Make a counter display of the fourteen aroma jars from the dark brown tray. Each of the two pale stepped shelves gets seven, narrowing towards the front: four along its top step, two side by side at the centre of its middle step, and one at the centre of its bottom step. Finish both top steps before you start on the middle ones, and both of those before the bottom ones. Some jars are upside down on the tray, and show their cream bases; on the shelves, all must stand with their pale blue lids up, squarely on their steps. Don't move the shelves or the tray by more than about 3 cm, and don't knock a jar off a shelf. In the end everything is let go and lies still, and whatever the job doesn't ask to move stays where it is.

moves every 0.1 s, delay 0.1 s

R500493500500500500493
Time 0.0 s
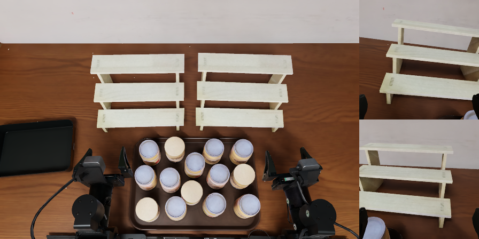C566 R574676304492507599600501508093 L452677306500510599599487502092

R500485500500500500493
R497470500499499498500
R493452499499499496500
R477459496494492493500
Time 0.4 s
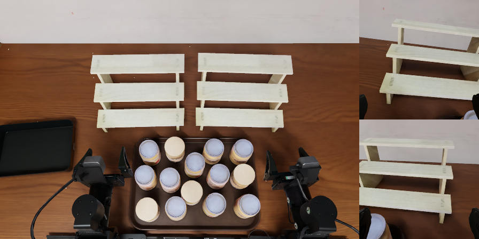C566 R574675304491513599600502509087 L452677306500510599599487502092

R465476493489486490500
R461494480482481488500
R462498468480478486500
R470497454478476486500
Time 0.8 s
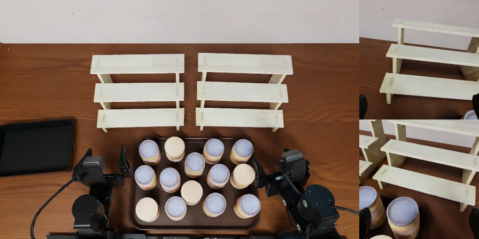C566 R561674299474538589596497529087 L452677306500510599599487502092

R476498446475474485500
R486511443472477485500
R491523442470480486500
R493528458481485491500
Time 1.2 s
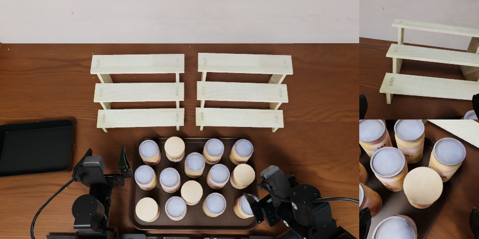C566 R555683278465574557583497555087 L452677306500510599599487502092

R493526477493490497500
R495520491500496501500
R498515498
R499503504503502502500
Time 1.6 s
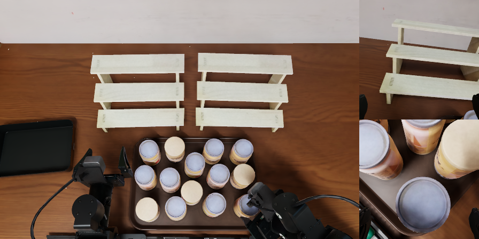C566 R553693268463583541575501566087 L452677306500510599599487502092

R500499504502502501500
R499497503
R499497503
R499497504
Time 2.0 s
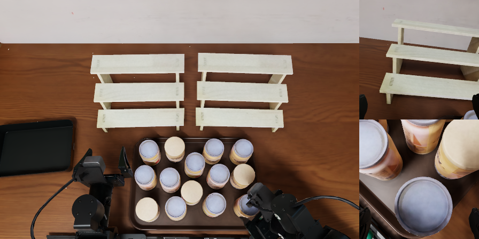C566 R553694268463583541575501566087 L452677306500510599599487502092

R499496504
R500497502
R500498501
R500498501
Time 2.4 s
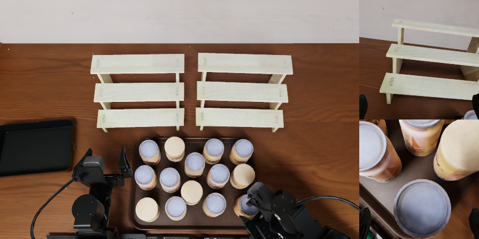C566 R553694269463583543576500565087 L452677306500510599599487502092

R499498501
R499498501
hold
hold
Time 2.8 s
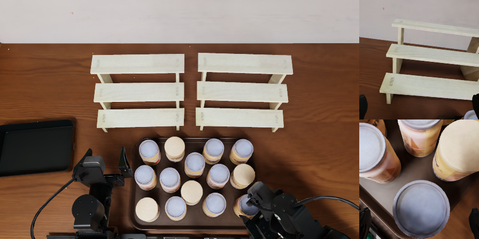C566 R553694269463582543576500565087 L452677306500510599599487502092

R500507500 L500491500500500500494
R500515500499499499500 L501482500501500501494
R499531501 L506467498498503504500
R497542503 L512450495497505507500
R496536503499499499500 L530458488488515513500
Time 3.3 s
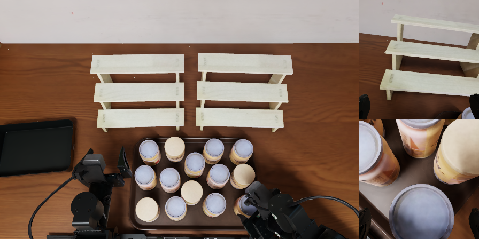C566 R551699270462581544576500565087 L453675305501516599599488501088

R497525503 L543477482480523518500
R498513502 L542495469472529522500
R501509499 L535501459469531524500
R502508497 L528501449466533523500
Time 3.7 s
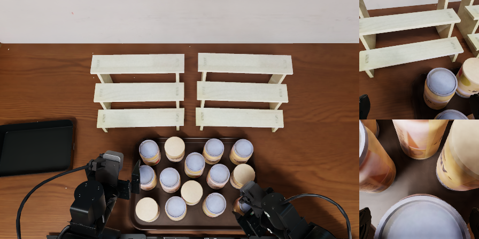C566 R550705272461580545576500565087 L466674296520551584597501476088

R502507497 L526502443464535522500
R502507497 L520510440462533521500
R502507498 L516518439462530519500
R502505498499500499460 L510525456475521513500
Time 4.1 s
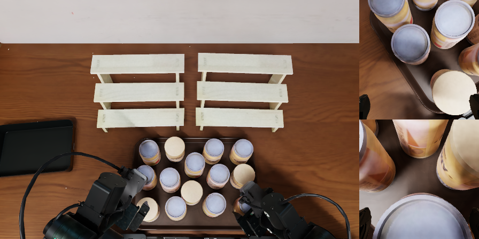C566 R550706272462581545576500565087 L471682272522591536580505440088

R501503499499500499460 L508529472488513506500
R501501499500500500460 L505525486496505501500
R500500499500500500460 L504519495499501499500
R500494500500500501460 L504507501
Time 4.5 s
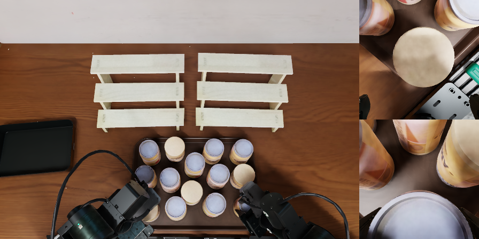C566 R550706272463582544576500565064 L473691262517597517568501427088

R499487501501500501460 L502503501
R498467502
R496447503502499502490 L502500501
R492420505504497504490 L502499501
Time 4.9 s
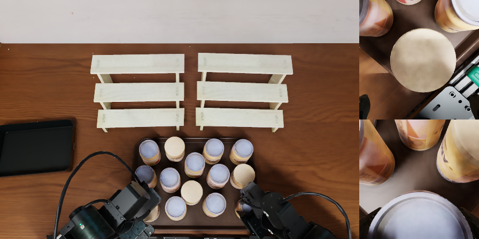C566 R551704271464584542576500565064 L473693263517597517569500427088

R490405505505494505490 L502499501
R497408519505497504490
R504417533504501503490
R514435552502509502490
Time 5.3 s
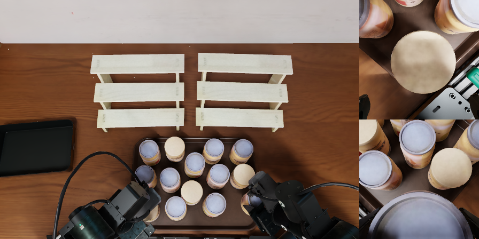C566 R552678274465583543578500563064 L474693263518597518569500427088

R517446564502512502490
R520457574503515502490
R521462580505517503490
R523466584506518503490
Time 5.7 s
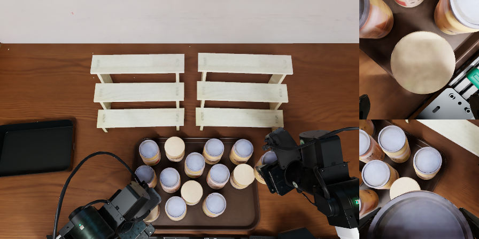C566 R560666296476586545589501546064 L474693263518597518569500427088

R525468585506520502490
R527469587507522502490
R529470589507524501490
R532470590507525501490
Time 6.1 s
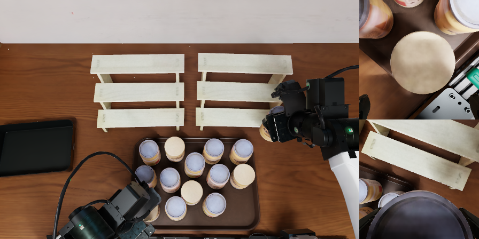C566 R567661324484585550596501528064 L474693263518597518569500427088

R533470591507526501490
R533475590507524501490
R532481587506522500490
R529495571504516500490
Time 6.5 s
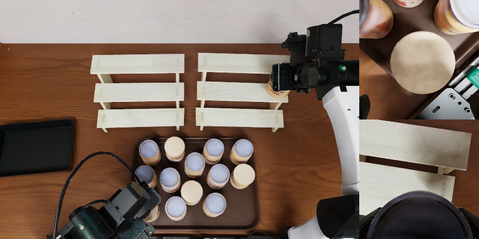C566 R575657355497584554600500506064 L474693263518597518569500427088

R526504559503511500490
R521507540503507500490
R517506531504505500490
R513500522505503500490
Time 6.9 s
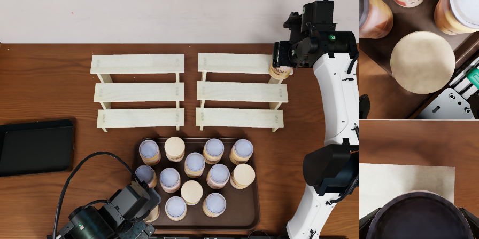C566 R581664373502585552600500497064 L474693263518597518569500427088

R511495519507503500490
R510497515505502500490
R510499512504502500490
R509498508503502500490
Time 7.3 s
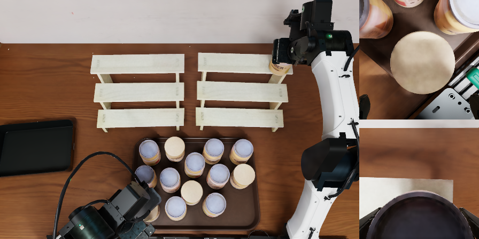C566 R582665377502583555600500496064 L474693263518597518569500427088

R509498507502502501490
R508498505
R508498505
R508498505
R508498505
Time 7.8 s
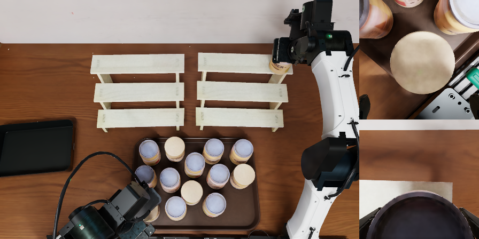C566 R583665378502583556600500496064 L474693263518597518569500427088

R507498505
R505498503
R502498502
R501498501
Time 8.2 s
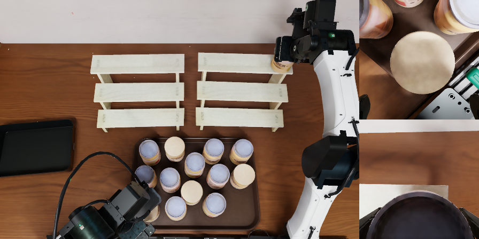C566 R584665379502582557600501495064 L474693263518597518569500427088

R500498500
R500498500
hold
hold
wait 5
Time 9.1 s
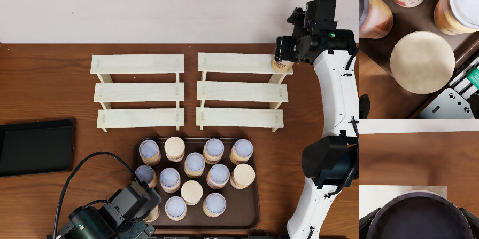C566 R585665379503582557600500494064 L474693263518597518569500427088

hold
hold
R499498500
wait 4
R499500499500500500514 L500508501499500501500
R499500500500500500511 L501516501498500502500
R499495497501500500509 L505531505498499502500
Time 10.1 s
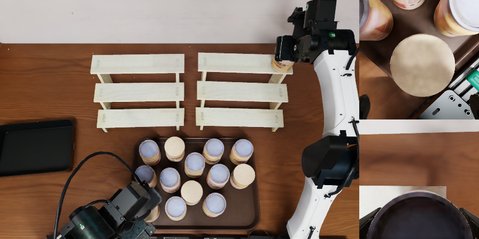C566 R585665379503582557600500494065 L474693263519596518569500427088

R499491495 L509540509498499502500
R499477486 L508535509498499502500
R498461478503500500500 L506526507498499502500
R489444466503504509500 L503513504
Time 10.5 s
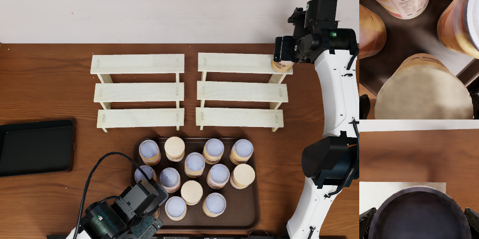C566 R585664377503583555600500494075 L479704267520596519569500427088

R480433453502507517500 L499507500
R469444436493512530511 L498504498
R460463423482516539511 L498504499
R454486420475518546506 L498504499
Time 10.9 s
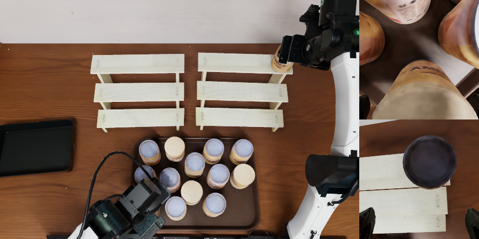C566 R580650360494588547598515485082 L480706268520596519569500427088

R452498424473521548500 L498504499
R448503423470522550500 L498502499499500502460
R444501422468522550500 L498501499500500501460
R440491433469523549500 L499500500500500501460
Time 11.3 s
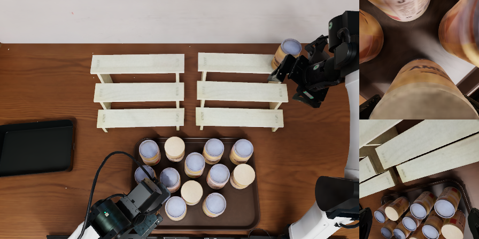C566 R567650335461589525577546456085 L479706268519596518569500428065

R437483442468523547500 L499500500500500501460
R435487455471520538500 L500495501501500500460
R434495464474516530500 L501490502501500499460
R439504474483508520500 L503473503502500499490
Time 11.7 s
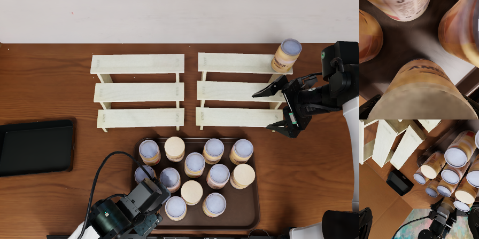C566 R550648320433572517542556428085 L479706268519596518569500428064

R449510482489504512500 L505455505503500497490
R464509488494501507500 L509429509505500495490
R476509489495500505500 L510413511506500494490
R488506490496500503500 L516414509501498486490
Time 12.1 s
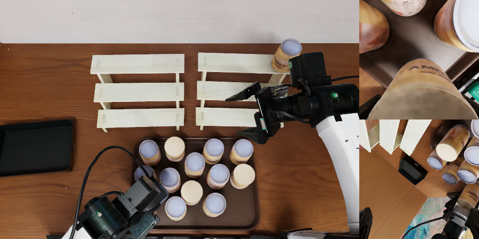C566 R534650318425564516533557424085 L478693266517597515569500428064

R493504489497499502500 L522421507496496478490
R495503489498498502500 L529436517495486463490
R495503489499498502500 L536446528495477451490
R495503489 L538458536496472446490
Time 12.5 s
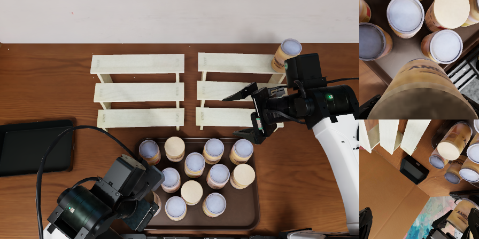C566 R533650318425564516531555423085 L483672272535592517577481439064

R495503489499498502500 L539465536496471444490
R496501491 L535478530494475449490
R497500495 L530484525491478454490
R498500497 L525487524490480460490
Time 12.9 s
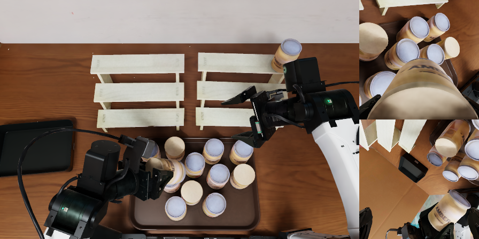C566 R532651316424563515531555423085 L494664289569561538572443460064

L521490524490481463490
L519492523491482466490
L516494523492482468490
L514493524494483471490
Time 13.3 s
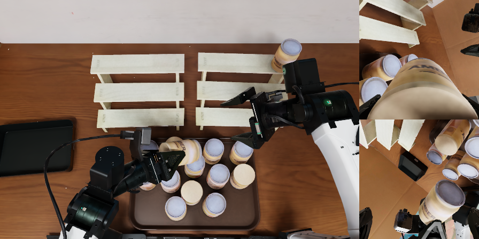C566 R532651315423563514531555423085 L502661299580530552550419470064

L513493526495484473490
L512494526496487479490
L511492525498489483490
L508489521500492489490
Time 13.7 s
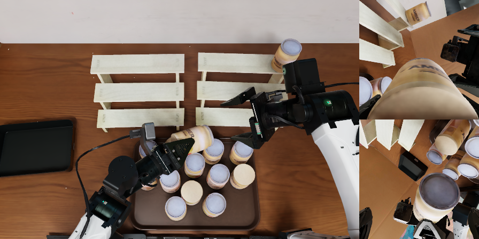C566 R532651315423563514531555423085 L509660306579509561530408475064

L506484516502495492490
L502485511503496495490
L500482506504498496490
L499481504505498497490
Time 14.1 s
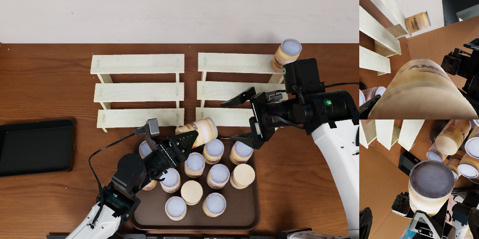C566 R532651315423563514531555423085 L511661310577506564525406479064

L500481503505499497490
L500481503505499497490
L500481503505499497490
L500483503504499498490
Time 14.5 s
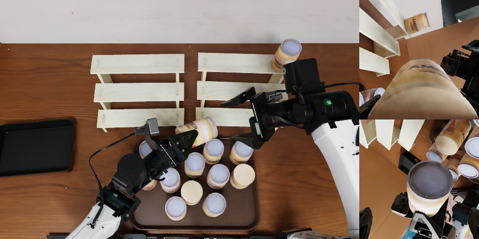C566 R532651315423563514531555423085 L511660310576505564524405478064

L500484502504499498490
L500486502504499498490
L500491500
L500494500
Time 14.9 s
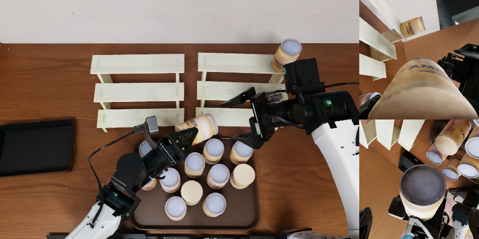C566 R532651315423563514531556423085 L511657311576502565523406476064

L500496499
L500497499
L500498499
hold
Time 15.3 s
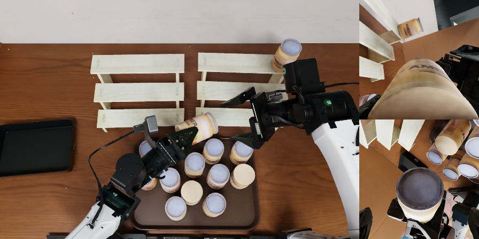C566 R532651315423563514531556423085 L511656311576501566523406475064

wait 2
R495504499497501500500
R491508497495502500500
R478516495493501500500
R468522495493501501500
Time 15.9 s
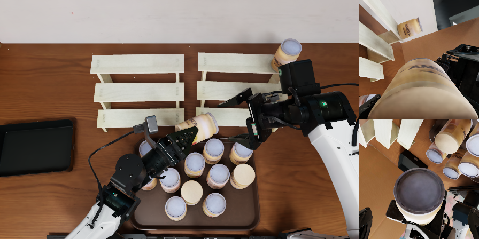C566 R529652315423562513531555422085 L511656311576501565523406475064

R464523497495500500500
R467521499496501500500
R476515502498502500500
R484512503499502499500
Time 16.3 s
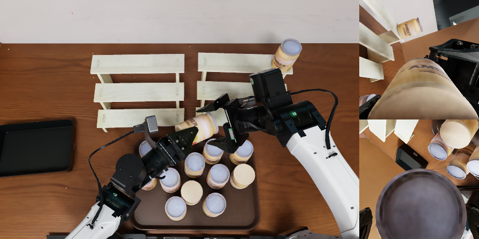C566 R516657314420560510532557424085 L511656311576501565523406475064

R493510503498502498500
R498508503498502498500
R501508504498502498500
R501507504498502498500
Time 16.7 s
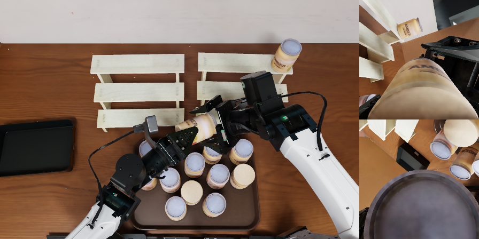C566 R513659314420559511532557424085 L511656311576501565523406475064

R501506504
R501506504
R501506503499501499460
R500505503499500499460
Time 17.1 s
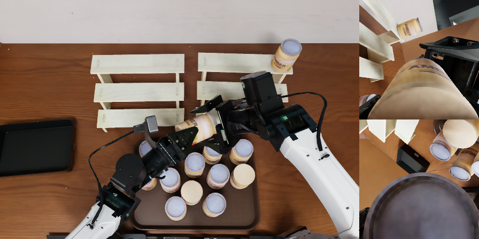C566 R513659314421560512531556423075 L511656311575501566523406475064

R500504502499500499460
R500504502499500499460
R500503502499500499460
R500503502499500499460
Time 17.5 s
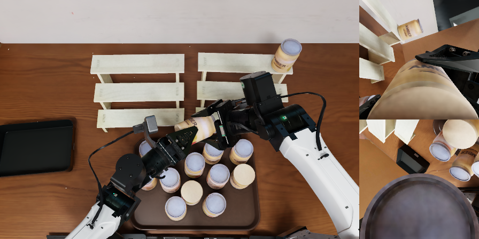C566 R513659314421560511531556423064 L511656312575501566523406475064

R500502502 L501499499500501500523
R501501501 L501499499500501500523
R504497502502499500490 L498498495501501500519
R507488501505498502490 L496500491
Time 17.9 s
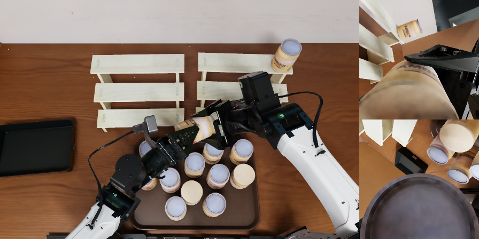C566 R513661315422561510532554422064 L511655311575500566523406475085

R522479507508496502490 L489500476502501499500
R538470514511496502490 L483500464503501498500
R559474542517499489490 L478511455509508509500
R569480561521501476490 L476524454514514521500
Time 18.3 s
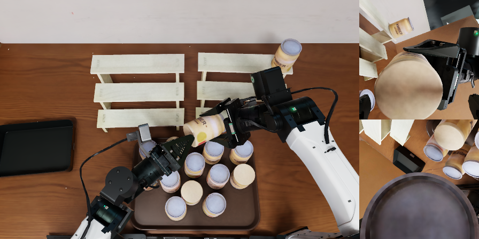C566 R522658316423563508533552421064 L507651303577495564520407469086

R563481568530496462490 L474540471515515533500
R558480566536493451490 L475543484515515539500
R552479564539491444490 L479538491514516538500
R553480564538491440490 L481520492518518534500
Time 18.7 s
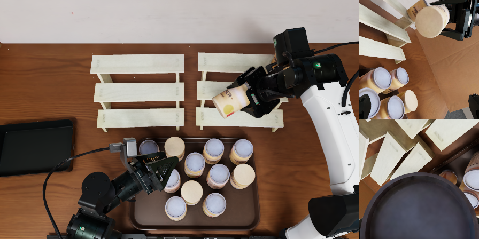C566 R541655337451584525554551433064 L496661295580515558544420460086

R551485561535491437490 L483516494518518532500
R553487560534491435490 L483519496517517531500
R550488561533492438490 L481520498518517532500
R547493556529493441490 L478522500517517533500
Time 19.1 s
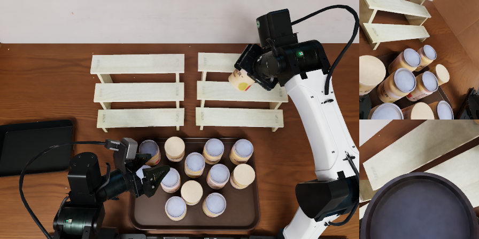C566 R552653358498583556585531457064 L489667293579537549561442446086

R541506548521498457490 L472528501517518538500
R535513544515500471490 L467533501516519544500
R527518530508501483490 L466541497515521546500
R524521518503502490490 L466546492512522546500
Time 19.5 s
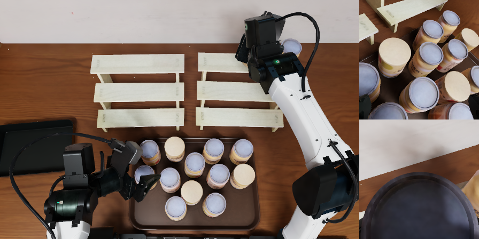C566 R560656377523561576594507467064 L482674292569559542565473429086

R521516509501502494490 L472550492506515533500
R516507507503502497490 L479552493501508521500
R512501505503502498490 L487548492496504511500
R510499503503502498490 L492541490493501505500
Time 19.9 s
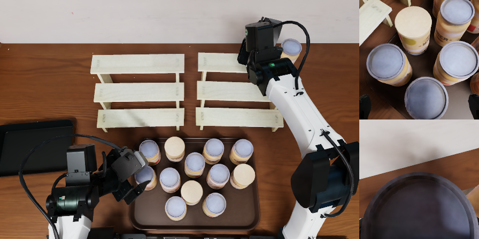C566 R564664381526559576594501467064 L475685292554573542558504419086

R510497502503502499490 L495528492494500502500
R510495501502502499490 L496523491492499501500
R510493501502502499490 L497520490491498500500
R509492501502502499490 L497519490491498500500
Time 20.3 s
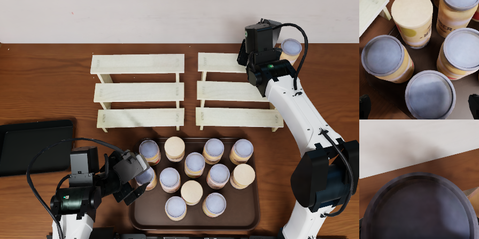C566 R564665381526559577594501467064 L474688293553574542556507417086

R509492501502502499490 L497518490492498500500
R509491501503502499490 L497518490492498500500
R508492501503502499490 L497515492493498500500
R505492501 L498510494495499500500
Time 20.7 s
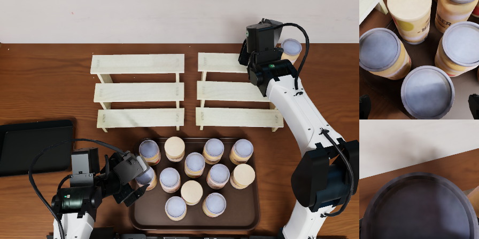C566 R565665382527558577594501466064 L474691291552575540557504418086

R503495499 L499505496497499500500
R501495499 L500502498
R500496499
R500495499
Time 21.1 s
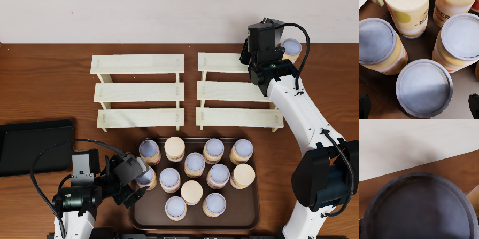C566 R566665382528557577594500465064 L473693290552577538557502418086

R500495499
R500495499
R500495499
R500495499
R500495499
R500495499
R500495499
R500495499
R500496499
hold
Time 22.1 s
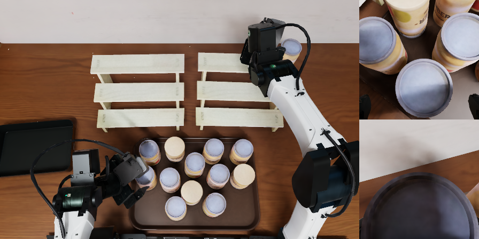C566 R566664382528557577594501465064 L473693290552577538558501418086

hold
hold
hold
R499504499 L502509498498499499491
R498508498 L504518497495498499491
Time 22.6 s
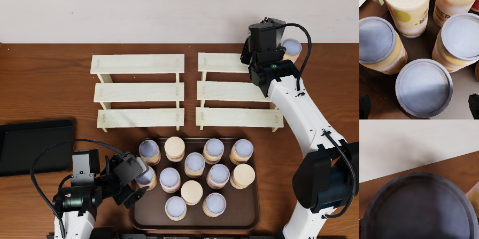C566 R566663382528556578594501465064 L473694290552577537558501418084

R498507498 L508530502497499500495
R498504498 L512538507
R498499499 L510532507499500500500
R498498500 L507522506499500500500
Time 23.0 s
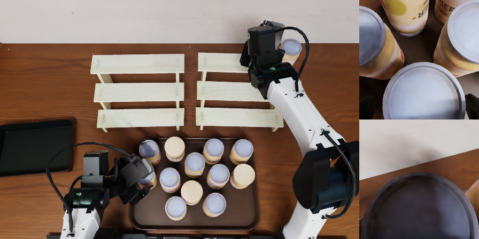C566 R567666381528557577594500465064 L476701292552577538557502418078

R498498500 L504509506
R498498500 L502503503
R498498500 L501501501
R498498500 L501500502
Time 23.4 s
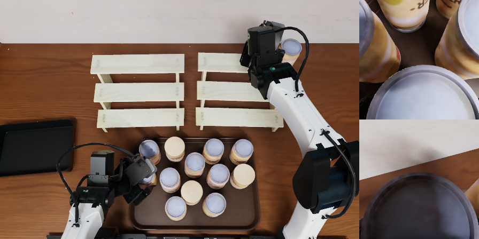C566 R567666381528557577594500465064 L477707293552577536558500418078

R498498500500500501514 L501500502
R499499500500500501511 L501500502
R499491501501500501509 L501500501501501500460
R498487502 L501499501501500500460
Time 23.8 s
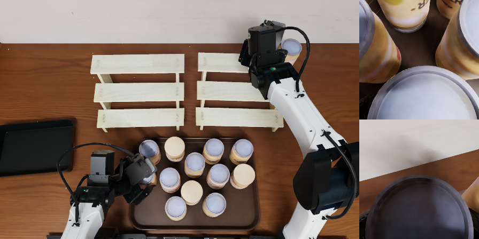C566 R567664381529556578594501465075 L477707293552577536558500418071

R498473502501500501500 L501499501501500500460
R499459502 L501499501501500500460
R494465486500499501511 L501493502502500500460
R490478470498497500511 L500487504
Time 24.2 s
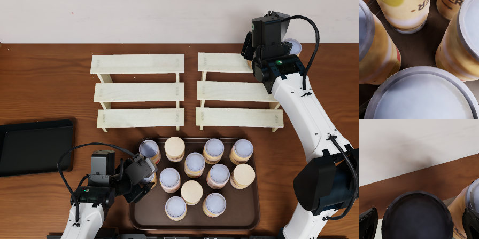C566 R567655380529556578594501465077 L477707293552577537558500418064

R481502448494488499506 L500467505504500500490
R471523432492479498500 L501447509506500499490
R467535427492471498500 L501420516509500499490
R464538427493466498500 L500404518509500498490
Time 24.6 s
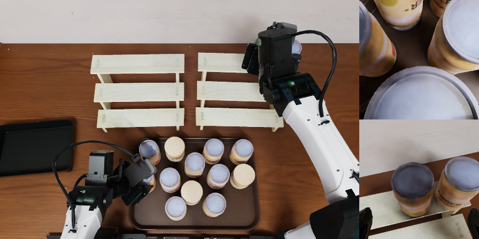C566 R563649362521555581597501474085 L477701291551579534558497419064

R463538427493464498500 L491405528506491498490
R461539426493462498500 L483413538504482498490
R460538426493461498500 L472429555502472499490
R461539425494461498500 L465444565500466499490
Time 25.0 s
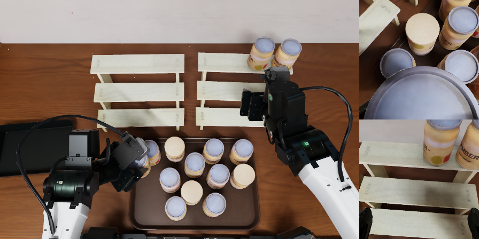C566 R556656336496556583600500505085 L475673299548578541565500424064

R461539424494461497500 L459456573501463499490
R462540422493462497500 L455462578502461499490
R463541422492462496500 L453465581503461500490
R466541421492464496500 L452468583504460500490
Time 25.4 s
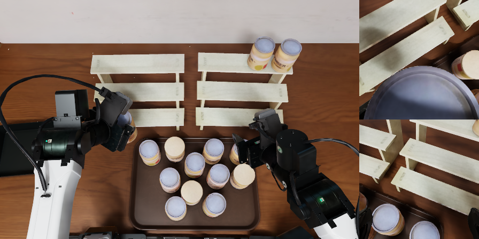C566 R547663311468556577592498539085 L464663322531579552587499450064

R470543423491467496500 L450470584505460500490
R474544425491470496500 L449470584506459500490
R477549432491477496500 L450474584506463500490
R481552439492483496500 L452478583506467500490
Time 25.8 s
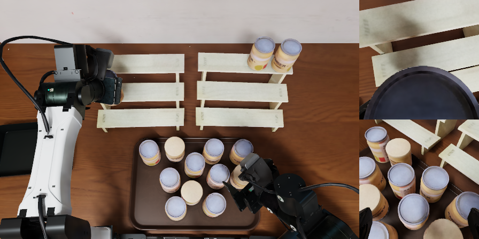C566 R537672285445558560572498569085 L453658350510579560599500484064

R489556456492490494500 L458491570505476501490
R496556471493495493500 L463502556503483501490
R500545487494500494500 L471507538503490501490
R500533495496502496500 L477506529504493501490
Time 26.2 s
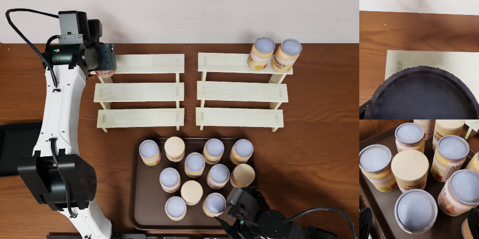C566 R532686269436561547559500581085 L444662373497579561600500505064

R501521499497502496500 L482499521505495501490
R501518498497501495500 L485492518506496502490
R501515498497500495500 L485493514505497502490
R501515497496499495500 L485494512504497502490
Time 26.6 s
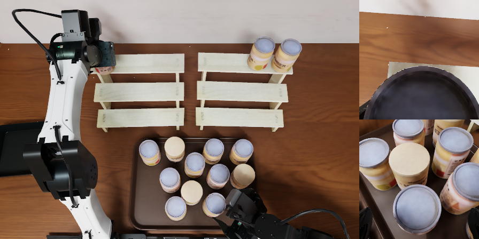C566 R531689270436560548560500580085 L442666378496579562600499508064

R501515496496499495500 L486494510503497502490
R501515496496499495500 L486494508503497501490
R501513496496499495500 L486494507503497501490
R500509497497499497500 L486494506502497501490
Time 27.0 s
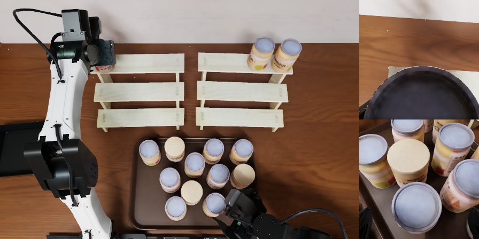C566 R532690269437561548561500579085 L442666380496578562600499508064

R500505497 L487494506502497501490
R500503497 L487493506502497501490
R499501498 L489494504502497501490
L492494502
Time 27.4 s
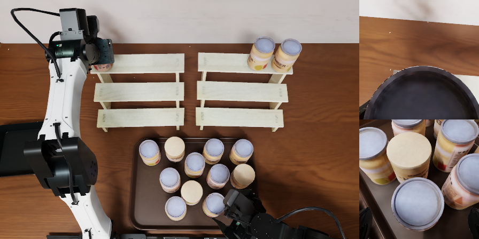C566 R532692269438563547560501580085 L440666381495578563600499509064

L497494501
L500494501
L501495501
L501497500
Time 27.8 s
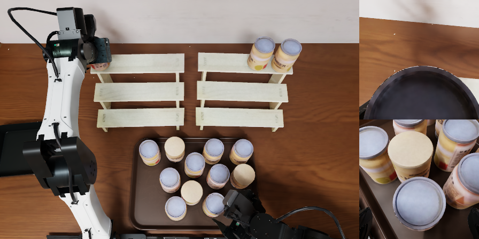C566 R532692269438564546560501580085 L438665381493577564599500511064

L501498500
hold
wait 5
R500508501499499498493 L501499499500501500514
R499515501499499497493 L501500499500501500511
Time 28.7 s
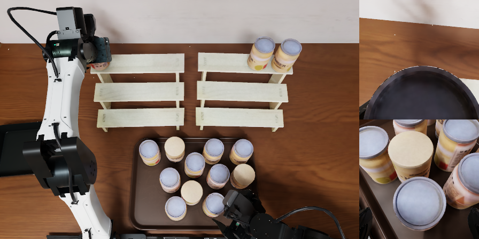C566 R532693269438564546560501580084 L438665381493577564599500511064

R495529504498499496500 L501493497501501500509
R492537508499499496500 L502488494
R492535510500500497500 L503473482
R491528509501500499500 L504459472502500500500
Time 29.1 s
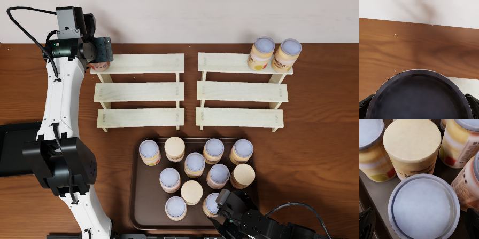C566 R528702270439566544559501580079 L438664381493577563599500511074

R492514508502500501500 L516459452502504500512
R495507508502500501500 L526466438502508500512
R498502506 L537491424501516500507
R499500504 L547514423499525499500
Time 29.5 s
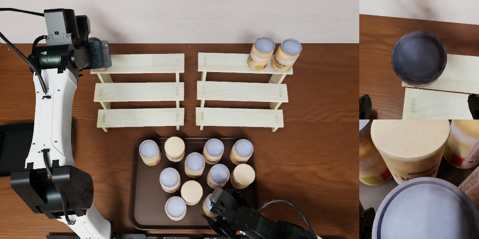C566 R525707272438565544559502580079 L441652365494575565600500509085

R501500503 L551529424498531499500
R501499503 L551532425499533499500
R500499503 L552530425501535499500
R500498504 L553529424502535499500
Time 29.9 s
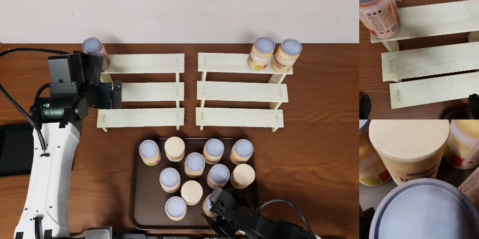C566 R525707272438565544559501580079 L453657340510575566599500485086

R501498503501500501460 L553529424502536499500
R501499502501500500460 L552530424501535499500
R500500500501500500460 L550532423500534499500
R500500500500500500460 L549534422499534499500
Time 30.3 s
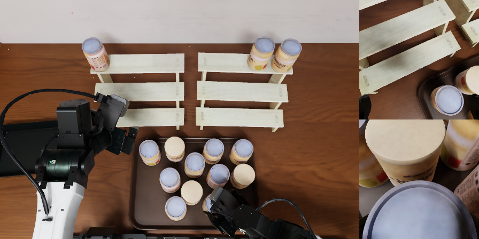C566 R525707273438565545560501580064 L467662316531572563589501454086

R499494500501500501460 L546536422498532499500
R498487500501500502490 L544537422497530499500
R498468500502500503490 L539541425496526500500
R497447501503500505490 L534544429495521501500
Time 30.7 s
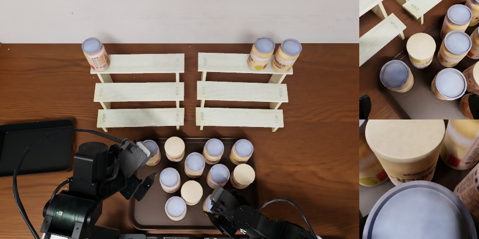C566 R526707272439566545560501580064 L482670291551570551569503428086

R496420501503499507490 L526546442494513501500
R495400501504498509490 L518547454494506502500
R499397510504501508490 L510549470495502503500
R504403519503505506490 L505550480496500503500
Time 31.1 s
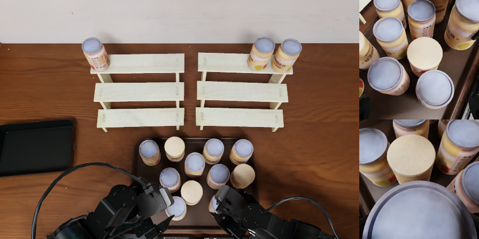C566 R529689271440567543559500581064 L494679269564568535547501412086

R509417540503515504490 L500544492497497503500
R511432556502522502490 L498535498498496503500
R512447569501527502490 L497525501498496503500
R513455575502530502490 L496520499498498503500
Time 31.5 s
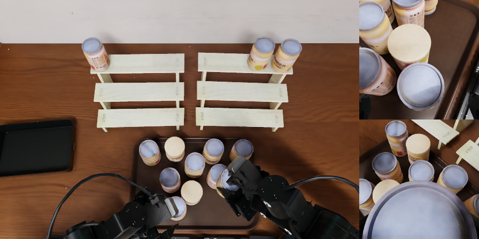C566 R533666285449567555574500568064 L496688266564568535547500412086

R512461580503531503490 L497517498498499503500
R512462585505534504490 L497517497498500503500
R513464588506536505490 L497517497498501504500
R514465589507537505490 L497517497498501504500
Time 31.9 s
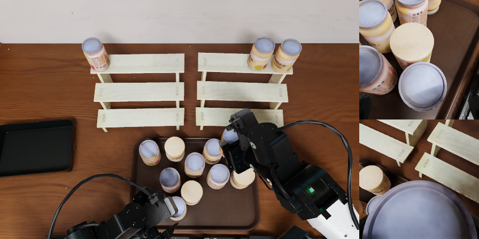C566 R536660312470569566591499542064 L495689266564568536549500413086

R515467590508538505490 L498513498499501503500
R516466591509539505490 L499508498
R517466592510539505490 L500504499
R518468591510539505490
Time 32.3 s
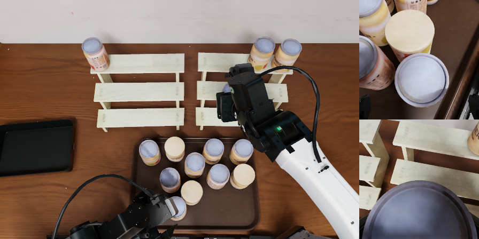C566 R538656341494568573600499509064 L495693266562571534548500413086

R519479584507533503490
R518488580505528502490
R518499564504519501490
R518507551505513501490
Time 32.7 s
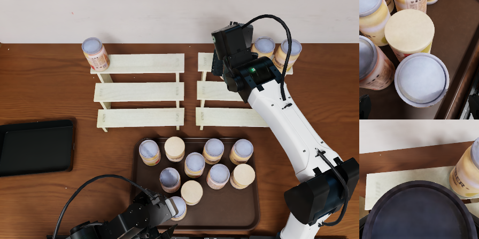C566 R541656369515568572598499480064 L495693266562571535548500413086

R516508533505509500490
R512503525507506501490
R508496518507505501490
R507496512506504501490
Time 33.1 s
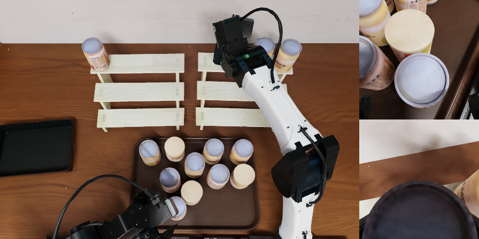C566 R545663379520568571596499474064 L495693266562571535548500412086

R507501509503504500490
R506504508502504499490
R506504506502503499490
R505501505502503499490
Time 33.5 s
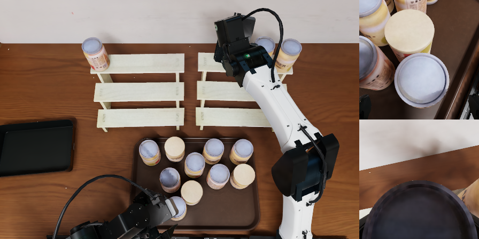C566 R545663381520565573596501473064 L495693266562571535548500412086

R506498504502503499490
R506496504502503499490
R506496503502503499490
R505496503502503499490
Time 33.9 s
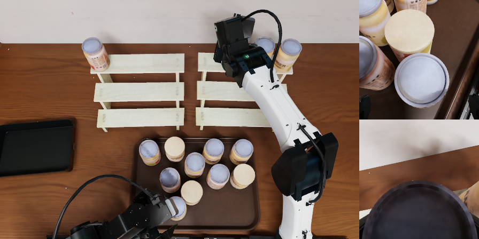C566 R545664382520565573596502473064 L495693266562571535548500412086

R504496503502503499490
R503497503
R502496503
R501495502
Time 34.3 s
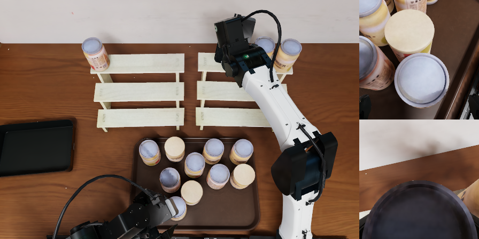C566 R546665382522565573596500471064 L495693266562571535548500412086

R500493502
R500493502
R499494502
R500497501
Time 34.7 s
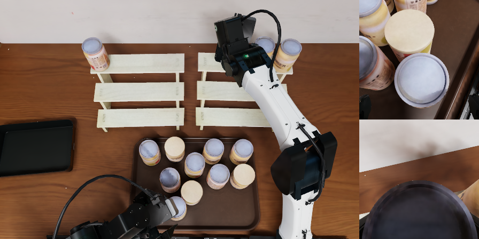C566 R547664382523564573596500470064 L495693266562571535548500412086

hold
hold
hold
R499503500 L500506501499499501500
R499507501498499500490 L501513501499499502500
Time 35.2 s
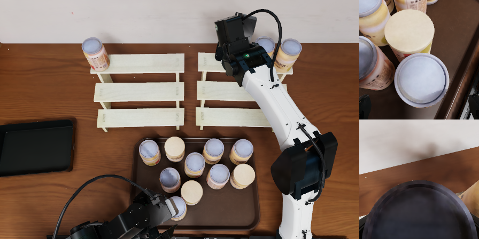C566 R547663383523564574595501470064 L495693266562571535548500412086

R499508500498499500514 L505527503498499504500
R499508499498499499511 L509537504497499505500
R498499500499499500509 L510538506497499505500
R498492500 L510532506498499503500
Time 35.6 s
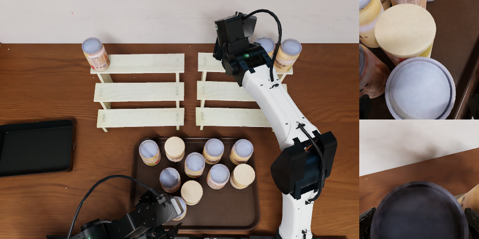C566 R547663383523563574595502470075 L498700267562571535548501412086

R498477500500499500500 L509519506500499501500
R498469500 L506512504500499500500
R500474484495498499511 L502507502
R502483470493496498511 L499505500
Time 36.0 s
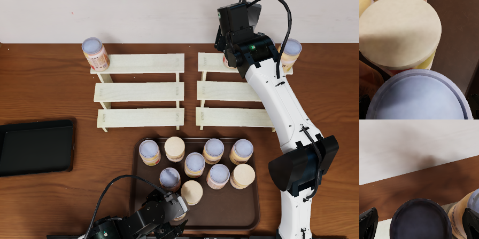C566 R547651383522561576595503470077 L502705269563569535549501413086

R500498453491489497506 L498504500
R498498439492483498500 L499504500
R495499427494474499500 L499503500
R493506421494467499500 L499504500
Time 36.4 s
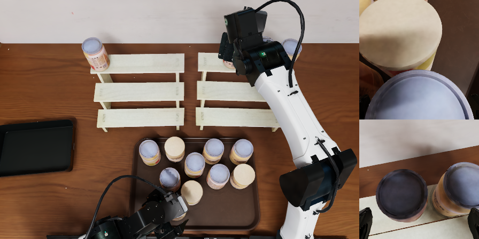C566 R549651373521566572596498474085 L502706270563569536549501413086

R492520415493462498500 L499503500499500502460
R492531414492459497500 L499501500499500501460
R493535413493458497500 L500500500500500500460
R492536413494457497500 L500499500500500500460
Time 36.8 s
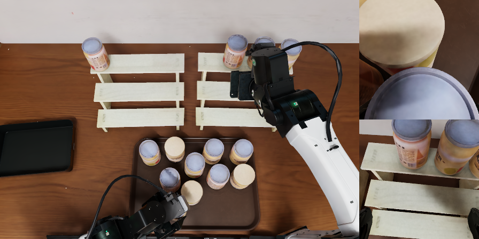C566 R551653345496568573600498507085 L502707270562570535549501413064

R491537412494456498500 L500493500500500499460
R490538412495455498500 L500487500500500499460
R490545413494454497500 L500466499501500497490
R490551414494454497500 L500445499503501495490
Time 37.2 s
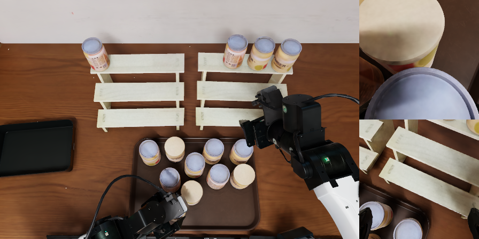C566 R553662319474571565591496541085 L501707269560572534549501413064

R492562421492462499500 L498419503504497492490
R494569427491469500500 L497399507505493490490
R493566446492478501500 L491394511505485490490
R492560463494485502500 L487396514505478491490
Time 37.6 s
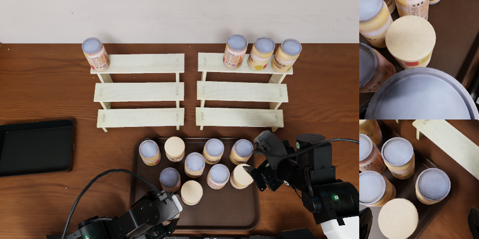C566 R554679297459577550575497566085 L497687267558574535552501414064

R491543479497490503500 L485406520504477494490
R492532486497492503500 L484413526503477496490
R493520488497494503500 L479430546503474497490
R494516487496494503500 L475443563503470497490
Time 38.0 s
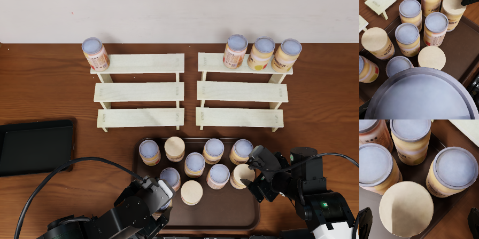C566 R554690294456577547571496571085 L491660273549573548569501428064

R494514487496495503500 L472461573502469498490
R493514487496495503500 L474470575502472499490
R493514487496495503500 L475476578504473498490
R493514486495495503500 L475477580505473498490
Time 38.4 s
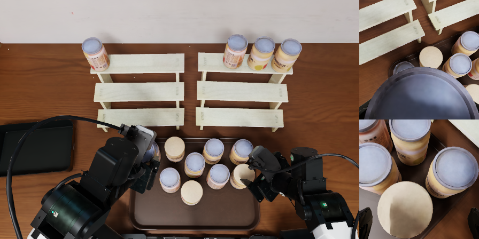C566 R554691293456576547570497571085 L482651299525574562592501462064

R494509489497496502500 L473479580506472498490
R496504493498497501500 L470479581507469498490
R497502495 L468479583508467498490
R499502497 L466480584508466498490
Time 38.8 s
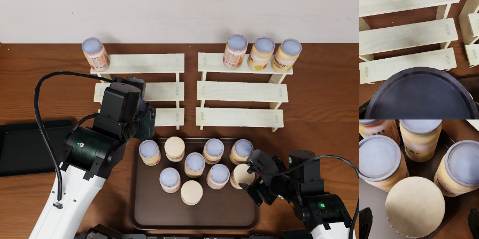C566 R553693291453577544568500573085 L476651323508575565599502486064

R500502498 L466481585509466498490
R500502499 L465481585510466499490
L467487582508471499490
L467494577507476500490
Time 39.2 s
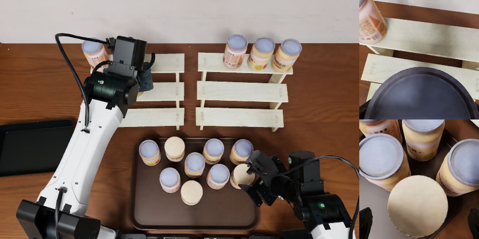C566 R553693291453577543568500574085 L469653355485574565598502521064

L469504561505484501490
L472510548504490501490
L478507533505494501490
L483501526507496500490
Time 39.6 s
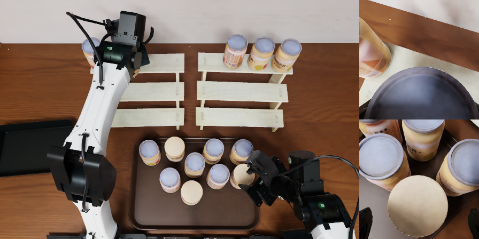C566 R553693291453577543568500574085 L462662374475575561593503535064

L487494517507497500490
L489494512506498500490
L489498509504498501490
L490502507502498501490
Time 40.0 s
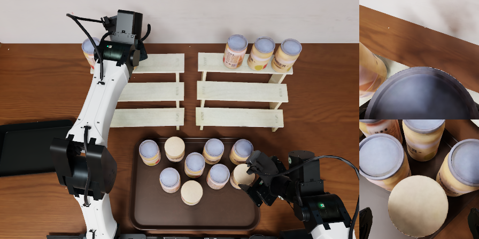C566 R552693291453577543568500574085 L460663380474572565593500537064

L490503504
L490501503
L490498503
L491496503
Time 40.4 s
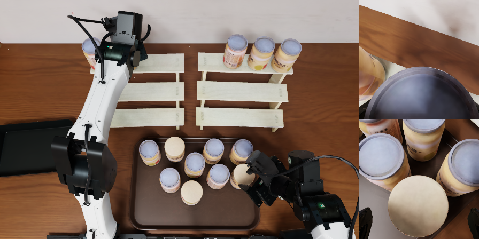C566 R552693291453577543568500574085 L460665381474572565593500537064

L491496503
L491496503
L492496503
L495496502
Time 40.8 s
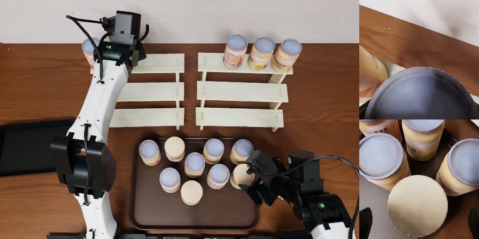C566 R553693291453577543568500574085 L458665381473572565592500538064

L498496501
L499496501
L500496501
L500497501
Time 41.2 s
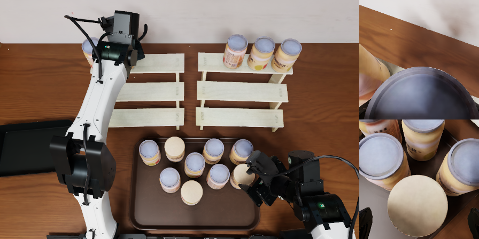C566 R553693291453577543568500574085 L457665381473571565592500539064

L500497501
L500497501
L500497501
L501497501
L501497501
L501497500
L501498500
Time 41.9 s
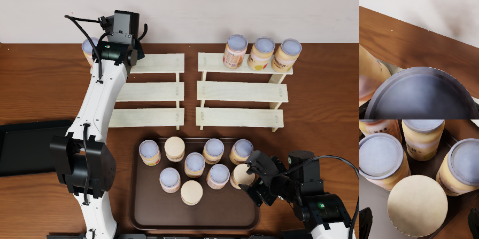C566 R553693291453577543568500574085 L457664381472571565592500539064

hold
hold
R499509498498501500489 L500501500
R497519497496501500489 L500504501499500500490
R494532502497501500494 L501505501499500500514
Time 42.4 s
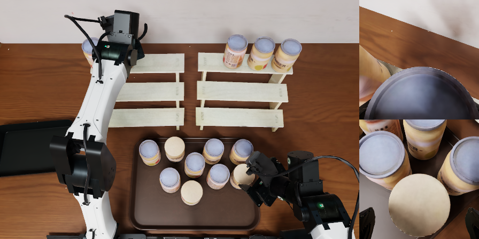C566 R552695290453578542567501574078 L457664381472571565592500539064

R491538508 L501505500499500500511
R492531508500501500500 L501497501500500500509
R495520507501501501500 L501491502501500500500
R498507507 L501475501
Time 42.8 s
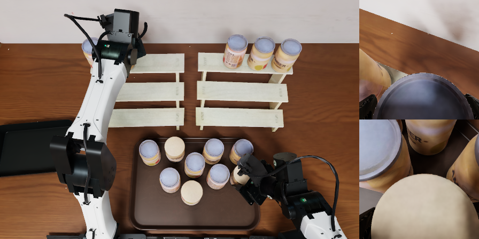C566 R549706292452578541566502575075 L457662382472569567592500539074

R499502504 L502465499500500499500
R499500502 L511463491499500491512
R499499502 L520466481498499484512
R500499503 L532486462488498468506
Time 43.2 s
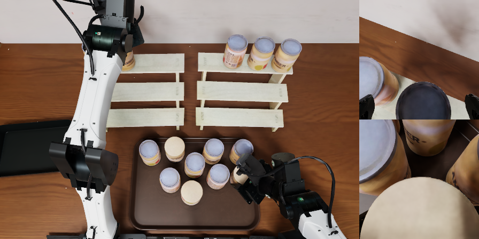C566 R549708293452577541567501575075 L457647380473569567592498540082

R500499503 L542503448480497454500
R500499502500501500460 L548520435472494443500
R500500501500501500460 L549527427467491438500
R500499501500501500460 L548524420465490436500
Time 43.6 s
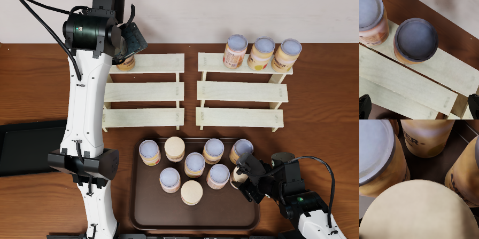C566 R549707293452577542567501574064 L465646362500588548584474548085

R500499500500500500460 L550511415467489434500
R500494502501500500460 L549501422472488438500
R500489503502500500490 L547499431474488443500
R499471505504500501490 L547492451477490453500
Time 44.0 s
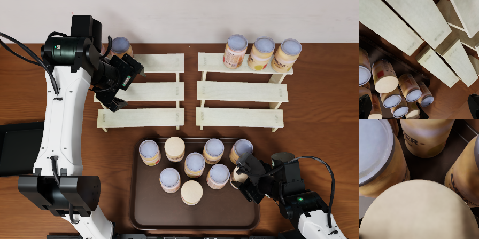C566 R549707293452577542567501574064 L474654338546586522554453570085

R499454506505500501490 L547484467479491462500
R498428509508500502490 L549485481485494474500
R497409511510500502490 L551492483489497482500
R489407507503504512490 L545498483492500488500
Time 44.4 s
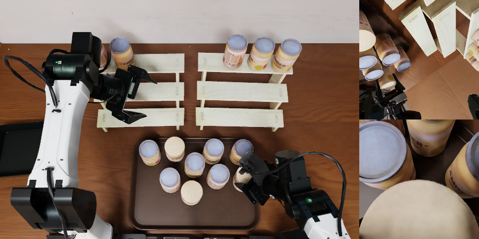C566 R550697291454579539568503574064 L486652332568571517532450580085

R482413502496509522490 L533501483493501491500
R476433509494517534490 L518501485494500493500
R473448520496523543490 L512501485494500494500
R473460527498525545490 L509500484494501495500
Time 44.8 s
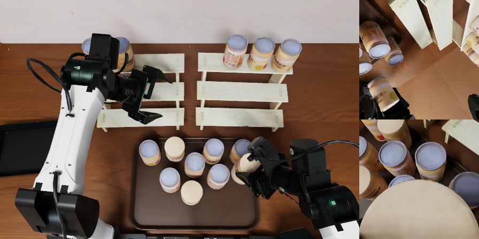C566 R545674295444569546573516566064 L494652332572568517530449580085

R475473523495524544490 L509499484494502495500
R476484521492521541490 L509500485495502495500
R477487521492520538490 L509499485495502495500
R481489524493520536490 L508499487496502496500
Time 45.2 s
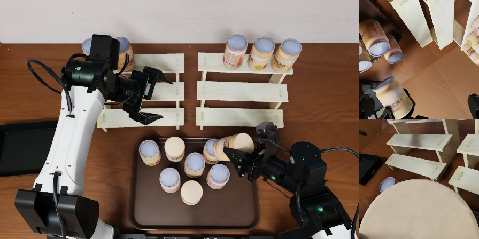C566 R536664305432536564573545552064 L495652331572567516529450581085

R484493527494521534490 L505499491497501497500
R487497529493521532490 L502500495
R488497530494521531490 L501501498
R489494530496520530490
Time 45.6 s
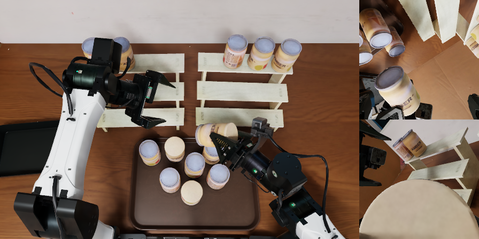C566 R526660313433510574558568544064 L496652328575565513528451582085

R489492528498519529490
R489490526499516525490
R488488524501513521490
R491484521502509515490
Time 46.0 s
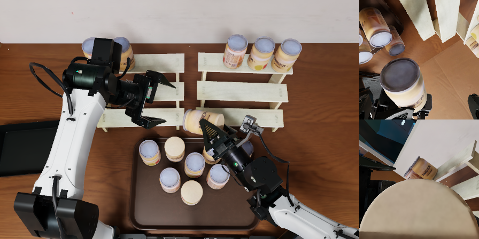C566 R519659320443492582542583537064 L496652328575565513528451583085

R493476518504506511490
R497474512505504508490
R498475508505503506490
R498479505504502504490
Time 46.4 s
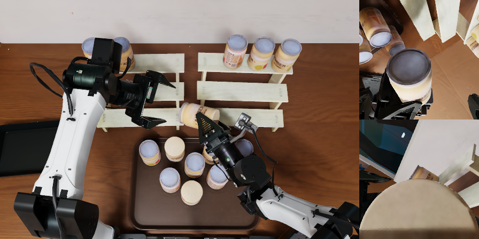C566 R517659324449488585537586535064 L496652328575565513528451583085

R498479505504501503490
R498479504505501503490
R498479504505501503490
R499483503504501503490
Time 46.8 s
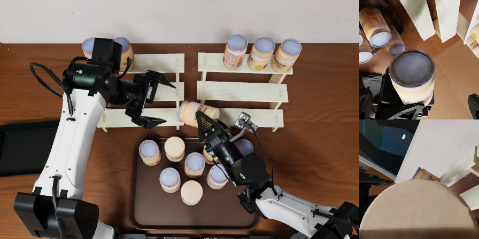C566 R517658325450487585537586535064 L496652328575565513528451583085

R500489501503501502490
R500493500
R500496500
R500497500
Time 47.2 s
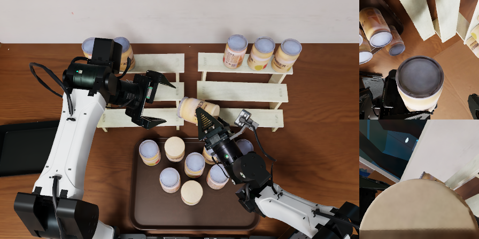C566 R517655326451484585535586537064 L496652328575565513528451583085

R500498500
hold
hold
L505503498498499500500
L510506496496499500500
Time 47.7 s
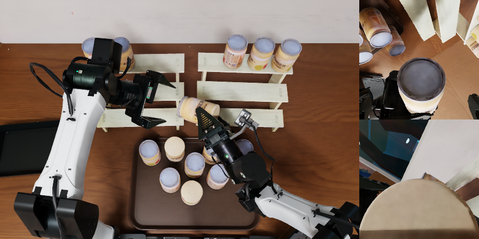C566 R517654326451483585535586537064 L497652328575565512528452583085

L524511494495499499500
L534514494495500498500
L538513494497500498500
L536510496499499498500
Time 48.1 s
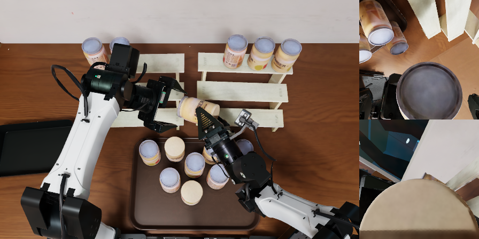C566 R517654326451483585535586537064 L504656326575565509530454584085

L525504499501499498500
L516500500502498499500
L507496502502498499500
L502495501
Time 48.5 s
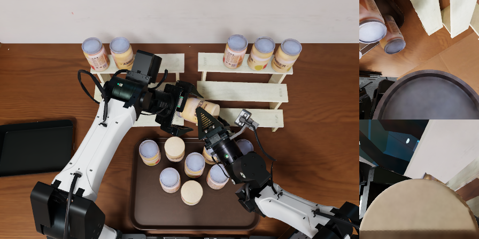C566 R517654326451483585535586537064 L515661326576564508531454583085

L500494501
L499494501
L499494501
L499494501
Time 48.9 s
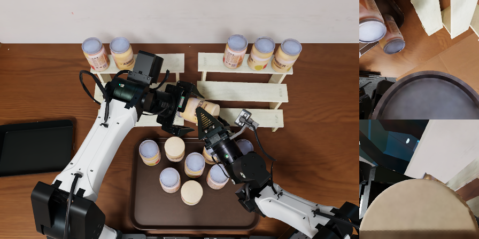C566 R517654326451483585535586537064 L515661326576564508530454584085

L499494501502500499460
L499496501501500499460
L500498500500500500460
L500499499500500500460
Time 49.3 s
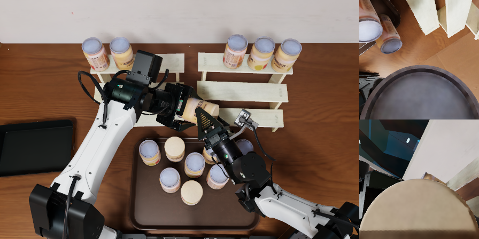C566 R517654325450483585535586538064 L515659326577563510529452583064

L500499499500500500460
L500499499500500500460
R501500500500500500522
R501500500500500500522
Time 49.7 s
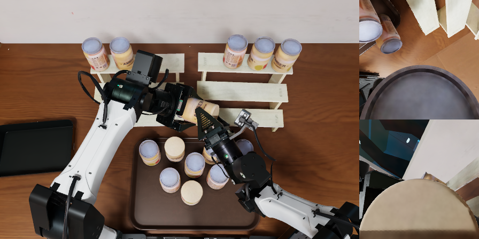C566 R517654325450483585535586538065 L515659326577563510529452583064

R504501495500500500519 L497497501501501499490
R507506490 L495493503503502498490
R516513473499500497500 L482485507506503498490
R525522457498499495500 L469478513509504497490
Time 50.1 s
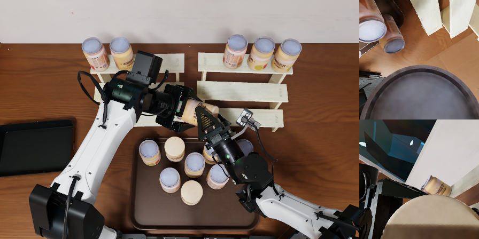C566 R518651324451480585533585540085 L514660325576565508530454584064

R525523449502495486500 L452475537515503507490
R522522451505492477500 L444478556519503516490
R515527460506490468500 L451488562526506531490
R510530467506489463500 L457498559531508543490
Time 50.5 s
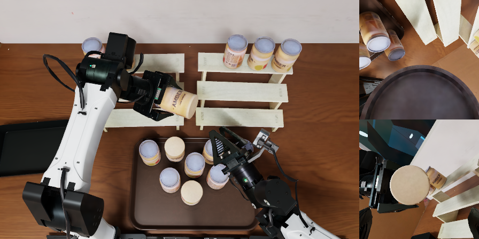C566 R526653309445484582542580544085 L499653333569571513535452580064

R508536473506488458500 L464498554534511552490
R507538474506487456500 L467496552535512556490
R509534474508486452500 L468500552534512559490
R510529474510485449500 L465503554534511560490
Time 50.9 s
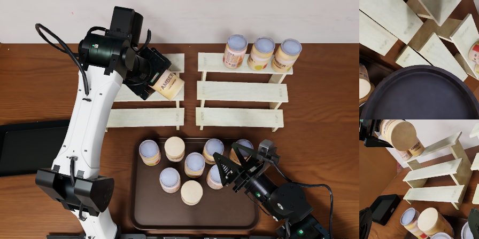C566 R531663301437508577565560547085 L491650346539586532561450561064

R513537473508483446500 L465505554533511560490
R515547473504483443500 L464510549529510561490
R511557476501485457500 L467509541526507555490
R509558481499489472500 L471499536526506548490
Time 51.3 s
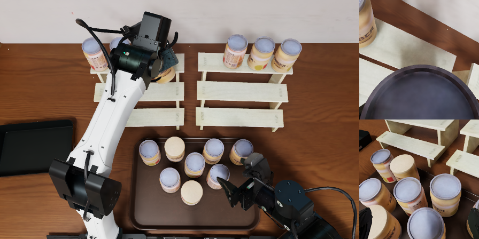C566 R536677290440546566578515561085 L486654366497575566591475532064

R508550490498495484500 L473498532521503534490
R506546492496498489500 L475502531516500522490
R504532495497499493500 L479508523509498513490
R504524496497500495500 L480516517504497509490
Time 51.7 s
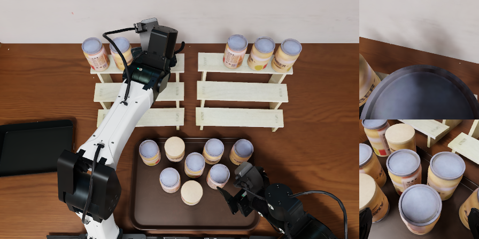C566 R537686288444553563575502566085 L483656378484554583597494522064

R504522495496500496500 L481522513500496507490
R504522495496500496500 L483524512500496506490
R504522495495500496500 L486521511500497505490
R503522495495500496500 L487519509499497504490
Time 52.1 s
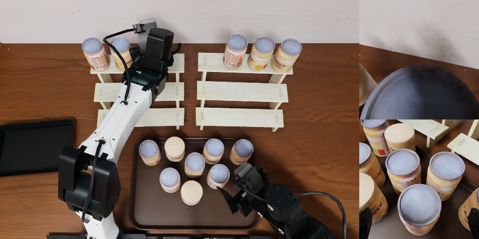C566 R537687288444553563575501566085 L481659380482550585597497522064

R503517496496500496500 L488514508499496504490
R502512497497500497500 L489511507499497503490
R502508498 L490510507500497503490
R501505498 L490510507500497503490
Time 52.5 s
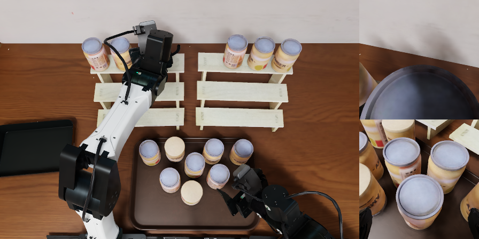C566 R537691287445556562575501566085 L480661381482550584597497522064

R501503499 L490510507500497503490
R500502499 L490510505499497503490
L493507503499498503490
L497502501
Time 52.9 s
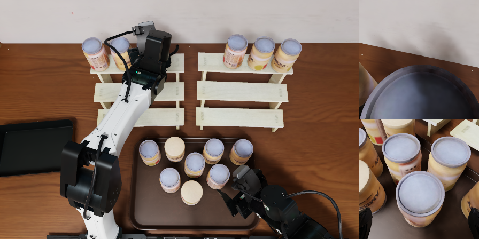C566 R537692286446557562575500566085 L478663382479550584597499524064

hold
hold
hold
hold
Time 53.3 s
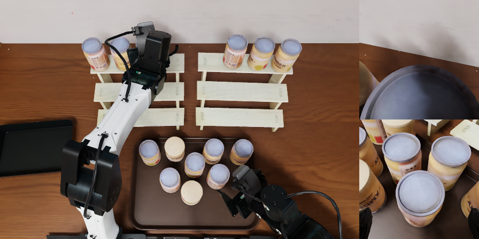C566 R537692286446557562575500566085 L477663383478550584597501525064

R499508501499500499500 L502502503
R498516503497500498500 L503504506
R493528508497500498500 L503504506
R488534513497500498500 L502501504
R487532515498500499500 L502495503
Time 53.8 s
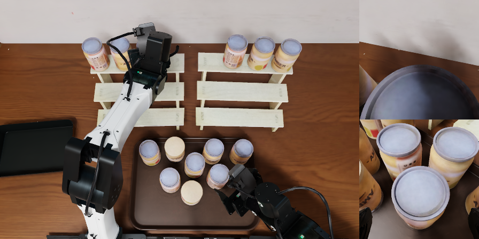C566 R536698289447559560575500566085 L477665383478551583597501525064

R487526515500500500500 L502495503
R489513513502500502500 L502496503
R491505510503500503500 L502495503
R494500506502500502500 L502495503
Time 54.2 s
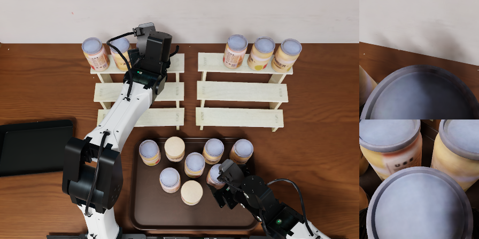C566 R531707294447560560575501566085 L477665383478551583597501525064

R497498503 L502495503
R498496502 L502496502501500499514
R498495502 L502496501501500499511
R498495502 L501489501501500499509
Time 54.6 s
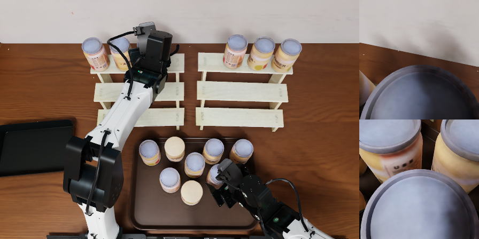C566 R531708294447560560575501566085 L478665384478550584597501525069

R498495502 L501487500501500499500
R498495503502500502460 L501471499502500499500
R498495502502500502460 L501458498
R499496502501500501460 L501457483500503499513
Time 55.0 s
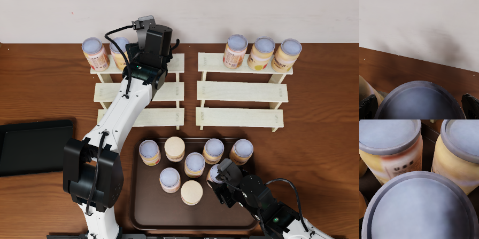C566 R531708294447559560575501566065 L478658385478549584597501525074

R499496501501500501460 L501463469498506500513
R498489503502500502460 L502482442496516501506
R497482504503500503460 L504489424497524500500
R496464505504500504490 L505502412497531500500
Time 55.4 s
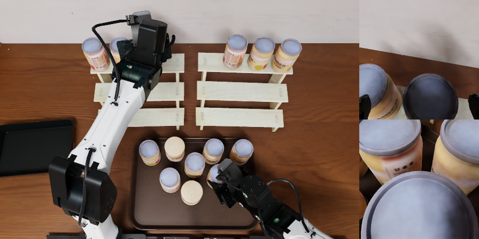C566 R531707294447559560575501566064 L477649374483551584598502519086

R494446507506500505490 L505512413497534500500
R493420508507500507490 L505525415497536501500
R494405507507499506490 L508531416497537501500
R499402512505503505490 L511537416497539501500
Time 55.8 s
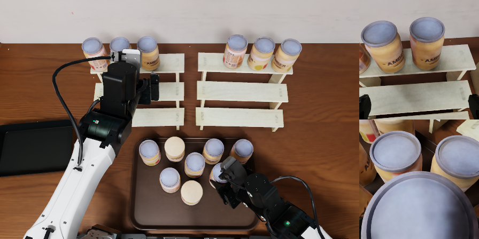C566 R532695293447560560575500566064 L474650346507552585599502490086

R502404518504507504490 L512540417497540501500
R501417537502515503490 L512551420497541502500
R501429554501522502490 L513559424498541502500
R500445570501528501490 L511573437495534500500
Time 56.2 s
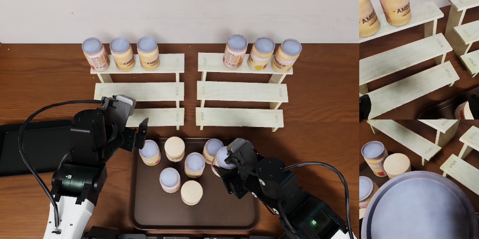C566 R531667299450558564579501561064 L471661321533554577591503459086

R501458578501531501490 L509580448492527499500
R501464584503532502490 L510573465493519498500
R501465589504533503490 L510559478497513497500
R501468591506534503490 L510539488501509497500
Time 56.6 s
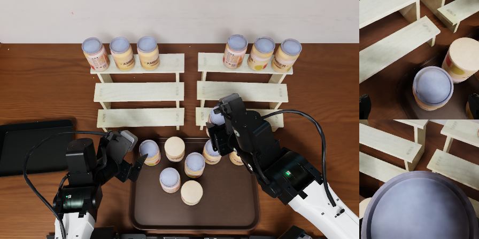C566 R527657323470561574593500537064 L471683308547559566581502441086

R501470592506534504490 L508530490499506497500
R502473590506533504490 L507521490498504497500
R504476588506532504490 L506516489497503497500
R505485582505527502490 L506514489497503497500
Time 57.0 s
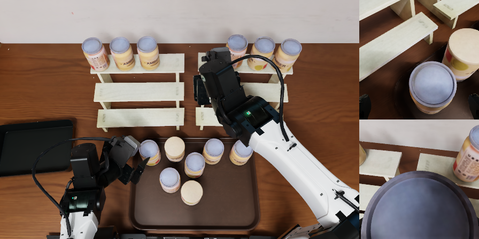C566 R523652352493559580600501508064 L472689308549557566579504438086

R506493576504523501490 L506513489497503497500
R511508560502516499490 L506514489496503497500
R516519548501511499490 L506514489496503497500
R518521531500507499490 L505510492497502497500
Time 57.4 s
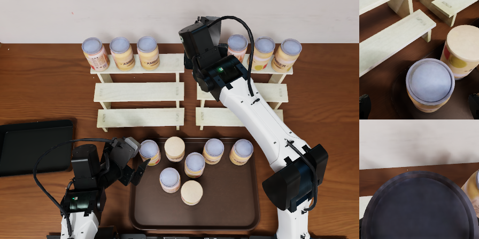C566 R522655375508559580599501489064 L472690307550558565578502438086

R517518523502505499490 L503505495
R512509517504504501490 L502502498
R511510511502503499490
R511513507
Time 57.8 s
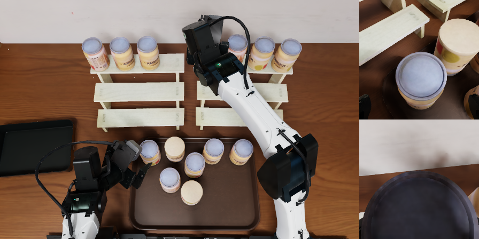C566 R524660381511557581599502485064 L473692306552558563577500436086

R511511508
R511509507
R511508506
R511508506
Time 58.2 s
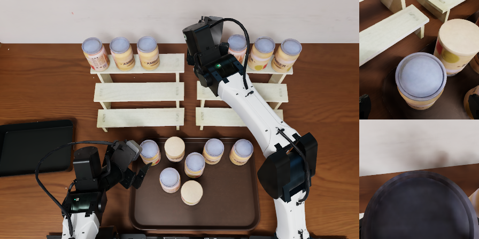C566 R524661382511557581599503485064 L473692306552558563577500436086

R510508506
R510508506
R510508506
R509507505
R506505503
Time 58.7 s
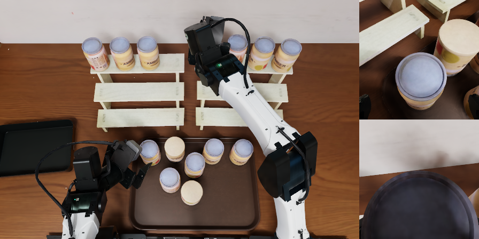C566 R526662383512557581599502484064 L473692306552558563577499436086

R502502501
hold
hold
hold
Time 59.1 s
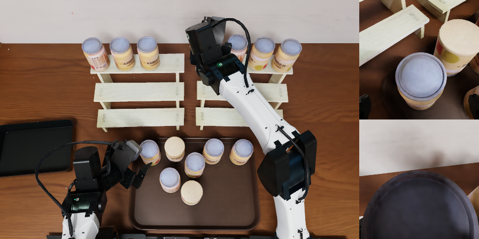C566 R527663383514557581599501483064 L473692306552558563577499436086

hold
R499502498 L501507501498499501500
R498505497 L502514502496498500500
R498505496 L506526506495498500500
R496500496500499501490 L511537510494499501500
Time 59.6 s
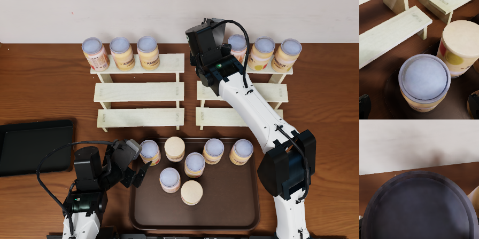C566 R527665383514558580598500483064 L473693307551557564578501437086

R496495497 L514537513495500501500
R496494497 L513533515497499501500
R497494497 L510522513499499500500
R497494497 L507515509499499500500
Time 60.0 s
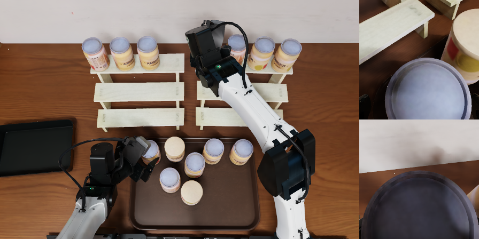C566 R527666383514558580598500483064 L478703313552557564577501436086

R497494497 L504509504
R497494497 L503505501
R498494497 L502504499
R498494497 L502503499
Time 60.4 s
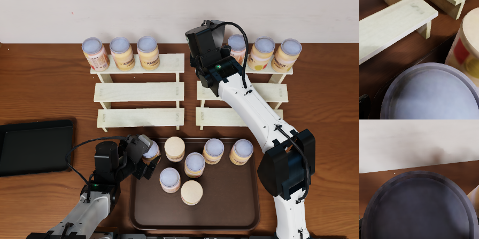C566 R527666383514558580598500483064 L479705315552557564578500437086

R499495498501500501514 L503503499
R499495498501500501511 L503503499
R499487499502500502509 L502502500499501501460
R498477500503500502500 L500501500500500501460
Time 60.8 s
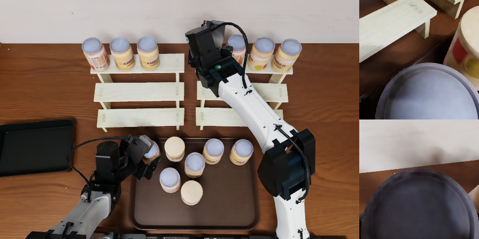C566 R527667383514558580598500483075 L479706315552557564577500437076

R498458499504500503500 L500500501500500501460
R498439499505500503500 L500500501500500501460
R497443484503497502511 L500493502502500500460
R496463468499495500511 L500485504503500500460
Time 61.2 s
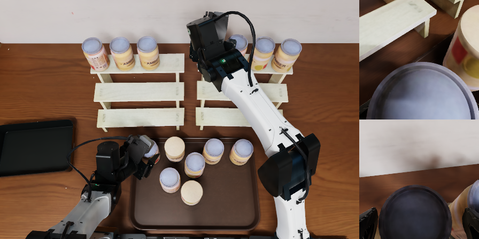C566 R528655382514557581599501483077 L479706315552557563578500437064

R492492449494486498506 L500464506505500500490
R487505438494479498500 L501444510507500500490
R485514429496469498500 L501416515510500499490
R483519424497463498500 L502395518512500499490
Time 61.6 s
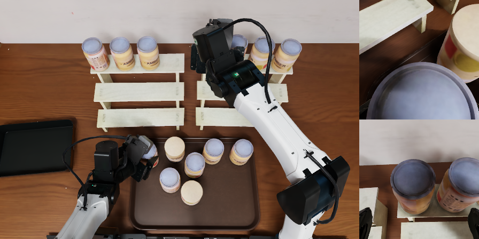C566 R528650365504559581600500494085 L478701312550562560578497438064

R482527418496458498500 L500395527509490499490
R479531416497456498500 L499404536505480499490
R478534415497454497500 L505419553504470498490
R477534413497453497500 L510430567505463498490
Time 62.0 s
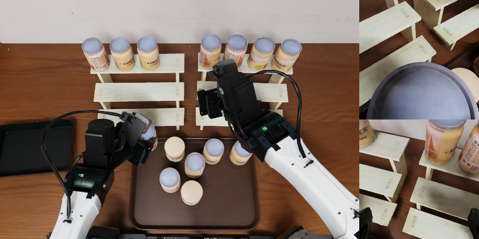C566 R526657339475559577595500531085 L480673320544561566583500444064

R478533413498453498500 L514442578505458497490
R478531412499453499500 L513447584507455496490
R480532412498453499500 L512452586508454495490
R481534411498453498500 L512454585509455494490
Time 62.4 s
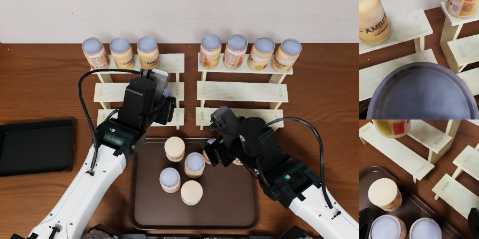C566 R523667311447561559574499567085 L491660344520562576597502474064

R487544415496461497500 L511461578509460495490
R492551420494468496500 L510467572509465495490
R495553439494478496500 L504484560507475497490
R495550457495485497500 L499498551505483499490
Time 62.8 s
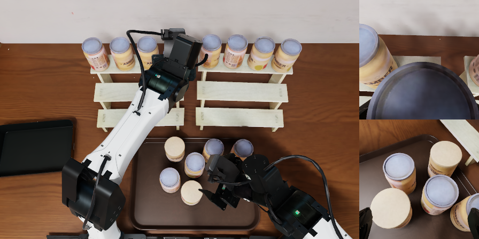C566 R521679287432563537547499588085 L499656366494562578600503505064

R494537478497492499500 L493506534504490500490
R495525489498495500500 L489507524505493499490
R497513496 L486500517507494498490
R498509496498498499500 L483498513506495498490
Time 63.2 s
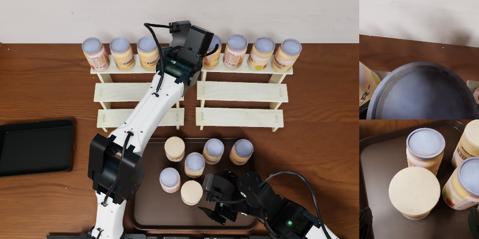C566 R519691278429564529537499593085 L502663379486562578599503515064

R498507496497498499500 L483503509503495500490
R498506496497498499500 L484501507502496500490
R498506496497498499500 L487497506503496500490
R498506496497498499500 L487497505502496500490
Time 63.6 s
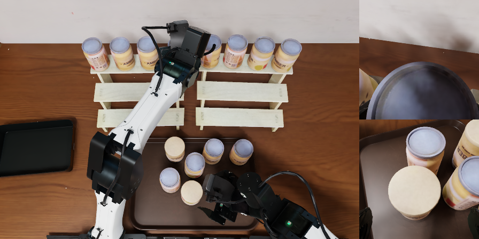C566 R519692278428563529537499593085 L501664381486559580599500517064

R498505496497498499500 L487496505502496500490
R499503496 L487495504502496500490
R499501497 L487495504502496500490
R499501498 L487495504502496500490
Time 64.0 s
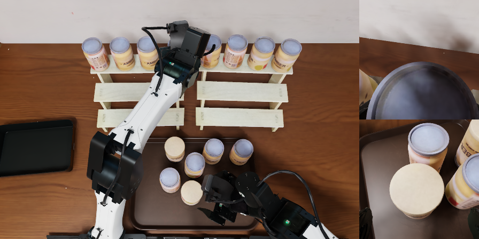C566 R519693277428564527536501593085 L501665381486559580599500517064

L489496504502497501490
L492496503
L497497501
L500497500
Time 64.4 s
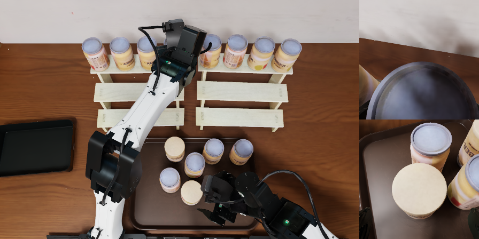C566 R519693277428565526535501594085 L498664383483558580598500520064

L501497500
L501497500
L501497500
L501497500
L501497500
L501497500
L501497500
L501498500
L501498500
L501498500
L501498499
L501498499
L501498499
L501498499
L501498499
R499506500499501499494 L500498499500500499514
R498512501498501497494 L500499499500500499511
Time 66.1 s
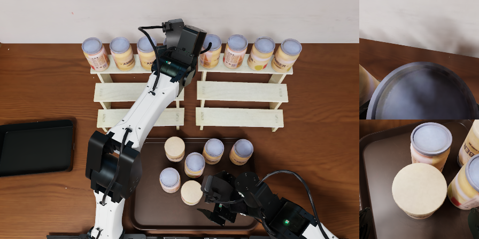C566 R519693277428565526535501594084 L498664383483557580598501520064

R491523503498501497500 L501492500501500499509
R486531506498502497500 L501487501
R483532507499502498500 L501469501502500498500
R481528509500502499500 L502453502504500498500
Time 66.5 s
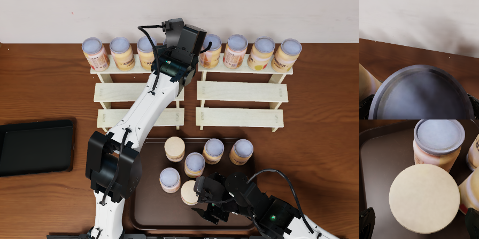C566 R515699277428565524533502594080 L498663383483557580598501520074

R484517509501502501500 L505455491502499490500
R489510508501503501500 L507466478498498483500
R495504505 L506483458488496467512
R498501504 L506484444483494452512
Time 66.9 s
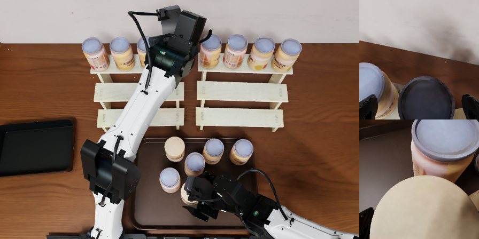C566 R508706279427564524533501595080 L497650378485560578597495523077

R500500504 L507484434479492441507
R501500504 L502492430475489437500
R500500503 L503506429470489436500
R500499503 L508514429467490436500
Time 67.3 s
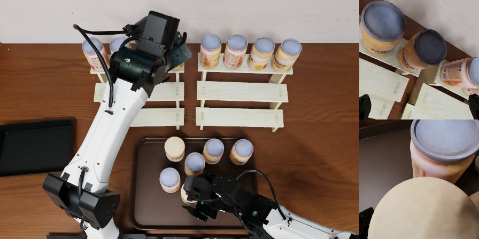C566 R508706280428564525533501594080 L493642357514573567581453536086

R501500503500501500460 L510514428466491436500
R500500502500501500460 L510508429467491436500
R500500501500500500460 L508507434473492446500
R500499501500500500460 L507508440478493456500
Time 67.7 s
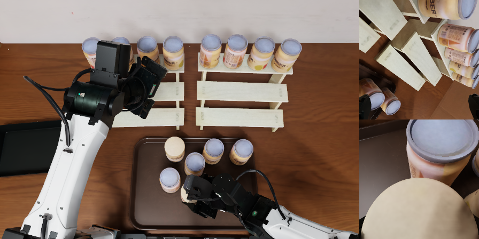C566 R508706280428564526535501594064 L490645336549570552537429560086

R499493501501500501460 L516512455484496471500
R498487502 L523517467487499482500
R497469503503500503490 L524517484490501489500
R495450504504500505490 L522516492491503493500
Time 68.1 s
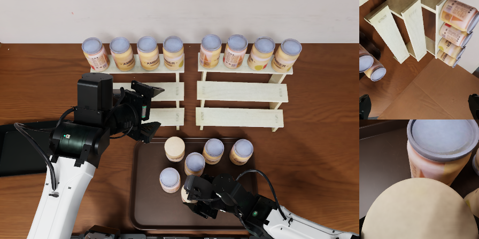C566 R509706280429566525535502594064 L492646323563558551514427567086

R494423505506500507490 L515512497493502495500
R491400506507499510490 L510512497493502497500
R495401507498505515490 L507514496493502498500
R501413506488510519490 L506513496493502498500
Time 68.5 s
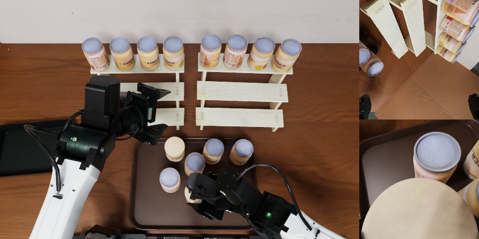C566 R511690278430568525535502594064 L495646322566556550512427567086

R505435518479520530490 L506514496493502498500
R504446530477528541490 L506513496493502498500
R503455538477530547490 L506511497494502498500
R507473535474529545490 L505508498495502499500
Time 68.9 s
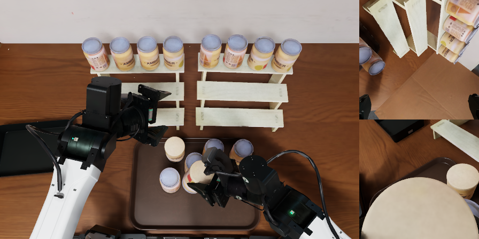C566 R512670289419546536552527581064 L496648322566557549511428569086

R507484536473527543490 L503506499497502499500
R508487538474527542490 L502503499
R511492545473529543490
R515494551472532544490
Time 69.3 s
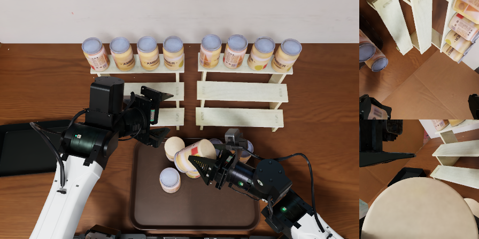C566 R512662301417512554548565559064 L497650321568558545512431571086

R516491552474532546490
R516487550478531547490
R511485543483524540490
R508483539488518532490
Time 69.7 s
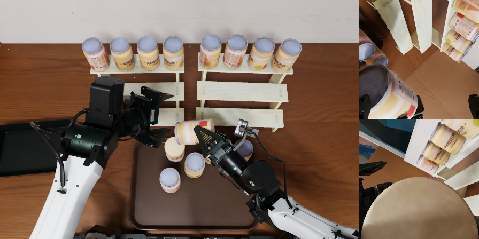C566 R515660316436492576525592531064 L497650321568558545512431571086

R505475531495512523490
R503470523501508516490
R503475514503504510490
R502478509504503507490
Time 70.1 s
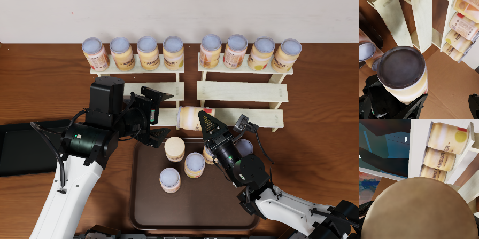C566 R517660324448489585511597520064 L497650321568558545512431571086

R500479506504501505490
R500478505504501504490
R500478505505501504490
R500478505505501504490
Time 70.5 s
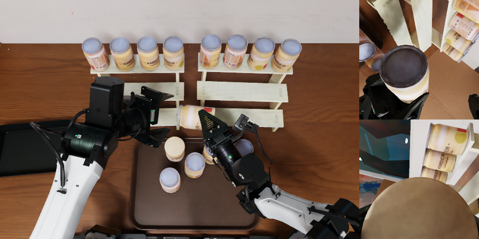C566 R517660325449488585509598519064 L497650321568558545512431571086

R501482504504501503490
R502488503503501502490
R502492501
R501494500
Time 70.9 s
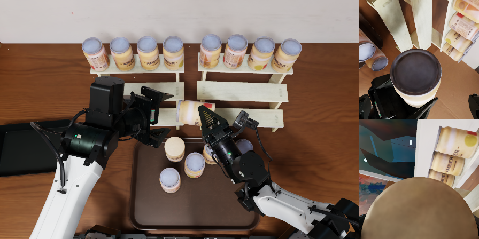C566 R516656326449485585507597521064 L497650321568558545512431571086

R501495499
R501496499
R501496499
R501497499
R501498500
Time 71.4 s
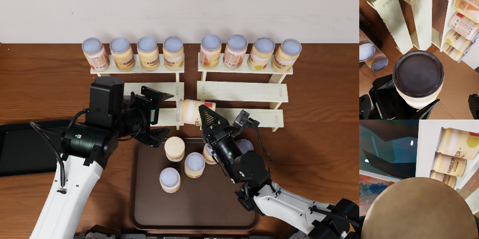C566 R516655326450484585506597522064 L497650321568558545512431571086

R500499500
hold
hold
L503504501498499500500
L507508502496498500500
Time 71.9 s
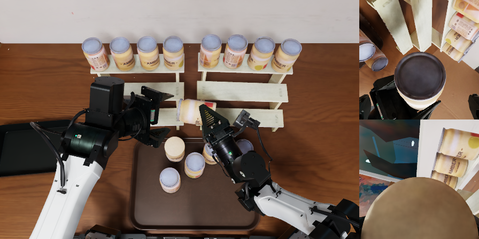C566 R517655326450483585506597523064 L497650321568558545512430571086

L519516505495499499500
L529521507495499498500
L533521508496499498500
L531518509497499499500
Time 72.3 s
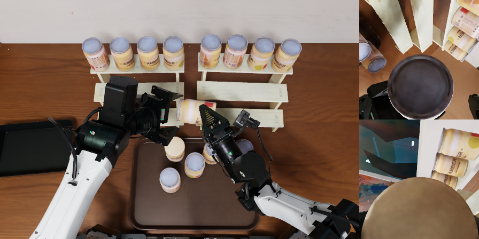C566 R517655326450483585506597523064 L504654323570557544513430571086

L523511508498498499500
L515507506499498499500
L507504503
L503503501
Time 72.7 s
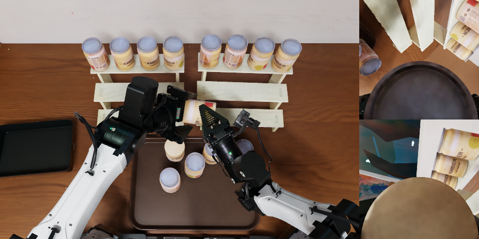C566 R517655326450483585506597523064 L512657326571556543513430570086

L502503500
L502502500
L501502500
hold
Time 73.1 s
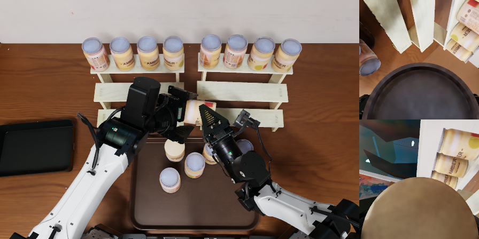C566 R517655326450483585506597523064 L513657326570556543512430571086

L500500500499500500460
L501500499500500500460
L501499499500500500460
L500499499500500500460
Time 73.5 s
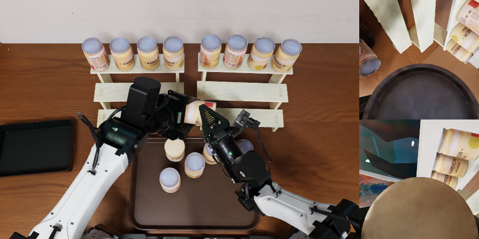C566 R517655326450483585506597523064 L513658326570556543511431571064

L500499499500500500460
L500499499500500500460
R500500500500500500523
R500500500500500500523
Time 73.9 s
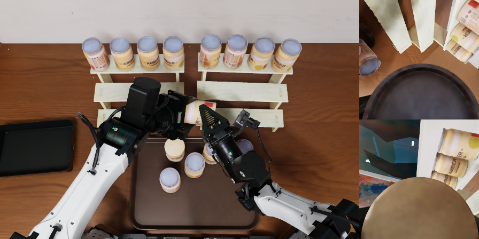C566 R517655326450483585506597523065 L513658326570556543511431571064

R503501496500500500519 L497496498501501500490
R507507492 L494491497502502499490
R517511478 L480482495504504498490
R528514465499498498500 L467474491506506498490
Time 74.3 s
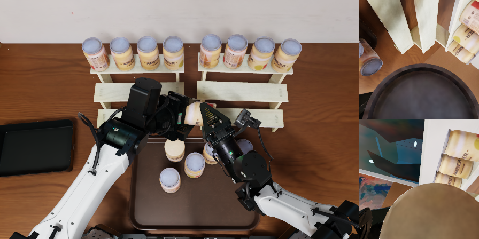C566 R517653326450481585505597524086 L513658325570557543512432572064

R534513461503497490500 L442476510515505509490
R535515464505496480500 L428480529523506520490
R527524474504495469500 L434485538531513534490
R518530480502493463500 L445491539534521545490
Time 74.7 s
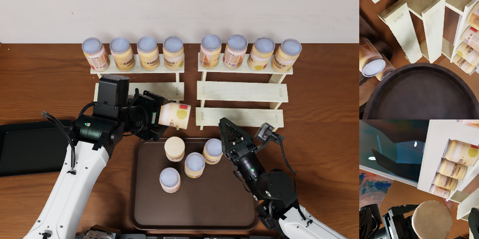C566 R530652315450482585513595528086 L493659327563565543521433572064

R514535485501492457500 L452498537535526554490
R514534487503491454500 L449501539536526559490
R518526491505490449500 L447504541536526561490
R521525493506490445500 L446505542535526562490
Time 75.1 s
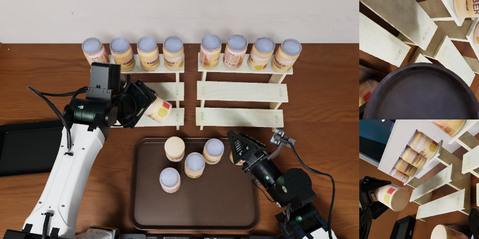C566 R539663311446511583553582523086 L481662337539576552567438541064

R526531493503490440500 L449515539532525562490
R531537494501491436500 L451527535527523562490
R528544492499489439500 L456528536521515548490
R527549491496489442500 L460526538517509534490
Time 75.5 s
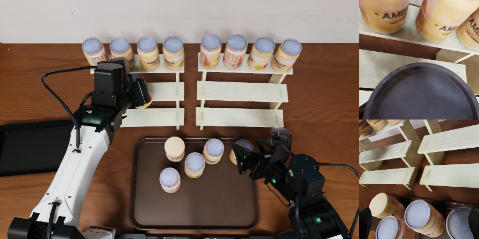C566 R548672307456544578588540527086 L470667351514566574597477502064

R521556491494493458500 L467524532510504520490
R516556492494495474500 L475523523505502512490
R511548494495498486500 L483517516502501507490
R506543493494499492500 L486510514502500505490
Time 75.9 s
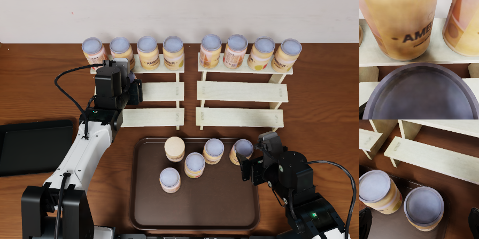C566 R554684306471560575594504533086 L463677361506560580600496495064

R504532494495500495500 L488503511503500503490
R504528492493500497500 L488499509504499502490
R503526491493500497500 L489496506503499502490
R502525491493500497500 L490496504
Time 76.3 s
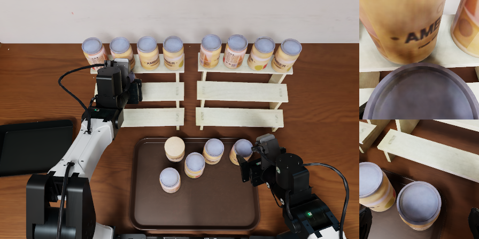C566 R554687307473560576594501533086 L462680364505559581600498495064

R501525491493500498500 L490496504
R502525492493500498500 L490496504
R501519493494499498500 L490495504
R500510496496499499500 L493495503
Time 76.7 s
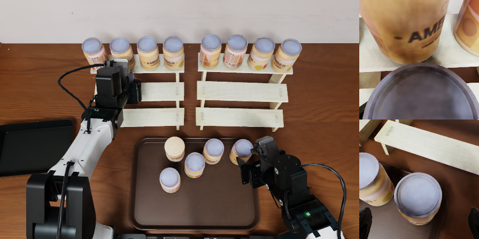C566 R555691305474563574595500533086 L461680364505559581600499495064

R499506497 L496495503
R499504498 L499495503
R499503498 L499496502
R499502499 L500496502
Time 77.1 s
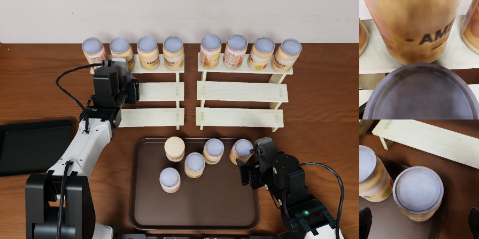C566 R555693305475564572595500533086 L459680364504559581600500495064

L500496502
L500496502
L500496502
L500496502
L501496502
L501496502
L500497502
L501497501
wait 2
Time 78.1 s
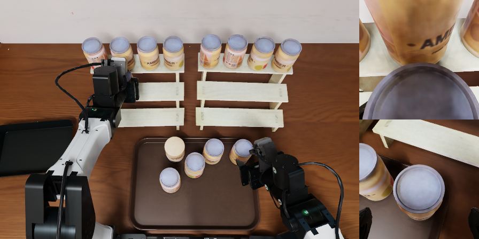C566 R555693305475565572594500533086 L459679364504558581600500496064

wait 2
R500506501499500500500 L501503500
R499513502498500499500 L500506500499500500490
R496523509498500499500 L500506500499500500514
R494530515498500499500 L500507499498500500511
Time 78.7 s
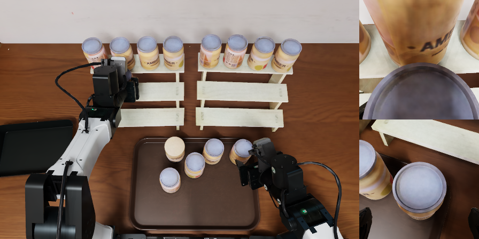C566 R555695305475566571594500533086 L459679365504557582600500496064

R493530519499500499500 L500499497500500500509
R492527520500500500500 L500495493
R493514519503500501500 L500479483500500500500
R494508514503500501500 L499461473502500500500
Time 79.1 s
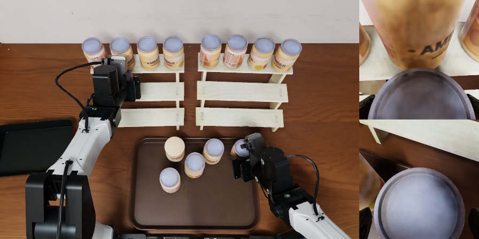C566 R552705312474566571594501533086 L459679364504558581600500496074

R497502507 L507445456504505500512
R498499504 L514442442503511501512
R499498502 L523463428499517502506
R499498502 L530486421496522502500
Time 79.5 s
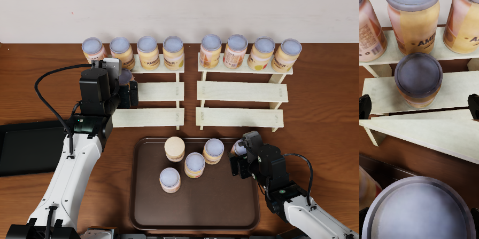C566 R552707314474565571594501534086 L459662350506557582600501492085

R499498502 L536515418492525503500
R499498502 L541534417490527503500
R499498502501500500460 L543544420490527503500
R499499501500500500460 L543546421490526503500
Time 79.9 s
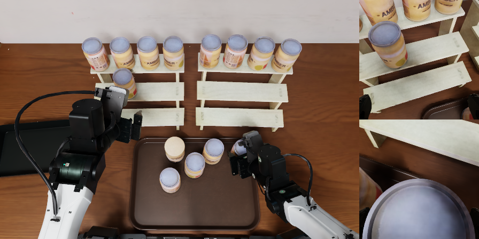C566 R551707315474565572594501534076 L468659325522560577596502470085

R499499501500500500460 L541549423490525503500
R499498501500500500460 L538552424490524503500
R499492502502500500460 L532559430489519504500
R498486504503500501460 L525565435489515505500
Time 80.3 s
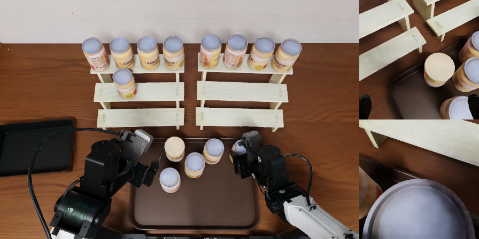C566 R551707315474565572594501534064 L483669300542564564583502444085

R497466507504499501490 L515566452490508505500
R496446511506498502490 L506565467492504505500
R502427531507502502490 L499550485495499503500
R508414551508507503490 L496538493496498503500
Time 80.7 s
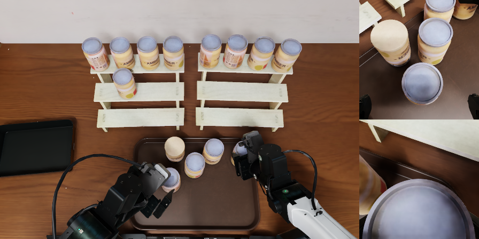C566 R551702313475569568594500535064 L490684285550568554573500432085

R515416567508512502490 L495527496497498503500
R519427573506515502490 L495524494496499503500
R522442576504516501490 L495522493496499503500
R525449578504517501490 L496521493496499503500
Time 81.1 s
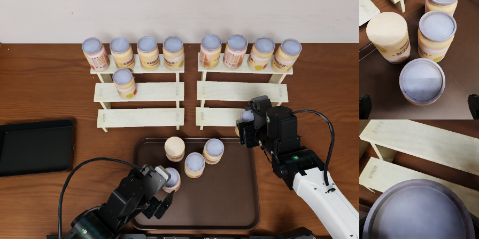C566 R554681333480567572596500526064 L490687285550567555574500433085

R526468570503514501490 L496520494496499503500
R525485561503511501490 L496520494496500504500
R522500543502508501490 L496516495497500503500
R517505532503506501490 L498509496
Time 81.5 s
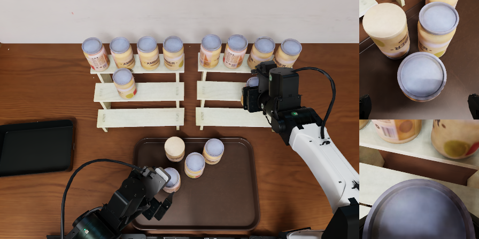C566 R559677354489568573599500515064 L490690284548569554575500433085

R513499525505504501490 L498505498
R512494521506503501490 L499502499
R511495516504503501490 L499502499
R510496513503503501490 L499502499
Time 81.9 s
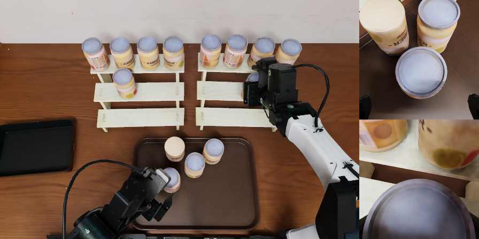C566 R561681360490566574599500513064 L490692283548570553574500433085

R510495511502503501490
R510495509502503501490
R509495508
R509495507
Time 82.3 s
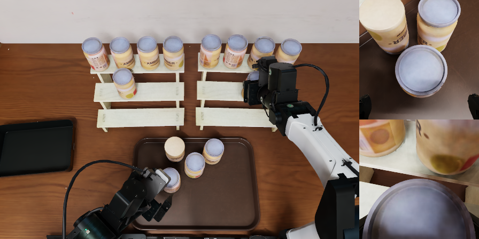C566 R561681361490565575599501513064 L489692283547570553574500433085

R509495507
R509495507
R509495507
R507495505
R504496503
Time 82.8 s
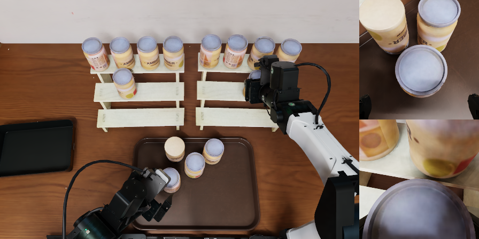C566 R563681362490565575599501512064 L489692283547570553574500433085

R502496502
R501496501
R501496501
R500496501
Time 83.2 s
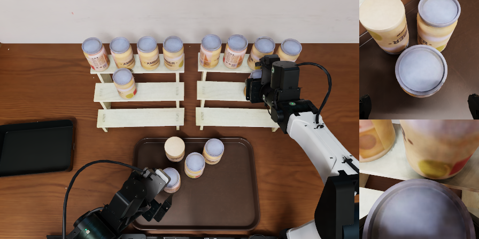C566 R564681363491565575599501511064 L489692283547570553574500433085

R500496501
R499496501
R499496501
R498497500
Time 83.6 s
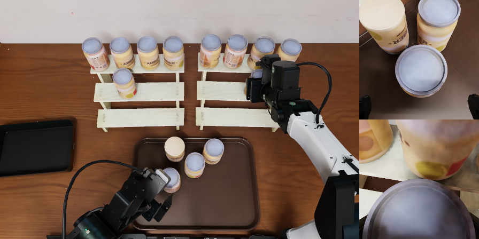C566 R564680363492565576599501510064 L489692283547570553574500433085

R499498500
R499498500
R499498500
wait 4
R499499499500499500514 L501508501
R499500499500499500511 L502515502499500501500
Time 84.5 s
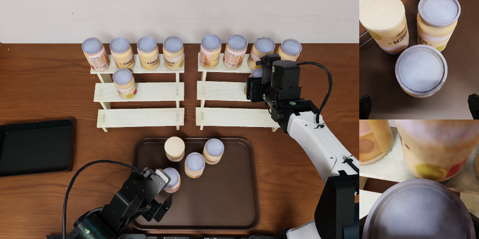C566 R564680363492564576599501510064 L489692283547570553574500433085

R500494497501499500509 L507526508501500500500
R500490493 L511534513502499498500
R501473482501500500500 L512536515501499499500
R502456471502500500500 L512531515501500500500
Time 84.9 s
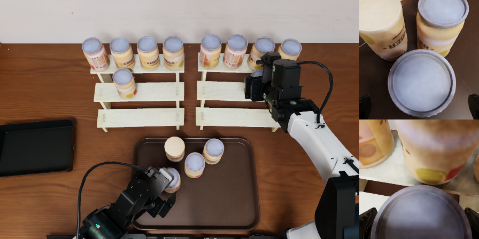C566 R564678362492564576599501510075 L493700287550567555575500433085

R489449453504494500511 L511518513501500499500
R475453439504487501511 L508511509501500499500
R459475428503482501506 L504504505
R446500423500477500500 L502502503
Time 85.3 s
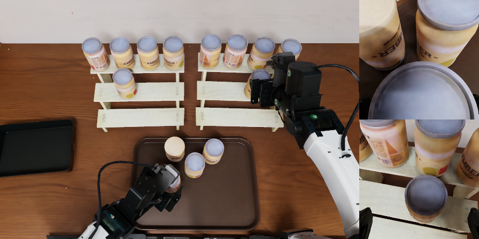C566 R562658348487558580599501515085 L496706291551564557575500433085

R447519431498479498500
R455524441497482498500
R468525457496488497500
R478524469495492497500
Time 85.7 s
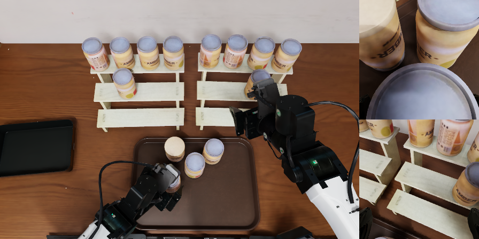C566 R544655328468553578593502536085 L497706292551564557575500433085

R490525481495497496500 L500500501500500500460
R497525488494499496500 L500499500500500500460
R501524491494501497500 L500499500501500500460
R501523492494500497500 L500499500501500500460
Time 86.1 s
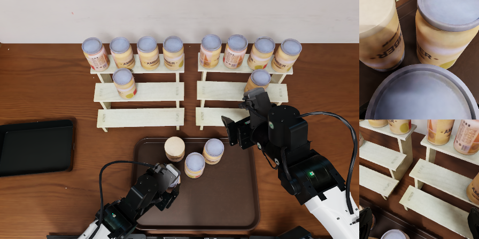C566 R540655324465553577591501541085 L497707292551564557574500433064

R501523492495500497500 L501492502501500499460
R501522492495500497500 L503486503502500498460
R501517494496500497500 L504466504503500498490
R501509497 L506446507504500497490
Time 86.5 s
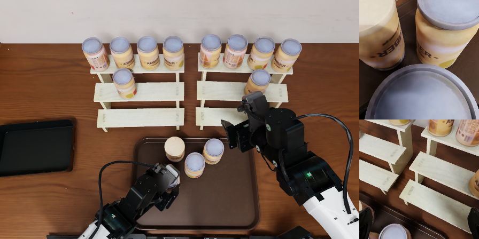C566 R540659322466556575591501541085 L496706291550566556575500433064

R500504498 L509419509506500495490
R500503499 L512397511508501493490
L504398521508493494490
L494408531506486496490
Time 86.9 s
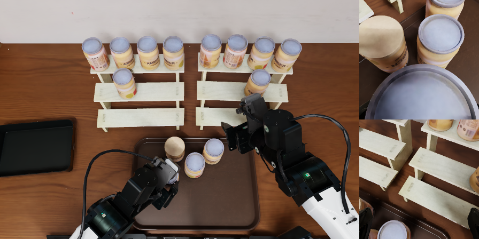C566 R540661322466558575591500541085 L496688291549568554575500433064

L484429551504473497490
L477447568503463498490
L474463580504456498490
L471470585505453498490
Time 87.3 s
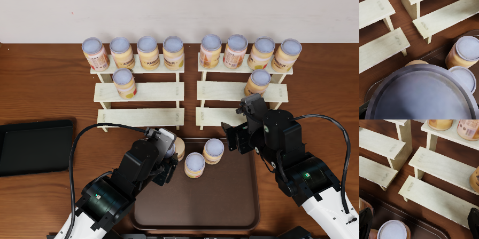C566 R540661322467558575591500541085 L493671306533568565589500454064

L469473589508451497490
L468473591510450496490
L470481588509454497490
L471489585508458498490
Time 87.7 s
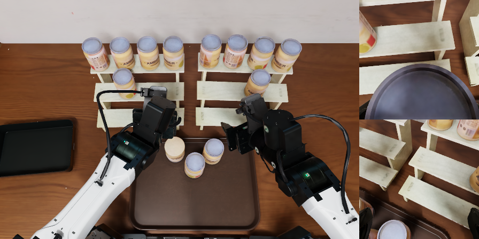C566 R540661322467558574591500541085 L487670334500569572600502498064

L474498570507470499490
L477504556506480500490
L482504539506489500490
L487500532508493500490
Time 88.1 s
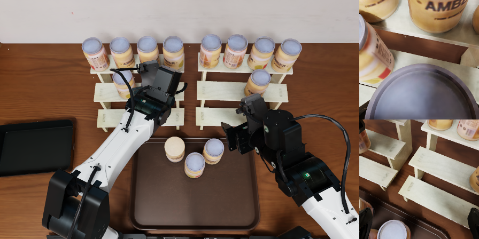C566 R540661322467558574591500541085 L480678355479569569596503526064

L491495524507496500490
L492494518506497500490
L493494514504497501490
L494495512504498501490
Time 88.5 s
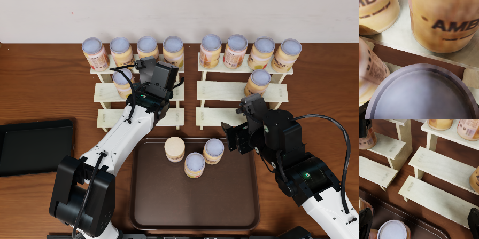C566 R540661322467558574591500541085 L479680361478567571595500530064

L495494510503498501490
L495495508502498501490
L495494506
L495494506
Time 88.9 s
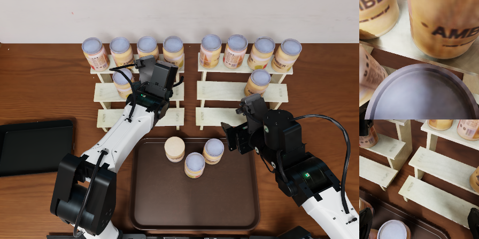C566 R540661322467558574591500541085 L479680362478566572595499530064

L495494506
L495494506
L495494506
L496494504
L498494502
L499494502
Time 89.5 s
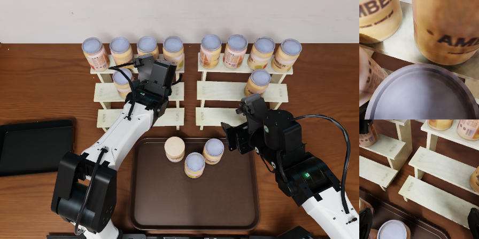C566 R540661322467558574591500541085 L477680363477566572595499531064

L500494502
L501496501
L501497500
hold
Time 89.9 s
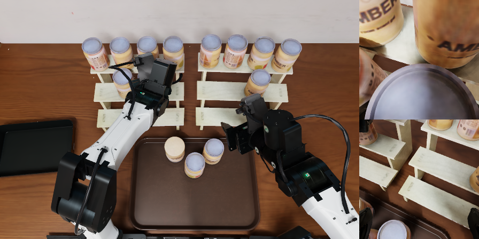C566 R540661322467558574591500541085 L477679364476565572595500532064

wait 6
L501501500
L501503500500501501490
L501504500499501501514
L501504500499500501512
L501498501500500500510
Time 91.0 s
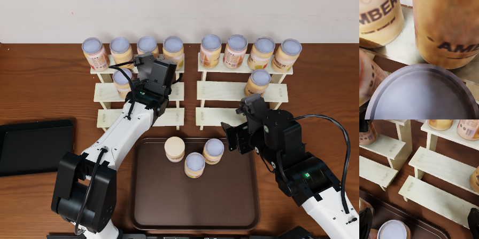C566 R540661322467558574591500541085 L477679364476565572595500532064

L502495501500500499500
L502480500500501499500
L502465499501501499500
L508461488499508500500
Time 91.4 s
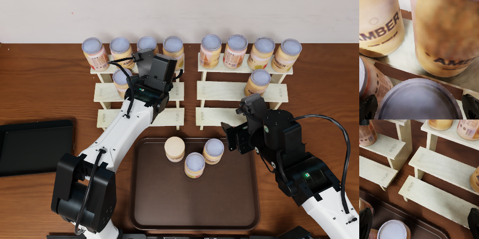C566 R540661322467558574591500541085 L477674365475564573595500532074

L513462475496515501500
L521475455494533502512
L531485443494549501512
L536504431493561502506
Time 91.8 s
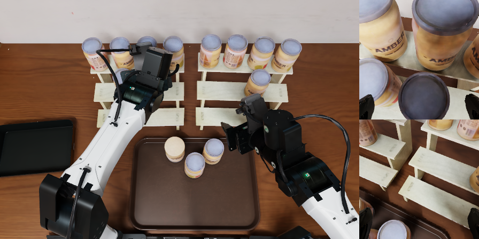C566 R540661322467558574591500541085 L478661357485565575599503517083

L539520429493568503500
L536532431494570505500
L535536431495572505500
L534541432495571505500
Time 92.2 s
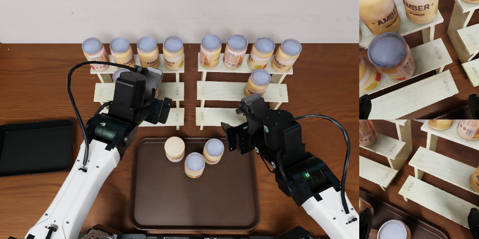C566 R540661322467558574591500541085 L485662337526569568591507459085

L531545434496569504500
L525554440493559501500
L519560446489549499500
L514562460489533498500
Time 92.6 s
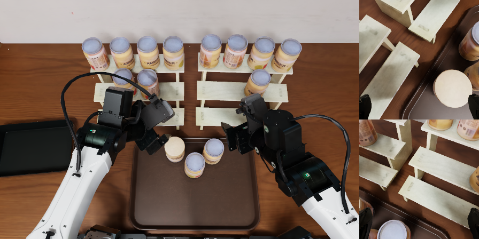C566 R540661322467558574591500541085 L490675320552576538551508414085

L510558472492520496500
L508541482496510495500
L506529485496506495500
L505520486495504495500
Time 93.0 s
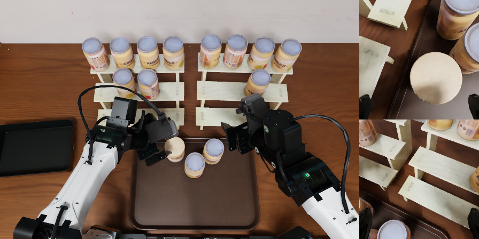C566 R540661322467558574591500541085 L492688316557578525533506406085

L504516485493503495500
L504515485492503495500
L504515485493502495500
L504514485493502495500
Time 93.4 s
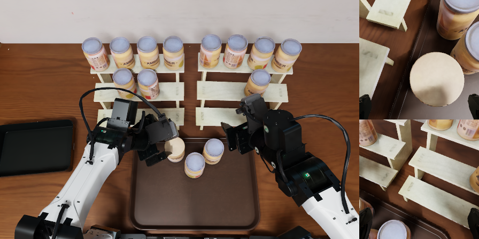C566 R540661322467558574591500541085 L492689316558578525531507405085

L503514485493502496500
L503509488494501496500
L502506493496501497500
L501503495497501498500
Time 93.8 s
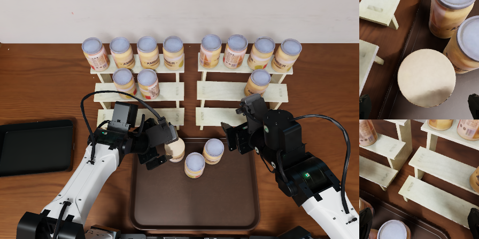C566 R540661322467558574591500541085 L493692313560577521531503405085

L501502498
hold
hold
hold
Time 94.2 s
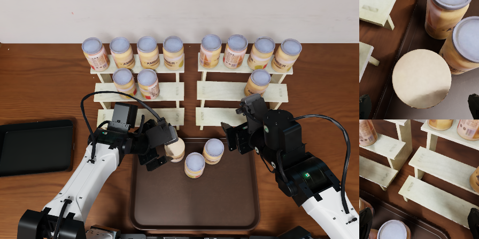C566 R540661322467558574591500541085 L493693312562576519530500405085

hold
R499491502500501503500 L502509499498499501494
R499482505499501505500 L505518498497498502494
R497478506489508516500 L513531503498498502500
R494473509480514526500 L520539507
R494478510468521534500 L519534507499499502500
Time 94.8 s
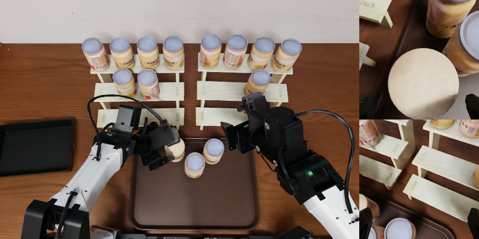C566 R540658321465561571592509538085 L496699314562576519530500405081

R495483508461524538500 L513524506500499501500
R494484507457527541500 L507510505
R493484506456528543500 L504504503
R492483506455529543500 L503502501
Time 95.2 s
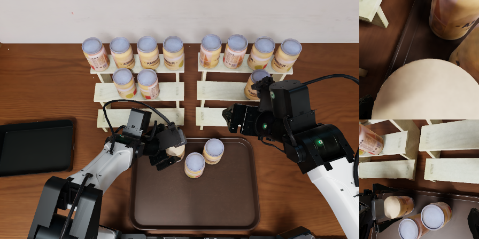C566 R540656322458575552588548502085 L499706315562576519529500404081

R491484504454529543500 L503501501
R490483504453529543500 L503501501
R491483503452529542500 L503501501
R492484504456527539500 L502501501500499501460
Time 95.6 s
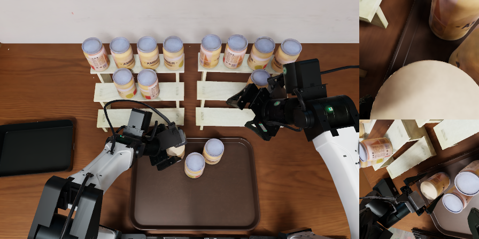C566 R539654322441575531556565449085 L500707315562576520530500404081

R493486504460525535500 L501500501500499501460
R489490504469518525500 L500500501500499501460
R485494505477513517500 L500500501500500501460
R484497507487507510500 L501495502501500501460
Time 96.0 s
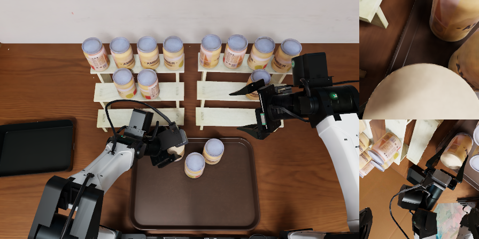C566 R537652322426564521522553418085 L500707315562576520531500405064

R485499509495504507500 L501490503
R488501505497501504500 L502473506503500500490
R494505502496500502500 L503455510505500499490
R497504501496500502500 L506427512506500496490
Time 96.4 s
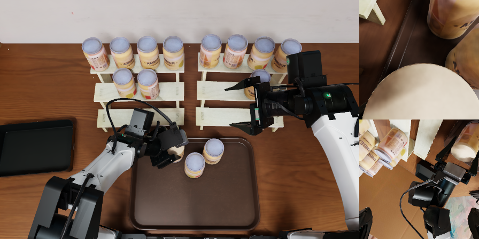C566 R533650325423560523515551415085 L499706314559579517531497405064

R498504501497500502500 L511400517509500492490
R498504501497500501500 L512403510499489477490
R498504502 L510418498488478464490
R499504502 L507442494481473457490
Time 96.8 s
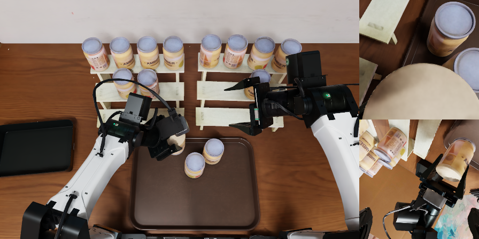C566 R533651324423560522514549414085 L501685316563575520536493407064

R499503502 L505454498482471455490
L506464498482474457490
L505469497481476459490
L504471499481477461490
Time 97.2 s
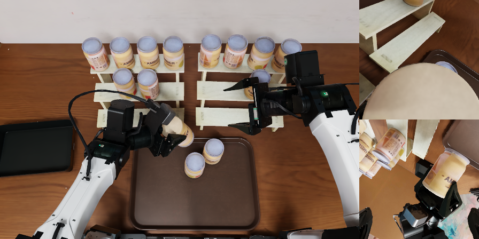C566 R533652325423560521514548413085 L503675319579549535553472420064

L502474502481478463490
L501475507482476462490
L502477511483473462490
L504476513485473460490
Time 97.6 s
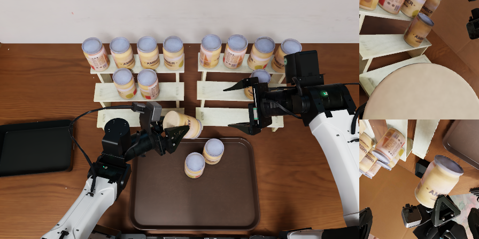C566 R533652325423560521514548413085 L505666321583517554552442437064

L505475515487472459490
L505479516489476464490
L503482515491480470490
L500483514495485479490
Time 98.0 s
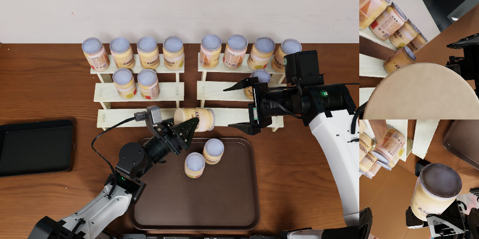C566 R533652325423560521514548413085 L512658322573492568537421451064

L500483511498490487490
L498485509500493492490
L498482506503496494490
L498480505504497496490
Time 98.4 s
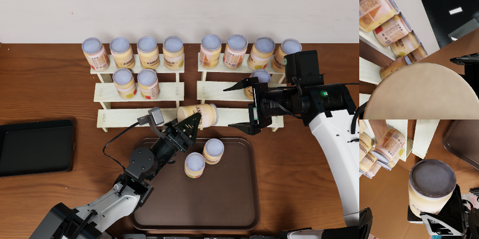C566 R533652325423560521514548413085 L513659324565489575531414460064

L498481504505498497490
L499480503505499497490
L499480503505499497490
L500481503505499497490
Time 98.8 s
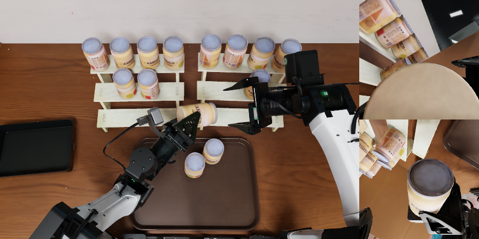C566 R533651325423560521514548413085 L512658324564488576531414460064

L499483502504499497490
L499488501503500498490
L499493500
L499494499
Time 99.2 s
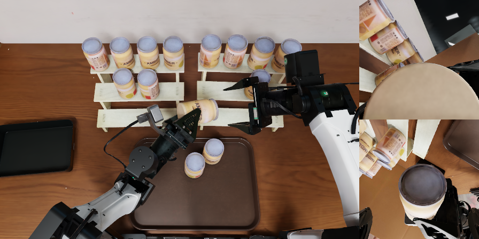C566 R533651325423560521514548414085 L513655325563485576530414458064

L499495499
L500497499
hold
hold
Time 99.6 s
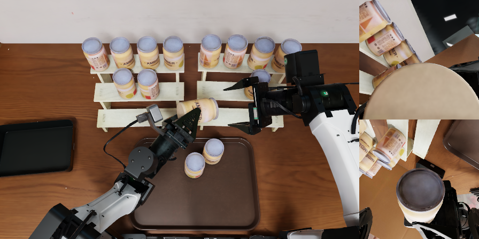C566 R533651325423560521514548414085 L513654325563483576529415457064

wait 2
R495504498498501501500
R490507497495502501500
R477515497494501502500
R467524497493501502500
R465528498494501501500
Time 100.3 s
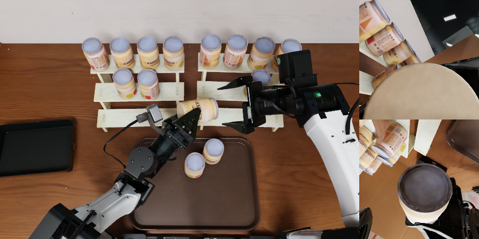C566 R527651325421558520514549414085 L513654325563483576529415457064

R467528500495502500500
R477524502496502499500
R485520502496502498500
R495517501497503498500
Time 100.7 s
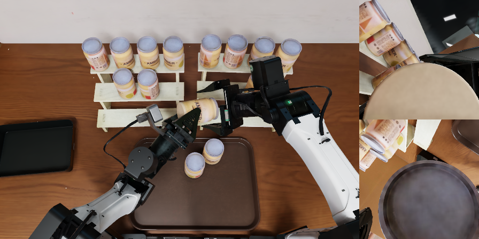C566 R515655326419556519515550415085 L513654325563483576529415457064

R500514501497503498500
R502513499497502498500
R502512499498502498500
R502512499498501498500
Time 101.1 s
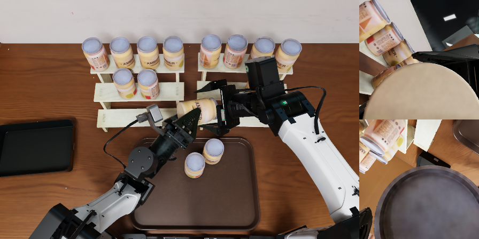C566 R514656326419556519514550414085 L513654325563483576529415457064

R502512499498501498500
R502508499498501499460
R501506499499501499460
R501503500500501500460
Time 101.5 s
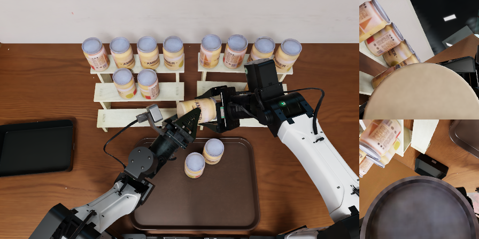C566 R515659326420557519514548413064 L513654325563483576529415457064

R501502500500501500460
R501501499500500499460
R501500499500500499460
L500500500500500500523
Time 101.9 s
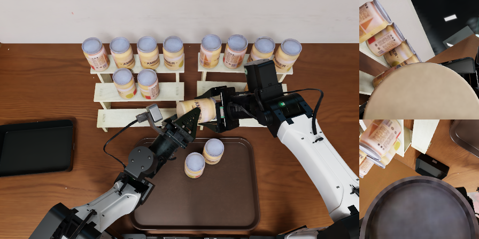C566 R514659326420557519513548413064 L512654325563483576529414457064

L500499500500500500523
R504497499501499500490 L497500496500500500519
R505490499503497502490 L494504492
R517482501506496503490 L483507479
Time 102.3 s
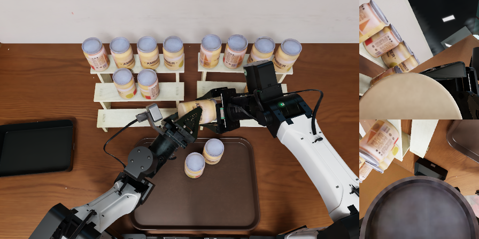C566 R515661326422559519514547413064 L512653325563482576528415456085

R529475503508495504490 L472511467
R547479523514497496490 L474513458505502509500
R556482540520499488490 L481516456511505518500
R545489543526493473490 L492530465510506531500
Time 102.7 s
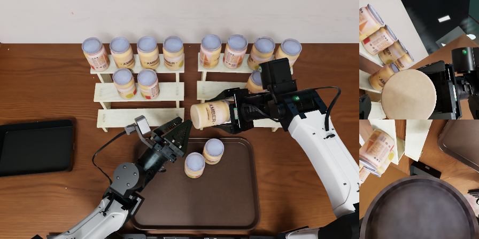C566 R526661327424562518516545412064 L506651315564479574529417452086

R535498537529489460490 L498537474510505540500
R527499535533486451490 L503539480512505546500
R523498535535484446490 L504536483514506549500
R523500535535484444490 L506533486516508554500
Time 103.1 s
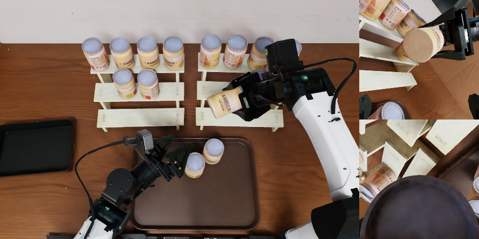C566 R536662336450582528544552427064 L504664306572505569555435447086

R526502536534485442490 L508531486518510557500
R528503537534485441490 L508538485515512557500
R530508532531486439490 L504546487511512556500
R527513527528487442490 L499550491507508541500
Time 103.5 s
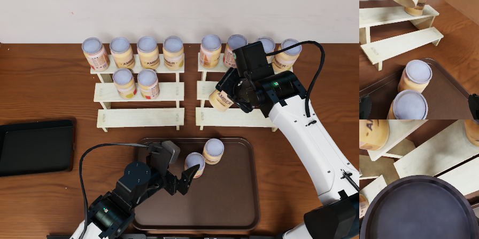C566 R539665346489584553581538456064 L508676298570542558570475433086

R524510526528488446490 L495553494505505527500
R520508527523493462490 L493541498503501515500
R518508527516497475490 L492538498501500510500
R516508525510500486490 L491529498500499508500
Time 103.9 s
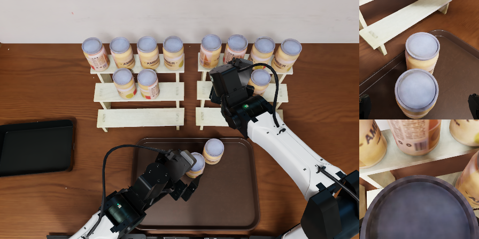C566 R541673355514565575596508475064 L510686297563553557569496428086

R514514521505501492490 L491525496499499508500
R514515516502502495490 L491523495498499507500
R515510515502503497490 L491523495498499507500
R512503513503503498490 L491522495498499507500
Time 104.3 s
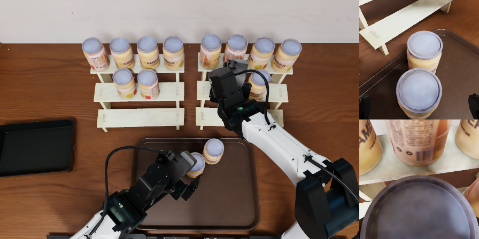C566 R542679361517560578597501477064 L510687297562553558569497428086

R510499511503503499490 L492522495498499507500
R509497508502503499490 L493517497498500506500
R509496507502503499490 L495511498499500504500
R509494507503503500490 L497506499
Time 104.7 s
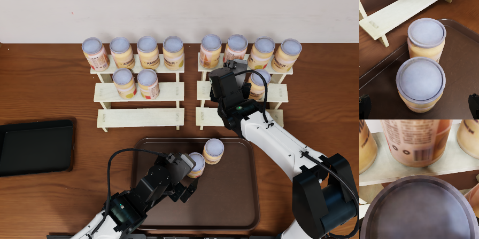C566 R543681362518559578597501477064 L509691296560557557569500428086

R509494507503503500490 L498503499
R509494507503503500490
R508495506502502499490
R505496504
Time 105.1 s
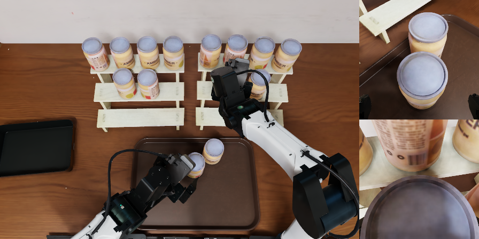C566 R544680363519559579597501476064 L508692296559558557569501428086

R501496503
R500496502
R499497502
R499497502
R499497501
R499497501
R499497501
R499497501
R499497501
R499497501
R499497501
R499497501
R500498501
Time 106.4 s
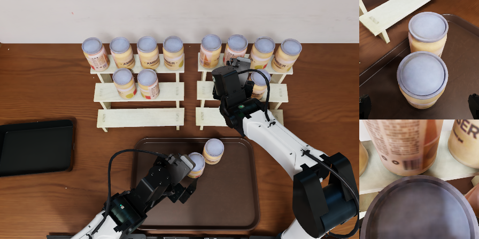C566 R545680363520558579597500475064 L508692296558558557569501428086

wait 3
R501501501 L501506501498500501500
R501503503500501501490 L502513502497500502500
R501503502 L508526507497500502500
R501503502 L512535512497500502500
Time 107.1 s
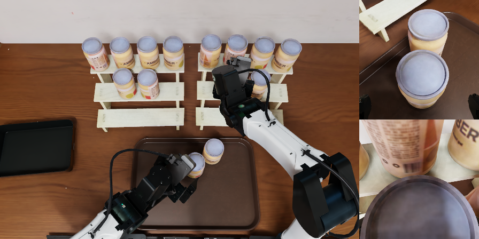C566 R545679364520557579597500475064 L509694297558558557569501428086

R500503501 L514538514497500502500
R500502501 L514534515498500501500
R500502500 L512522512500500499500
R500502500 L508515509
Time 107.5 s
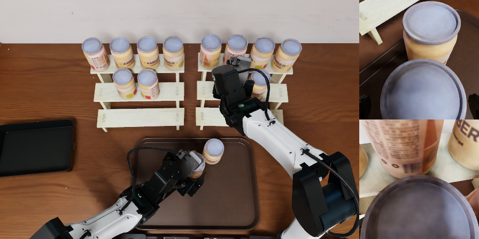C566 R545680364520557579597500475064 L515703302559558557569501428086

L504507505
L502504503
R500502500500500500514 L503499504
R500501500500500500511 L503499504
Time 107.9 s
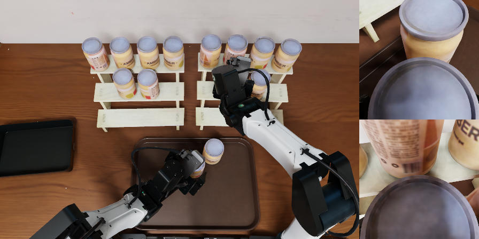C566 R545680364520557579597500475064 L516706303558559556569501428086

R500502500500500500509 L503499503
R501504498 L503499504
R501504498 L503498503501499498460
R501504498 L503497503501499498460
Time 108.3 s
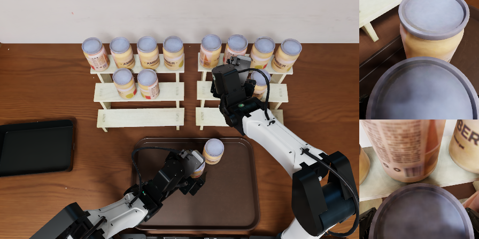C566 R545679365520557580597501475075 L516707303558559556569501428076

R501498499 L501497502500499499460
R500491499500500500500 L501497502500500499460
R500474500501500501500 L501491503501500499460
R500457500 L503485503502500498460
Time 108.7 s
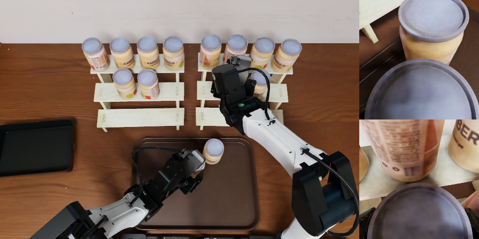C566 R545679365520558579597500475075 L516707303558558556569500428064

R497455488502498501500 L503467501503502496490
R494459474501496501500 L504450501505503495490
R487476449500483500511 L487438517506498494490
R480493430499470500511 L469436533506492495490
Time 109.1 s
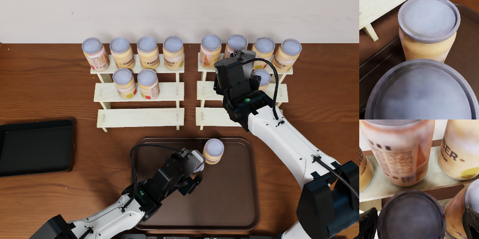C566 R547670361520559578597499475077 L515701302558561554569499427064

R473512416498459499506 L448448546505480498490
R469520415498454499500 L441459548505472499490
R467527414498451499500 L437468551504466499490
R466529413499449499500 L431473555504460500490
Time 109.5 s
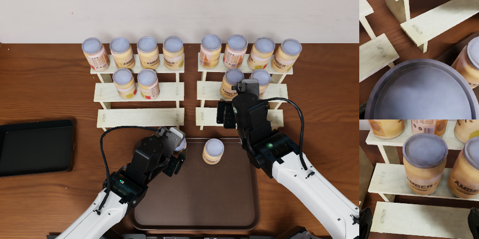C566 R543671337493558581600501507085 L499689315544560566584499445064

R471537419499455498500 L432480557504460500490
R477543426499462498500 L434491557502462501490
R482548444498473498500 L446505549501472501490
R485547460498481498500 L457510544502482501490
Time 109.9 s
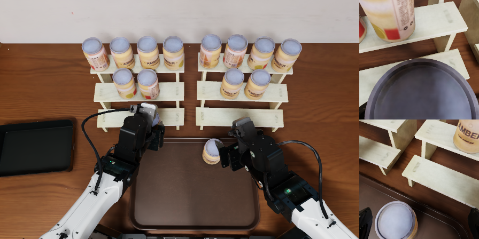C566 R538682314464558573590501543085 L479686333515561578598500481064

R487535476499487499500 L471512533503490500490
R490524484499491500500 L482512526503495500490
R492515489499493500500 L491507519503498500490
R493514489498494499500 L494505514503499501490
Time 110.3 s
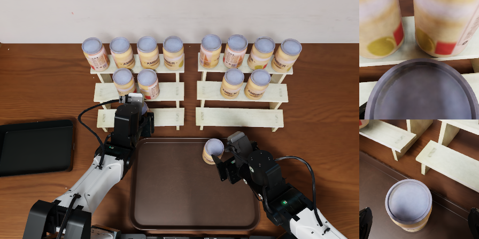C566 R536689309458556571586501550085 L470693343505560580600500493064

R494513488498494498500 L495499512504500501490
R494512488498494498500 L495497510504500501490
R495511489498494498500 L495496507
R495511489498494498500 L496496504
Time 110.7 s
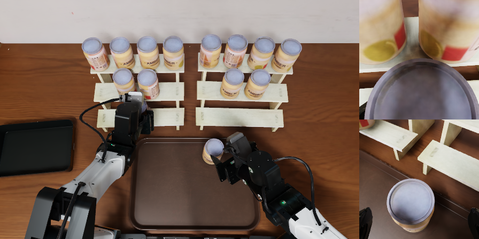C566 R535690309457556571586501551085 L470695346505559581600499494064

R496508491498495499500 L496494504
R497505494499497500500 L496495504
R498502497 L496495504
L497495503
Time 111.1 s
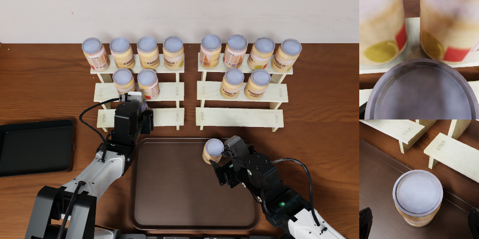C566 R534693307455558568584501555085 L469695346505559581600499494064

L498497502
R500498501 L499496502
R500498501 L500497502
L500497501
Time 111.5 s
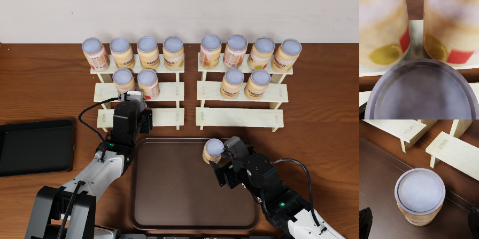C566 R534693306455558568583501555085 L468695346505558581600501494064

L501497501
L501497501
L501498501
hold
hold
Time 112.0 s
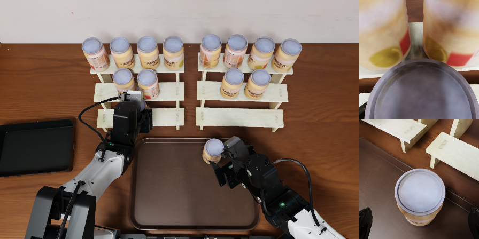C566 R534693306455558568583501555085 L469694347505558582600501494064

hold
R500505502499500499500 L500502500499500500490
R499512503498500498500 L500505499
R495526508496500497500 L500505500498500500514
R492539512495500496500 L500505499498500500511
R490541514496500497500 L500499499499500500509
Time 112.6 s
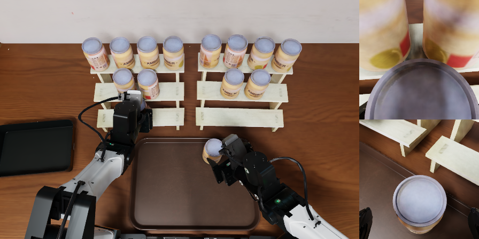C566 R532695310454557568583501555085 L469694347505557582600501494069

R489537515497500498500 L500497497499500500500
R491525512499500499500 L499480495500500499500
R494518509 L498462493501500499500
R496509505 L498447481503500499500
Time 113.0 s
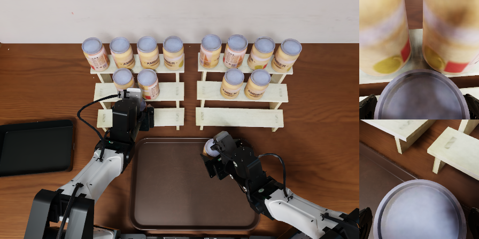C566 R528704315454557568583501555085 L469690347505558582600501494074

R497505503 L497444470503499499500
R497501503 L497460460501499499512
R497500503 L499473459500500499512
R498500504 L501490466497500500506
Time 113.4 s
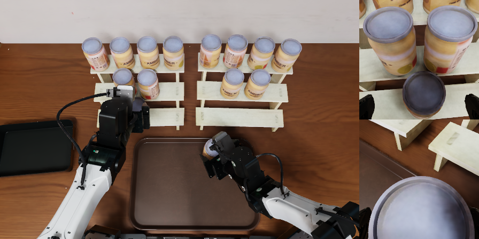C566 R528706315454558568583501555085 L467672338505555584600500494082

R498500504 L502502473496500500500
R498499504501500500460 L501510483495499500500
R498497504501500501460 L500512489496499501500
R498498503501500500460 L500515492495499501500
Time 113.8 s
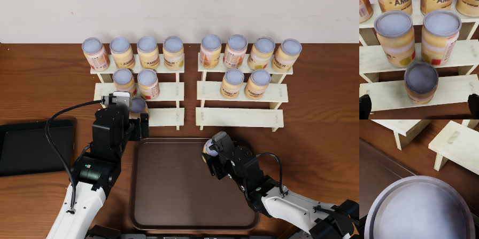C566 R528707315455558567583501555065 L467667331506554584600499493085

R499497502501500500460 L501515492495499501500
R498491503502500501460 L501515492495499501500
R498484504503500502460 L501514493496500501500
R496463506504498503490 L499512494497499501500
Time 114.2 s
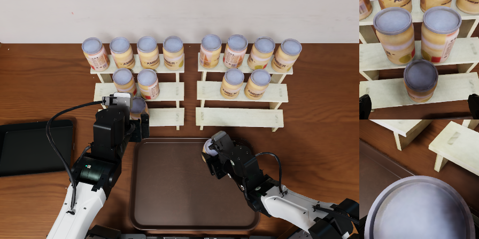C566 R528707315455559567583501555064 L467668331506555583600499493085

R495443507506497504490 L499512495497499501500
R514430523507507504490 L499510496
R534432537506517503490 L499506498
R555450551503530501490 L500504499
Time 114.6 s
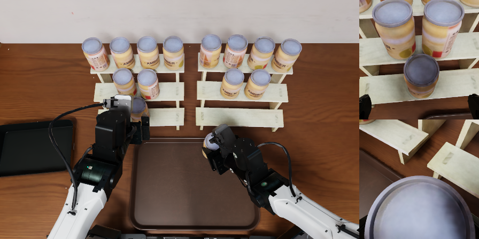C566 R527696316454559566583501556064 L467670330505557582600500494085

R565465557502538501490
R557489554500533501490
R547512548498526500490
R532524535498516500490
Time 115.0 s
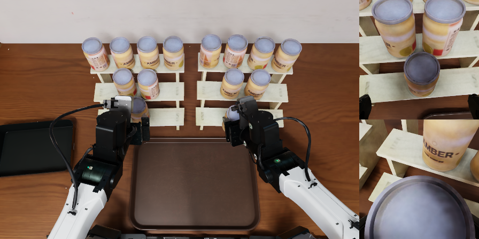C566 R545685335479559578597500526064 L467671329505557582600500494085

R522521528501510501490
R515512521503506502490
R512509516502504501490
R510506510501503501490
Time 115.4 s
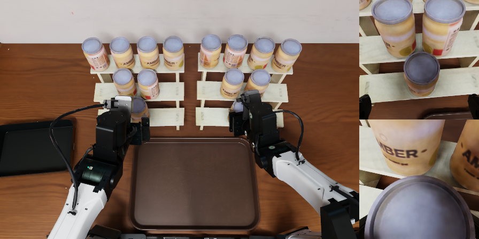C566 R551693344487559580599500517064 L467671329505557582600500494085

R508503508501502501490
R506498506502502501490
R505497505
R505496504
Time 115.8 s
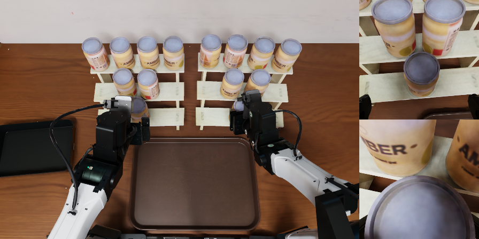C566 R552695345488559580599500515064 L467671329505557582600500494085

R505496504
R505495504
R504495504
R504496503
R502496502
R501497502
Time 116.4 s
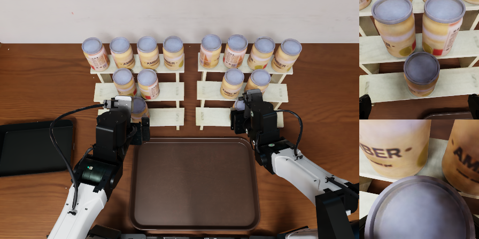C566 R553695346488559580599500514064 L467671329505557582600500494085

R500498501
hold
hold
hold
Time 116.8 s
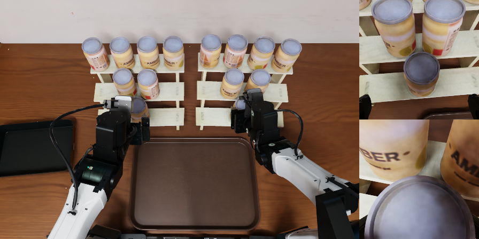C566 R553695346488558581599500514064 L467671329505557582600500494085

R501502500
R500504499499500500490
R500505499499500500514
R500506498498500500511
R500500498499500500509
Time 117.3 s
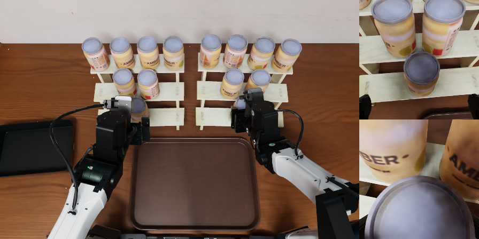C566 R553694347488557581599500514070 L467671329505557582600500494085

R501496497
R502479495500500500500
R502461492502500501500
R504446480503500501500
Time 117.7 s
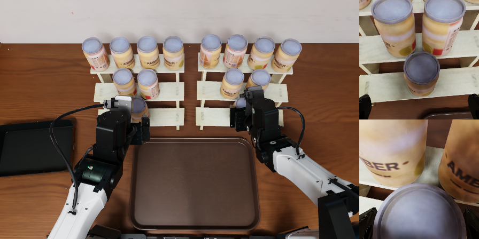C566 R553691347489558581599500514075 L467671329505557582600500494085

R506444469
R507459459501500501511
R506472457500500501511
R503490463497500500506
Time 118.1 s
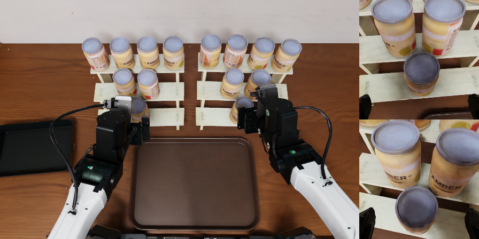C566 R556672338488555583599501514082 L467671329505557582600500494085

R503504470495500499500
R501514480494500499500
R500517486494500499500
R499519489494500499500
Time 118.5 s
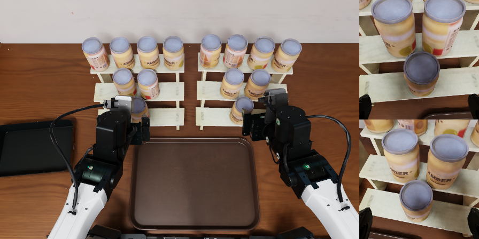C566 R557667331488554583599502513085 L467671329505557582600500494085

R499519489495500498500
R498519489495499498500
R499519489495499498500
R500515492496500499500
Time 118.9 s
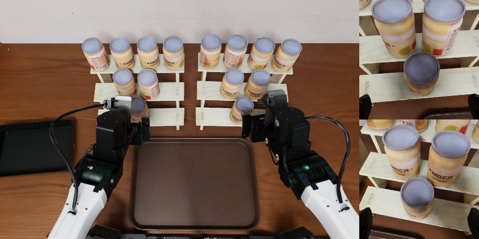C566 R557668330488555583599502514085 L467671329505557582600500494085

R500509495
R500505497
R501503498
hold
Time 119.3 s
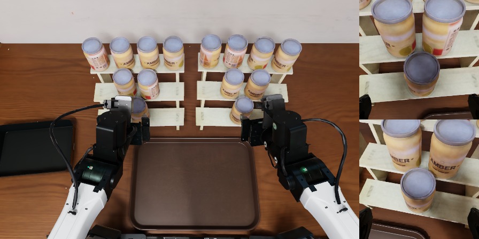C566 R557671329488557581599501514085 L467671329505557582600500494085

hold
hold
hold
hold
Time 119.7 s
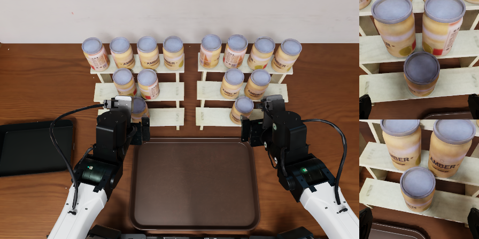C566 R557671329488557581599501514085 L467671329505557582600500494085

hold
hold
hold
hold
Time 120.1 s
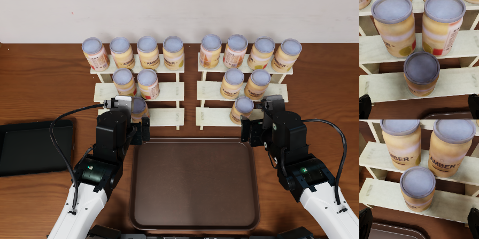C566 R557672329488557581599501514085 L467671329505557582600500494085

hold
hold
hold
hold
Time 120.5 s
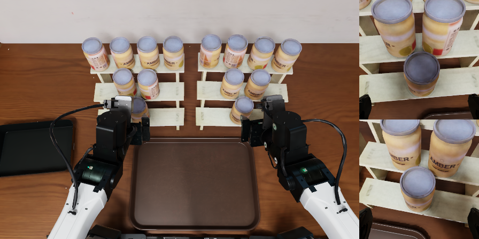C566 R557672329488557581599501514085 L467671329505557582600500494085

done
